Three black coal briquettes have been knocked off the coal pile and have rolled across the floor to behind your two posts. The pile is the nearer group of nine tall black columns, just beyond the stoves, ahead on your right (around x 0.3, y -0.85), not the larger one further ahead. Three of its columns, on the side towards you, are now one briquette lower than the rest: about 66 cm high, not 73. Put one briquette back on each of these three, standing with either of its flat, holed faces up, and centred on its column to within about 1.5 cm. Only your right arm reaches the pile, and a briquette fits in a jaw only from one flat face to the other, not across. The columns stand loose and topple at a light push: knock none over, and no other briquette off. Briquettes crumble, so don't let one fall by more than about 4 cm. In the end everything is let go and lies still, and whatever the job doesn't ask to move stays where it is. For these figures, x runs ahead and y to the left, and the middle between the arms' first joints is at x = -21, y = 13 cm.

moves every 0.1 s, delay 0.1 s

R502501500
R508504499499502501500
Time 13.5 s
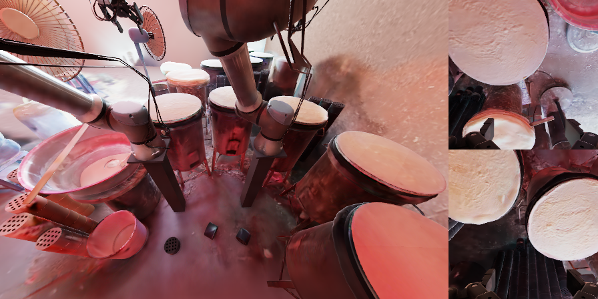C546 R572520472499588548400503492087 L390520459497588547400499495088

R517510499498505502500
R528517497496509504500
R541524495494513506500
R553532491493518508500
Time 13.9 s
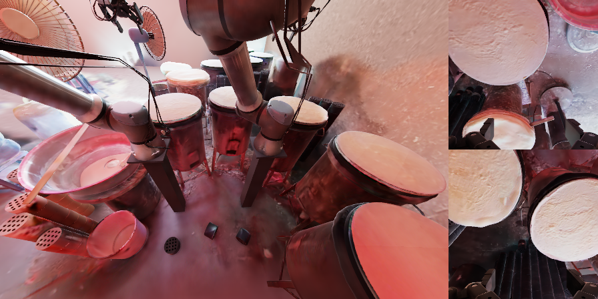C546 R578523472499589546400500498087 L390520459497588547400499495088

R565539485491521509500
R574545478490525511500
R582551469489529513500
R587556460489532516500
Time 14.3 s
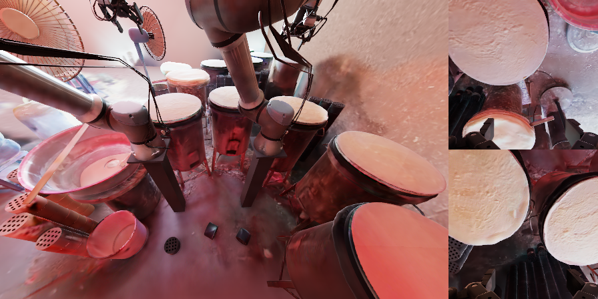C546 R595533467500592538402492519087 L390520459497588547400499495088

R591561449489535518500
R591564438489538520500
R588567426490540522500
R566552440493531517500
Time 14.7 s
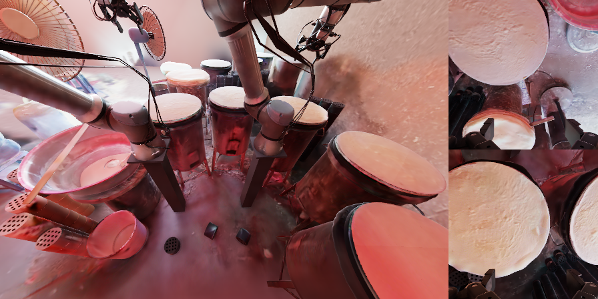C546 R617548454496595530414481548087 L390520459497588547400499495088

R561553431494533519500
R555555422495535520500
R553561409495539524500
R547565397497544527500
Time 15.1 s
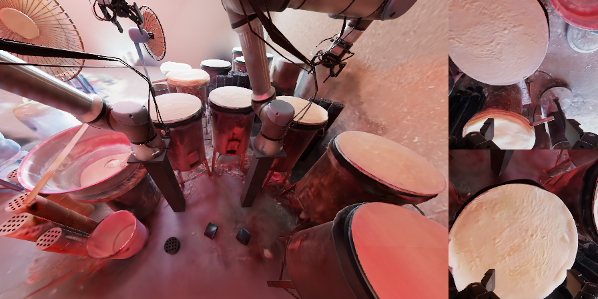C546 R630559439490595528432473568087 L390520459497588547400499495088

R533551418498535521500
R524551413500536522500
R515551410502538523500
R507555402504542526500
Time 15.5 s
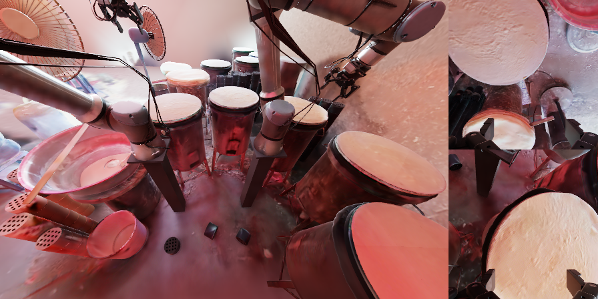C546 R639574414480593532468463587087 L390520459497588547400499495088

R498556397506546528500
R487555398509548529500
R477552403511548528500
R468548411514548527500
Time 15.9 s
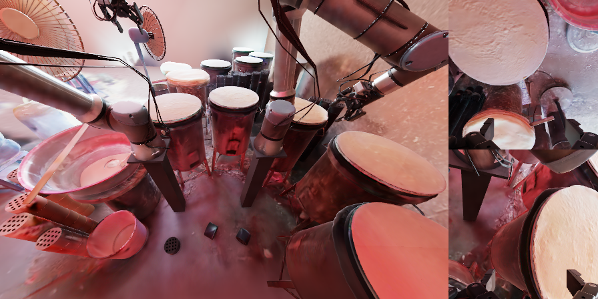C546 R639586392475586544507456589087 L390520459497588547400499495088

R461543420516548525500
R457538430518547523500
R454533441520546521500
R454528451521544519500
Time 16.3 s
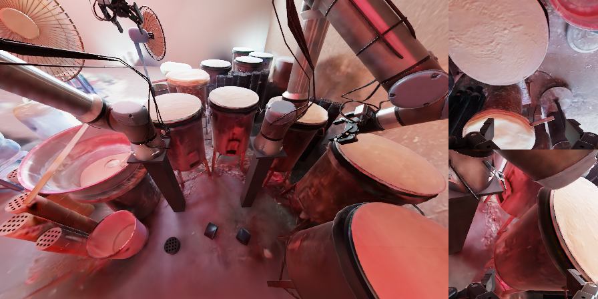C546 R630596373480574564550451572087 L390520459497588547400499495088

R455524460522542517500
R457519468522540515500
R461515474522538512500
R465511480522536510500
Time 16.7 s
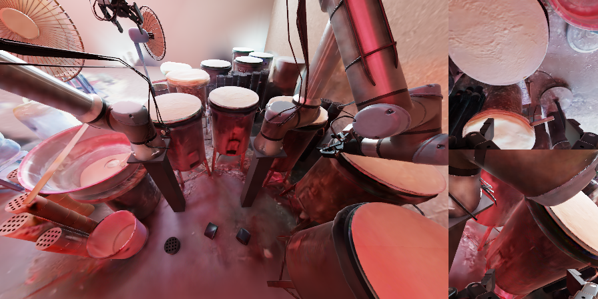C546 R619602363496559581577450540087 L390520459497588547400499495088

R469508485521534508500
R473505488519531506500
R477503491518528505500
R481501493516524503500
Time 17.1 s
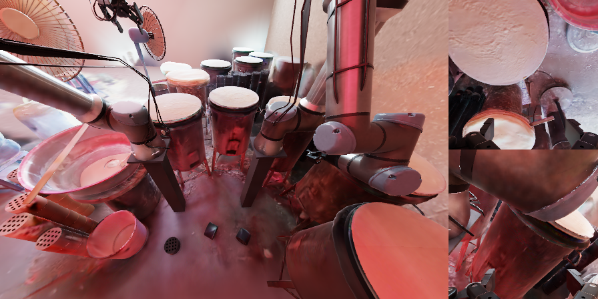C546 R612603359516545588587451509087 L390520459497588547400499495088

R484500495514521502500
R488500497512517501500
R491499498509514501500
R494499499507510500500
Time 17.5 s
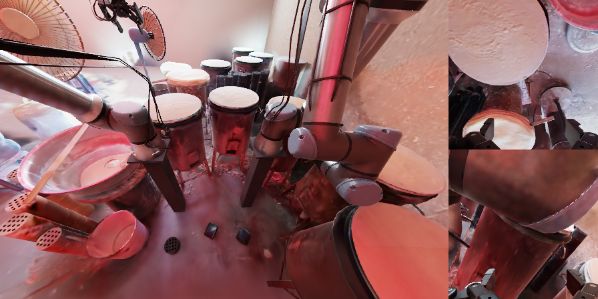C546 R608604358531535588587453488087 L390520459497588547400499495088

R496499499504506500500
R498500500503504500500
hold
hold
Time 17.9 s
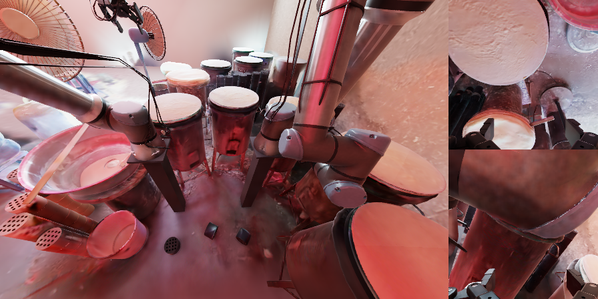C546 R607603357535533588587453483087 L390520459497588547400499495088

hold
hold
hold
hold
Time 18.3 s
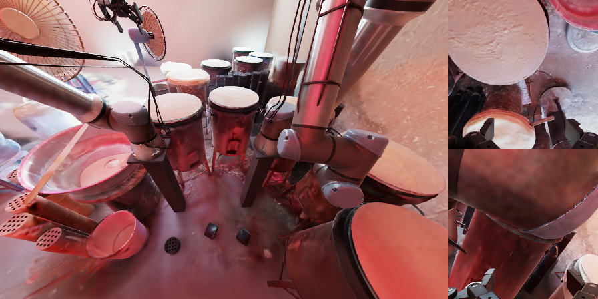C546 R607603358536532588587454482087 L390520459497588547400499495088

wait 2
R499501497
R497506491498500500500
R493513480496502500500
R488523467493503500500
R482534453491505500500
R475545440488506500500
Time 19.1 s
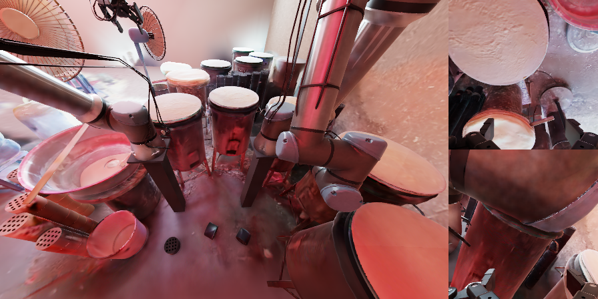C546 R605607353537535586586453482087 L390520459497588547400499495088

R467557428486507501500
R458568418484509502500
R448580410482510503500
R456564429486508502500
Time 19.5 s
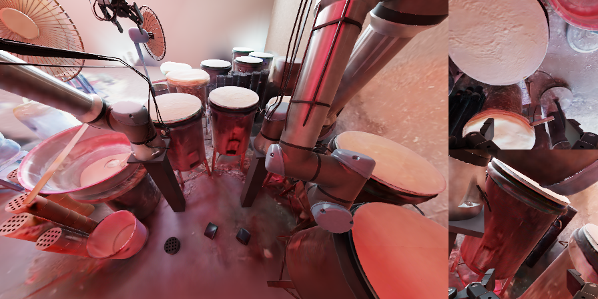C546 R598621335542545579586452482087 L390520459497588547400499495088

R448573426484508503500
R438583423483509504500
R448568439486507504500
R436581433484509505500
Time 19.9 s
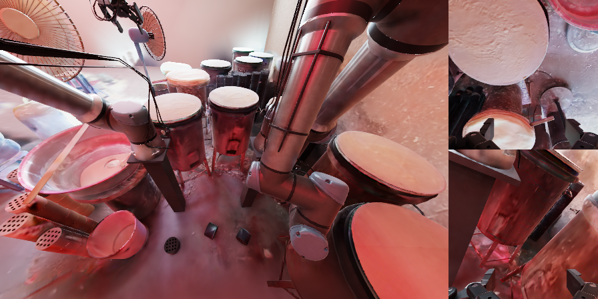C546 R585639317546556569586452482087 L390520459497588547400499495088

R424593432483510507500
R437577446486508506500
R423591444484509507500
R412603446483510509500
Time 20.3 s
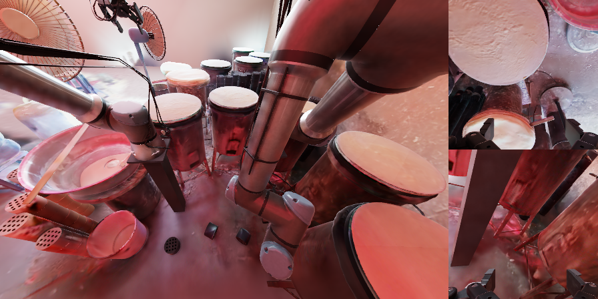C546 R569659302548567557587454482087 L390520459497588547400499495088

R427584458486508507500
R415598460484509509500
R406608466483510511500
R424588475486508510500
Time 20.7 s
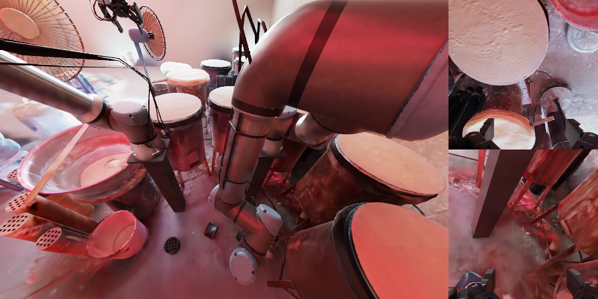C546 R547685290546578542589458481087 L390520459497588547400499495088

R414600480485510512500
R409608488485511514500
R427587493488509511500
R420597500488509513500
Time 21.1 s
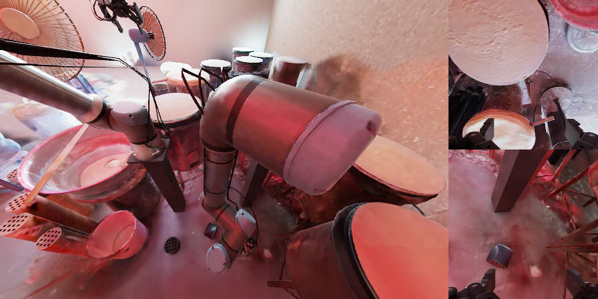C546 R529706286542586530591464478087 L390520459497588547400499495088

R418602509488510515500
R435582509490508512500
R433589517490509514500
R434591525490509515500
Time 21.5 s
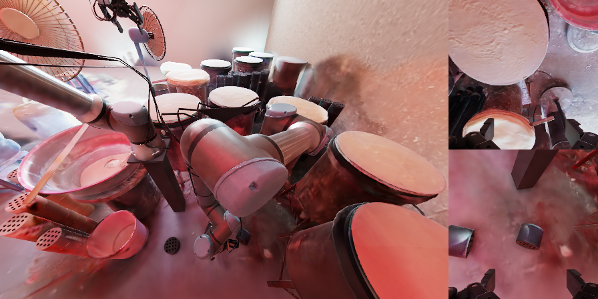C546 R512728288534592519592471475087 L390520459497588547400499495088

R434597534490510517500
R436599541490511518500
R444595546491511519500
R453587549492511518500
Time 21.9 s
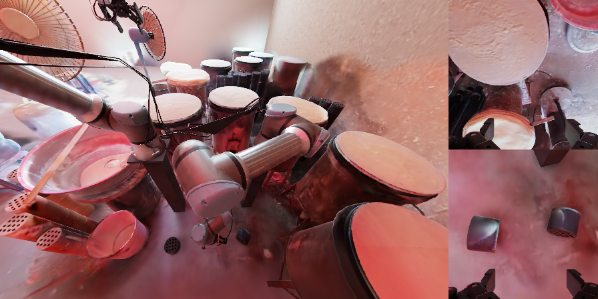C546 R496751296522597509593482469087 L390520459497588547400499495088

R463578549493510517500
R472567547495509516500
R480556543496508514500
R486545537497506512500
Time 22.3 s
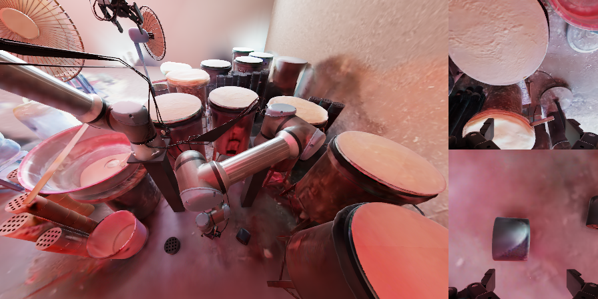C546 R487769307509600502592493462087 L390520459497588547400499495088

R491535530498505510500
R494524522499504507500
R496515514499502505500
R498509508
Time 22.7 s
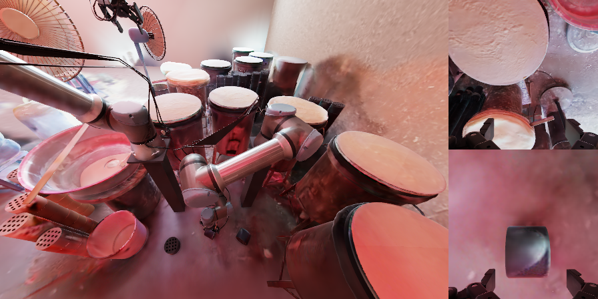C546 R485777314501600500591499458087 L390520459497588547400499495088

R498505504
R499502502
hold
hold
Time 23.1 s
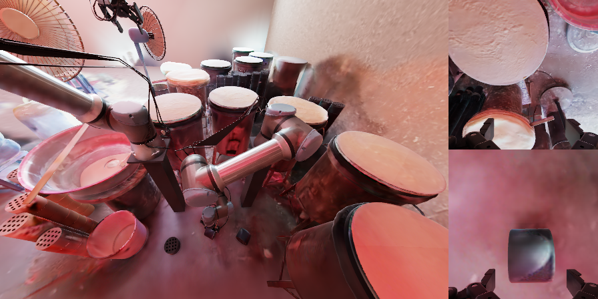C546 R485778315500600500591500458087 L390520459497588547400499495088

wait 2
R501506500
R502512500
R503517500
R504521501500499499500
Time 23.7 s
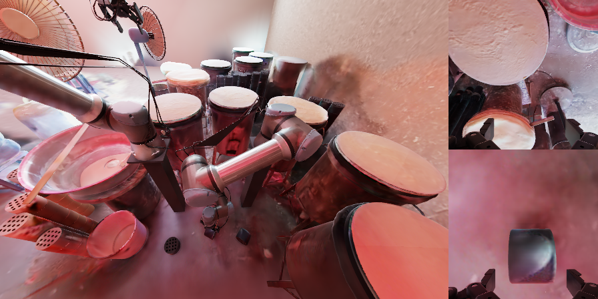C546 R485780315499600500591500458087 L390520459497588547400499495088

R505523501
R505519501
R504519500
R502520500
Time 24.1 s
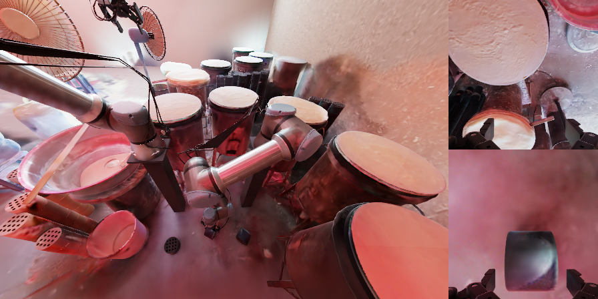C546 R486785315500600500591500458087 L390520459497588547400499495088

R502516500
R501517500
R501517500
R501517499
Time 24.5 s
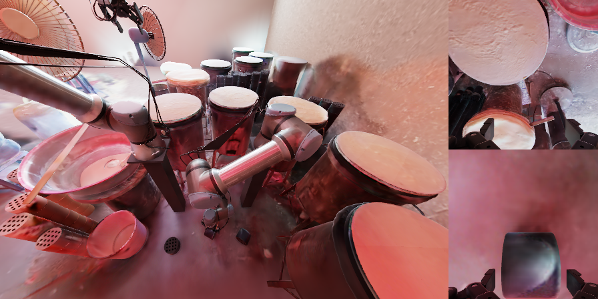C546 R486789315500600500591500459087 L390520459497588547400499495088

R501516499
R501511499500500500460
R501506499500500500460
R501501499500500500460
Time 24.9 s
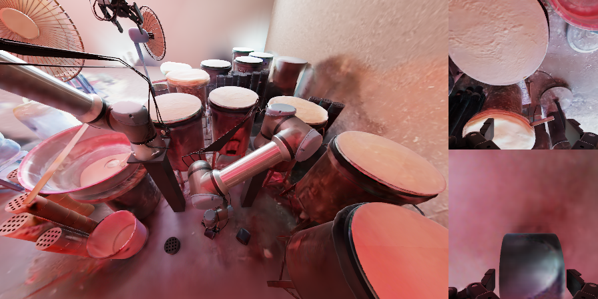C546 R486792315500600500591500459087 L390520459497588547400499495088

R501498500
R500474501502502499460
R499450503504504499460
R498427504507507498460
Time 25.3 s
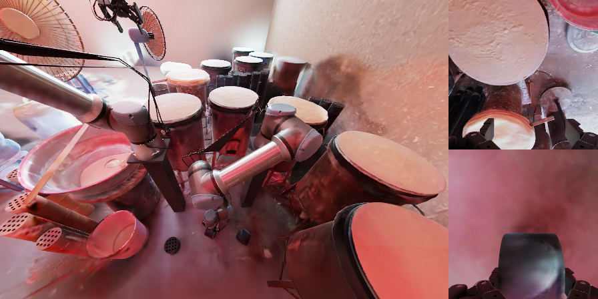C546 R487790316501600501591500458075 L390520459497588547400499495088

R499412505509510498460
R501428504508508498490
R505425504509510498490
R508422504510510498490
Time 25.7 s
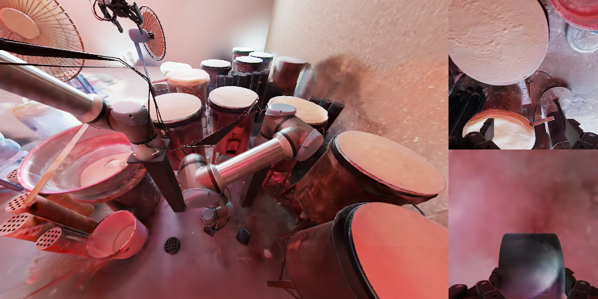C546 R487771317503600507588501452075 L390520459497588547400499495088

R512414504512511499490
R516407503513512499490
R513427502510510500490
R517425501510510500490
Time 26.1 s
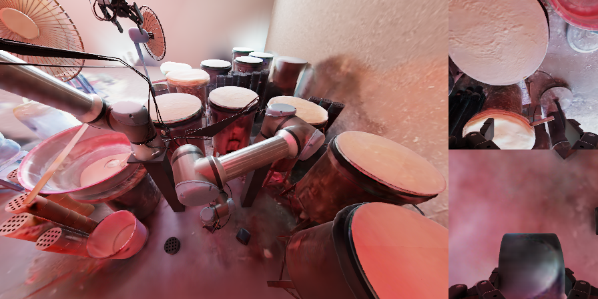C546 R490752318505599516583505444075 L390520459497588547400499495088

R520424501511509501490
R525417500512510502490
R529410500513510503490
R524429500510507502490
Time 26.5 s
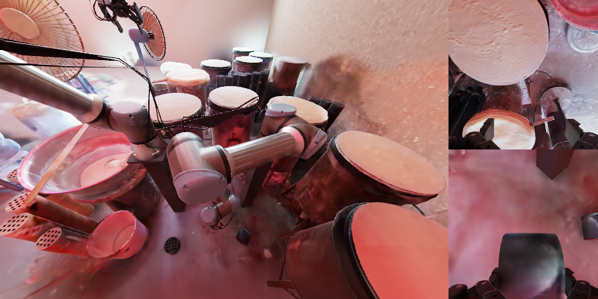C546 R495734318506597525578511438075 L390520459497588547400499495088

R527428499510507503490
R530427499510507504490
R535421498510507505490
R540415498511507507490
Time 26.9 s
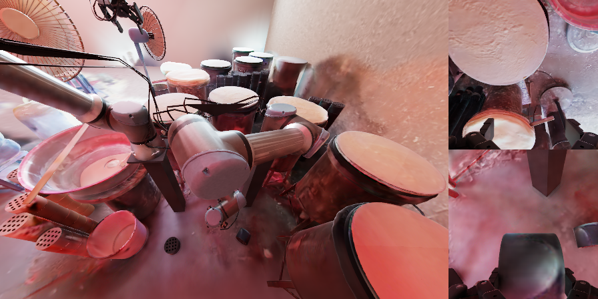C546 R501716318505594533574518435075 L390520459497588547400499495088

R532434499508505506490
R536433499508505507490
R539432499508504507490
R545426499508504509490
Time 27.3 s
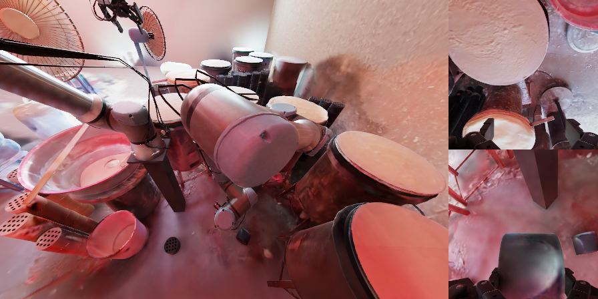C546 R510699317502592539570527433075 L390520459497588547400499495088

R551421499509504510490
R541438499507503508490
R544438500506502509490
R547438501505501510490
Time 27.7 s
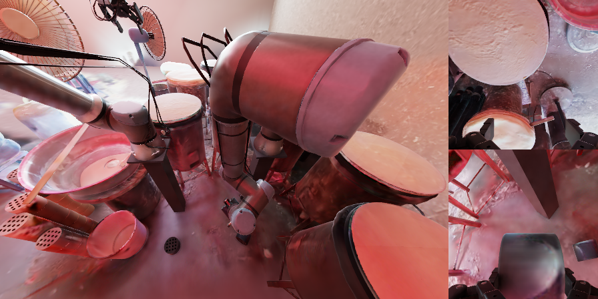C546 R521682317497589545565536434075 L390520459497588547400499495088

R554434501504500512490
R560430502504500513490
R548445502503499511490
R551445503501499511490
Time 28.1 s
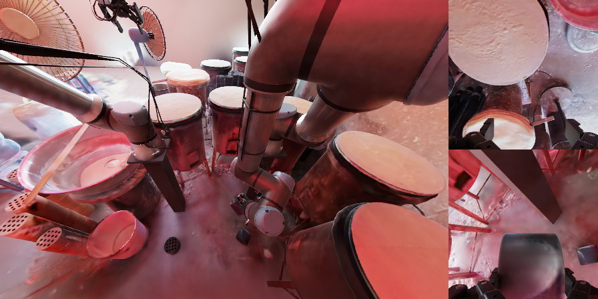C546 R535666317488586549561545435075 L390520459497588547400499495088

R554445504500498512490
R562441505499497512490
R568438507498496513490
R554452506498496510490
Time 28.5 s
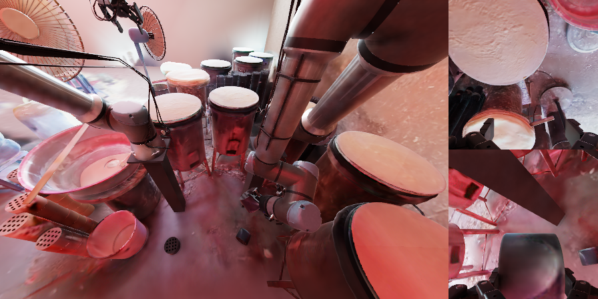C546 R547654317480585548558550436075 L390520459497588547400499495088

R556452508497495510490
R559451510495495510490
R566447512494494510490
R572444515492493509490
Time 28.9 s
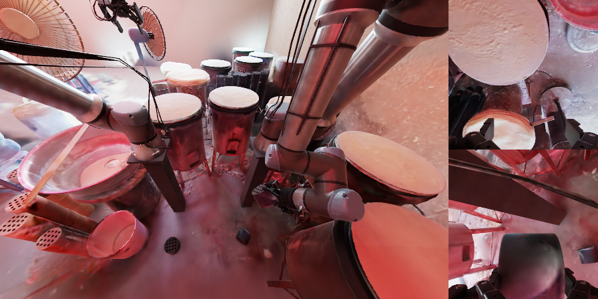C546 R561642319470584545556553437075 L390520459497588547400499495088

R557456513494494507490
R558456516493493506490
R559455519493493505490
R564450525492492504490
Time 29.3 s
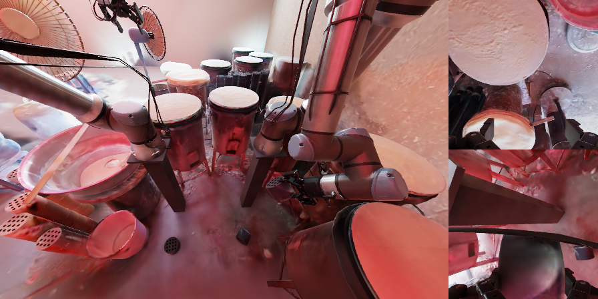C546 R576631322463585538557553437075 L390520459497588547400499495088

R569446530491491503490
R554457525493493502490
R553456530493492501490
R552454534493492500490
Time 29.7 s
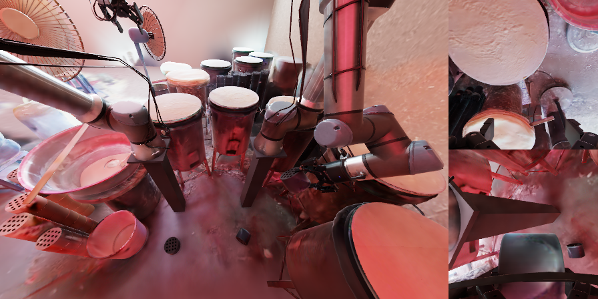C546 R592618329458586529560550438075 L390520459497588547400499495088

R554449541493491499490
R556444548493490498490
R543456539494493498490
R540454544495492498490
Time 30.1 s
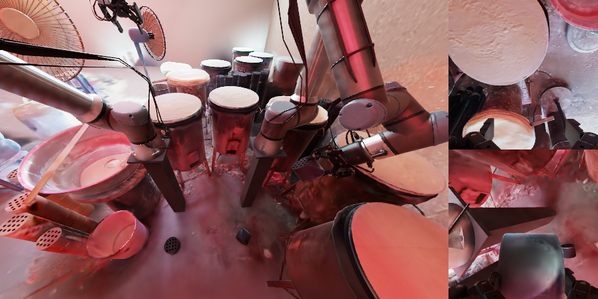C546 R603608338457588522565547440075 L390520459497588547400499495088

R538452549495492497490
R536447557495491497490
R535442564495490496490
R526454551497493496490
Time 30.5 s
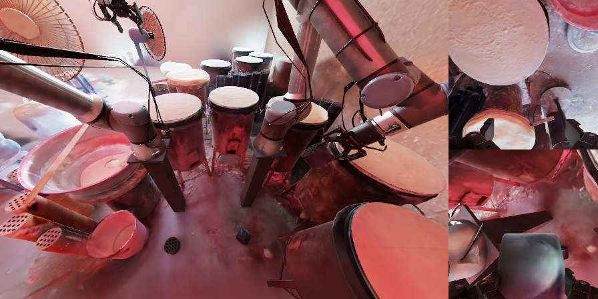C546 R612596349458589515570543442075 L390520459497588547400499495088

R521453555497492496490
R517451558498492495490
R512461547498494496490
R507472534499495497490
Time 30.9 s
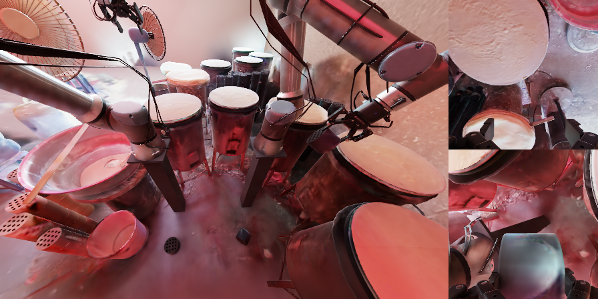C546 R618585362460591511575539446075 L390520459497588547400499495088

R504483521499497498490
R501491511
R501495506
R500497503
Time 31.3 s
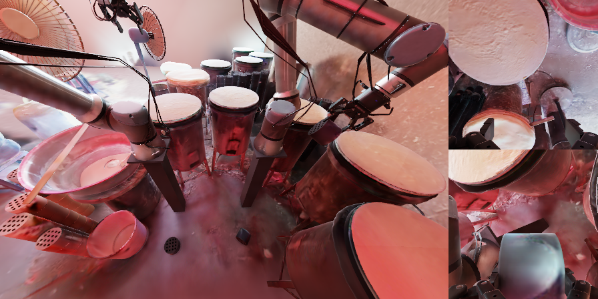C546 R619581367461592509577538448075 L390520459497588547400499495088

R500499501
hold
hold
hold
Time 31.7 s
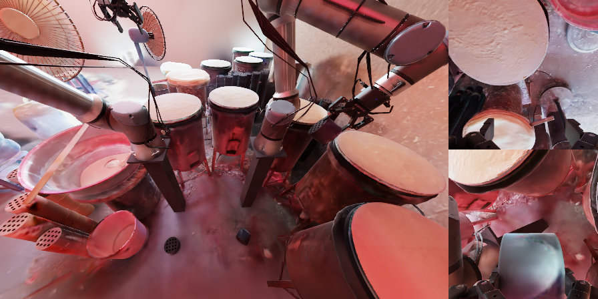C546 R619581367461592509577537448075 L390520459497588547400499495088

hold
R503500501501501500490
R512497505503501500490
R527494513507502500490
R546489523511503500490
R565486534515504501490
R584484547519505501490
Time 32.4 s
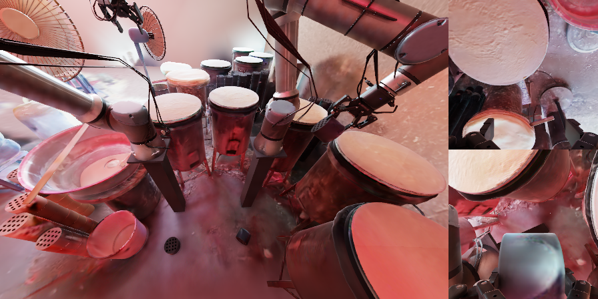C546 R628579372462591517576541449075 L390520459497588547400499495088

R601484562523506503490
R615486577525508505490
R592490564520506505490
R599494577521507507490
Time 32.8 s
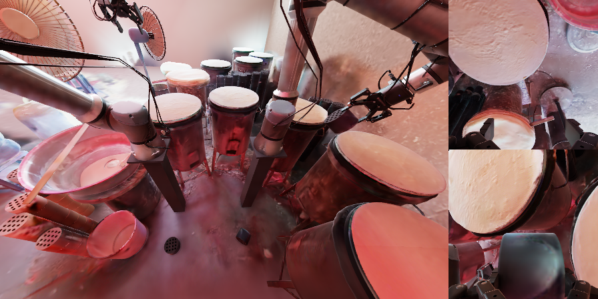C546 R650575385461586534572551454075 L390520459497588547400499495088

R605500591523509510490
R585502576518507509490
R594508594520509512490
R598516611521510515490
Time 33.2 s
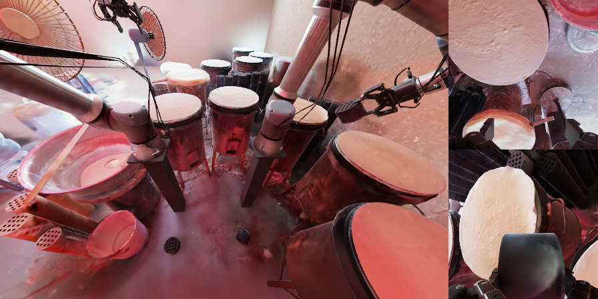C546 R675575407458574552565565460075 L390520459497588547400499495088

R578515592517508513490
R583523610518509516490
R559519582513506513490
R564528601514508516490
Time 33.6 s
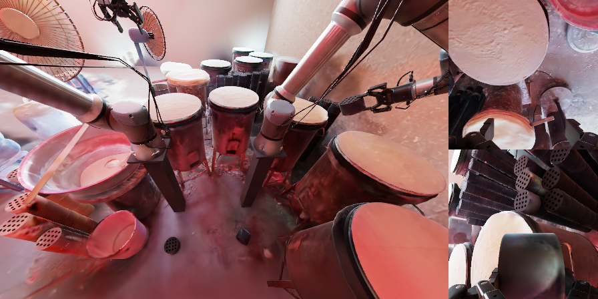C546 R693579428454562564555576465075 L390520459497588547400499495088

R565538618514509519490
R551533598512508516490
R550541612512508518490
R544548618511509520490
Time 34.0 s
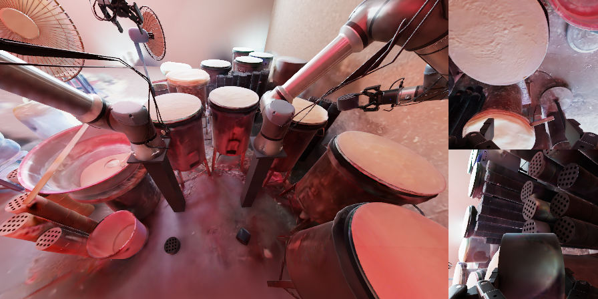C546 R707586452451549573542586471075 L390520459497588547400499495088

R533540594509507516490
R529545599508507518490
R523547597507507517490
R519548594507506517490
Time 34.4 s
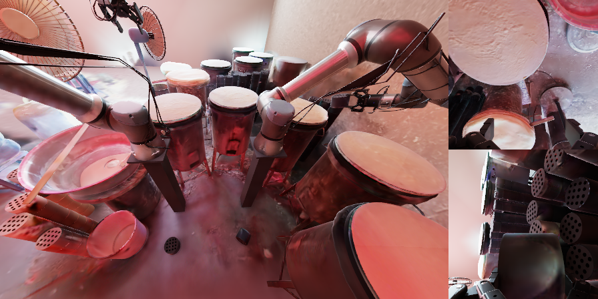C546 R716597477450536579527593475075 L390520459497588547400499495088

R513545585506506516490
R508536565504504512490
R504525543503503508490
R502515526501502505490
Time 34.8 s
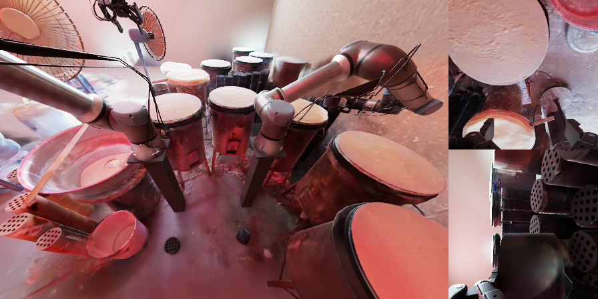C546 R719606496450526583515597479075 L390520459497588547400499495088

R501508514501501503490
R500504507
R500502504
R499502502
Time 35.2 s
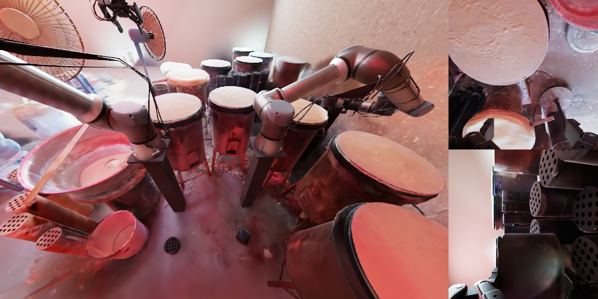C546 R719608499450524583513597479075 L390520459497588547400499495088

R499501501
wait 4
R497504503
R494509506
R491513508501499501490
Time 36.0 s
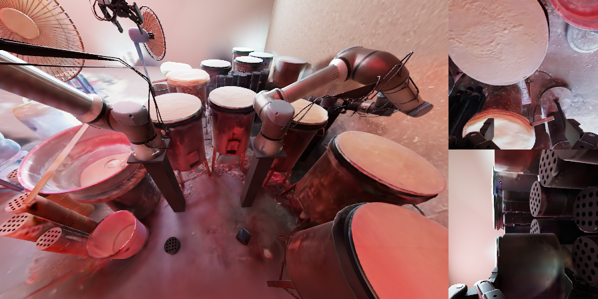C546 R719609499450524583512597479075 L390520459497588547400499495088

R489515510
R489517511
R489518511502499501490
R489519511
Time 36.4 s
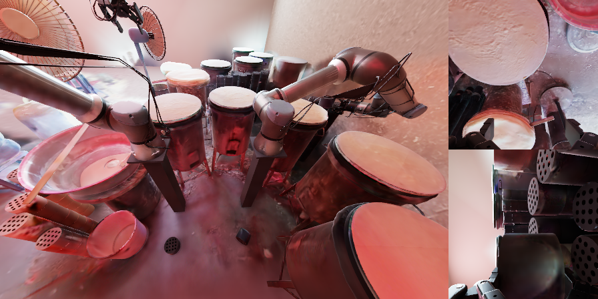C546 R716612502449523583512597480075 L390520459497588547400499495088

R490519510502499501490
R490520510
R491521510502499501490
R491522510
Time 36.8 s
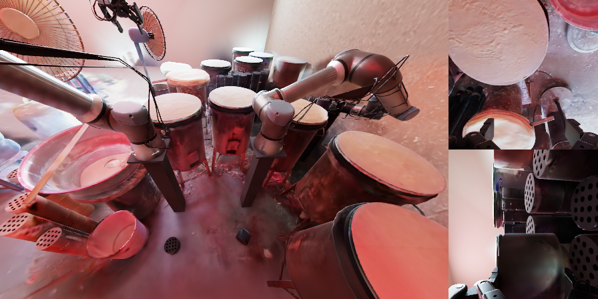C546 R714617504448521583511598482075 L390520459497588547400499495088

R492521509502499501490
R494516507
R495515506
R496514506
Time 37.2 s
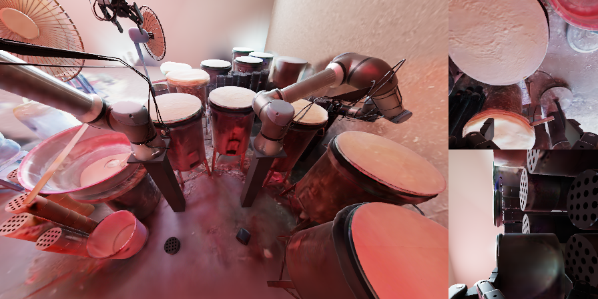C546 R712622506448520583510598483075 L390520459497588547400499495088

R496514506501500501490
R497514506
R497514505
R497513505501500501490
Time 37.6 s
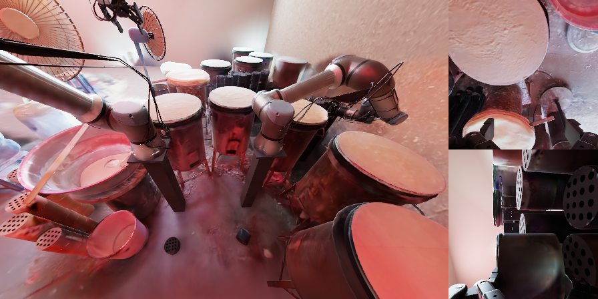C546 R711625508448519583510598484075 L390520459497588547400499495088

R498511504
R498510503
R498509503
R499508503501499500490
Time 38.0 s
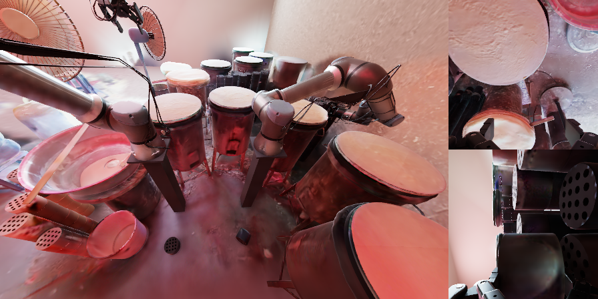C546 R710628508447518583509598485075 L390520459497588547400499495088

R499508503
R499507502
R499506502
R499506501
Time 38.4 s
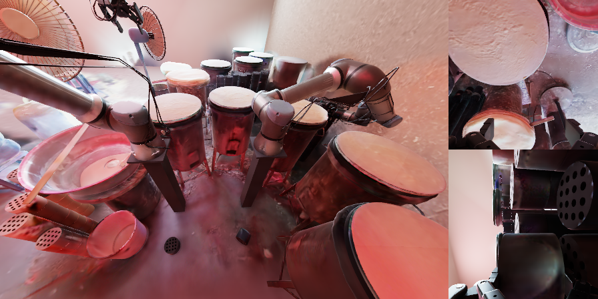C546 R710629509447517583509599485075 L390520459497588547400499495088

R499505501
R499505501501500501490
R500504501
R500504502
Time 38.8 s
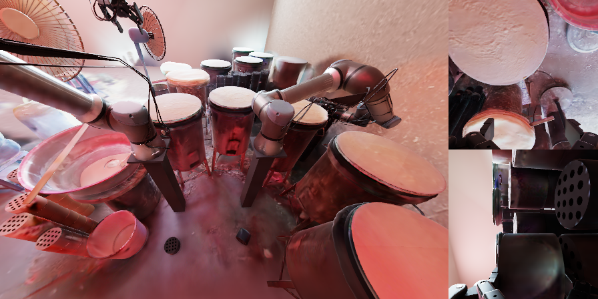C546 R710631509447517583509599486075 L390520459497588547400499495088

R500504502
R500504502
R499504501
R499504501
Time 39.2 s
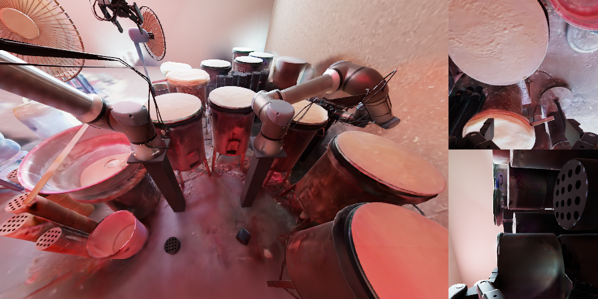C546 R710632510447516583508599486075 L390520459497588547400499495088

R499504501
R499504501
R499504501
R499504501
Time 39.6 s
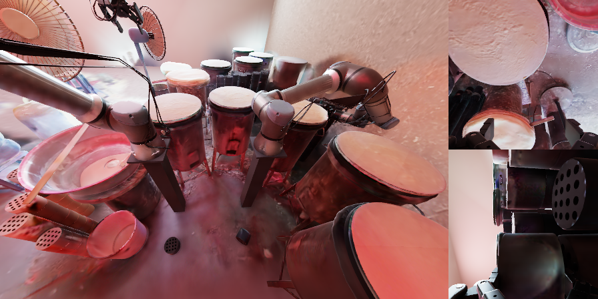C546 R709633510447516583508599486075 L390520459497588547400499495088

R500503501
R500502500
hold
hold
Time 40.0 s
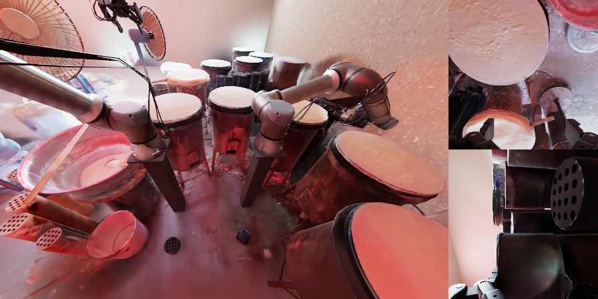C546 R709633510447516583508599486075 L390520459497588547400499495088

hold
hold
R500499501499500499514
R499499502498500498506
R498500503493500495506
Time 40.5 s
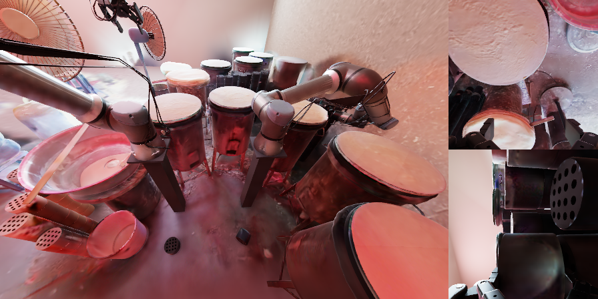C546 R709634510447517583509599486075 L390520459497588547400499495088

R497501503488499492506
R498501502484499489505
R499502501481500488500
R500501500481500488507
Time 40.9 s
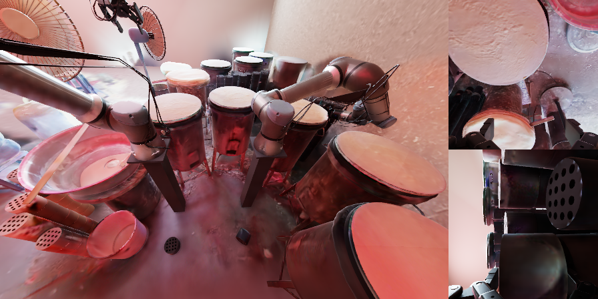C546 R709634511447528580515596476081 L390520459497588547400499495088

R501501498482500488507
R503501496486500491507
R504501494490500493507
R506501491493500495500
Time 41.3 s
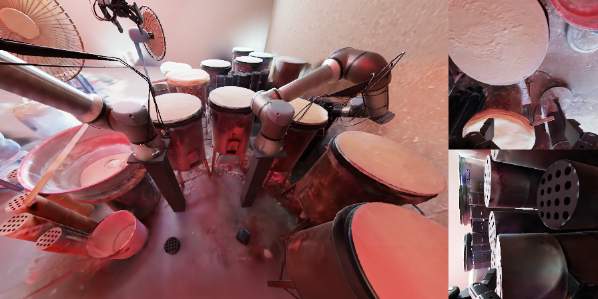C546 R709635510451544575524590463087 L390520459497588547400499495088

R507500489496500497500
R510493485
R513487481
R510470468498500500500
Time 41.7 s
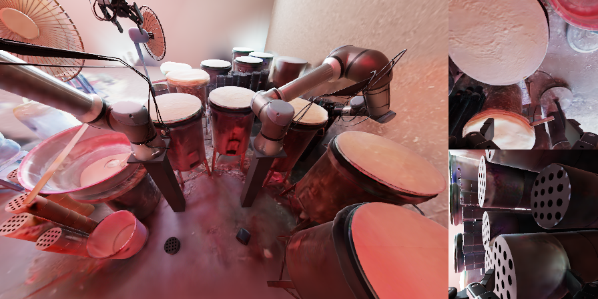C546 R711635507452547574525588460087 L390520459497588547400499495088

R507455457497499501500
R495446446495499502500
R483442438493499503500
R472442433491499503500
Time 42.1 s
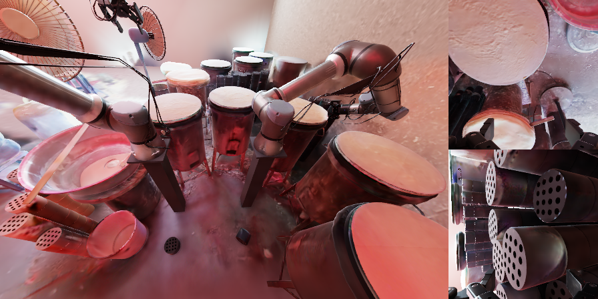C546 R712625497451548572524588458087 L390520459497588547400499495088

R475456448493499502500
R470457446492499502500
R468457445492500502500
R464453440491500502500
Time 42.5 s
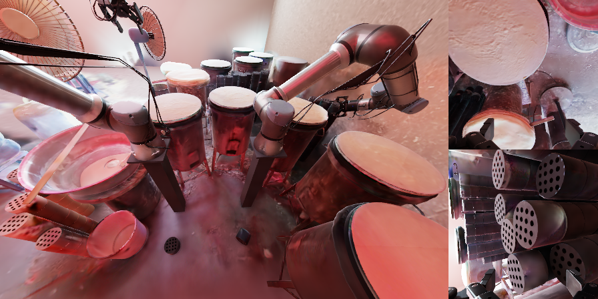C546 R706614483449552569523585452087 L390520459497588547400499495088

R460449435491501501500
R468460449493501500500
R467459448493502500500
R466458446493503499500
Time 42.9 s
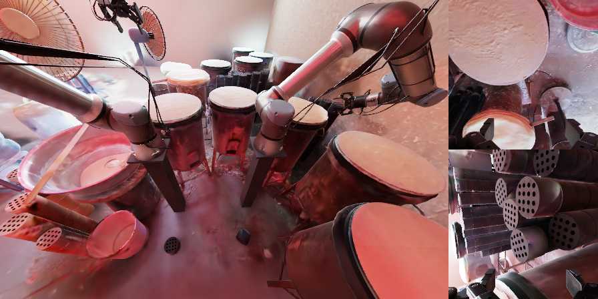C546 R698603470449556566522582447087 L390520459497588547400499495088

R463453441492503499500
R460449436491504498500
R468460450493504498500
R467459448493504497500
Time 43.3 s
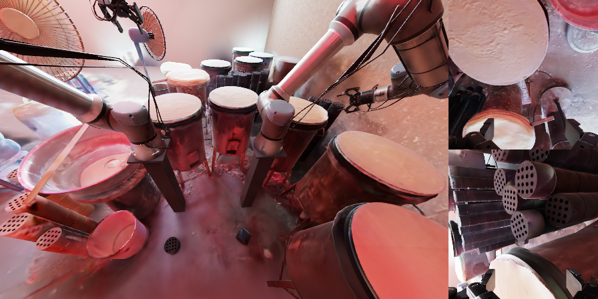C546 R689592456452561563521578441087 L390520459497588547400499495088

R466458447493505496500
R462454442492506496500
R459450438491508495500
R467461451493507496500
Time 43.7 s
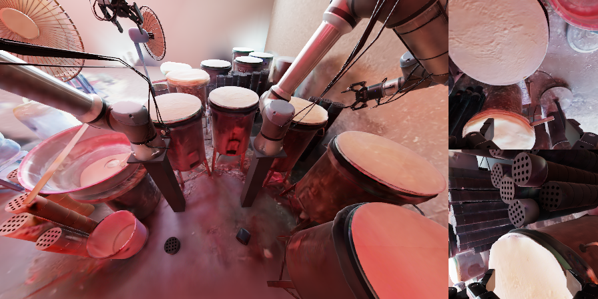C546 R681580441458567561520573435087 L390520459497588547400499495088

R465460450493508495500
R463459449492509494500
R459454444491510492500
R455450441490512491500
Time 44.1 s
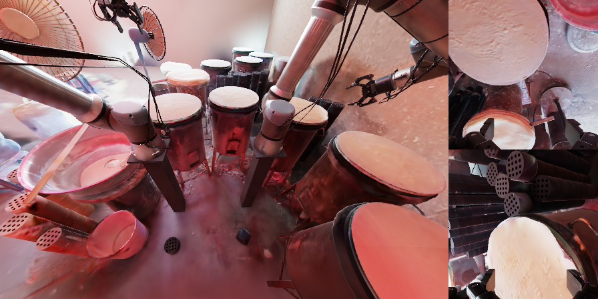C546 R672569429466573560519568429087 L390520459497588547400499495088

R464461454492510493500
R462461454491511492500
R459460453490513491500
R454455449488515489500
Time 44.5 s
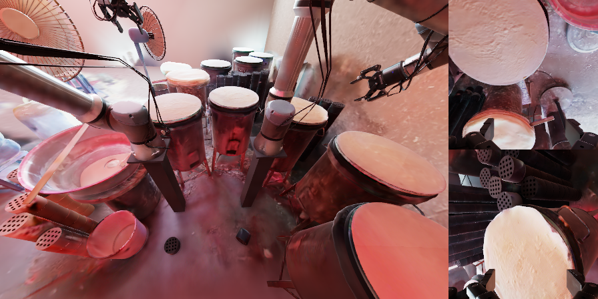C546 R663559417477579557516561422087 L390520459497588547400499495088

R462464460490512491500
R472475472493509494500
R483487484496505497500
R490494492498502499500
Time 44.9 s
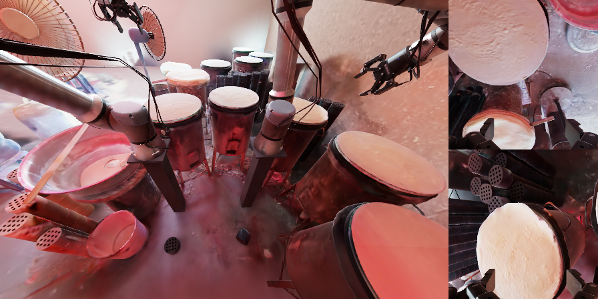C546 R656552409487584553513554417087 L390520459497588547400499495088

R495498496
R497500499
R498500500
hold
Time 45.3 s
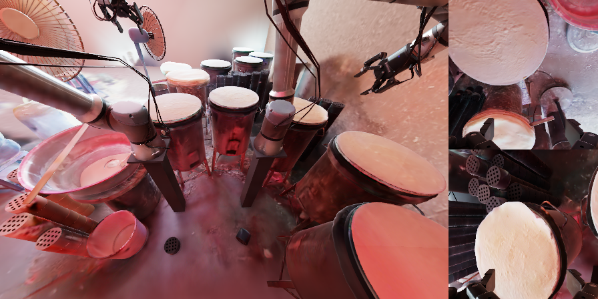C546 R655551408487584552513554417087 L390520459497588547400499495088

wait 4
R501502497
R503507488500502500500
R504514474500505500500
R505524456500507501500
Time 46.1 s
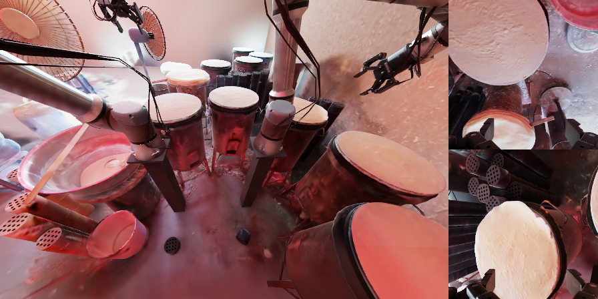C546 R655552407487584552512554417087 L390520459497588547400499495088

R504534438501510501500
R501543421501513502500
R494551406502515502500
R485558395502517502500
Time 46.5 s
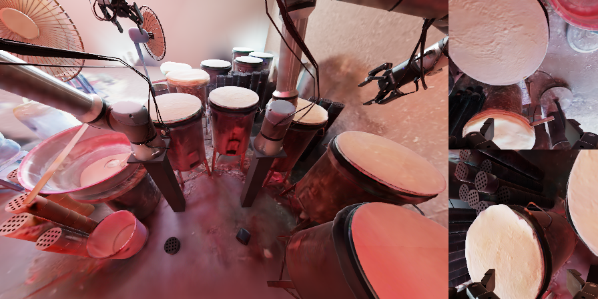C546 R656562388491584554503555416087 L390520459497588547400499495088

R473564388503519502500
R475550413503515502500
R464553412503516501500
R453556414504518501500
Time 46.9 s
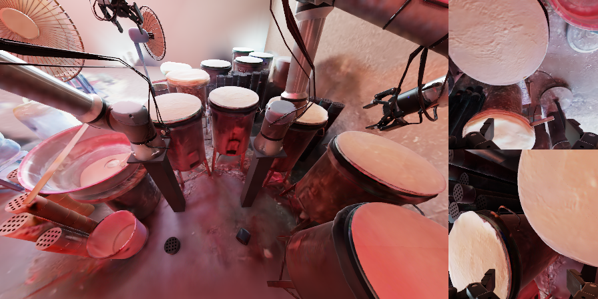C546 R651574367497582557492556418087 L390520459497588547400499495088

R439562411505520500500
R448549430505516500500
R438552435505517499500
R430552442506518499500
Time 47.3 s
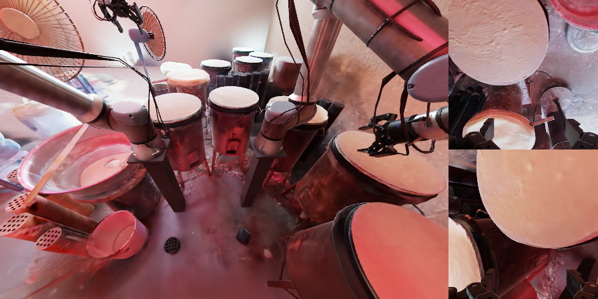C546 R637589346506580560479560423087 L390520459497588547400499495088

R420556447507521498500
R413558455508522496500
R411556466508523495500
R414552478508523494500
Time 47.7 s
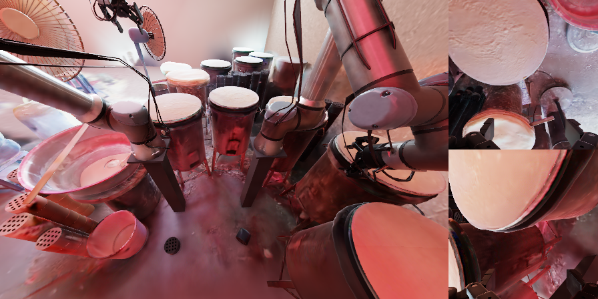C546 R620601335517576562469564430087 L390520459497588547400499495088

R421547490507522493500
R430542499506520492500
R440536506505518492500
R451530510504516493500
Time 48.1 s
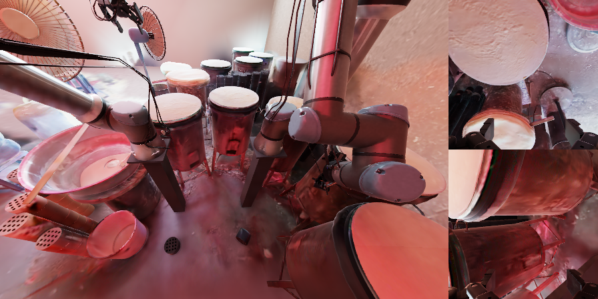C546 R599613332534571562460571441087 L390520459497588547400499495088

R461524511503514493500
R470518511502512494500
R480513508502509496500
R487508506501506497500
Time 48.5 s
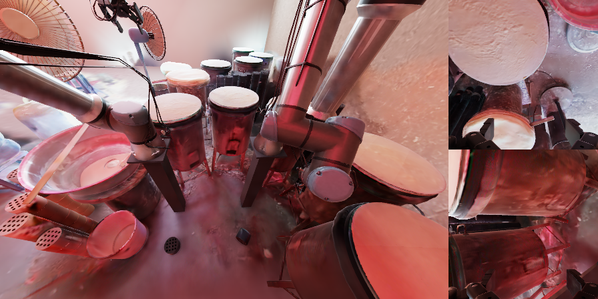C546 R592618335544567560458574447087 L390520459497588547400499495088

R493505503501503499500
R496503501
R498501500
hold
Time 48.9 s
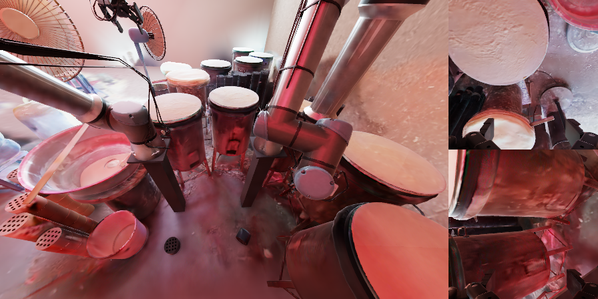C546 R590619335546566559458575448087 L390520459497588547400499495088

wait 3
R499501498
R495505493498500500500
R490511484497500501500
R483519474495500502500
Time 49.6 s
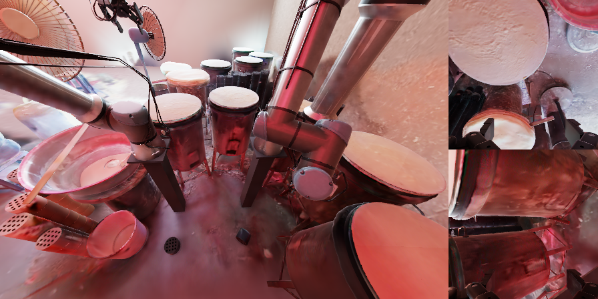C546 R590620335546567559458574448087 L390520459497588547400499495088

R476529462494500502500
R468539452492500503500
R461550442491499504500
R455561435490499505500
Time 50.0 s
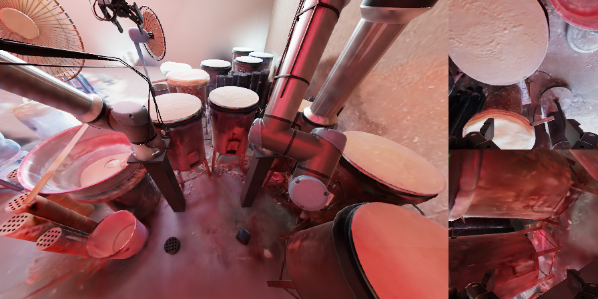C546 R583627325544571555456571444087 L390520459497588547400499495088

R450573429488499506500
R445585426487499507500
R442597425486499508500
R455578443489499506500
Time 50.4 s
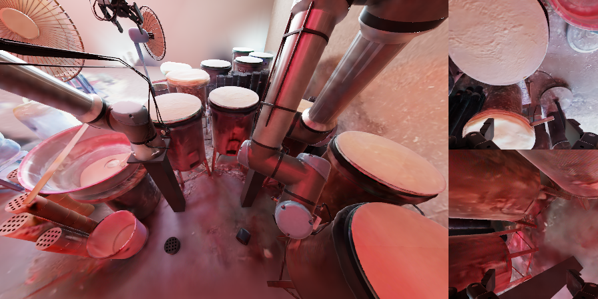C546 R570647306539579547453561437087 L390520459497588547400499495088

R454586444489499507500
R453596447488499507500
R449613446487499508500
R459593458489499507500
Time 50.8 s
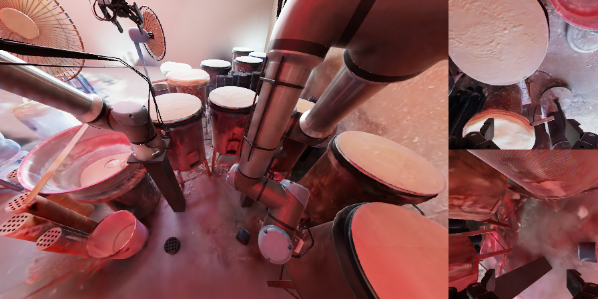C546 R560666294535585540450553431087 L390520459497588547400499495088

R459603462488499508500
R461611468488499508500
R461626472487499509500
R470601480489499508500
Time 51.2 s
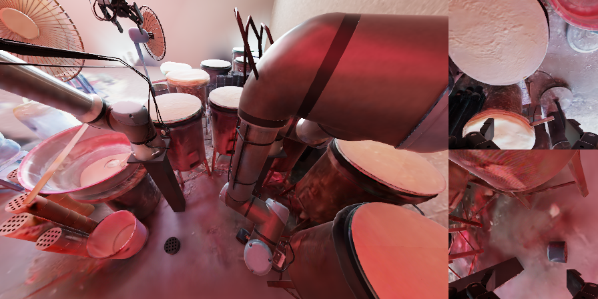C546 R548696284528591531447541426087 L390520459497588547400499495088

R473608487489499508500
R478612495488499509500
R481621503488499510500
R485626511487499511500
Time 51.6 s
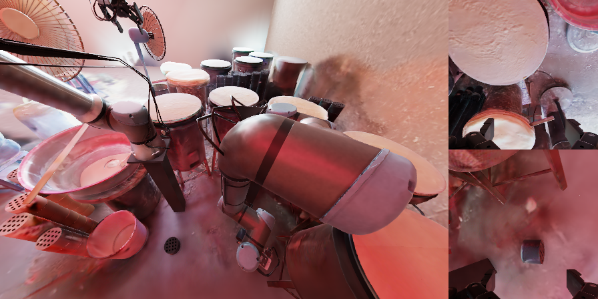C546 R543719281522595523445531422087 L390520459497588547400499495088

R492625521487500511500
R498618529487500511500
R505609536488500511500
R510597540489500511500
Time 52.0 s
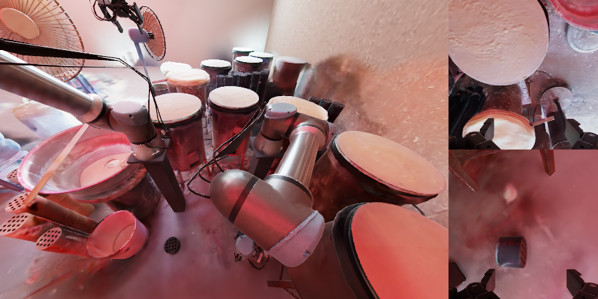C546 R540749286513598512443518420087 L390520459497588547400499495088

R514585543490499510500
R517572543491499509500
R518560541493499508500
R518548536494500507500
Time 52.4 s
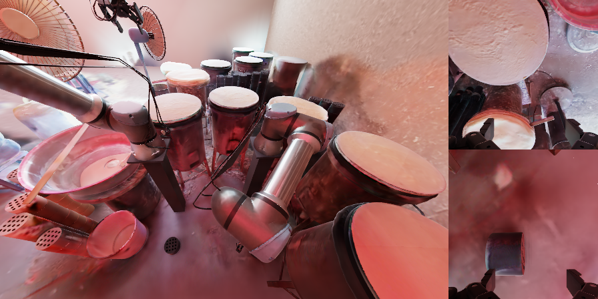C546 R544769296505600504442506418087 L390520459497588547400499495088

R515536530495500505500
R512525522496500504500
R508515514498500502500
R505509508
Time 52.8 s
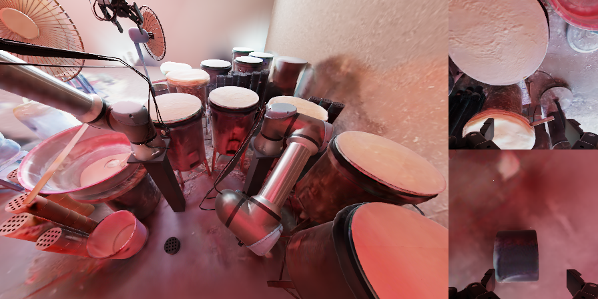C546 R547777303500600500442500418087 L390520459497588547400499495088

R502504504
R501502502
hold
hold
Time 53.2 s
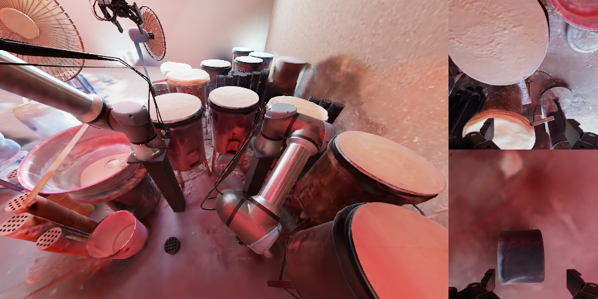C546 R548778304500600500442500418087 L390520459497588547400499495088

hold
R502506502500499500500
R503511503
R505516504500498500500
R506520505500497500500
R507522506500497500500
R506519505
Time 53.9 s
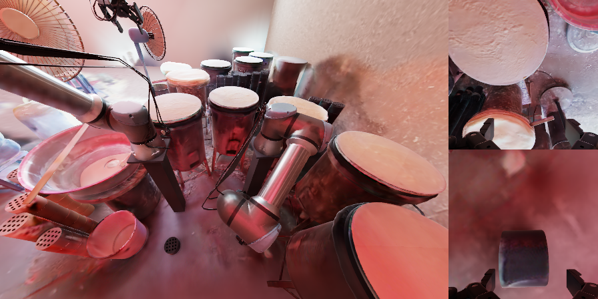C546 R549783305500600500444500417087 L390520459497588547400499495088

R504520504
R503520502
R502516501
R501517501
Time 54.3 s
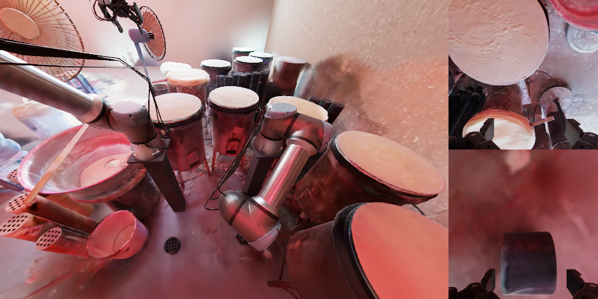C546 R549787306500600500445500417087 L390520459497588547400499495088

R501517501
R501517501
R501516500
R500511500500499500460
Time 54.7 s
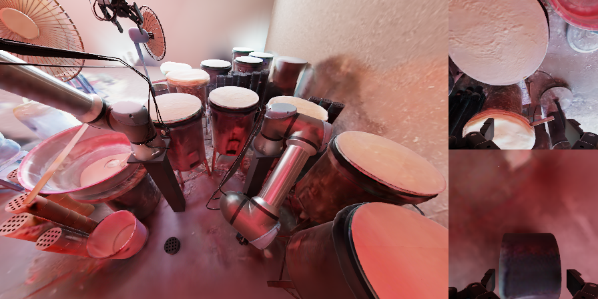C546 R550791306500600500445500417087 L390520459497588547400499495088

R500506500500499500460
R500502500500499500460
R500499500
R493476499502499499460
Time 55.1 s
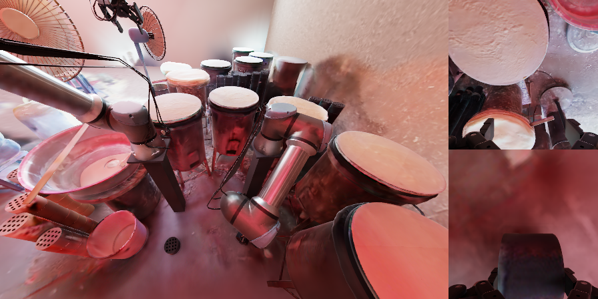C546 R550792306500600500445500416075 L390520459497588547400499495088

R486453497504499498460
R477432496507497496460
R470419496509496494460
R475434497507497495490
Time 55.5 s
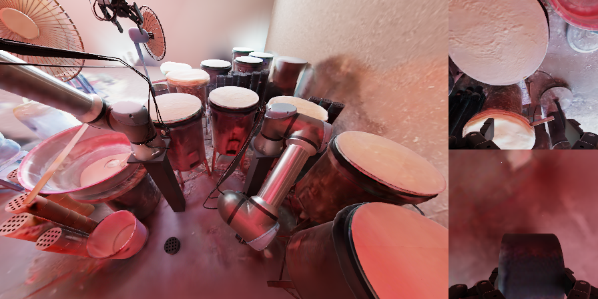C546 R546781306502600504447505415075 L390520459497588547400499495088

R474431499508496494490
R473428501509495493490
R473419504510494492490
R473412506511493490490
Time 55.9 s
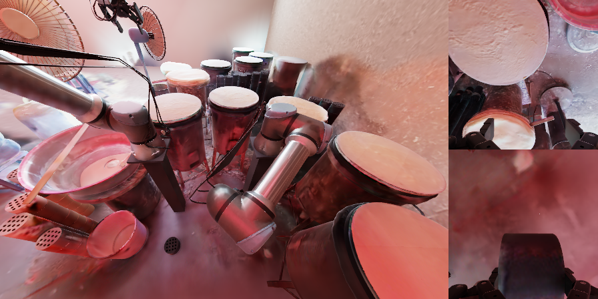C546 R539762306508599513451515414075 L390520459497588547400499495088

R480430506508494492490
R484427508508494492490
R487424510508493491490
R490416512508492490490
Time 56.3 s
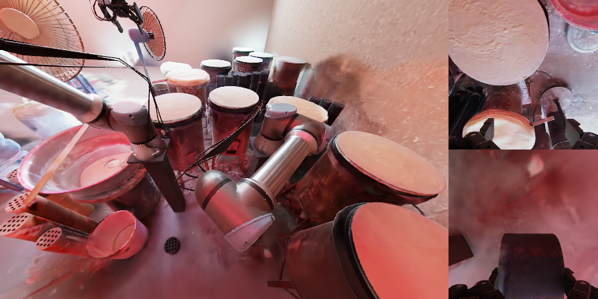C546 R535744307514597520457525413075 L390520459497588547400499495088

R492409514509491490490
R495428511507493492490
R500426513507492492490
R503423514507492492490
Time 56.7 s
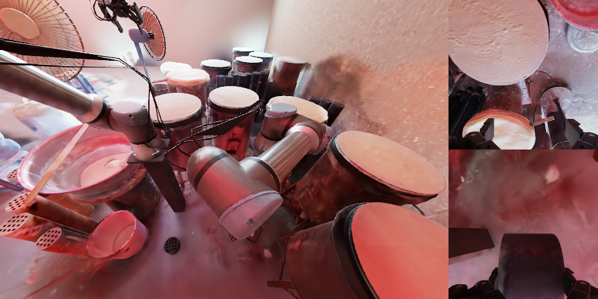C546 R533727310519594527464532412075 L390520459497588547400499495088

R508416516507491491490
R511409517507490490490
R510429514505492492490
R514427514505491493490
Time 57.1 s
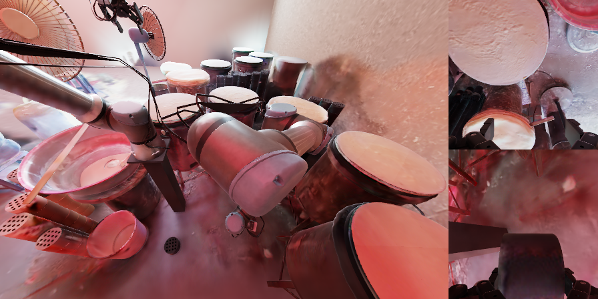C546 R535708313524591534474540412075 L390520459497588547400499495088

R518426515506490493490
R524419516506489493490
R528413517507487493490
R523432514505490495490
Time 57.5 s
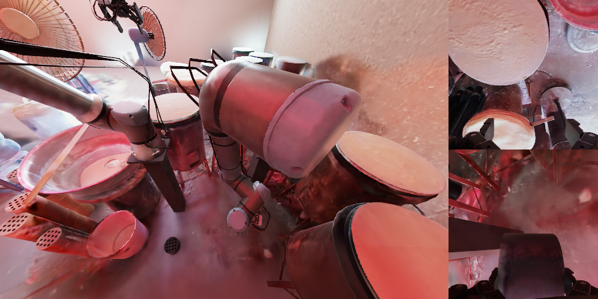C546 R539690317526588540483545412075 L390520459497588547400499495088

R527431514505489496490
R530430515505488496490
R537425516506486497490
R542420517506484498490
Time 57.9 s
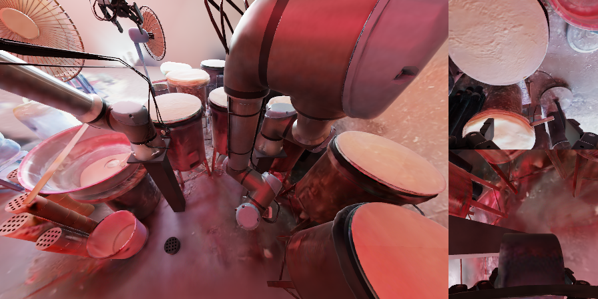C546 R545673320525585546494549413075 L390520459497588547400499495088

R534437513505487499490
R537437513504486501490
R540436513504485502490
R547431512503482505490
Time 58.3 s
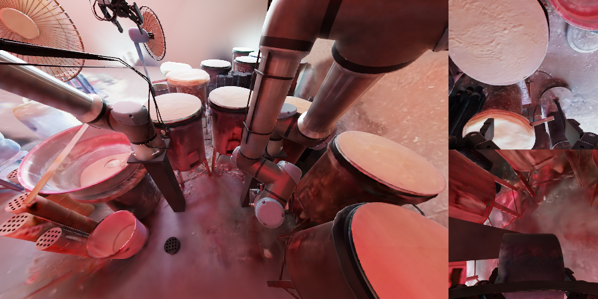C546 R554657323519583553504553415075 L390520459497588547400499495088

R552427512502479507490
R542443510501483506490
R545443509499482507490
R548442509497482509490
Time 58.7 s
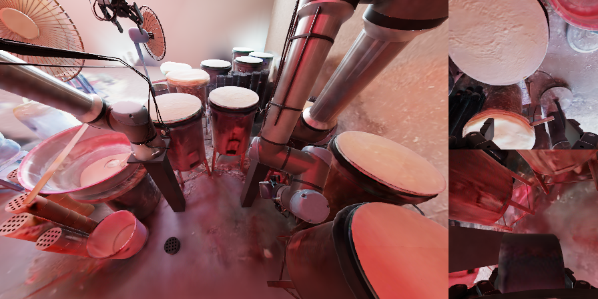C546 R567640325505583556516555418075 L390520459497588547400499495088

R555438508495480510490
R561434509492479512490
R548448507493483509490
R551448509491483509490
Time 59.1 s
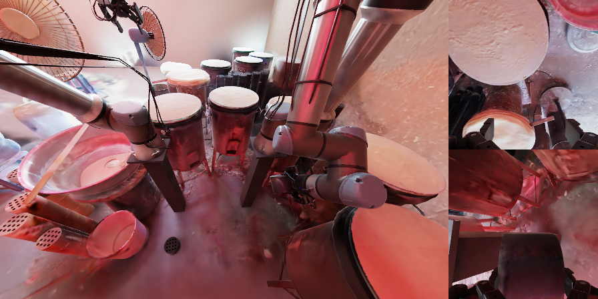C546 R578627327491585552524553418075 L390520459497588547400499495088

R553448510489483509490
R559444513487482509490
R565440517484482508490
R551452515487486506490
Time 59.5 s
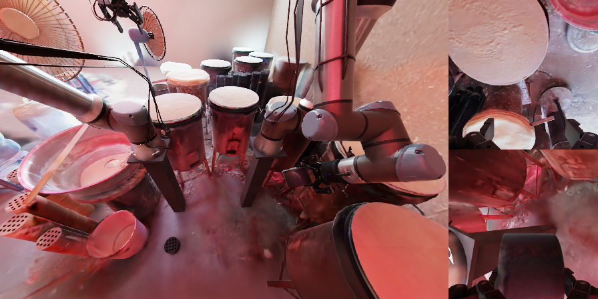C546 R591615329478588542532548418075 L390520459497588547400499495088

R552451520486487504490
R552450523486487503490
R556446530484486501490
R560442535483485500490
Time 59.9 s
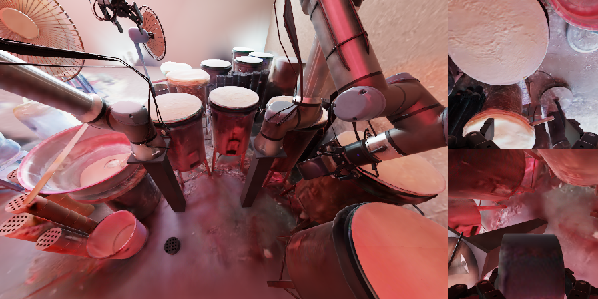C546 R604603334470591529540539417075 L390520459497588547400499495088

R546454530487489499490
R545453535487489497490
R544452539487489496490
R546447547486489494490
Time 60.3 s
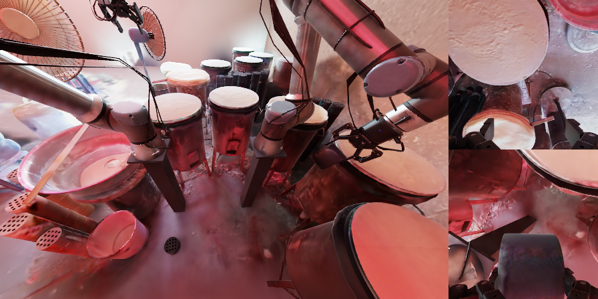C546 R616591341469594514549529417075 L390520459497588547400499495088

R547443554485488492490
R535455544489491493490
R523468532492494495490
R513481519496497497490
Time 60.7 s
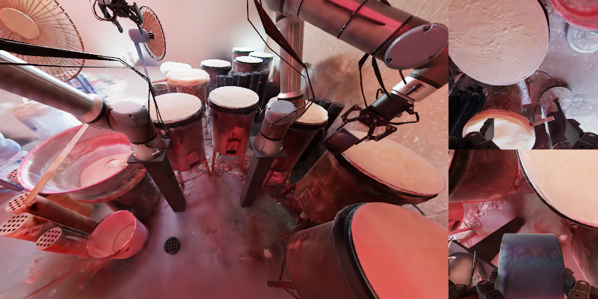C546 R627579353473596501557517420075 L390520459497588547400499495088

R506490510498499498490
R503495505
R501497502
R501498501
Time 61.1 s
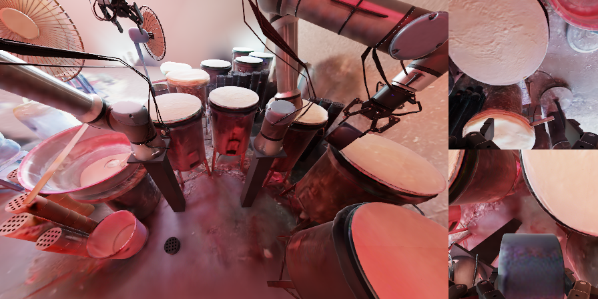C546 R628577355475597499558515420075 L390520459497588547400499495088

hold
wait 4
R503500501
R513499505502500499490
R529497511506500498490
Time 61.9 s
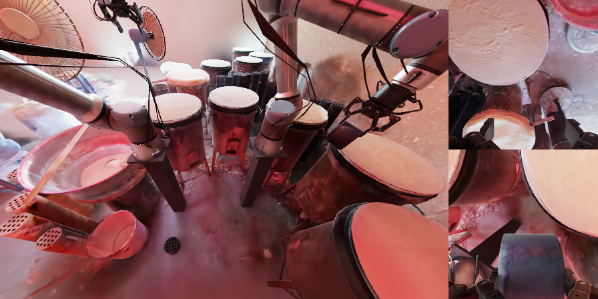C546 R628576355475597500558515420075 L390520459497588547400499495088

R549495520510500496490
R570493531514501495490
R590492544519502495490
R609492559523503495490
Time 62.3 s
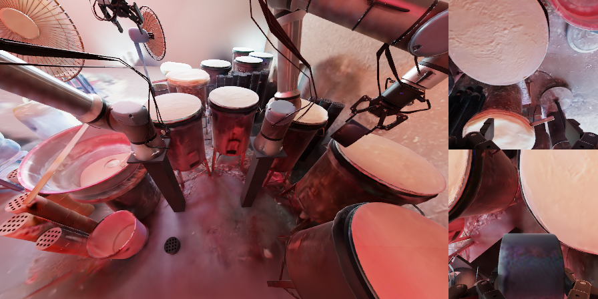C546 R641575360478597508558520421075 L390520459497588547400499495088

R589494550519502496490
R599496563522503497490
R609500578524504499490
R589501566520503500490
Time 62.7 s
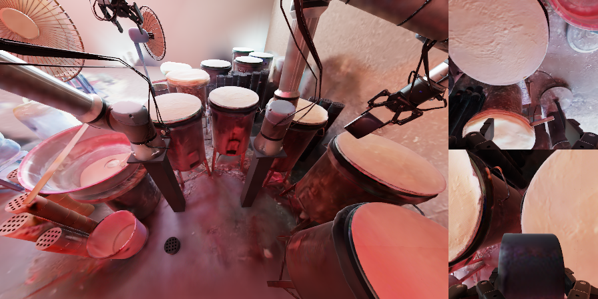C546 R665573374482595526557531424075 L390520459497588547400499495088

R602504585524504501490
R610509604527504504490
R588509587522504503490
R597514608525504506490
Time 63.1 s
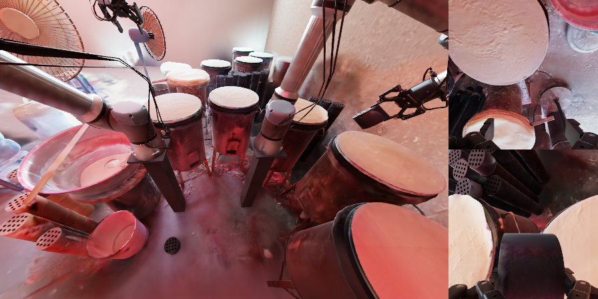C546 R693575397482586547554549431075 L390520459497588547400499495088

R569512582518503505490
R578518605522504508490
R557515581517503507490
R567523607521504510490
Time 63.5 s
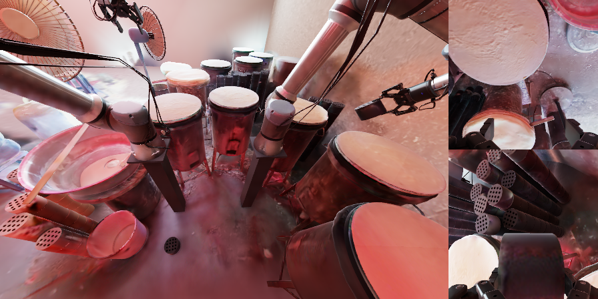C546 R710578419480576561549562439075 L390520459497588547400499495088

R570531630524505513490
R556527610520504512490
R556535628522504515490
R538527595516503511490
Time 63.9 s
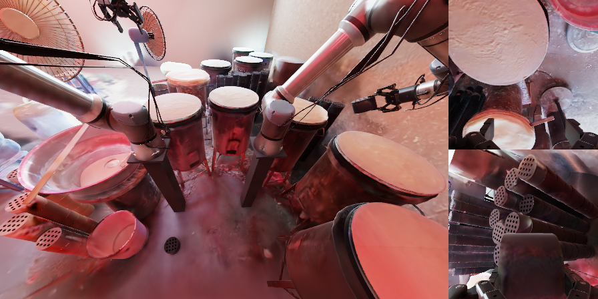C546 R724584443476564573542575449075 L390520459497588547400499495088

R537535612517503514490
R532541625519503517490
R524535603515502514490
R519540612516503516490
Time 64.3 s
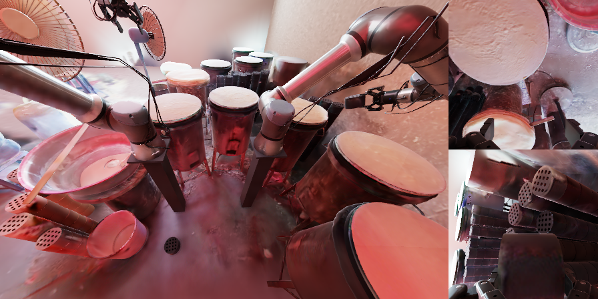C546 R733592470471549582531586460075 L390520459497588547400499495088

R513543612515503517490
R508545613515503518490
R502545606514502517490
R498540590512502515490
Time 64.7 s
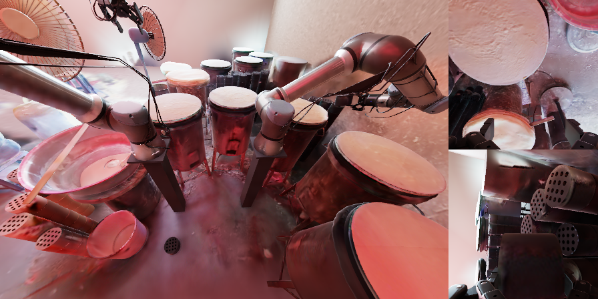C546 R736602496467535588518594470075 L390520459497588547400499495088

R496531567509501511490
R496520543506501508490
R497512525503500505490
R498506513502500503490
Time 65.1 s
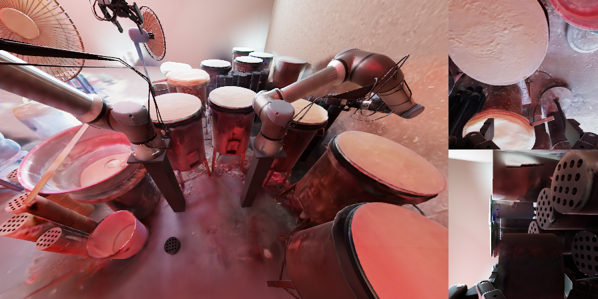C546 R736609511466525590509597477075 L390520459497588547400499495088

R499504507
R499502504
R499502503
R499501502
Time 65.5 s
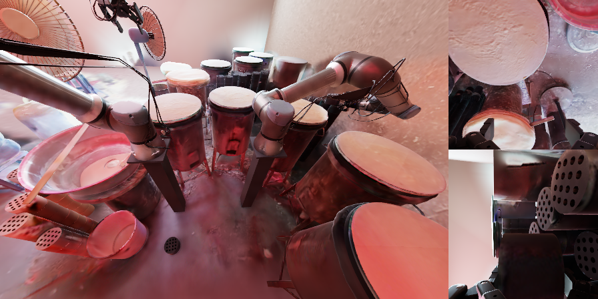C546 R735609512465524591508597477075 L390520459497588547400499495088

hold
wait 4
R499505503
R498510506
R496515509
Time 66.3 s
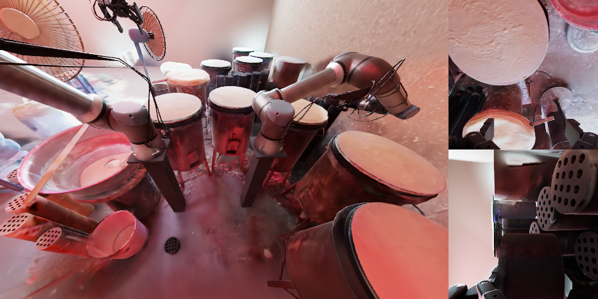C546 R735610513465524591508597478075 L390520459497588547400499495088

R496516509
R496518510
R496519510501500500490
R496520510
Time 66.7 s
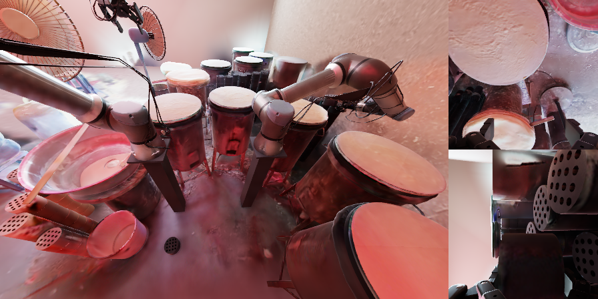C546 R734614515465524591508597478075 L390520459497588547400499495088

R496518509
R496519509
R496519509501500501490
R496520509
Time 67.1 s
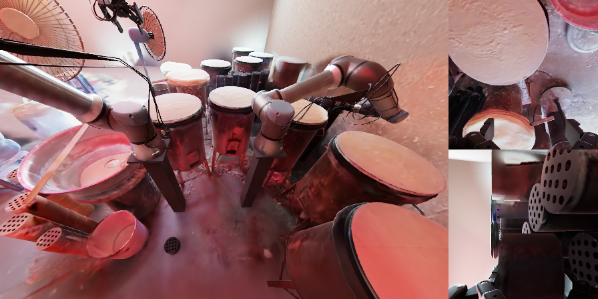C546 R733618518465523591509597478075 L390520459497588547400499495088

R496519508
R497518507
R498516507
R498515506
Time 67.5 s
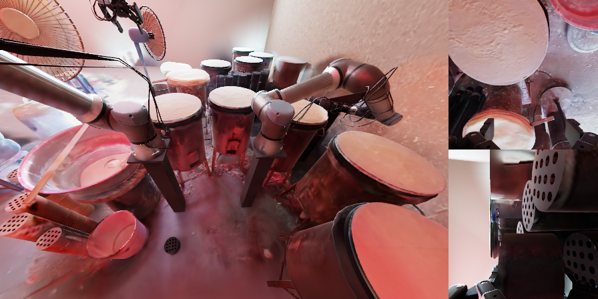C546 R732623519465522591508597479075 L390520459497588547400499495088

R498514506
R499513505
R499511504501500500490
R499509504
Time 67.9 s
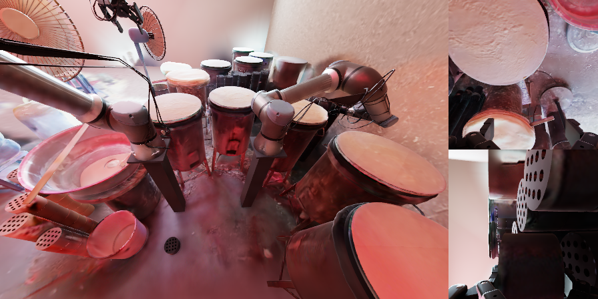C546 R732626521465522591508597479075 L390520459497588547400499495088

R499508503
R499508503
R499508503
R500507502
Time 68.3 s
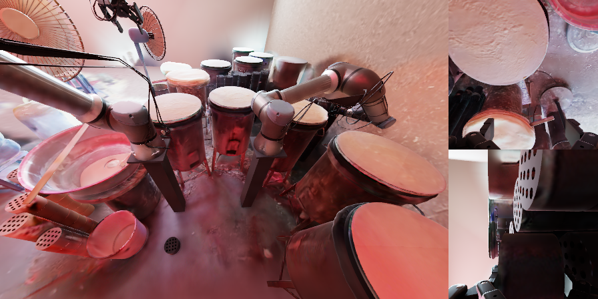C546 R732628521465522591508598480075 L390520459497588547400499495088

R500506502
R500506502
R500505502
R500505502
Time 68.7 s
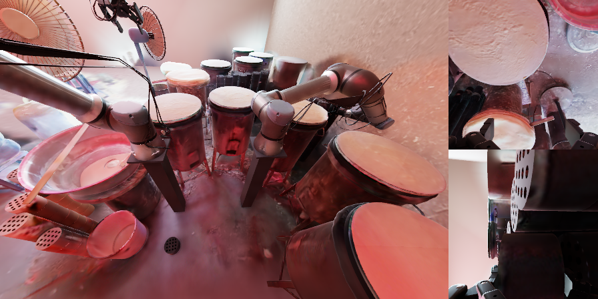C546 R732630522465522591508598480075 L390520459497588547400499495088

R500504502
R500504502
R500504501
R500504501
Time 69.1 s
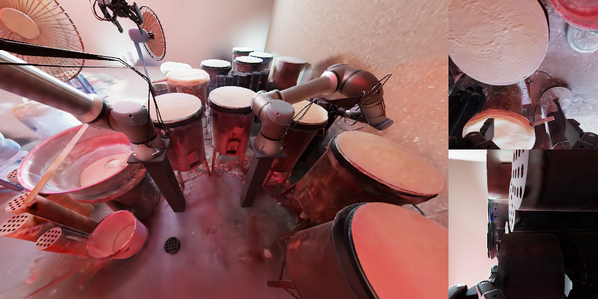C546 R731631522465522591508598480075 L390520459497588547400499495088

R500504501
R500504501
R500504502
R500504502
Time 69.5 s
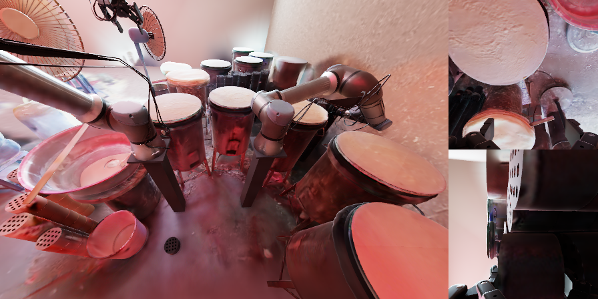C546 R731632522465522591508598480075 L390520459497588547400499495088

R500504502
R500503501
hold
hold
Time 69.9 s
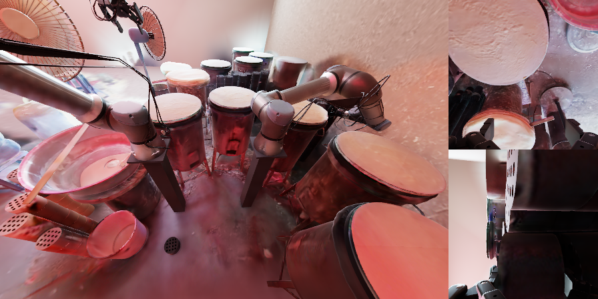C546 R731633523465522591508598480075 L390520459497588547400499495088

hold
hold
R500499501499500500514
R499498502498500499506
R499501503494500498506
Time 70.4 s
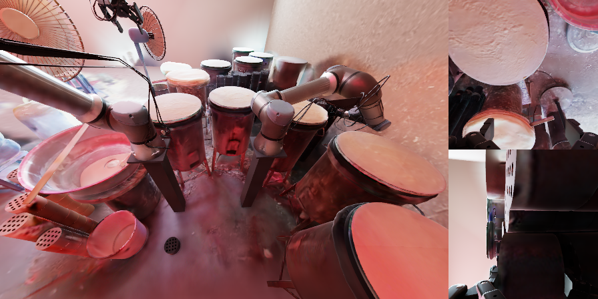C546 R731633523465522591508598479075 L390520459497588547400499495088

R498504503490500496506
R499504502486500495505
R500504500484500494500
R500503499483500494507
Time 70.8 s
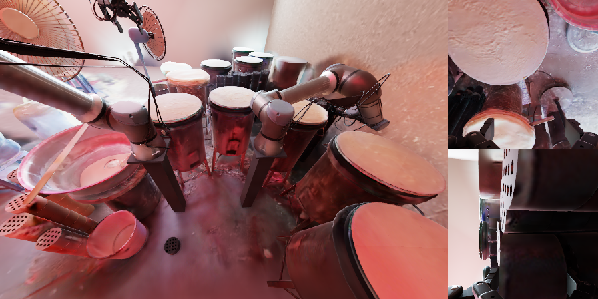C546 R731634524466530589511595471081 L390520459497588547400499495088

R501503498483500493507
R502502495486500494507
R503502493489500495507
R504501490493500497500
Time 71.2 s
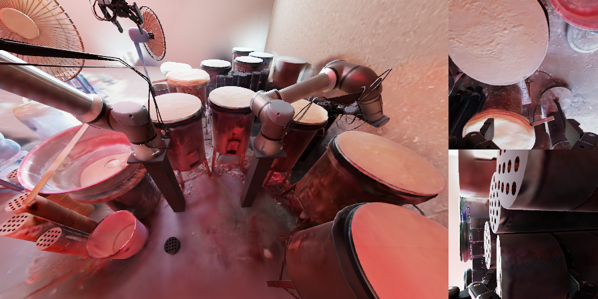C546 R731635523468544584516590459087 L390520459497588547400499495088

R505500488496500498500
R506493483
R508487478
R506469467498499499500
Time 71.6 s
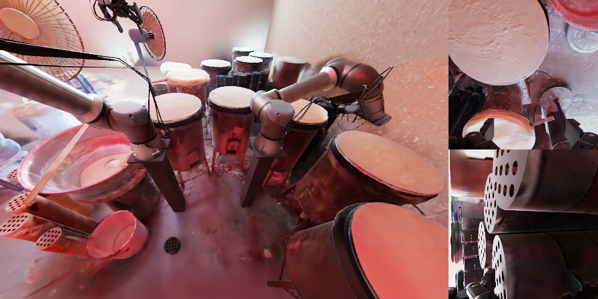C546 R733634519468547583517589457087 L390520459497588547400499495088

R504455457497498499500
R491446446495494498500
R479442439493491496500
R467443434491489495500
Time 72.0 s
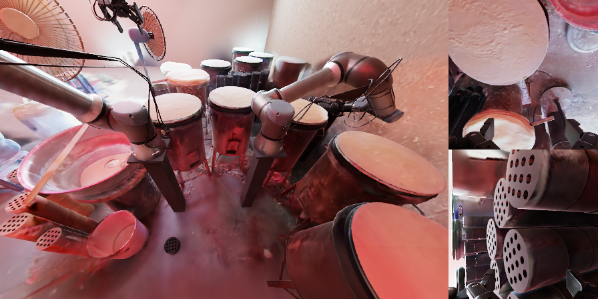C546 R733624510467549580519587455087 L390520459497588547400499495088

R470457448493491495500
R466458447493490495500
R464458445493489494500
R461454439492488493500
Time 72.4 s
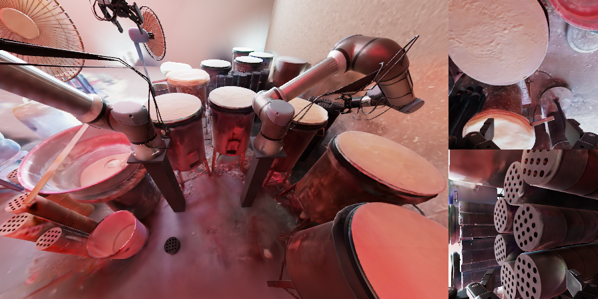C546 R725613497463555574527583451087 L390520459497588547400499495088

R458450434492488492500
R467461448494490493500
R467459446494490493500
R466457445494491493500
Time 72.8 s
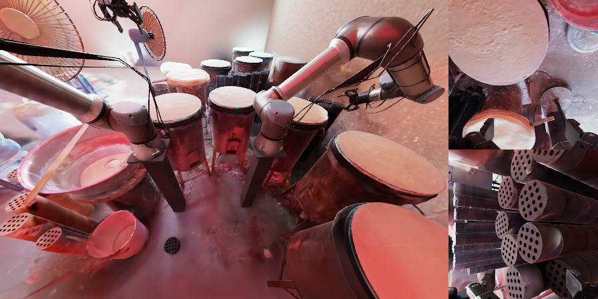C546 R717603483460562567536578449087 L390520459497588547400499495088

R464453439493490492500
R461448434493490491500
R469460448494492493500
R468458446494492493500
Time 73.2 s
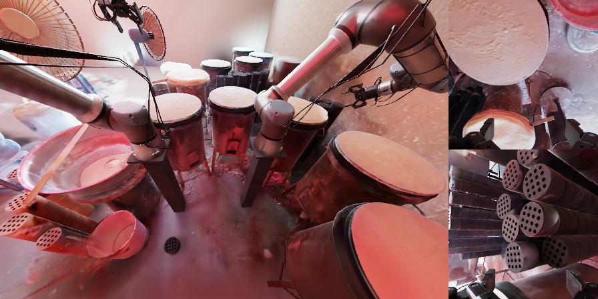C546 R708590467459569560546572448087 L390520459497588547400499495088

R467457445494492493500
R464453439493491492500
R460449435493491491500
R468460448494493493500
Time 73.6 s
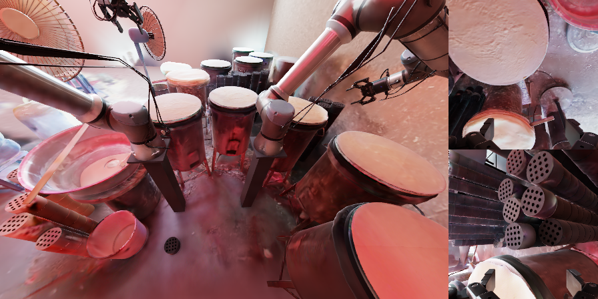C546 R701581456460574554553567448087 L390520459497588547400499495088

R466459447494493493500
R475471462496495496500
R482480473497497497500
R488488484498498499500
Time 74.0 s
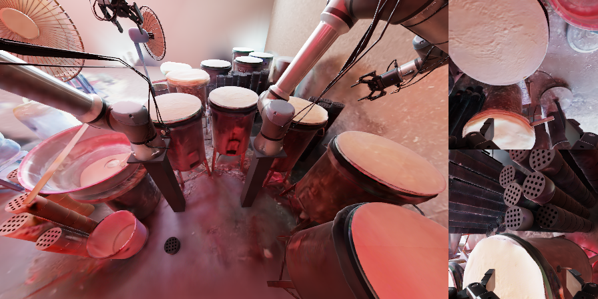C546 R695572445461578549559562448087 L390520459497588547400499495088

R493494491
R495497495
R497499497
R498500498
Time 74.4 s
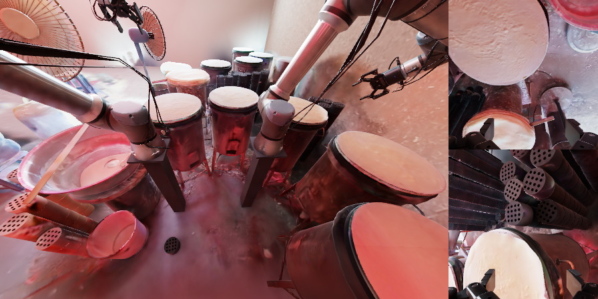C546 R693571443461579548560561448087 L390520459497588547400499495088

R499500499
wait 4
L502502501
L508506503498502500500
L518513506497505501500
L530523510494509502500
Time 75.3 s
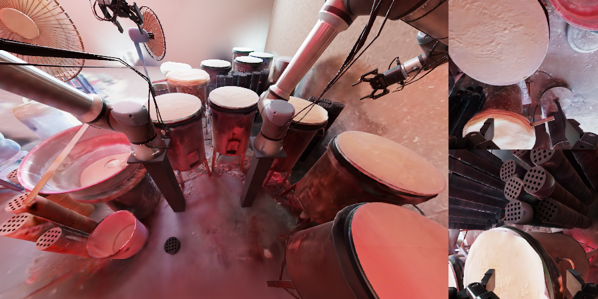C546 R693571442461579548560561448087 L391521459497589546400499496088

L544533513492513503500
L558543514489516505500
L571553513487520506500
L584562509485523508500
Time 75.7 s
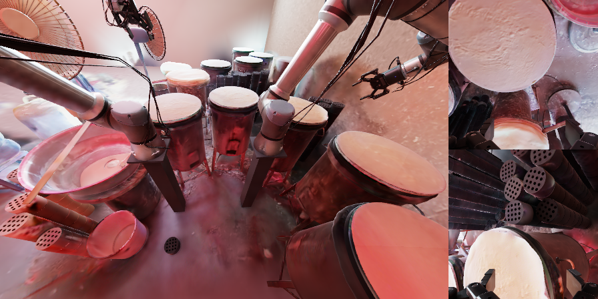C546 R693571442461579548560561448087 L405530463500592539401496509088

L594570503484527510500
L603577494483530512500
L581561492487524510500
L585565482486526512500
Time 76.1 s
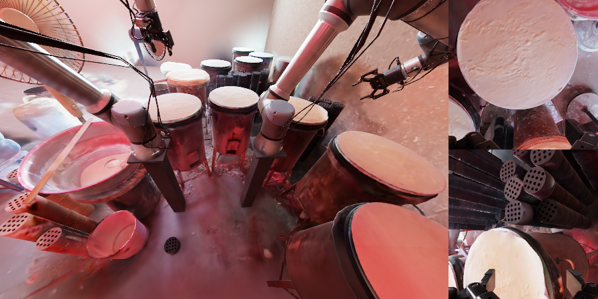C546 R693571442461579548560561448087 L425545463500596528405492529088

L589570471486528514500
L597580458485533517500
L577565463488527514500
L578570451489529517500
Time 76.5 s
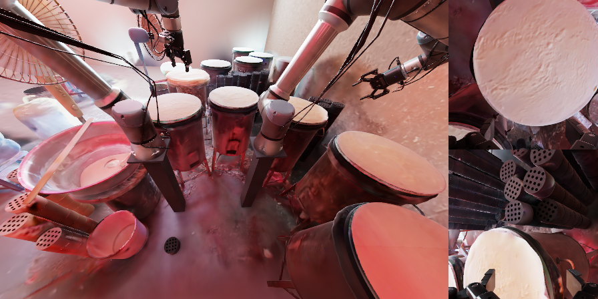C546 R693571442461579548560561448087 L446562457494598517416486552088

L576573440489532519500
L577581425489536523500
L559565437492530519500
L553567427493532521500
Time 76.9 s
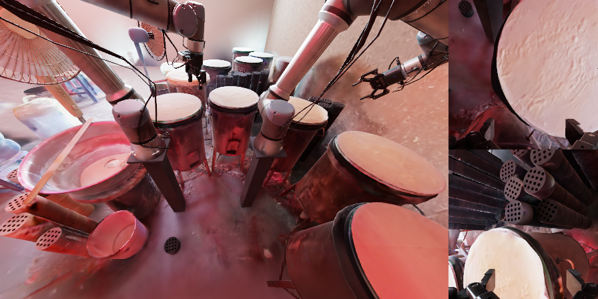C546 R693571442461579548560561448087 L465579443483598511435480574088

L545568420494534523500
L539573409496539526500
L530575402498542529500
L518574400500544530500
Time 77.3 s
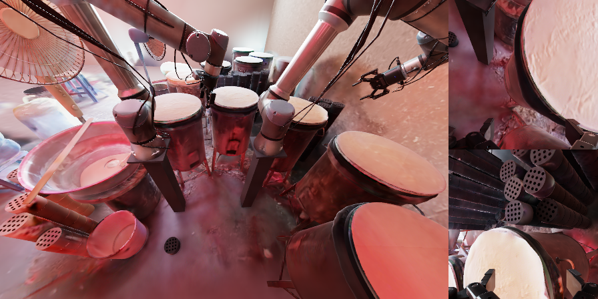C546 R693571442461579548560561448087 L476595423468594514464474590088

L506569403503545530500
L494563410505545530500
L485557419508544529500
L477550429510543527500
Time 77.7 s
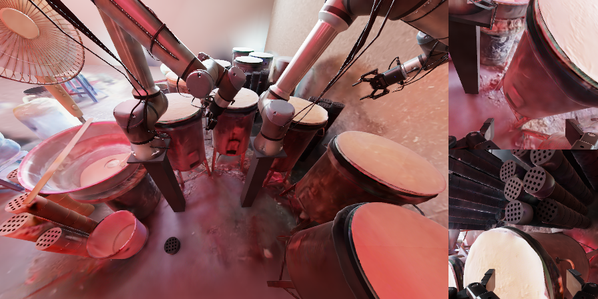C546 R693571442461579548560561448087 L477614398453582533511468594088

L473542440512542526500
L470535451514540523500
L470529461515538521500
L471523470515536519500
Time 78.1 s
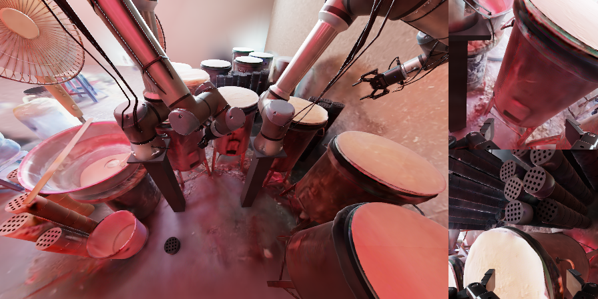C546 R693571442461579548560561448087 L471622386452569554544465583088

L474517477515533516500
L477513484514531514500
L481509489514527512500
L485506493512524510500
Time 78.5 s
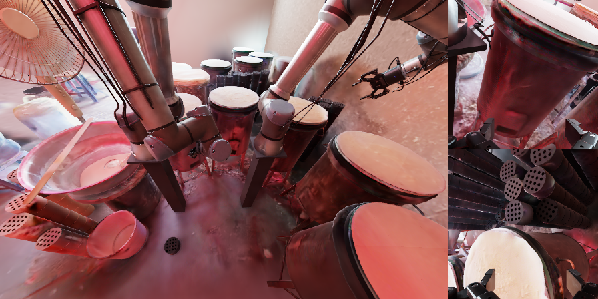C546 R693571442461579548560561448087 L465626380461555574569464563088

L488503495511520508500
L491502497509516506500
L494501499506512504500
L496500500504507502500
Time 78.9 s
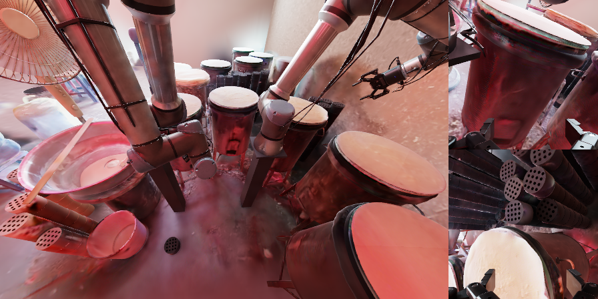C546 R693571442461579548560561448087 L463627379471547584580464548088

L498500500503504501500
hold
hold
hold
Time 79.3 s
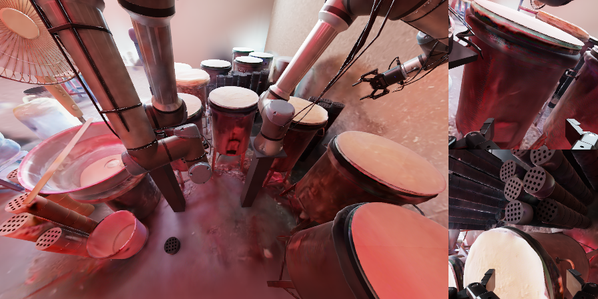C546 R693571442461579548560561448087 L462627379473544586582464544088

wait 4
L501502497499500500500
L505508489497502501500
L510518475495505501500
L516531457492509502500
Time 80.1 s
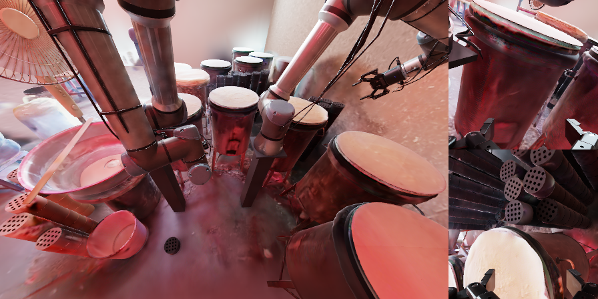C546 R693571442461579548560561448087 L463628378474545586583464544088

L520546438489513503500
L522561419486516504500
L521576402483520506500
L515562419486516505500
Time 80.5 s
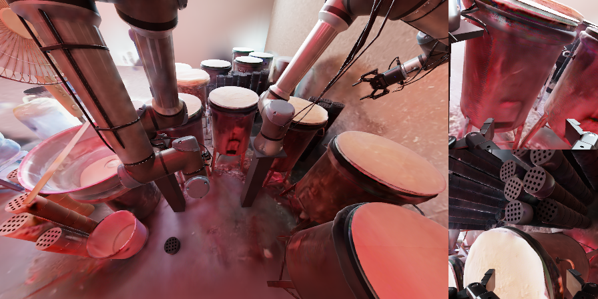C546 R693571442461579548560561448087 L468640362482552584588470537088

L510573408484519506500
L503585397482523507500
L500571416486519506500
L493586402483523508500
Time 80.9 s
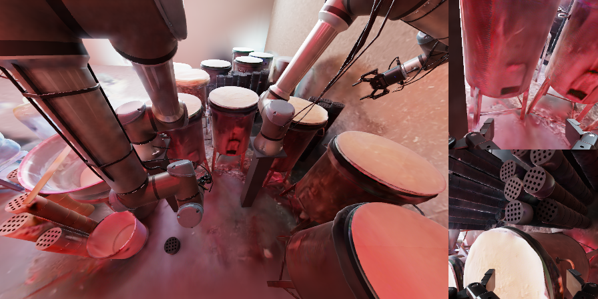C546 R693571442461579548560561448087 L470658340493562578594479525088

L482601392481527509500
L483583412485522508500
L471599403483527510500
L475574429487520507500
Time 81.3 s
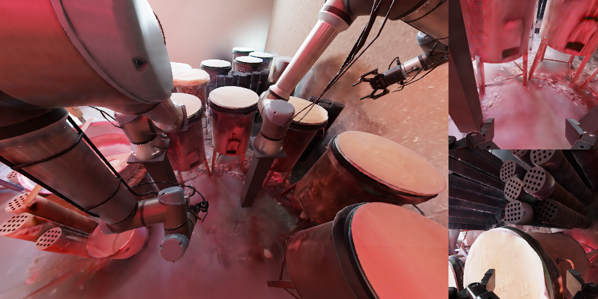C546 R693571442461579548560561448087 L467679317503572569599488509088

L462592419484525509500
L448608413482531512500
L455590430485526510500
L441605428483531512500
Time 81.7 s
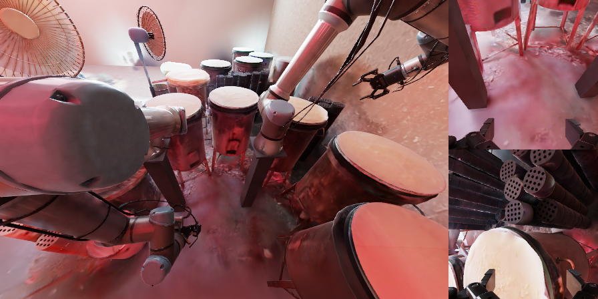C546 R693571442461579548560561448087 L458701297511581557599496488088

L454578449488523509500
L441592448486528511500
L428605451484532513500
L440586462487527511500
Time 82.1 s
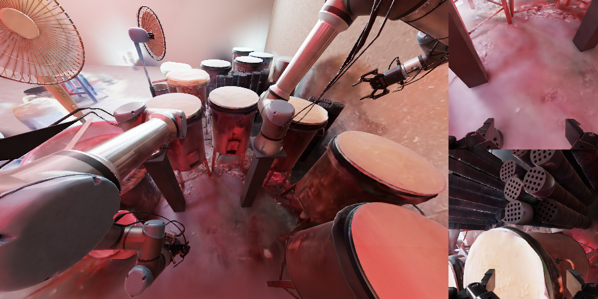C546 R693571442461579548560561448087 L446723284515588545594501467088

L430596467485531512500
L424600477484534513500
L439579485487528511500
L434583493487531512500
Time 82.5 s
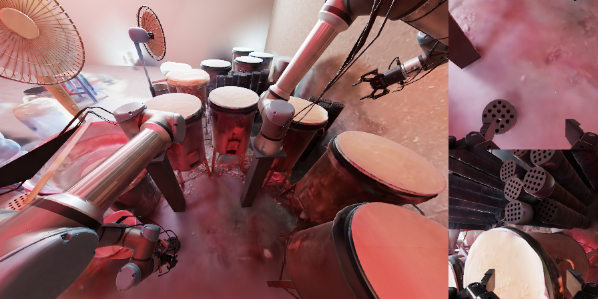C546 R693571442461579548560561448087 L429746276515594529582504443088

L434583502487532513500
L432585510486534514500
L434582518486535514500
L441575525486534514500
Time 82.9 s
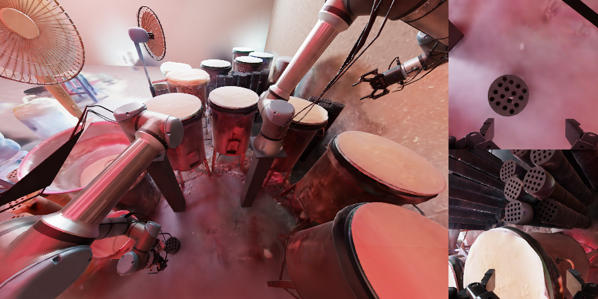C546 R693571442461579548560561448087 L412768277510599513561505421088

L450564528488531512500
L460552528490527511500
L470539525492522509500
L479527520494516506500
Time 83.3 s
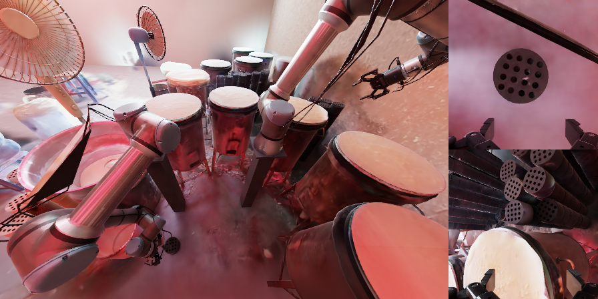C546 R693571442461579548560561448087 L402781282503600504542502409088

L487517513496510504500
L492509508498506502500
L496505504499503501500
L498502501
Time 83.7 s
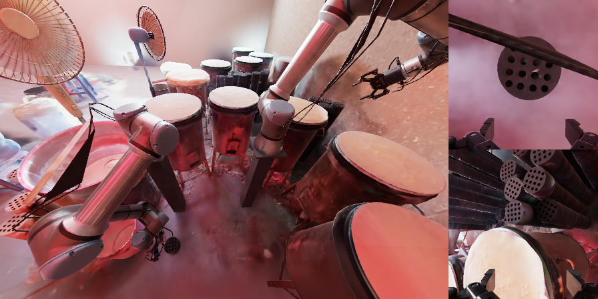C546 R693571442461579548560561448087 L399785286501600501535500406088

hold
hold
hold
L500506500500500501460
L502511500500500501460
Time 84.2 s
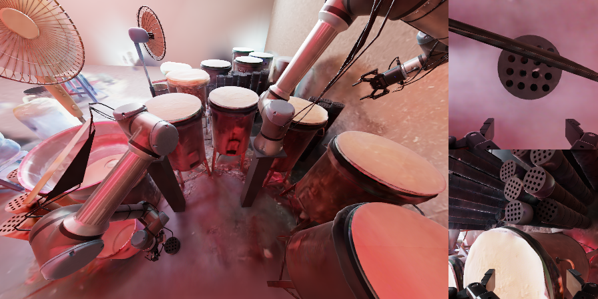C546 R693571442461579548560561448087 L399785286500600500534500406088

L504517500500500500460
L505516500
L506519501500500500465
L506520501500500500480
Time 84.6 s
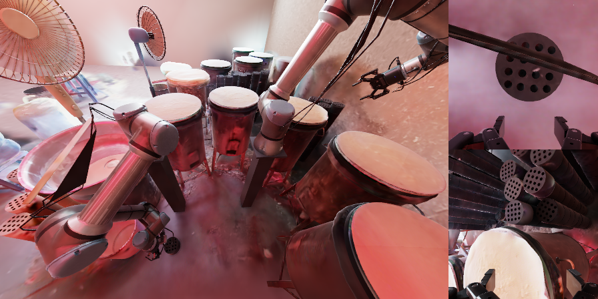C546 R693571442461579548560561448087 L399789286500600500534500406051

L506522501500500500493
L505519501
L504520501
L504520501
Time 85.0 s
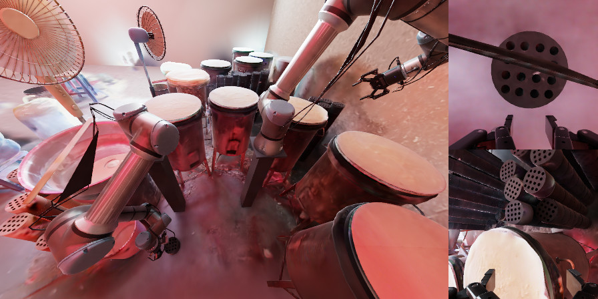C546 R693571442461579548560561448087 L400794286500600500533500406044

L504522501
L504519501
L504520501
L503520501
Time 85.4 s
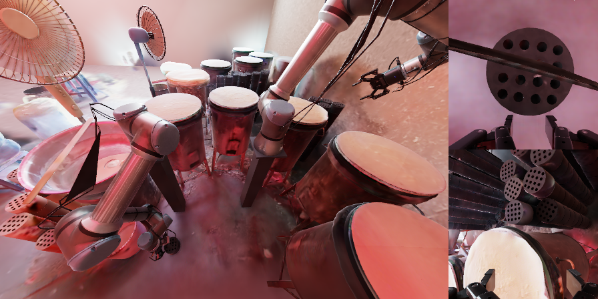C546 R693571442461579548560561448087 L401799286500600500533500406044

L503522501
L507515503
L512508505
L514496505
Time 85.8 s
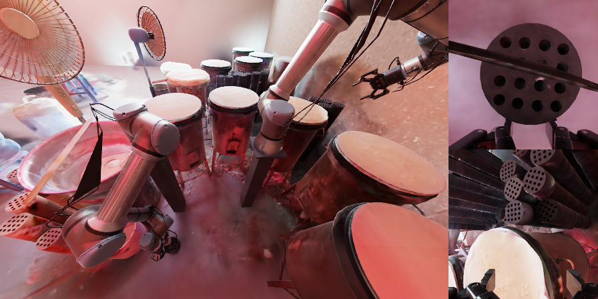C546 R693571442461579548560561448087 L402803286500600500533500406044

L514487505
L514481505
L514477505
L515476504
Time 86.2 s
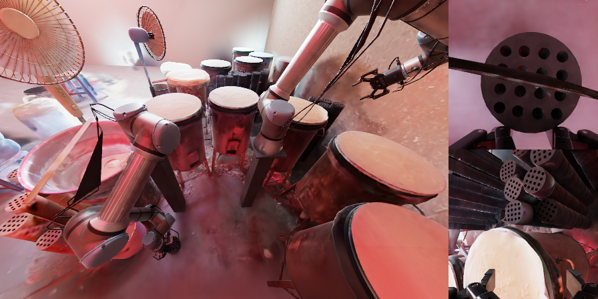C546 R693571442461579548560561448087 L405800288500600500533500406044

L516475505
L517476505
L517476505
L518477505
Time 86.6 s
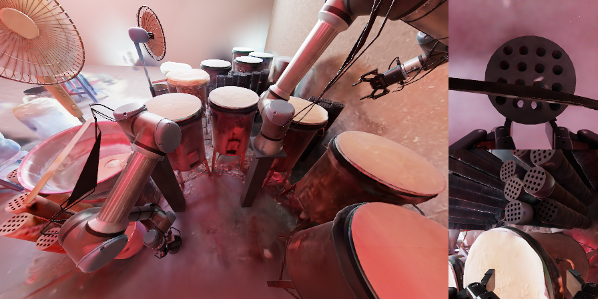C546 R693571442461579548560561448087 L409794289500600500533500406044

L519478506
L521480506
L522481506
L522483506
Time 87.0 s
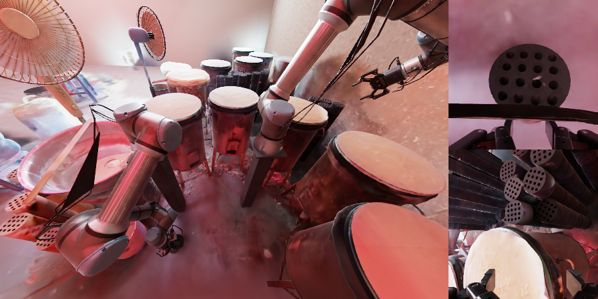C546 R693571442461579548560561448087 L413790291500600500533500406044

L522485507
L519488505
L519490505
L519491505
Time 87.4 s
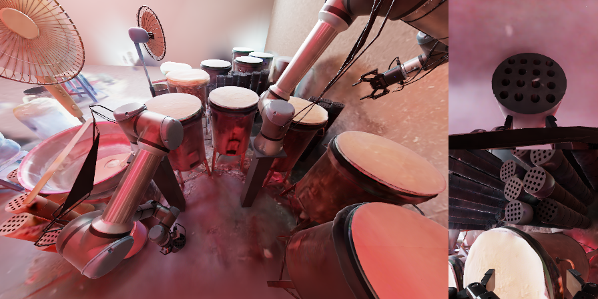C546 R693571442461579548560561448087 L418786292500600500533500406044

L517492505
L518493505
L519494506
L517495505
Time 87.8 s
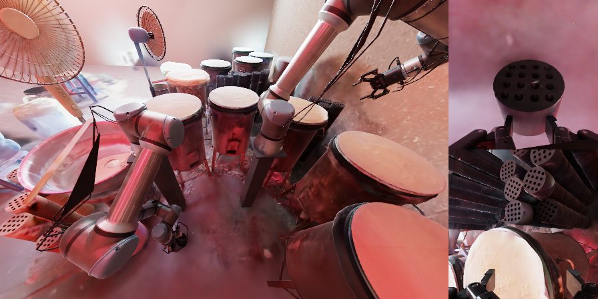C546 R693571442461579548560561448087 L422785294500600500533500406044

L518495505
L519495505
L517496504
L517496504
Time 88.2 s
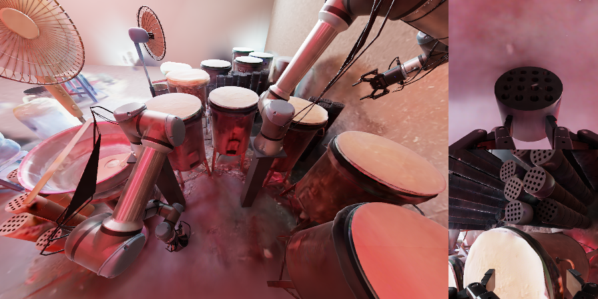C546 R693571442461579548560561448087 L427784296500600500533500406044

L517497504
L516497504
L515497504
L522488506
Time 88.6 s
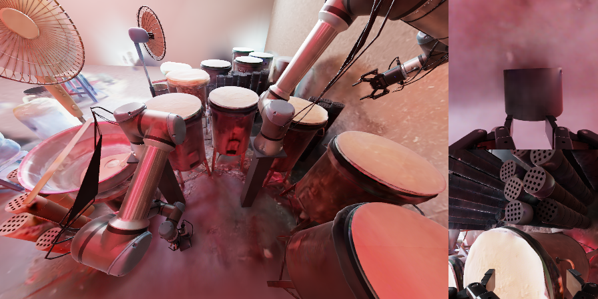C546 R693571442461579548560561448087 L430783297500600500533500406044

L529478509
L525479507500477500540
L519483505500454500540
L512490503500433500540
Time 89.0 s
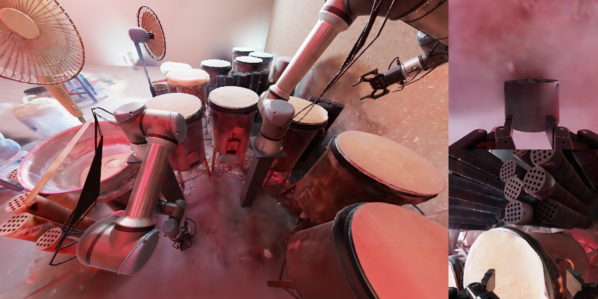C546 R693571442461579548560561448087 L436780299500600500541500409044

L506494501500419500540
L503497500500412500535
L501498499500408500521
L501498499500406500507
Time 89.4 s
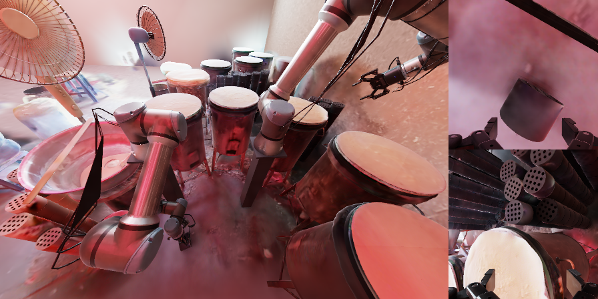C546 R693571442461579548560561448087 L437779299500600500588500453084

L501499499500404500500
L501499499500424500500
L501499499500444500500
L501499499500464500500
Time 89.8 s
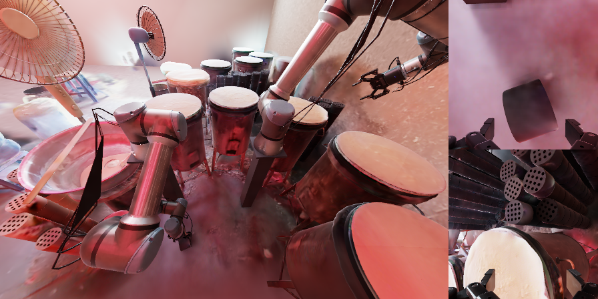C546 R693571442461579548560561448087 L437778299500600500598500517087

L501499500500480500500
L501499500500490500500
L501499500500495500500
hold
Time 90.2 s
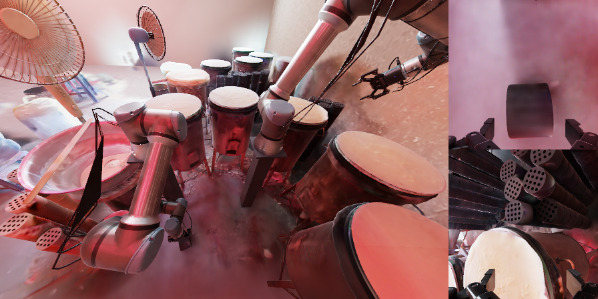C546 R693571442461579548560561448087 L437778299500600500594501534087

hold
hold
hold
hold
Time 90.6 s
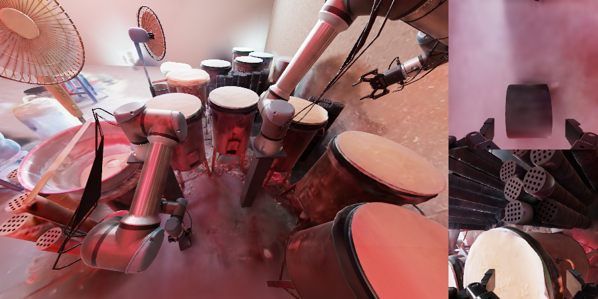C546 R693571442461579548560561448087 L437778299500600500594501535087

hold
hold
hold
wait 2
L500506499
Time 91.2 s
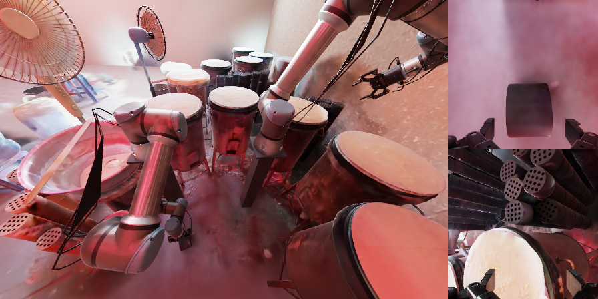C546 R693571442461579548560561448087 L437778299500600500594501534087

L501512498
L501518497500498500500
L502522499
L503524499
L503522499501497500500
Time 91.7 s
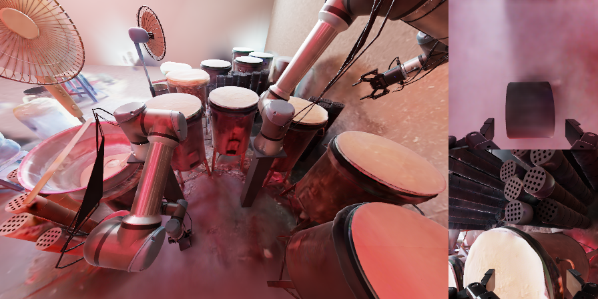C546 R693571442461579548560561448087 L437782298500600500594501535087

L502522500
L501523501
L501518501
L500519502
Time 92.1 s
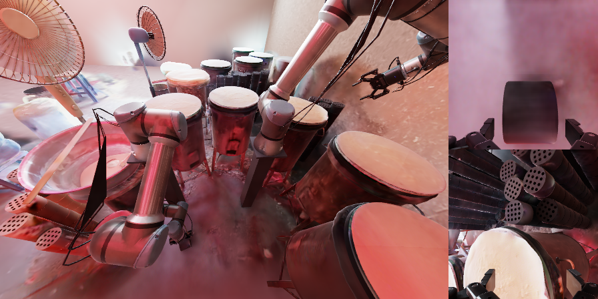C546 R693571442461579548560561448087 L438787297500600500593500536087

L500519502
L500519502
L500518502
L500513502500500500460
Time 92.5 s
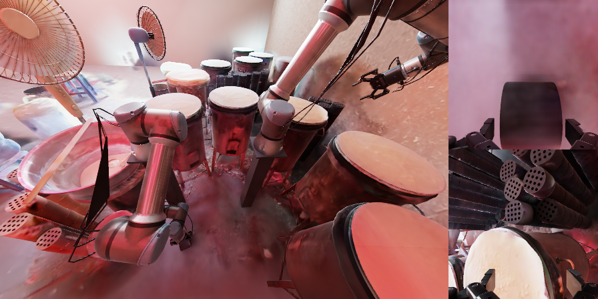C546 R693571442461579548560561448087 L438791297500600500593500537087

L500507502500500500460
L500503502500500500460
L500500502
L510477502499501497460
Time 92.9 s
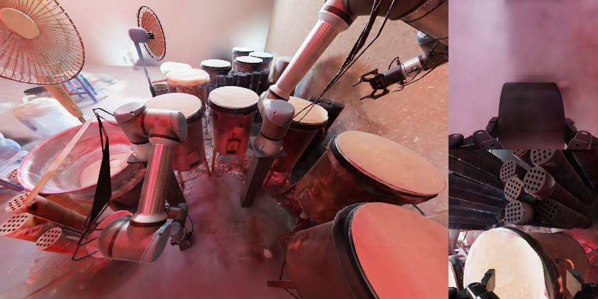C546 R693571442461579548560561448087 L438793297500600500593500537074

L518455502498503494460
L533436501497505490460
L544425499496507487460
L538440500496506489490
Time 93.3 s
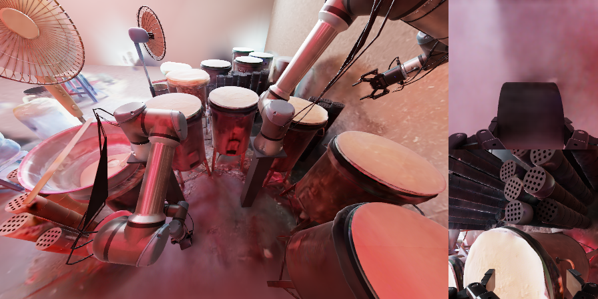C546 R693571442461579548560561448087 L444780298506600498594495533074

L544439499496507487490
L548438499496508485490
L555432498495509483490
L561427498495510481490
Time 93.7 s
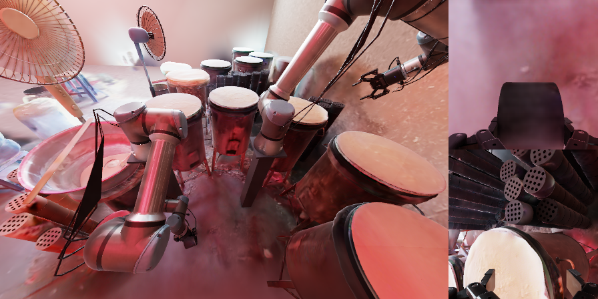C546 R693571442461579548560561448087 L454768298516599494595486528074

L548442499496507485490
L550440499496507484490
L551438499497508484490
L556432498497508482490
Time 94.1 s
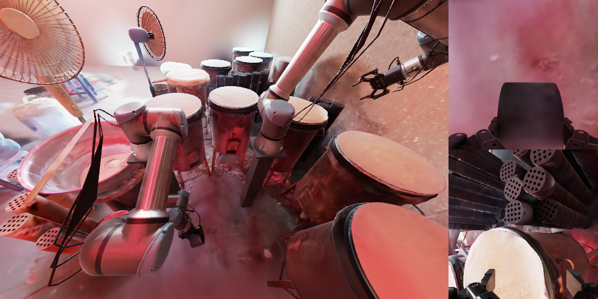C546 R693571442461579548560561448087 L466753297529595490594474522074

L561426498497509480490
L548442499497507484490
L549440499498507483490
L550437500498506483490
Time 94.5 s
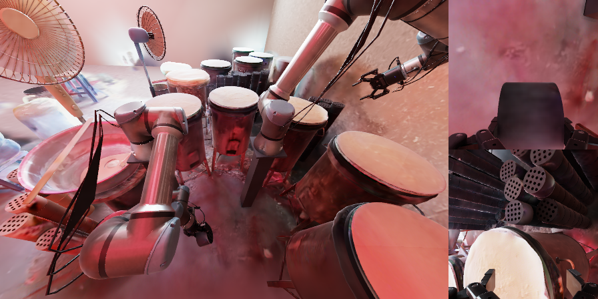C546 R693571442461579548560561448087 L481735297543589484590459516074

L555431500498506481490
L544444501498505485490
L546440501499505483490
L548437502499505482490
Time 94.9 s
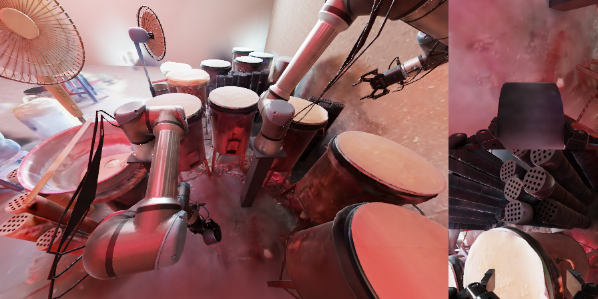C546 R693571442461579548560561448087 L492721297554582481584447512074

L553430503499505480490
L543443503499504484490
L545439504500503483490
L547436505500503482490
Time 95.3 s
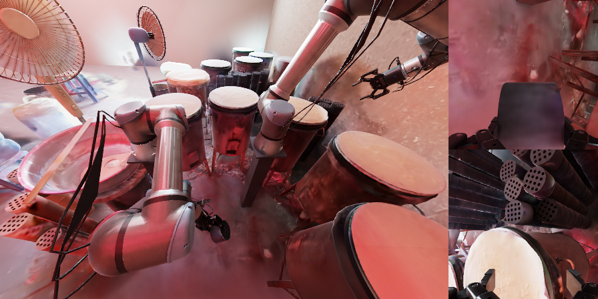C546 R693571442461579548560561448087 L502708297563574478577437509074

L553429507500502479490
L542443506500502483490
L545439507500501482490
L546436508500501481490
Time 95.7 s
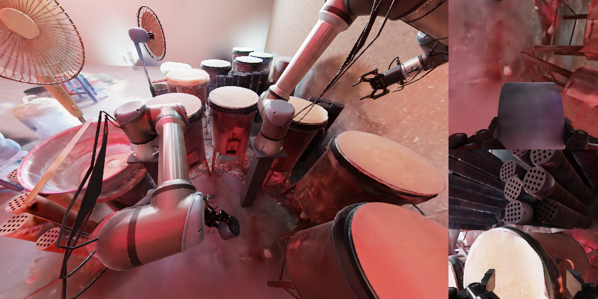C546 R693571442461579548560561448087 L513693299573564477567426507074

L551428509500500479490
L541442508500500483490
L544438509500500481490
L546435510500499480490
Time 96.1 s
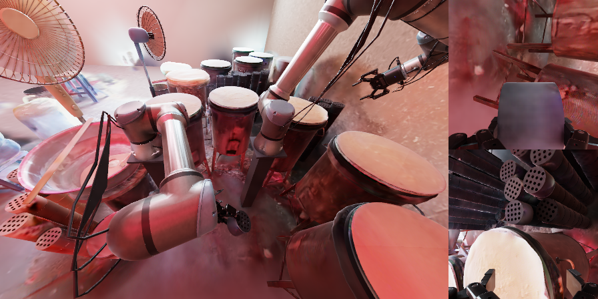C546 R693571442461579548560561448087 L525676301583551477553416506074

L551428510500499476490
L541442508500498481490
L543438509500498479490
L544434509500498478490
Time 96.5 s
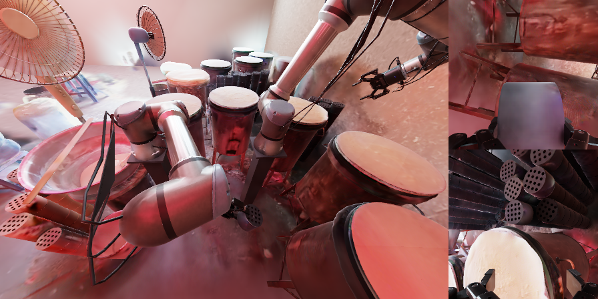C546 R693571442461579548560561448087 L535663302590537477540408506074

L549426509499497475490
L539440508499498479490
L541436508499497477490
L542432507499497476490
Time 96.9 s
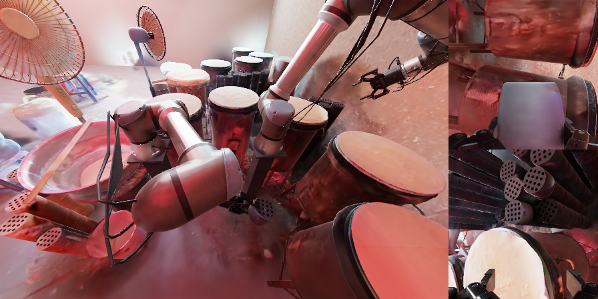C546 R693571442461579548560561448087 L545648304596520479522403507074

L544423507499496472490
L546416507499495469490
L535433505499496475490
L533431506499495475490
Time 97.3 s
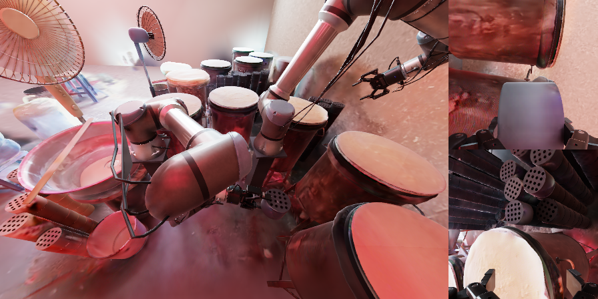C546 R693571442461579548560561448087 L557628306598496482497400508074

L532429505499495474490
L531422506499494471490
L531416506500493469490
L528413507500492467490
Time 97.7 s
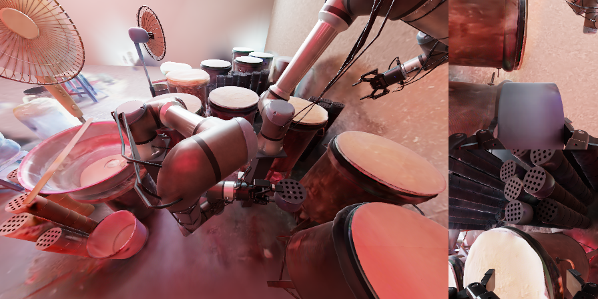C546 R693571442461579548560561448087 L563613306596477485478403507074

L525412508500491467490
L517432506500493474490
L511453505500495482490
L505472503500497489490
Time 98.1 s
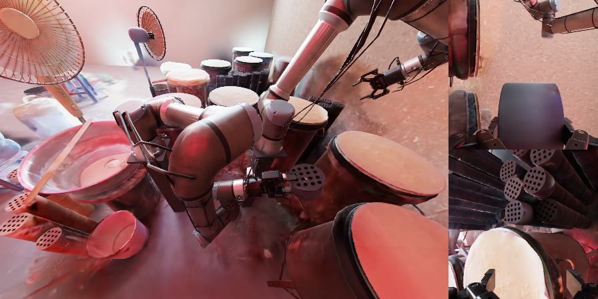C546 R693571442461579548560561448087 L569595308589454491455411505074

L502485502500499495490
L501492501
L500496501
L500497500
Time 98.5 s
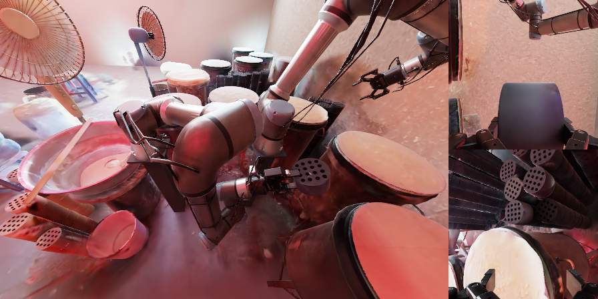C546 R693571442461579548560561448087 L569591308587451492451413504074

hold
hold
hold
hold
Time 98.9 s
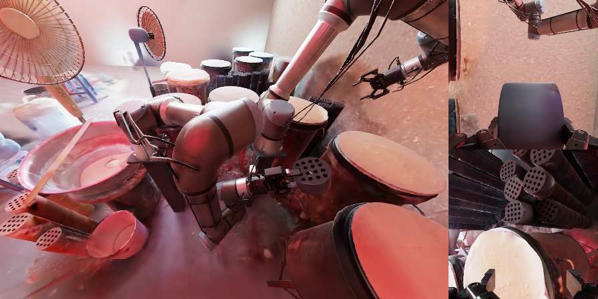C546 R693571442461579548560561448087 L569591308586450492450413504074

hold
R499502494
R498506475498498499500
R494513447495496498500
R487521412492493498500
R477527377490490499500
R479523395491491500500
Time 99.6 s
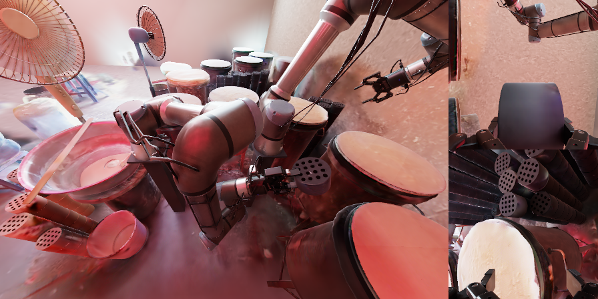C546 R691575424460582542563557448087 L569591308587451492451413504074

R466525374490488502500
R449525355490485504500
R455519381492488504500
R437519362492485507500
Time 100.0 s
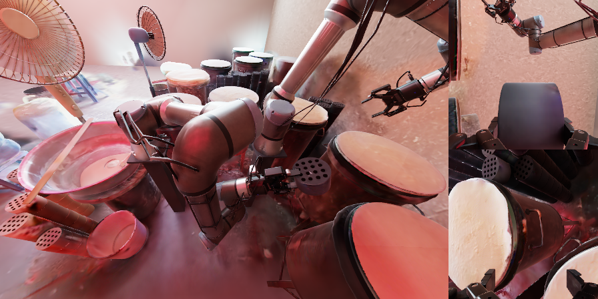C546 R682581393455584531567555450087 L569591308587451492451413504074

R449513398495489506500
R429512379495485509500
R443508409497489507500
R420506389498485511500
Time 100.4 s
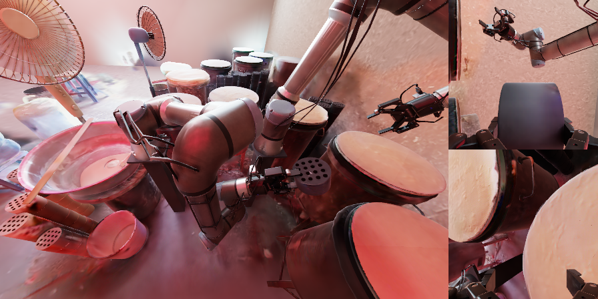C546 R669584369448582522569556454087 L569591308587451492451413504074

R436503416499488509500
R412501399501485513500
R431500425501488511500
R408496412503485514500
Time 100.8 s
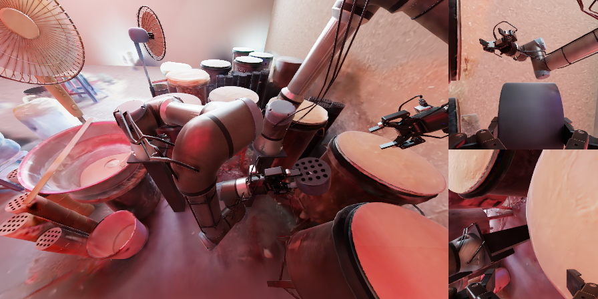C546 R652585346439578516569562462087 L569591308587451492451413504074

R391492407506484517500
R408492425506487515500
R396489425509486517500
R393486432512486518500
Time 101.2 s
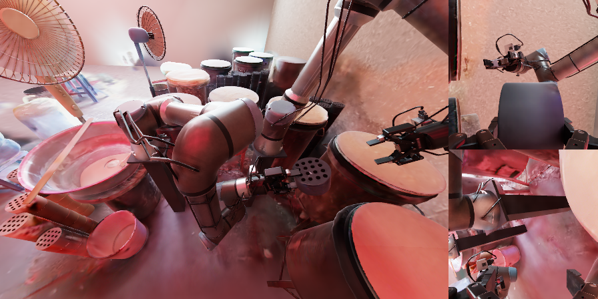C546 R629583326428569510564571472087 L569591308587451492451413504074

R389484436514485519500
R394483445515486518500
R409485457514488516500
R431488470511492512500
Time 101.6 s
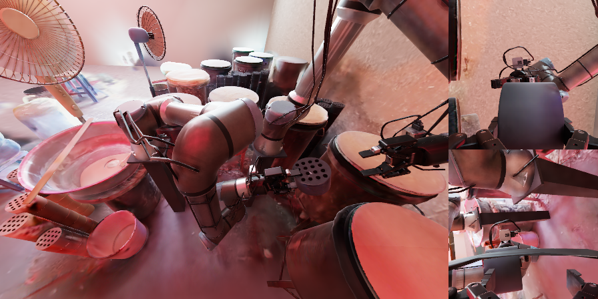C546 R604580311418556508555582488087 L569591308587451492451413504074

R455492482507495508500
R474495490504497504500
R486497495502498502500
R493499498
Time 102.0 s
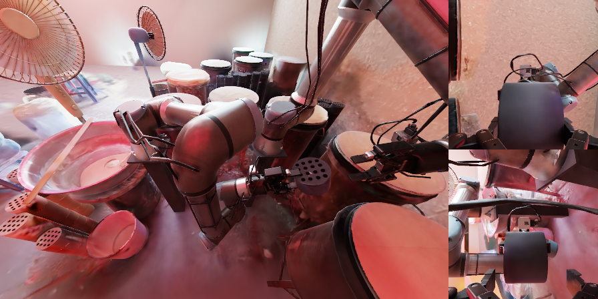C546 R593578307414551508550586495087 L569591308587451492451413504074

R497499499
hold
hold
hold
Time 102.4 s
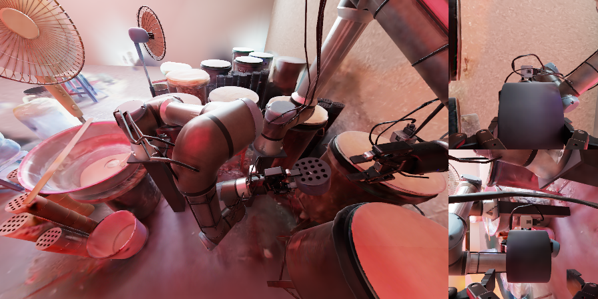C546 R592578306414550507550586496087 L569591308587451492451413504074

hold
R495503501
R490506501
R486509501
R484510501
R484510501
R485509502500501499500
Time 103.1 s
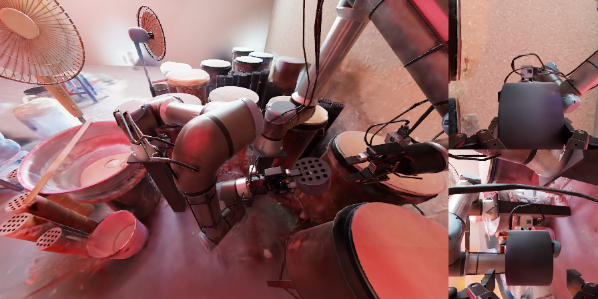C546 R589580306414550507550586496087 L569591308587451492451413504074

R487508502
R488507502
R490506501
R491505501
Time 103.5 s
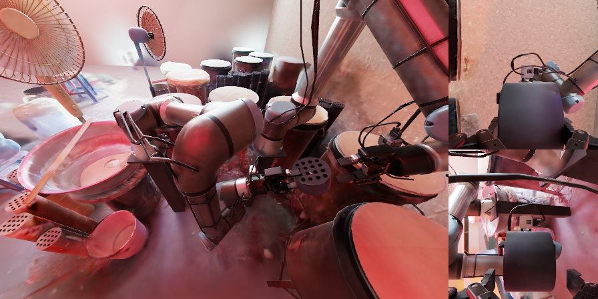C546 R586581307414551508551586495087 L569591308587451492451413504074

R492505501
R492505501
R493505501
R493504500
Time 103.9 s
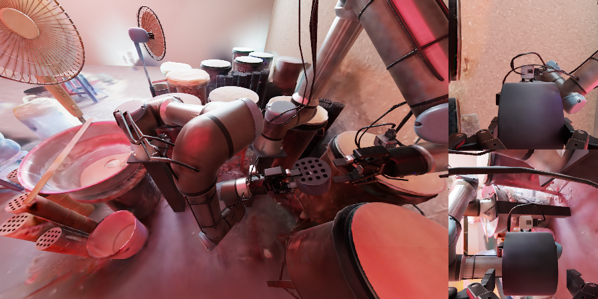C546 R584583307414551508551586495087 L569591308587451492451413504074

R495503500
R495503500
R496503500
R496503500
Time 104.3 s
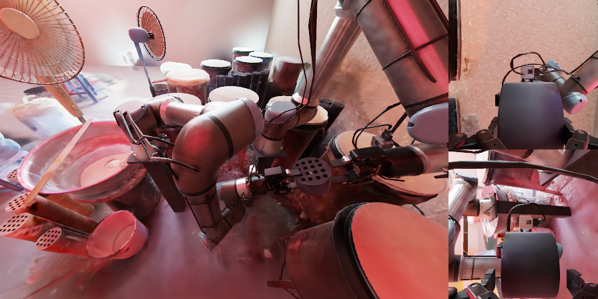C546 R582584307414551508551586495087 L569591308587451492451413504074

R496503500
R496502501
R496502501
R496502501
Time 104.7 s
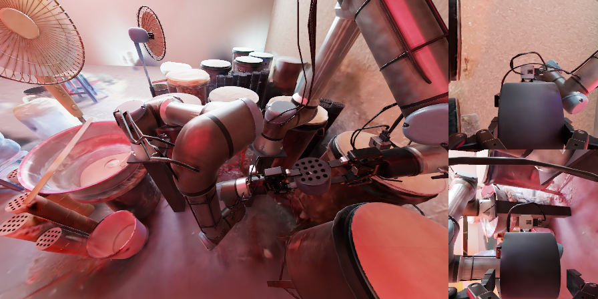C546 R582584307414551508551586495087 L569591308587451492451413504074

R496502500
R497502500
R497502500
R497503500
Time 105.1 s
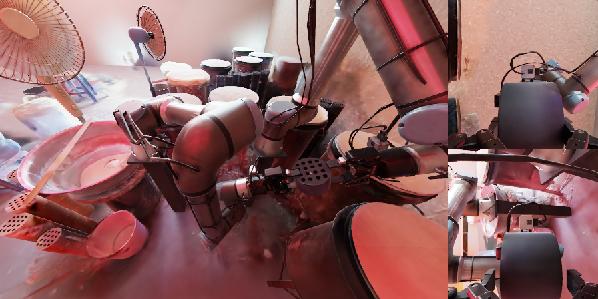C546 R581584307414551508551586495087 L569591308587451492451413504074

R497503500
R497503500
R497502500
R498501500499500500460
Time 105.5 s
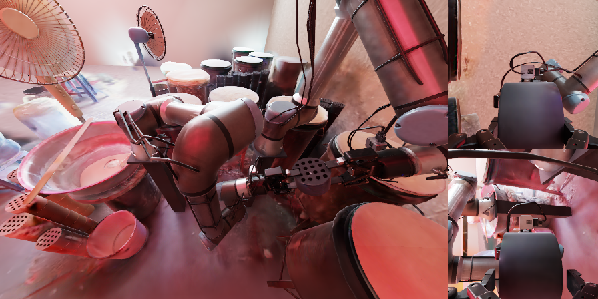C546 R580585307414551508551586495087 L569591308587451492451413504074

R498501500499500500460
R499500500500500500460
hold
R500500500500500500460
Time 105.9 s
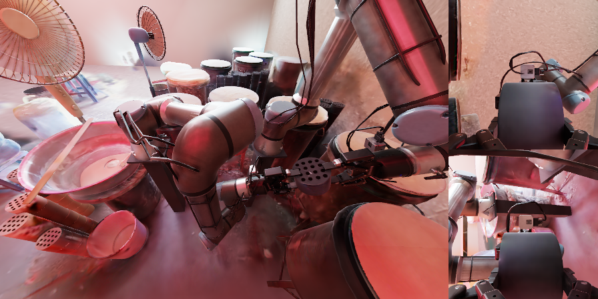C546 R580585307414551508551586495074 L569591308587451492451413504074

R500500500500500500460
R500500500500500500460
R500500500500500500460
hold
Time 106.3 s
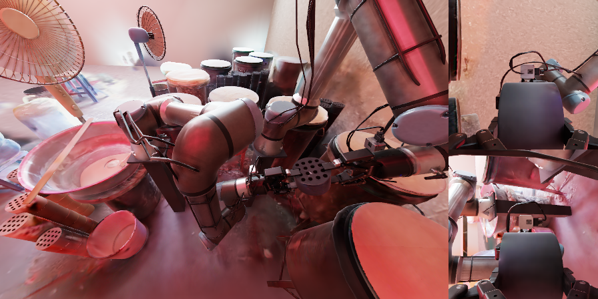C546 R580585307414551508551586495074 L569591308587450492451413504074

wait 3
L500500500500500500514
L500500500500500500514
L500500500500500500514
L500500500500500500514
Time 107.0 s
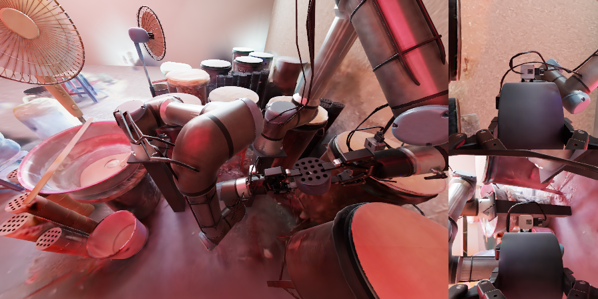C546 R580585307414551508551586495074 L569591308587450492451413504074

L500500500500500500514
hold
hold
hold
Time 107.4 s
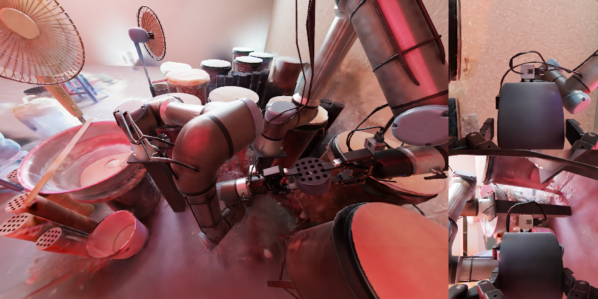C546 R580585307414551508551586495074 L569591308587450492451413504088

hold
L500500500
L500500500
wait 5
R505497500
R510494499
R522487499
R531480498
R545470504499504495490
R556462510498508491490
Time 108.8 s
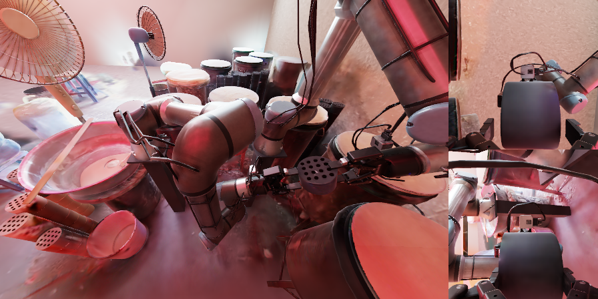C546 R585582307414551508551586495074 L569591308587450492451413504088

R559459520497513485490
R559458529496517480490
R556458535495519477490
R554458539495520475490
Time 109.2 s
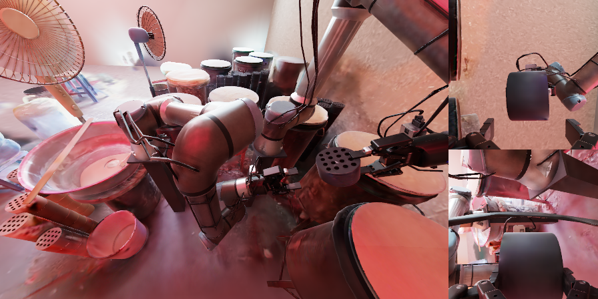C546 R599572312423562515561578486074 L569591308587450492451413504088

R552458541495520474490
R552458542495520473490
R554456544495520473490
R557455544495520473490
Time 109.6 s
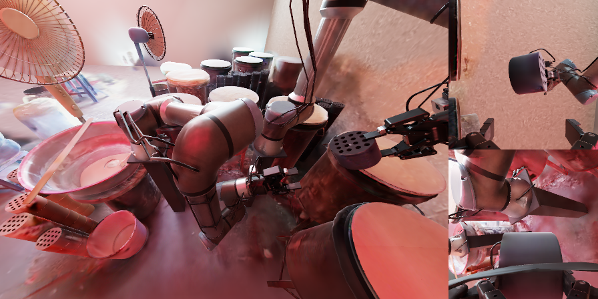C546 R612563322442578524572563472074 L569591308587450492451413504088

R544465534496515479490
R531475524498510486490
R517485514499506492490
R509492507500503496490
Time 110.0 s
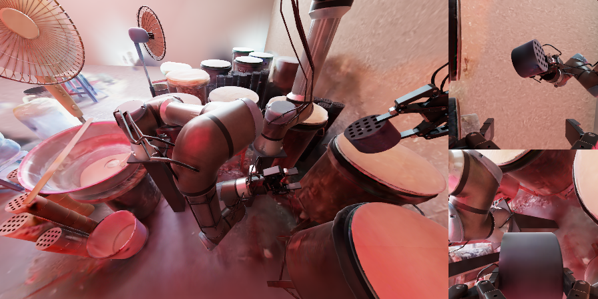C546 R622555329458587527578550461074 L569591308587450492451413504088

R504496503
R502498501
hold
hold
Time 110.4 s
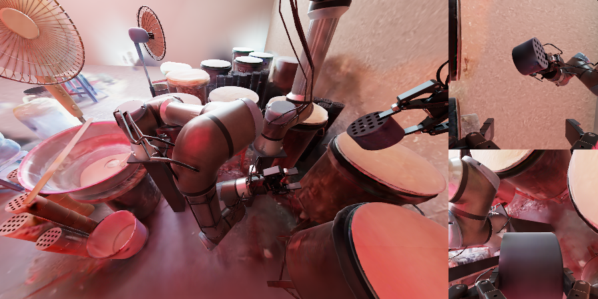C546 R623554330460587528578548460074 L569591308587450492451413504088

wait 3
R504501501
R518502506502500500490
R540505514506500499490
R567509526510500500490
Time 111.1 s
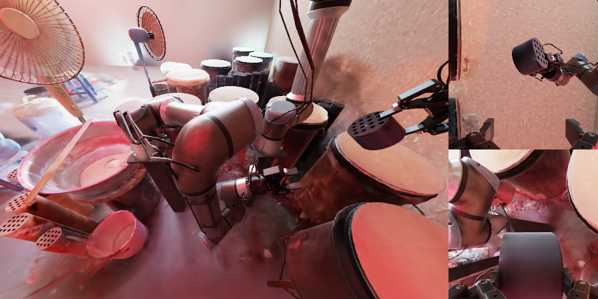C546 R625554331460587529578549461074 L569591308587450492451413504088

R593514543515501501490
R617520563519502503490
R597517555516501503490
R609523575518502506490
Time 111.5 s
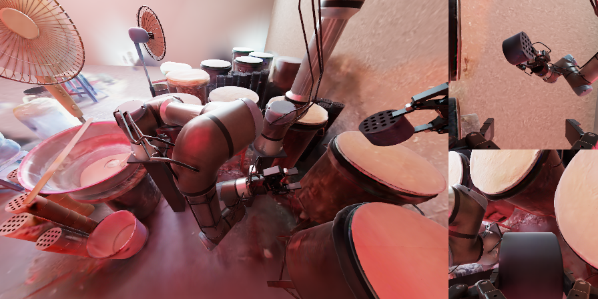C546 R647557341460583540577554466074 L569591308587450492451413504088

R579518559513501506490
R595526585515502509490
R572521568511502508490
R589532599514503512490
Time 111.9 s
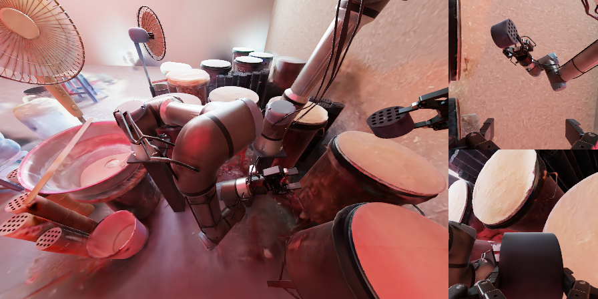C546 R669562357456575550574561472074 L569591308587450492451413504088

R567526580511502510490
R580537614513503515490
R560530591510502513490
R568543626511502518490
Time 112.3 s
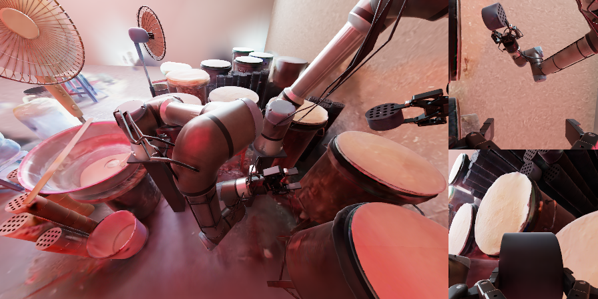C546 R689570382450564558566572478074 L569591308587450492451413504088

R550535600508502515490
R553548634509502520490
R538538605506502516490
R537551636506502521490
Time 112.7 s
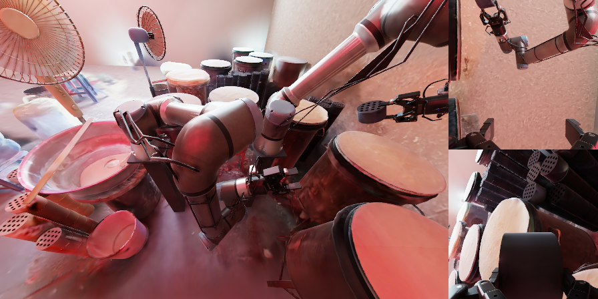C546 R701578406443553563556581482074 L569591308587450492451413504088

R525541606504502516490
R521553633504502521490
R512542602503501516490
R506552624502501520490
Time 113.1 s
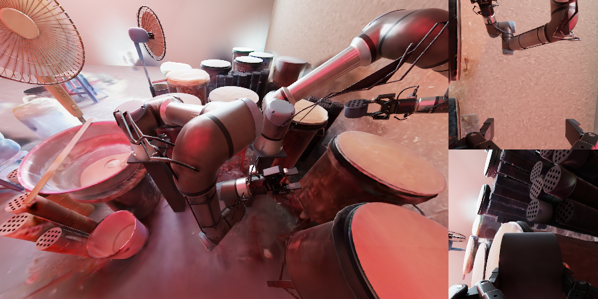C546 R707589435437542566543589484074 L569591308587450492451413504088

R502541594501501515490
R496549609500501518490
R489552612499501519490
R490542590499501515490
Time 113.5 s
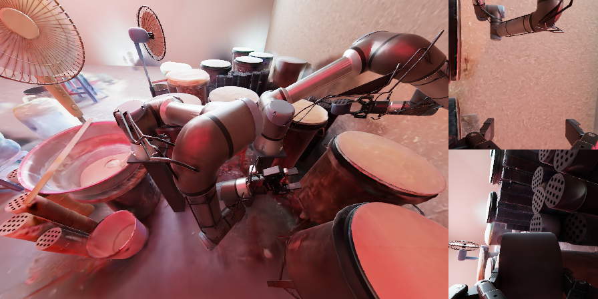C546 R708600460433533566530594485074 L569591308587450492451413504088

R486540584499501514490
R488532564499500511490
R490523544499500508490
R493515528499500505490
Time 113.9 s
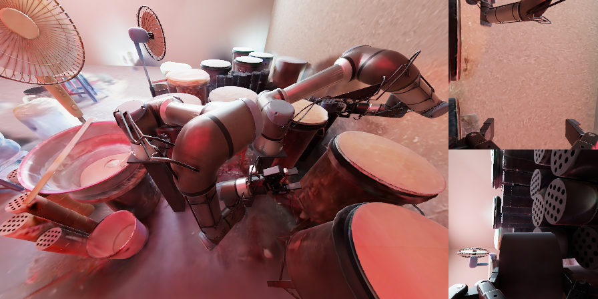C546 R705609479430526566520597484074 L569591308587450492451413504088

R496509515499500503490
R498505508
R499503504
R499502503
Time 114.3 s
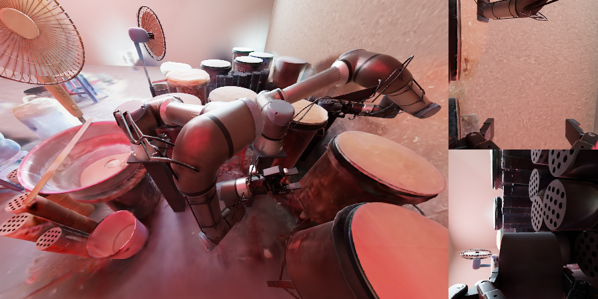C546 R704610482429525566518597483074 L569591308587450492451413504088

R499501502
hold
hold
hold
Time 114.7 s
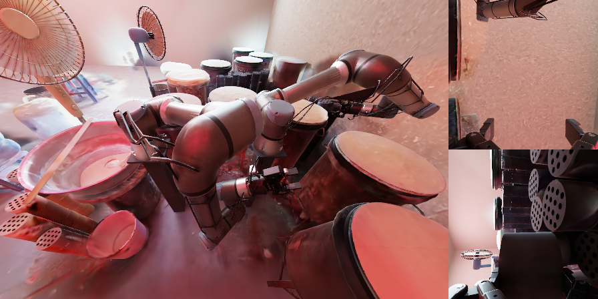C546 R704611483429524566517597483074 L569591308587450492451413504088

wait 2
R498506499501500500490
R496511500501500501490
R494517500502500501490
R494517501
R494519502502500502490
R494520503
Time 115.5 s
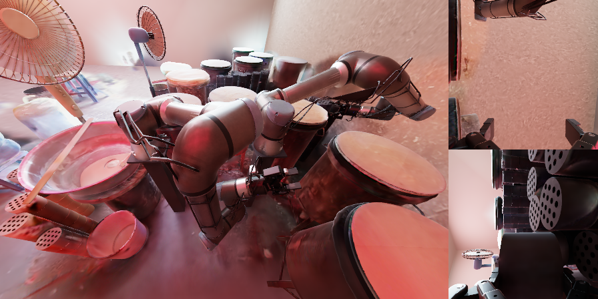C546 R702614483429523566517597484074 L569591308587450492451413504088

R493522504
R493520504502500502490
R493520504
R493520504
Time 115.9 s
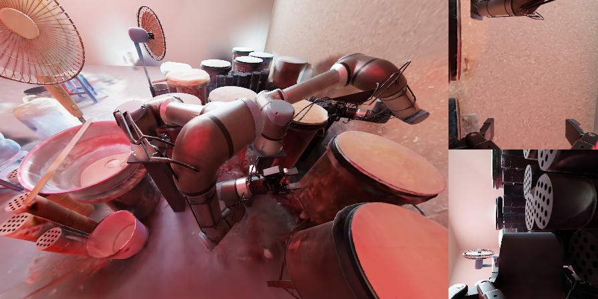C546 R701619484428521567515598486074 L569591308587450492451413504088

R494520504
R494519504501500501490
R494519504
R495517504501500501490
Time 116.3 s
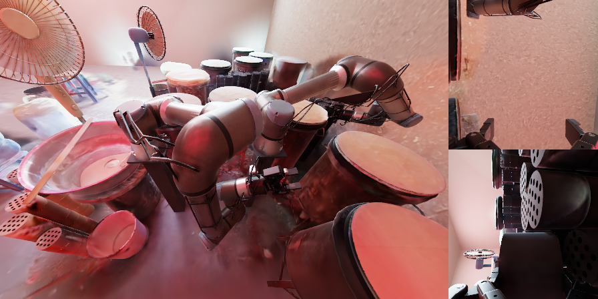C546 R699623484428520567514598486074 L569591308587450492451413504088

R495516504
R496515504501500501490
R496514504
R497512503
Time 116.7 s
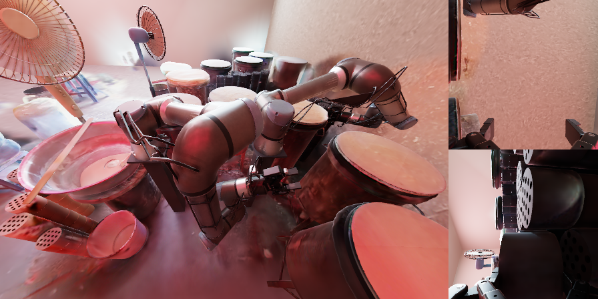C546 R698627485428518567513598487074 L569591308587450492451413504088

R497510503
R498509502501500501490
R498508502
R498508502
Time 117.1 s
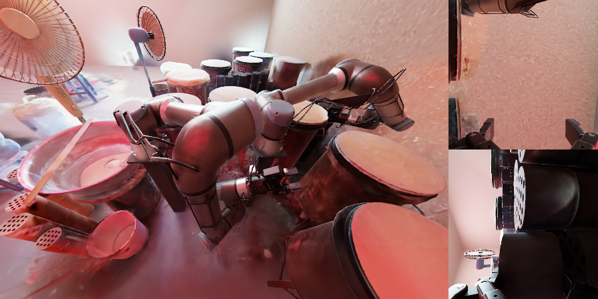C546 R697630486428518567512598488074 L569591308587450492451413504088

R498507502
R499507502
R499506501
R499506501
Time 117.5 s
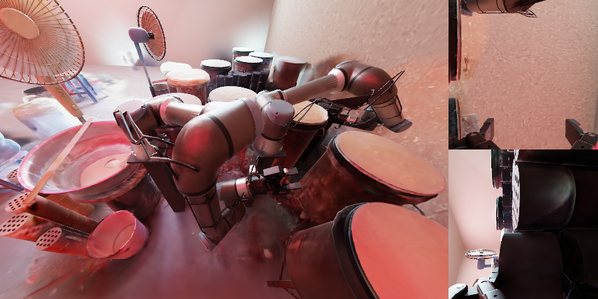C546 R697631486428517567512599488074 L569591308587450492451413504088

R499505501
R499505501
R499505501
R499505501501500500490
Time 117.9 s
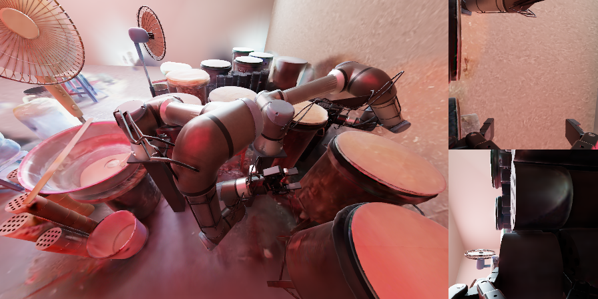C546 R697632487428517567512599488074 L569591308587450492451413504088

R499505501
R499504501
R499504501
R499504501
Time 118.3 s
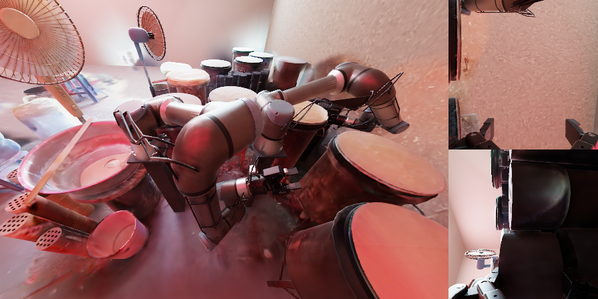C546 R697633487428516567512599489074 L569591308587450492451413504088

R499504501
R499504501
R500503501
R500502501
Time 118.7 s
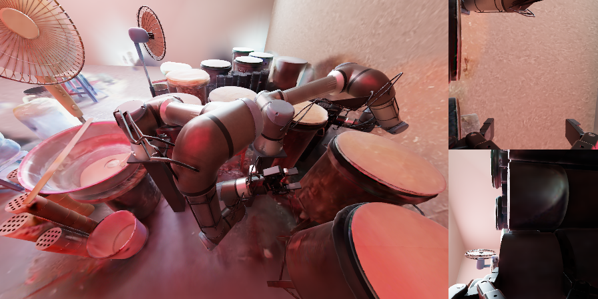C546 R696634487428516567512599489074 L569591308587450492451413504088

hold
hold
hold
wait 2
R499500501499500500514
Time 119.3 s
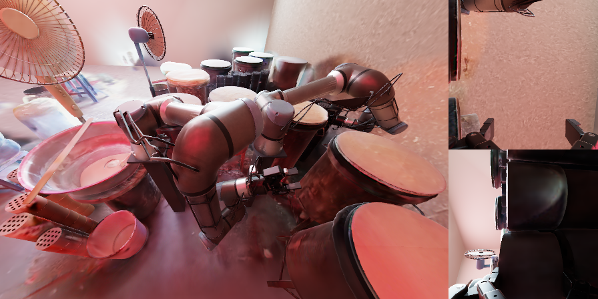C546 R696635487428516567512599489074 L569591308587450492451413504088

R498499501498500499506
R497500502494500494506
R497501502490500490506
R497501502487500486505
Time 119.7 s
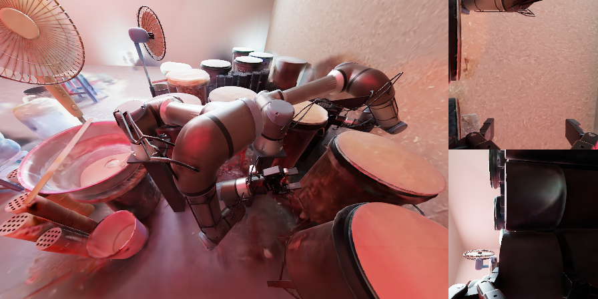C546 R696635488428520567514598486083 L569591308587450492451413504088

R497501502485500484500
R498501502485500484507
R499501501485500484507
R501501499488500487507
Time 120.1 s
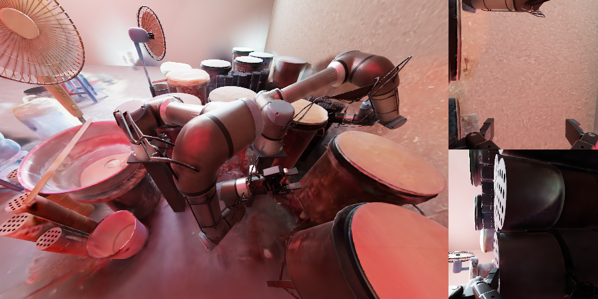C546 R695636488432537563527593475080 L569591308587450492451413504088

R503501497491500491507
R506500494495500494500
R508500491497500497500
R512493488
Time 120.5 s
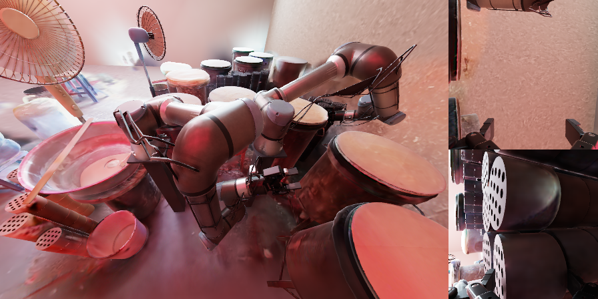C546 R696637488435546560533589469087 L569591308587450492451413504088

R516487484
R527470474498500497500
R536456466496500495500
R544443458494500493500
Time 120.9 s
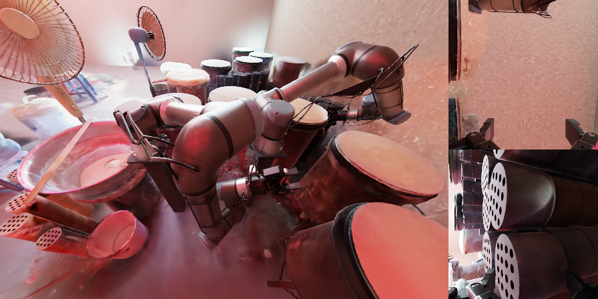C546 R701633483436547560534588467087 L569591308587450492451413504088

R536452465495500494500
R539448462494500494500
R528461472495500496500
R520472480497500497500
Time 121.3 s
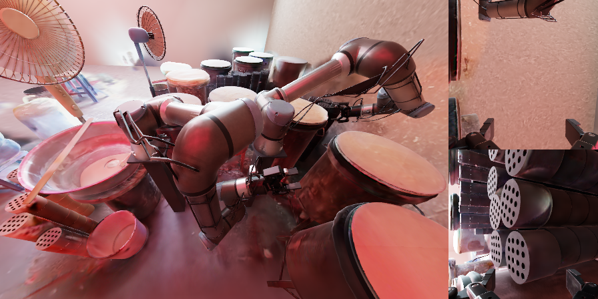C546 R710621475438553558539585464087 L569591308587450492451413504088

R511482488498500498500
R506490493
R503494496
R501496498
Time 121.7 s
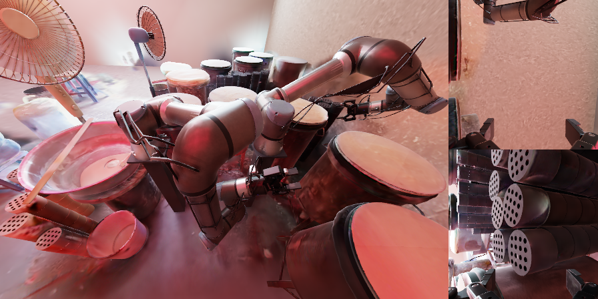C546 R713617472439555557540583462087 L569591308587450492451413504088

R501497499
hold
hold
hold
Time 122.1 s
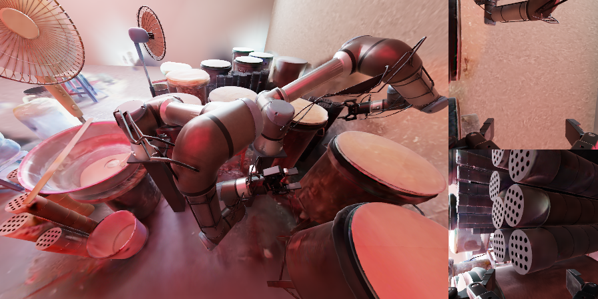C546 R713616472439555557540583462087 L569591308587450492451413504088

hold
hold
hold
hold
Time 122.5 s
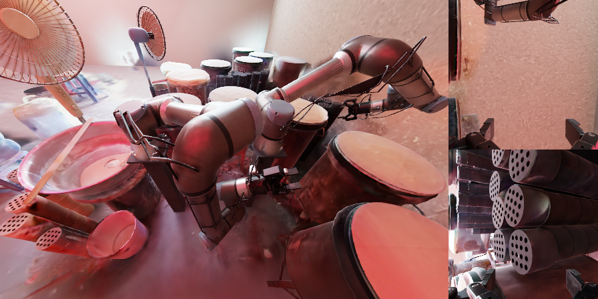C546 R713616472439555557540583462087 L569591308587450492451413504088

hold
hold
hold
hold
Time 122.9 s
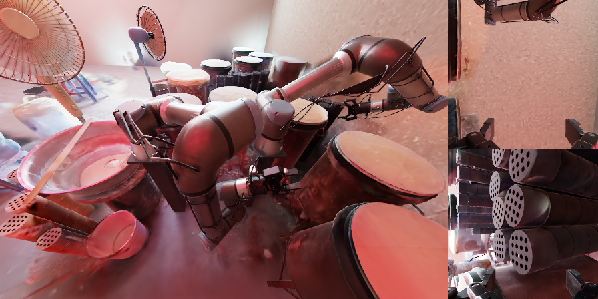C546 R713616472439555557540583462087 L569591308587450492451413504088

hold
hold
hold
hold
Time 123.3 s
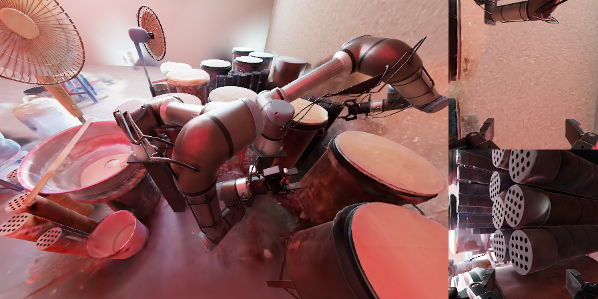C546 R713616472439555557541583462087 L569591308587450492451413504088

done
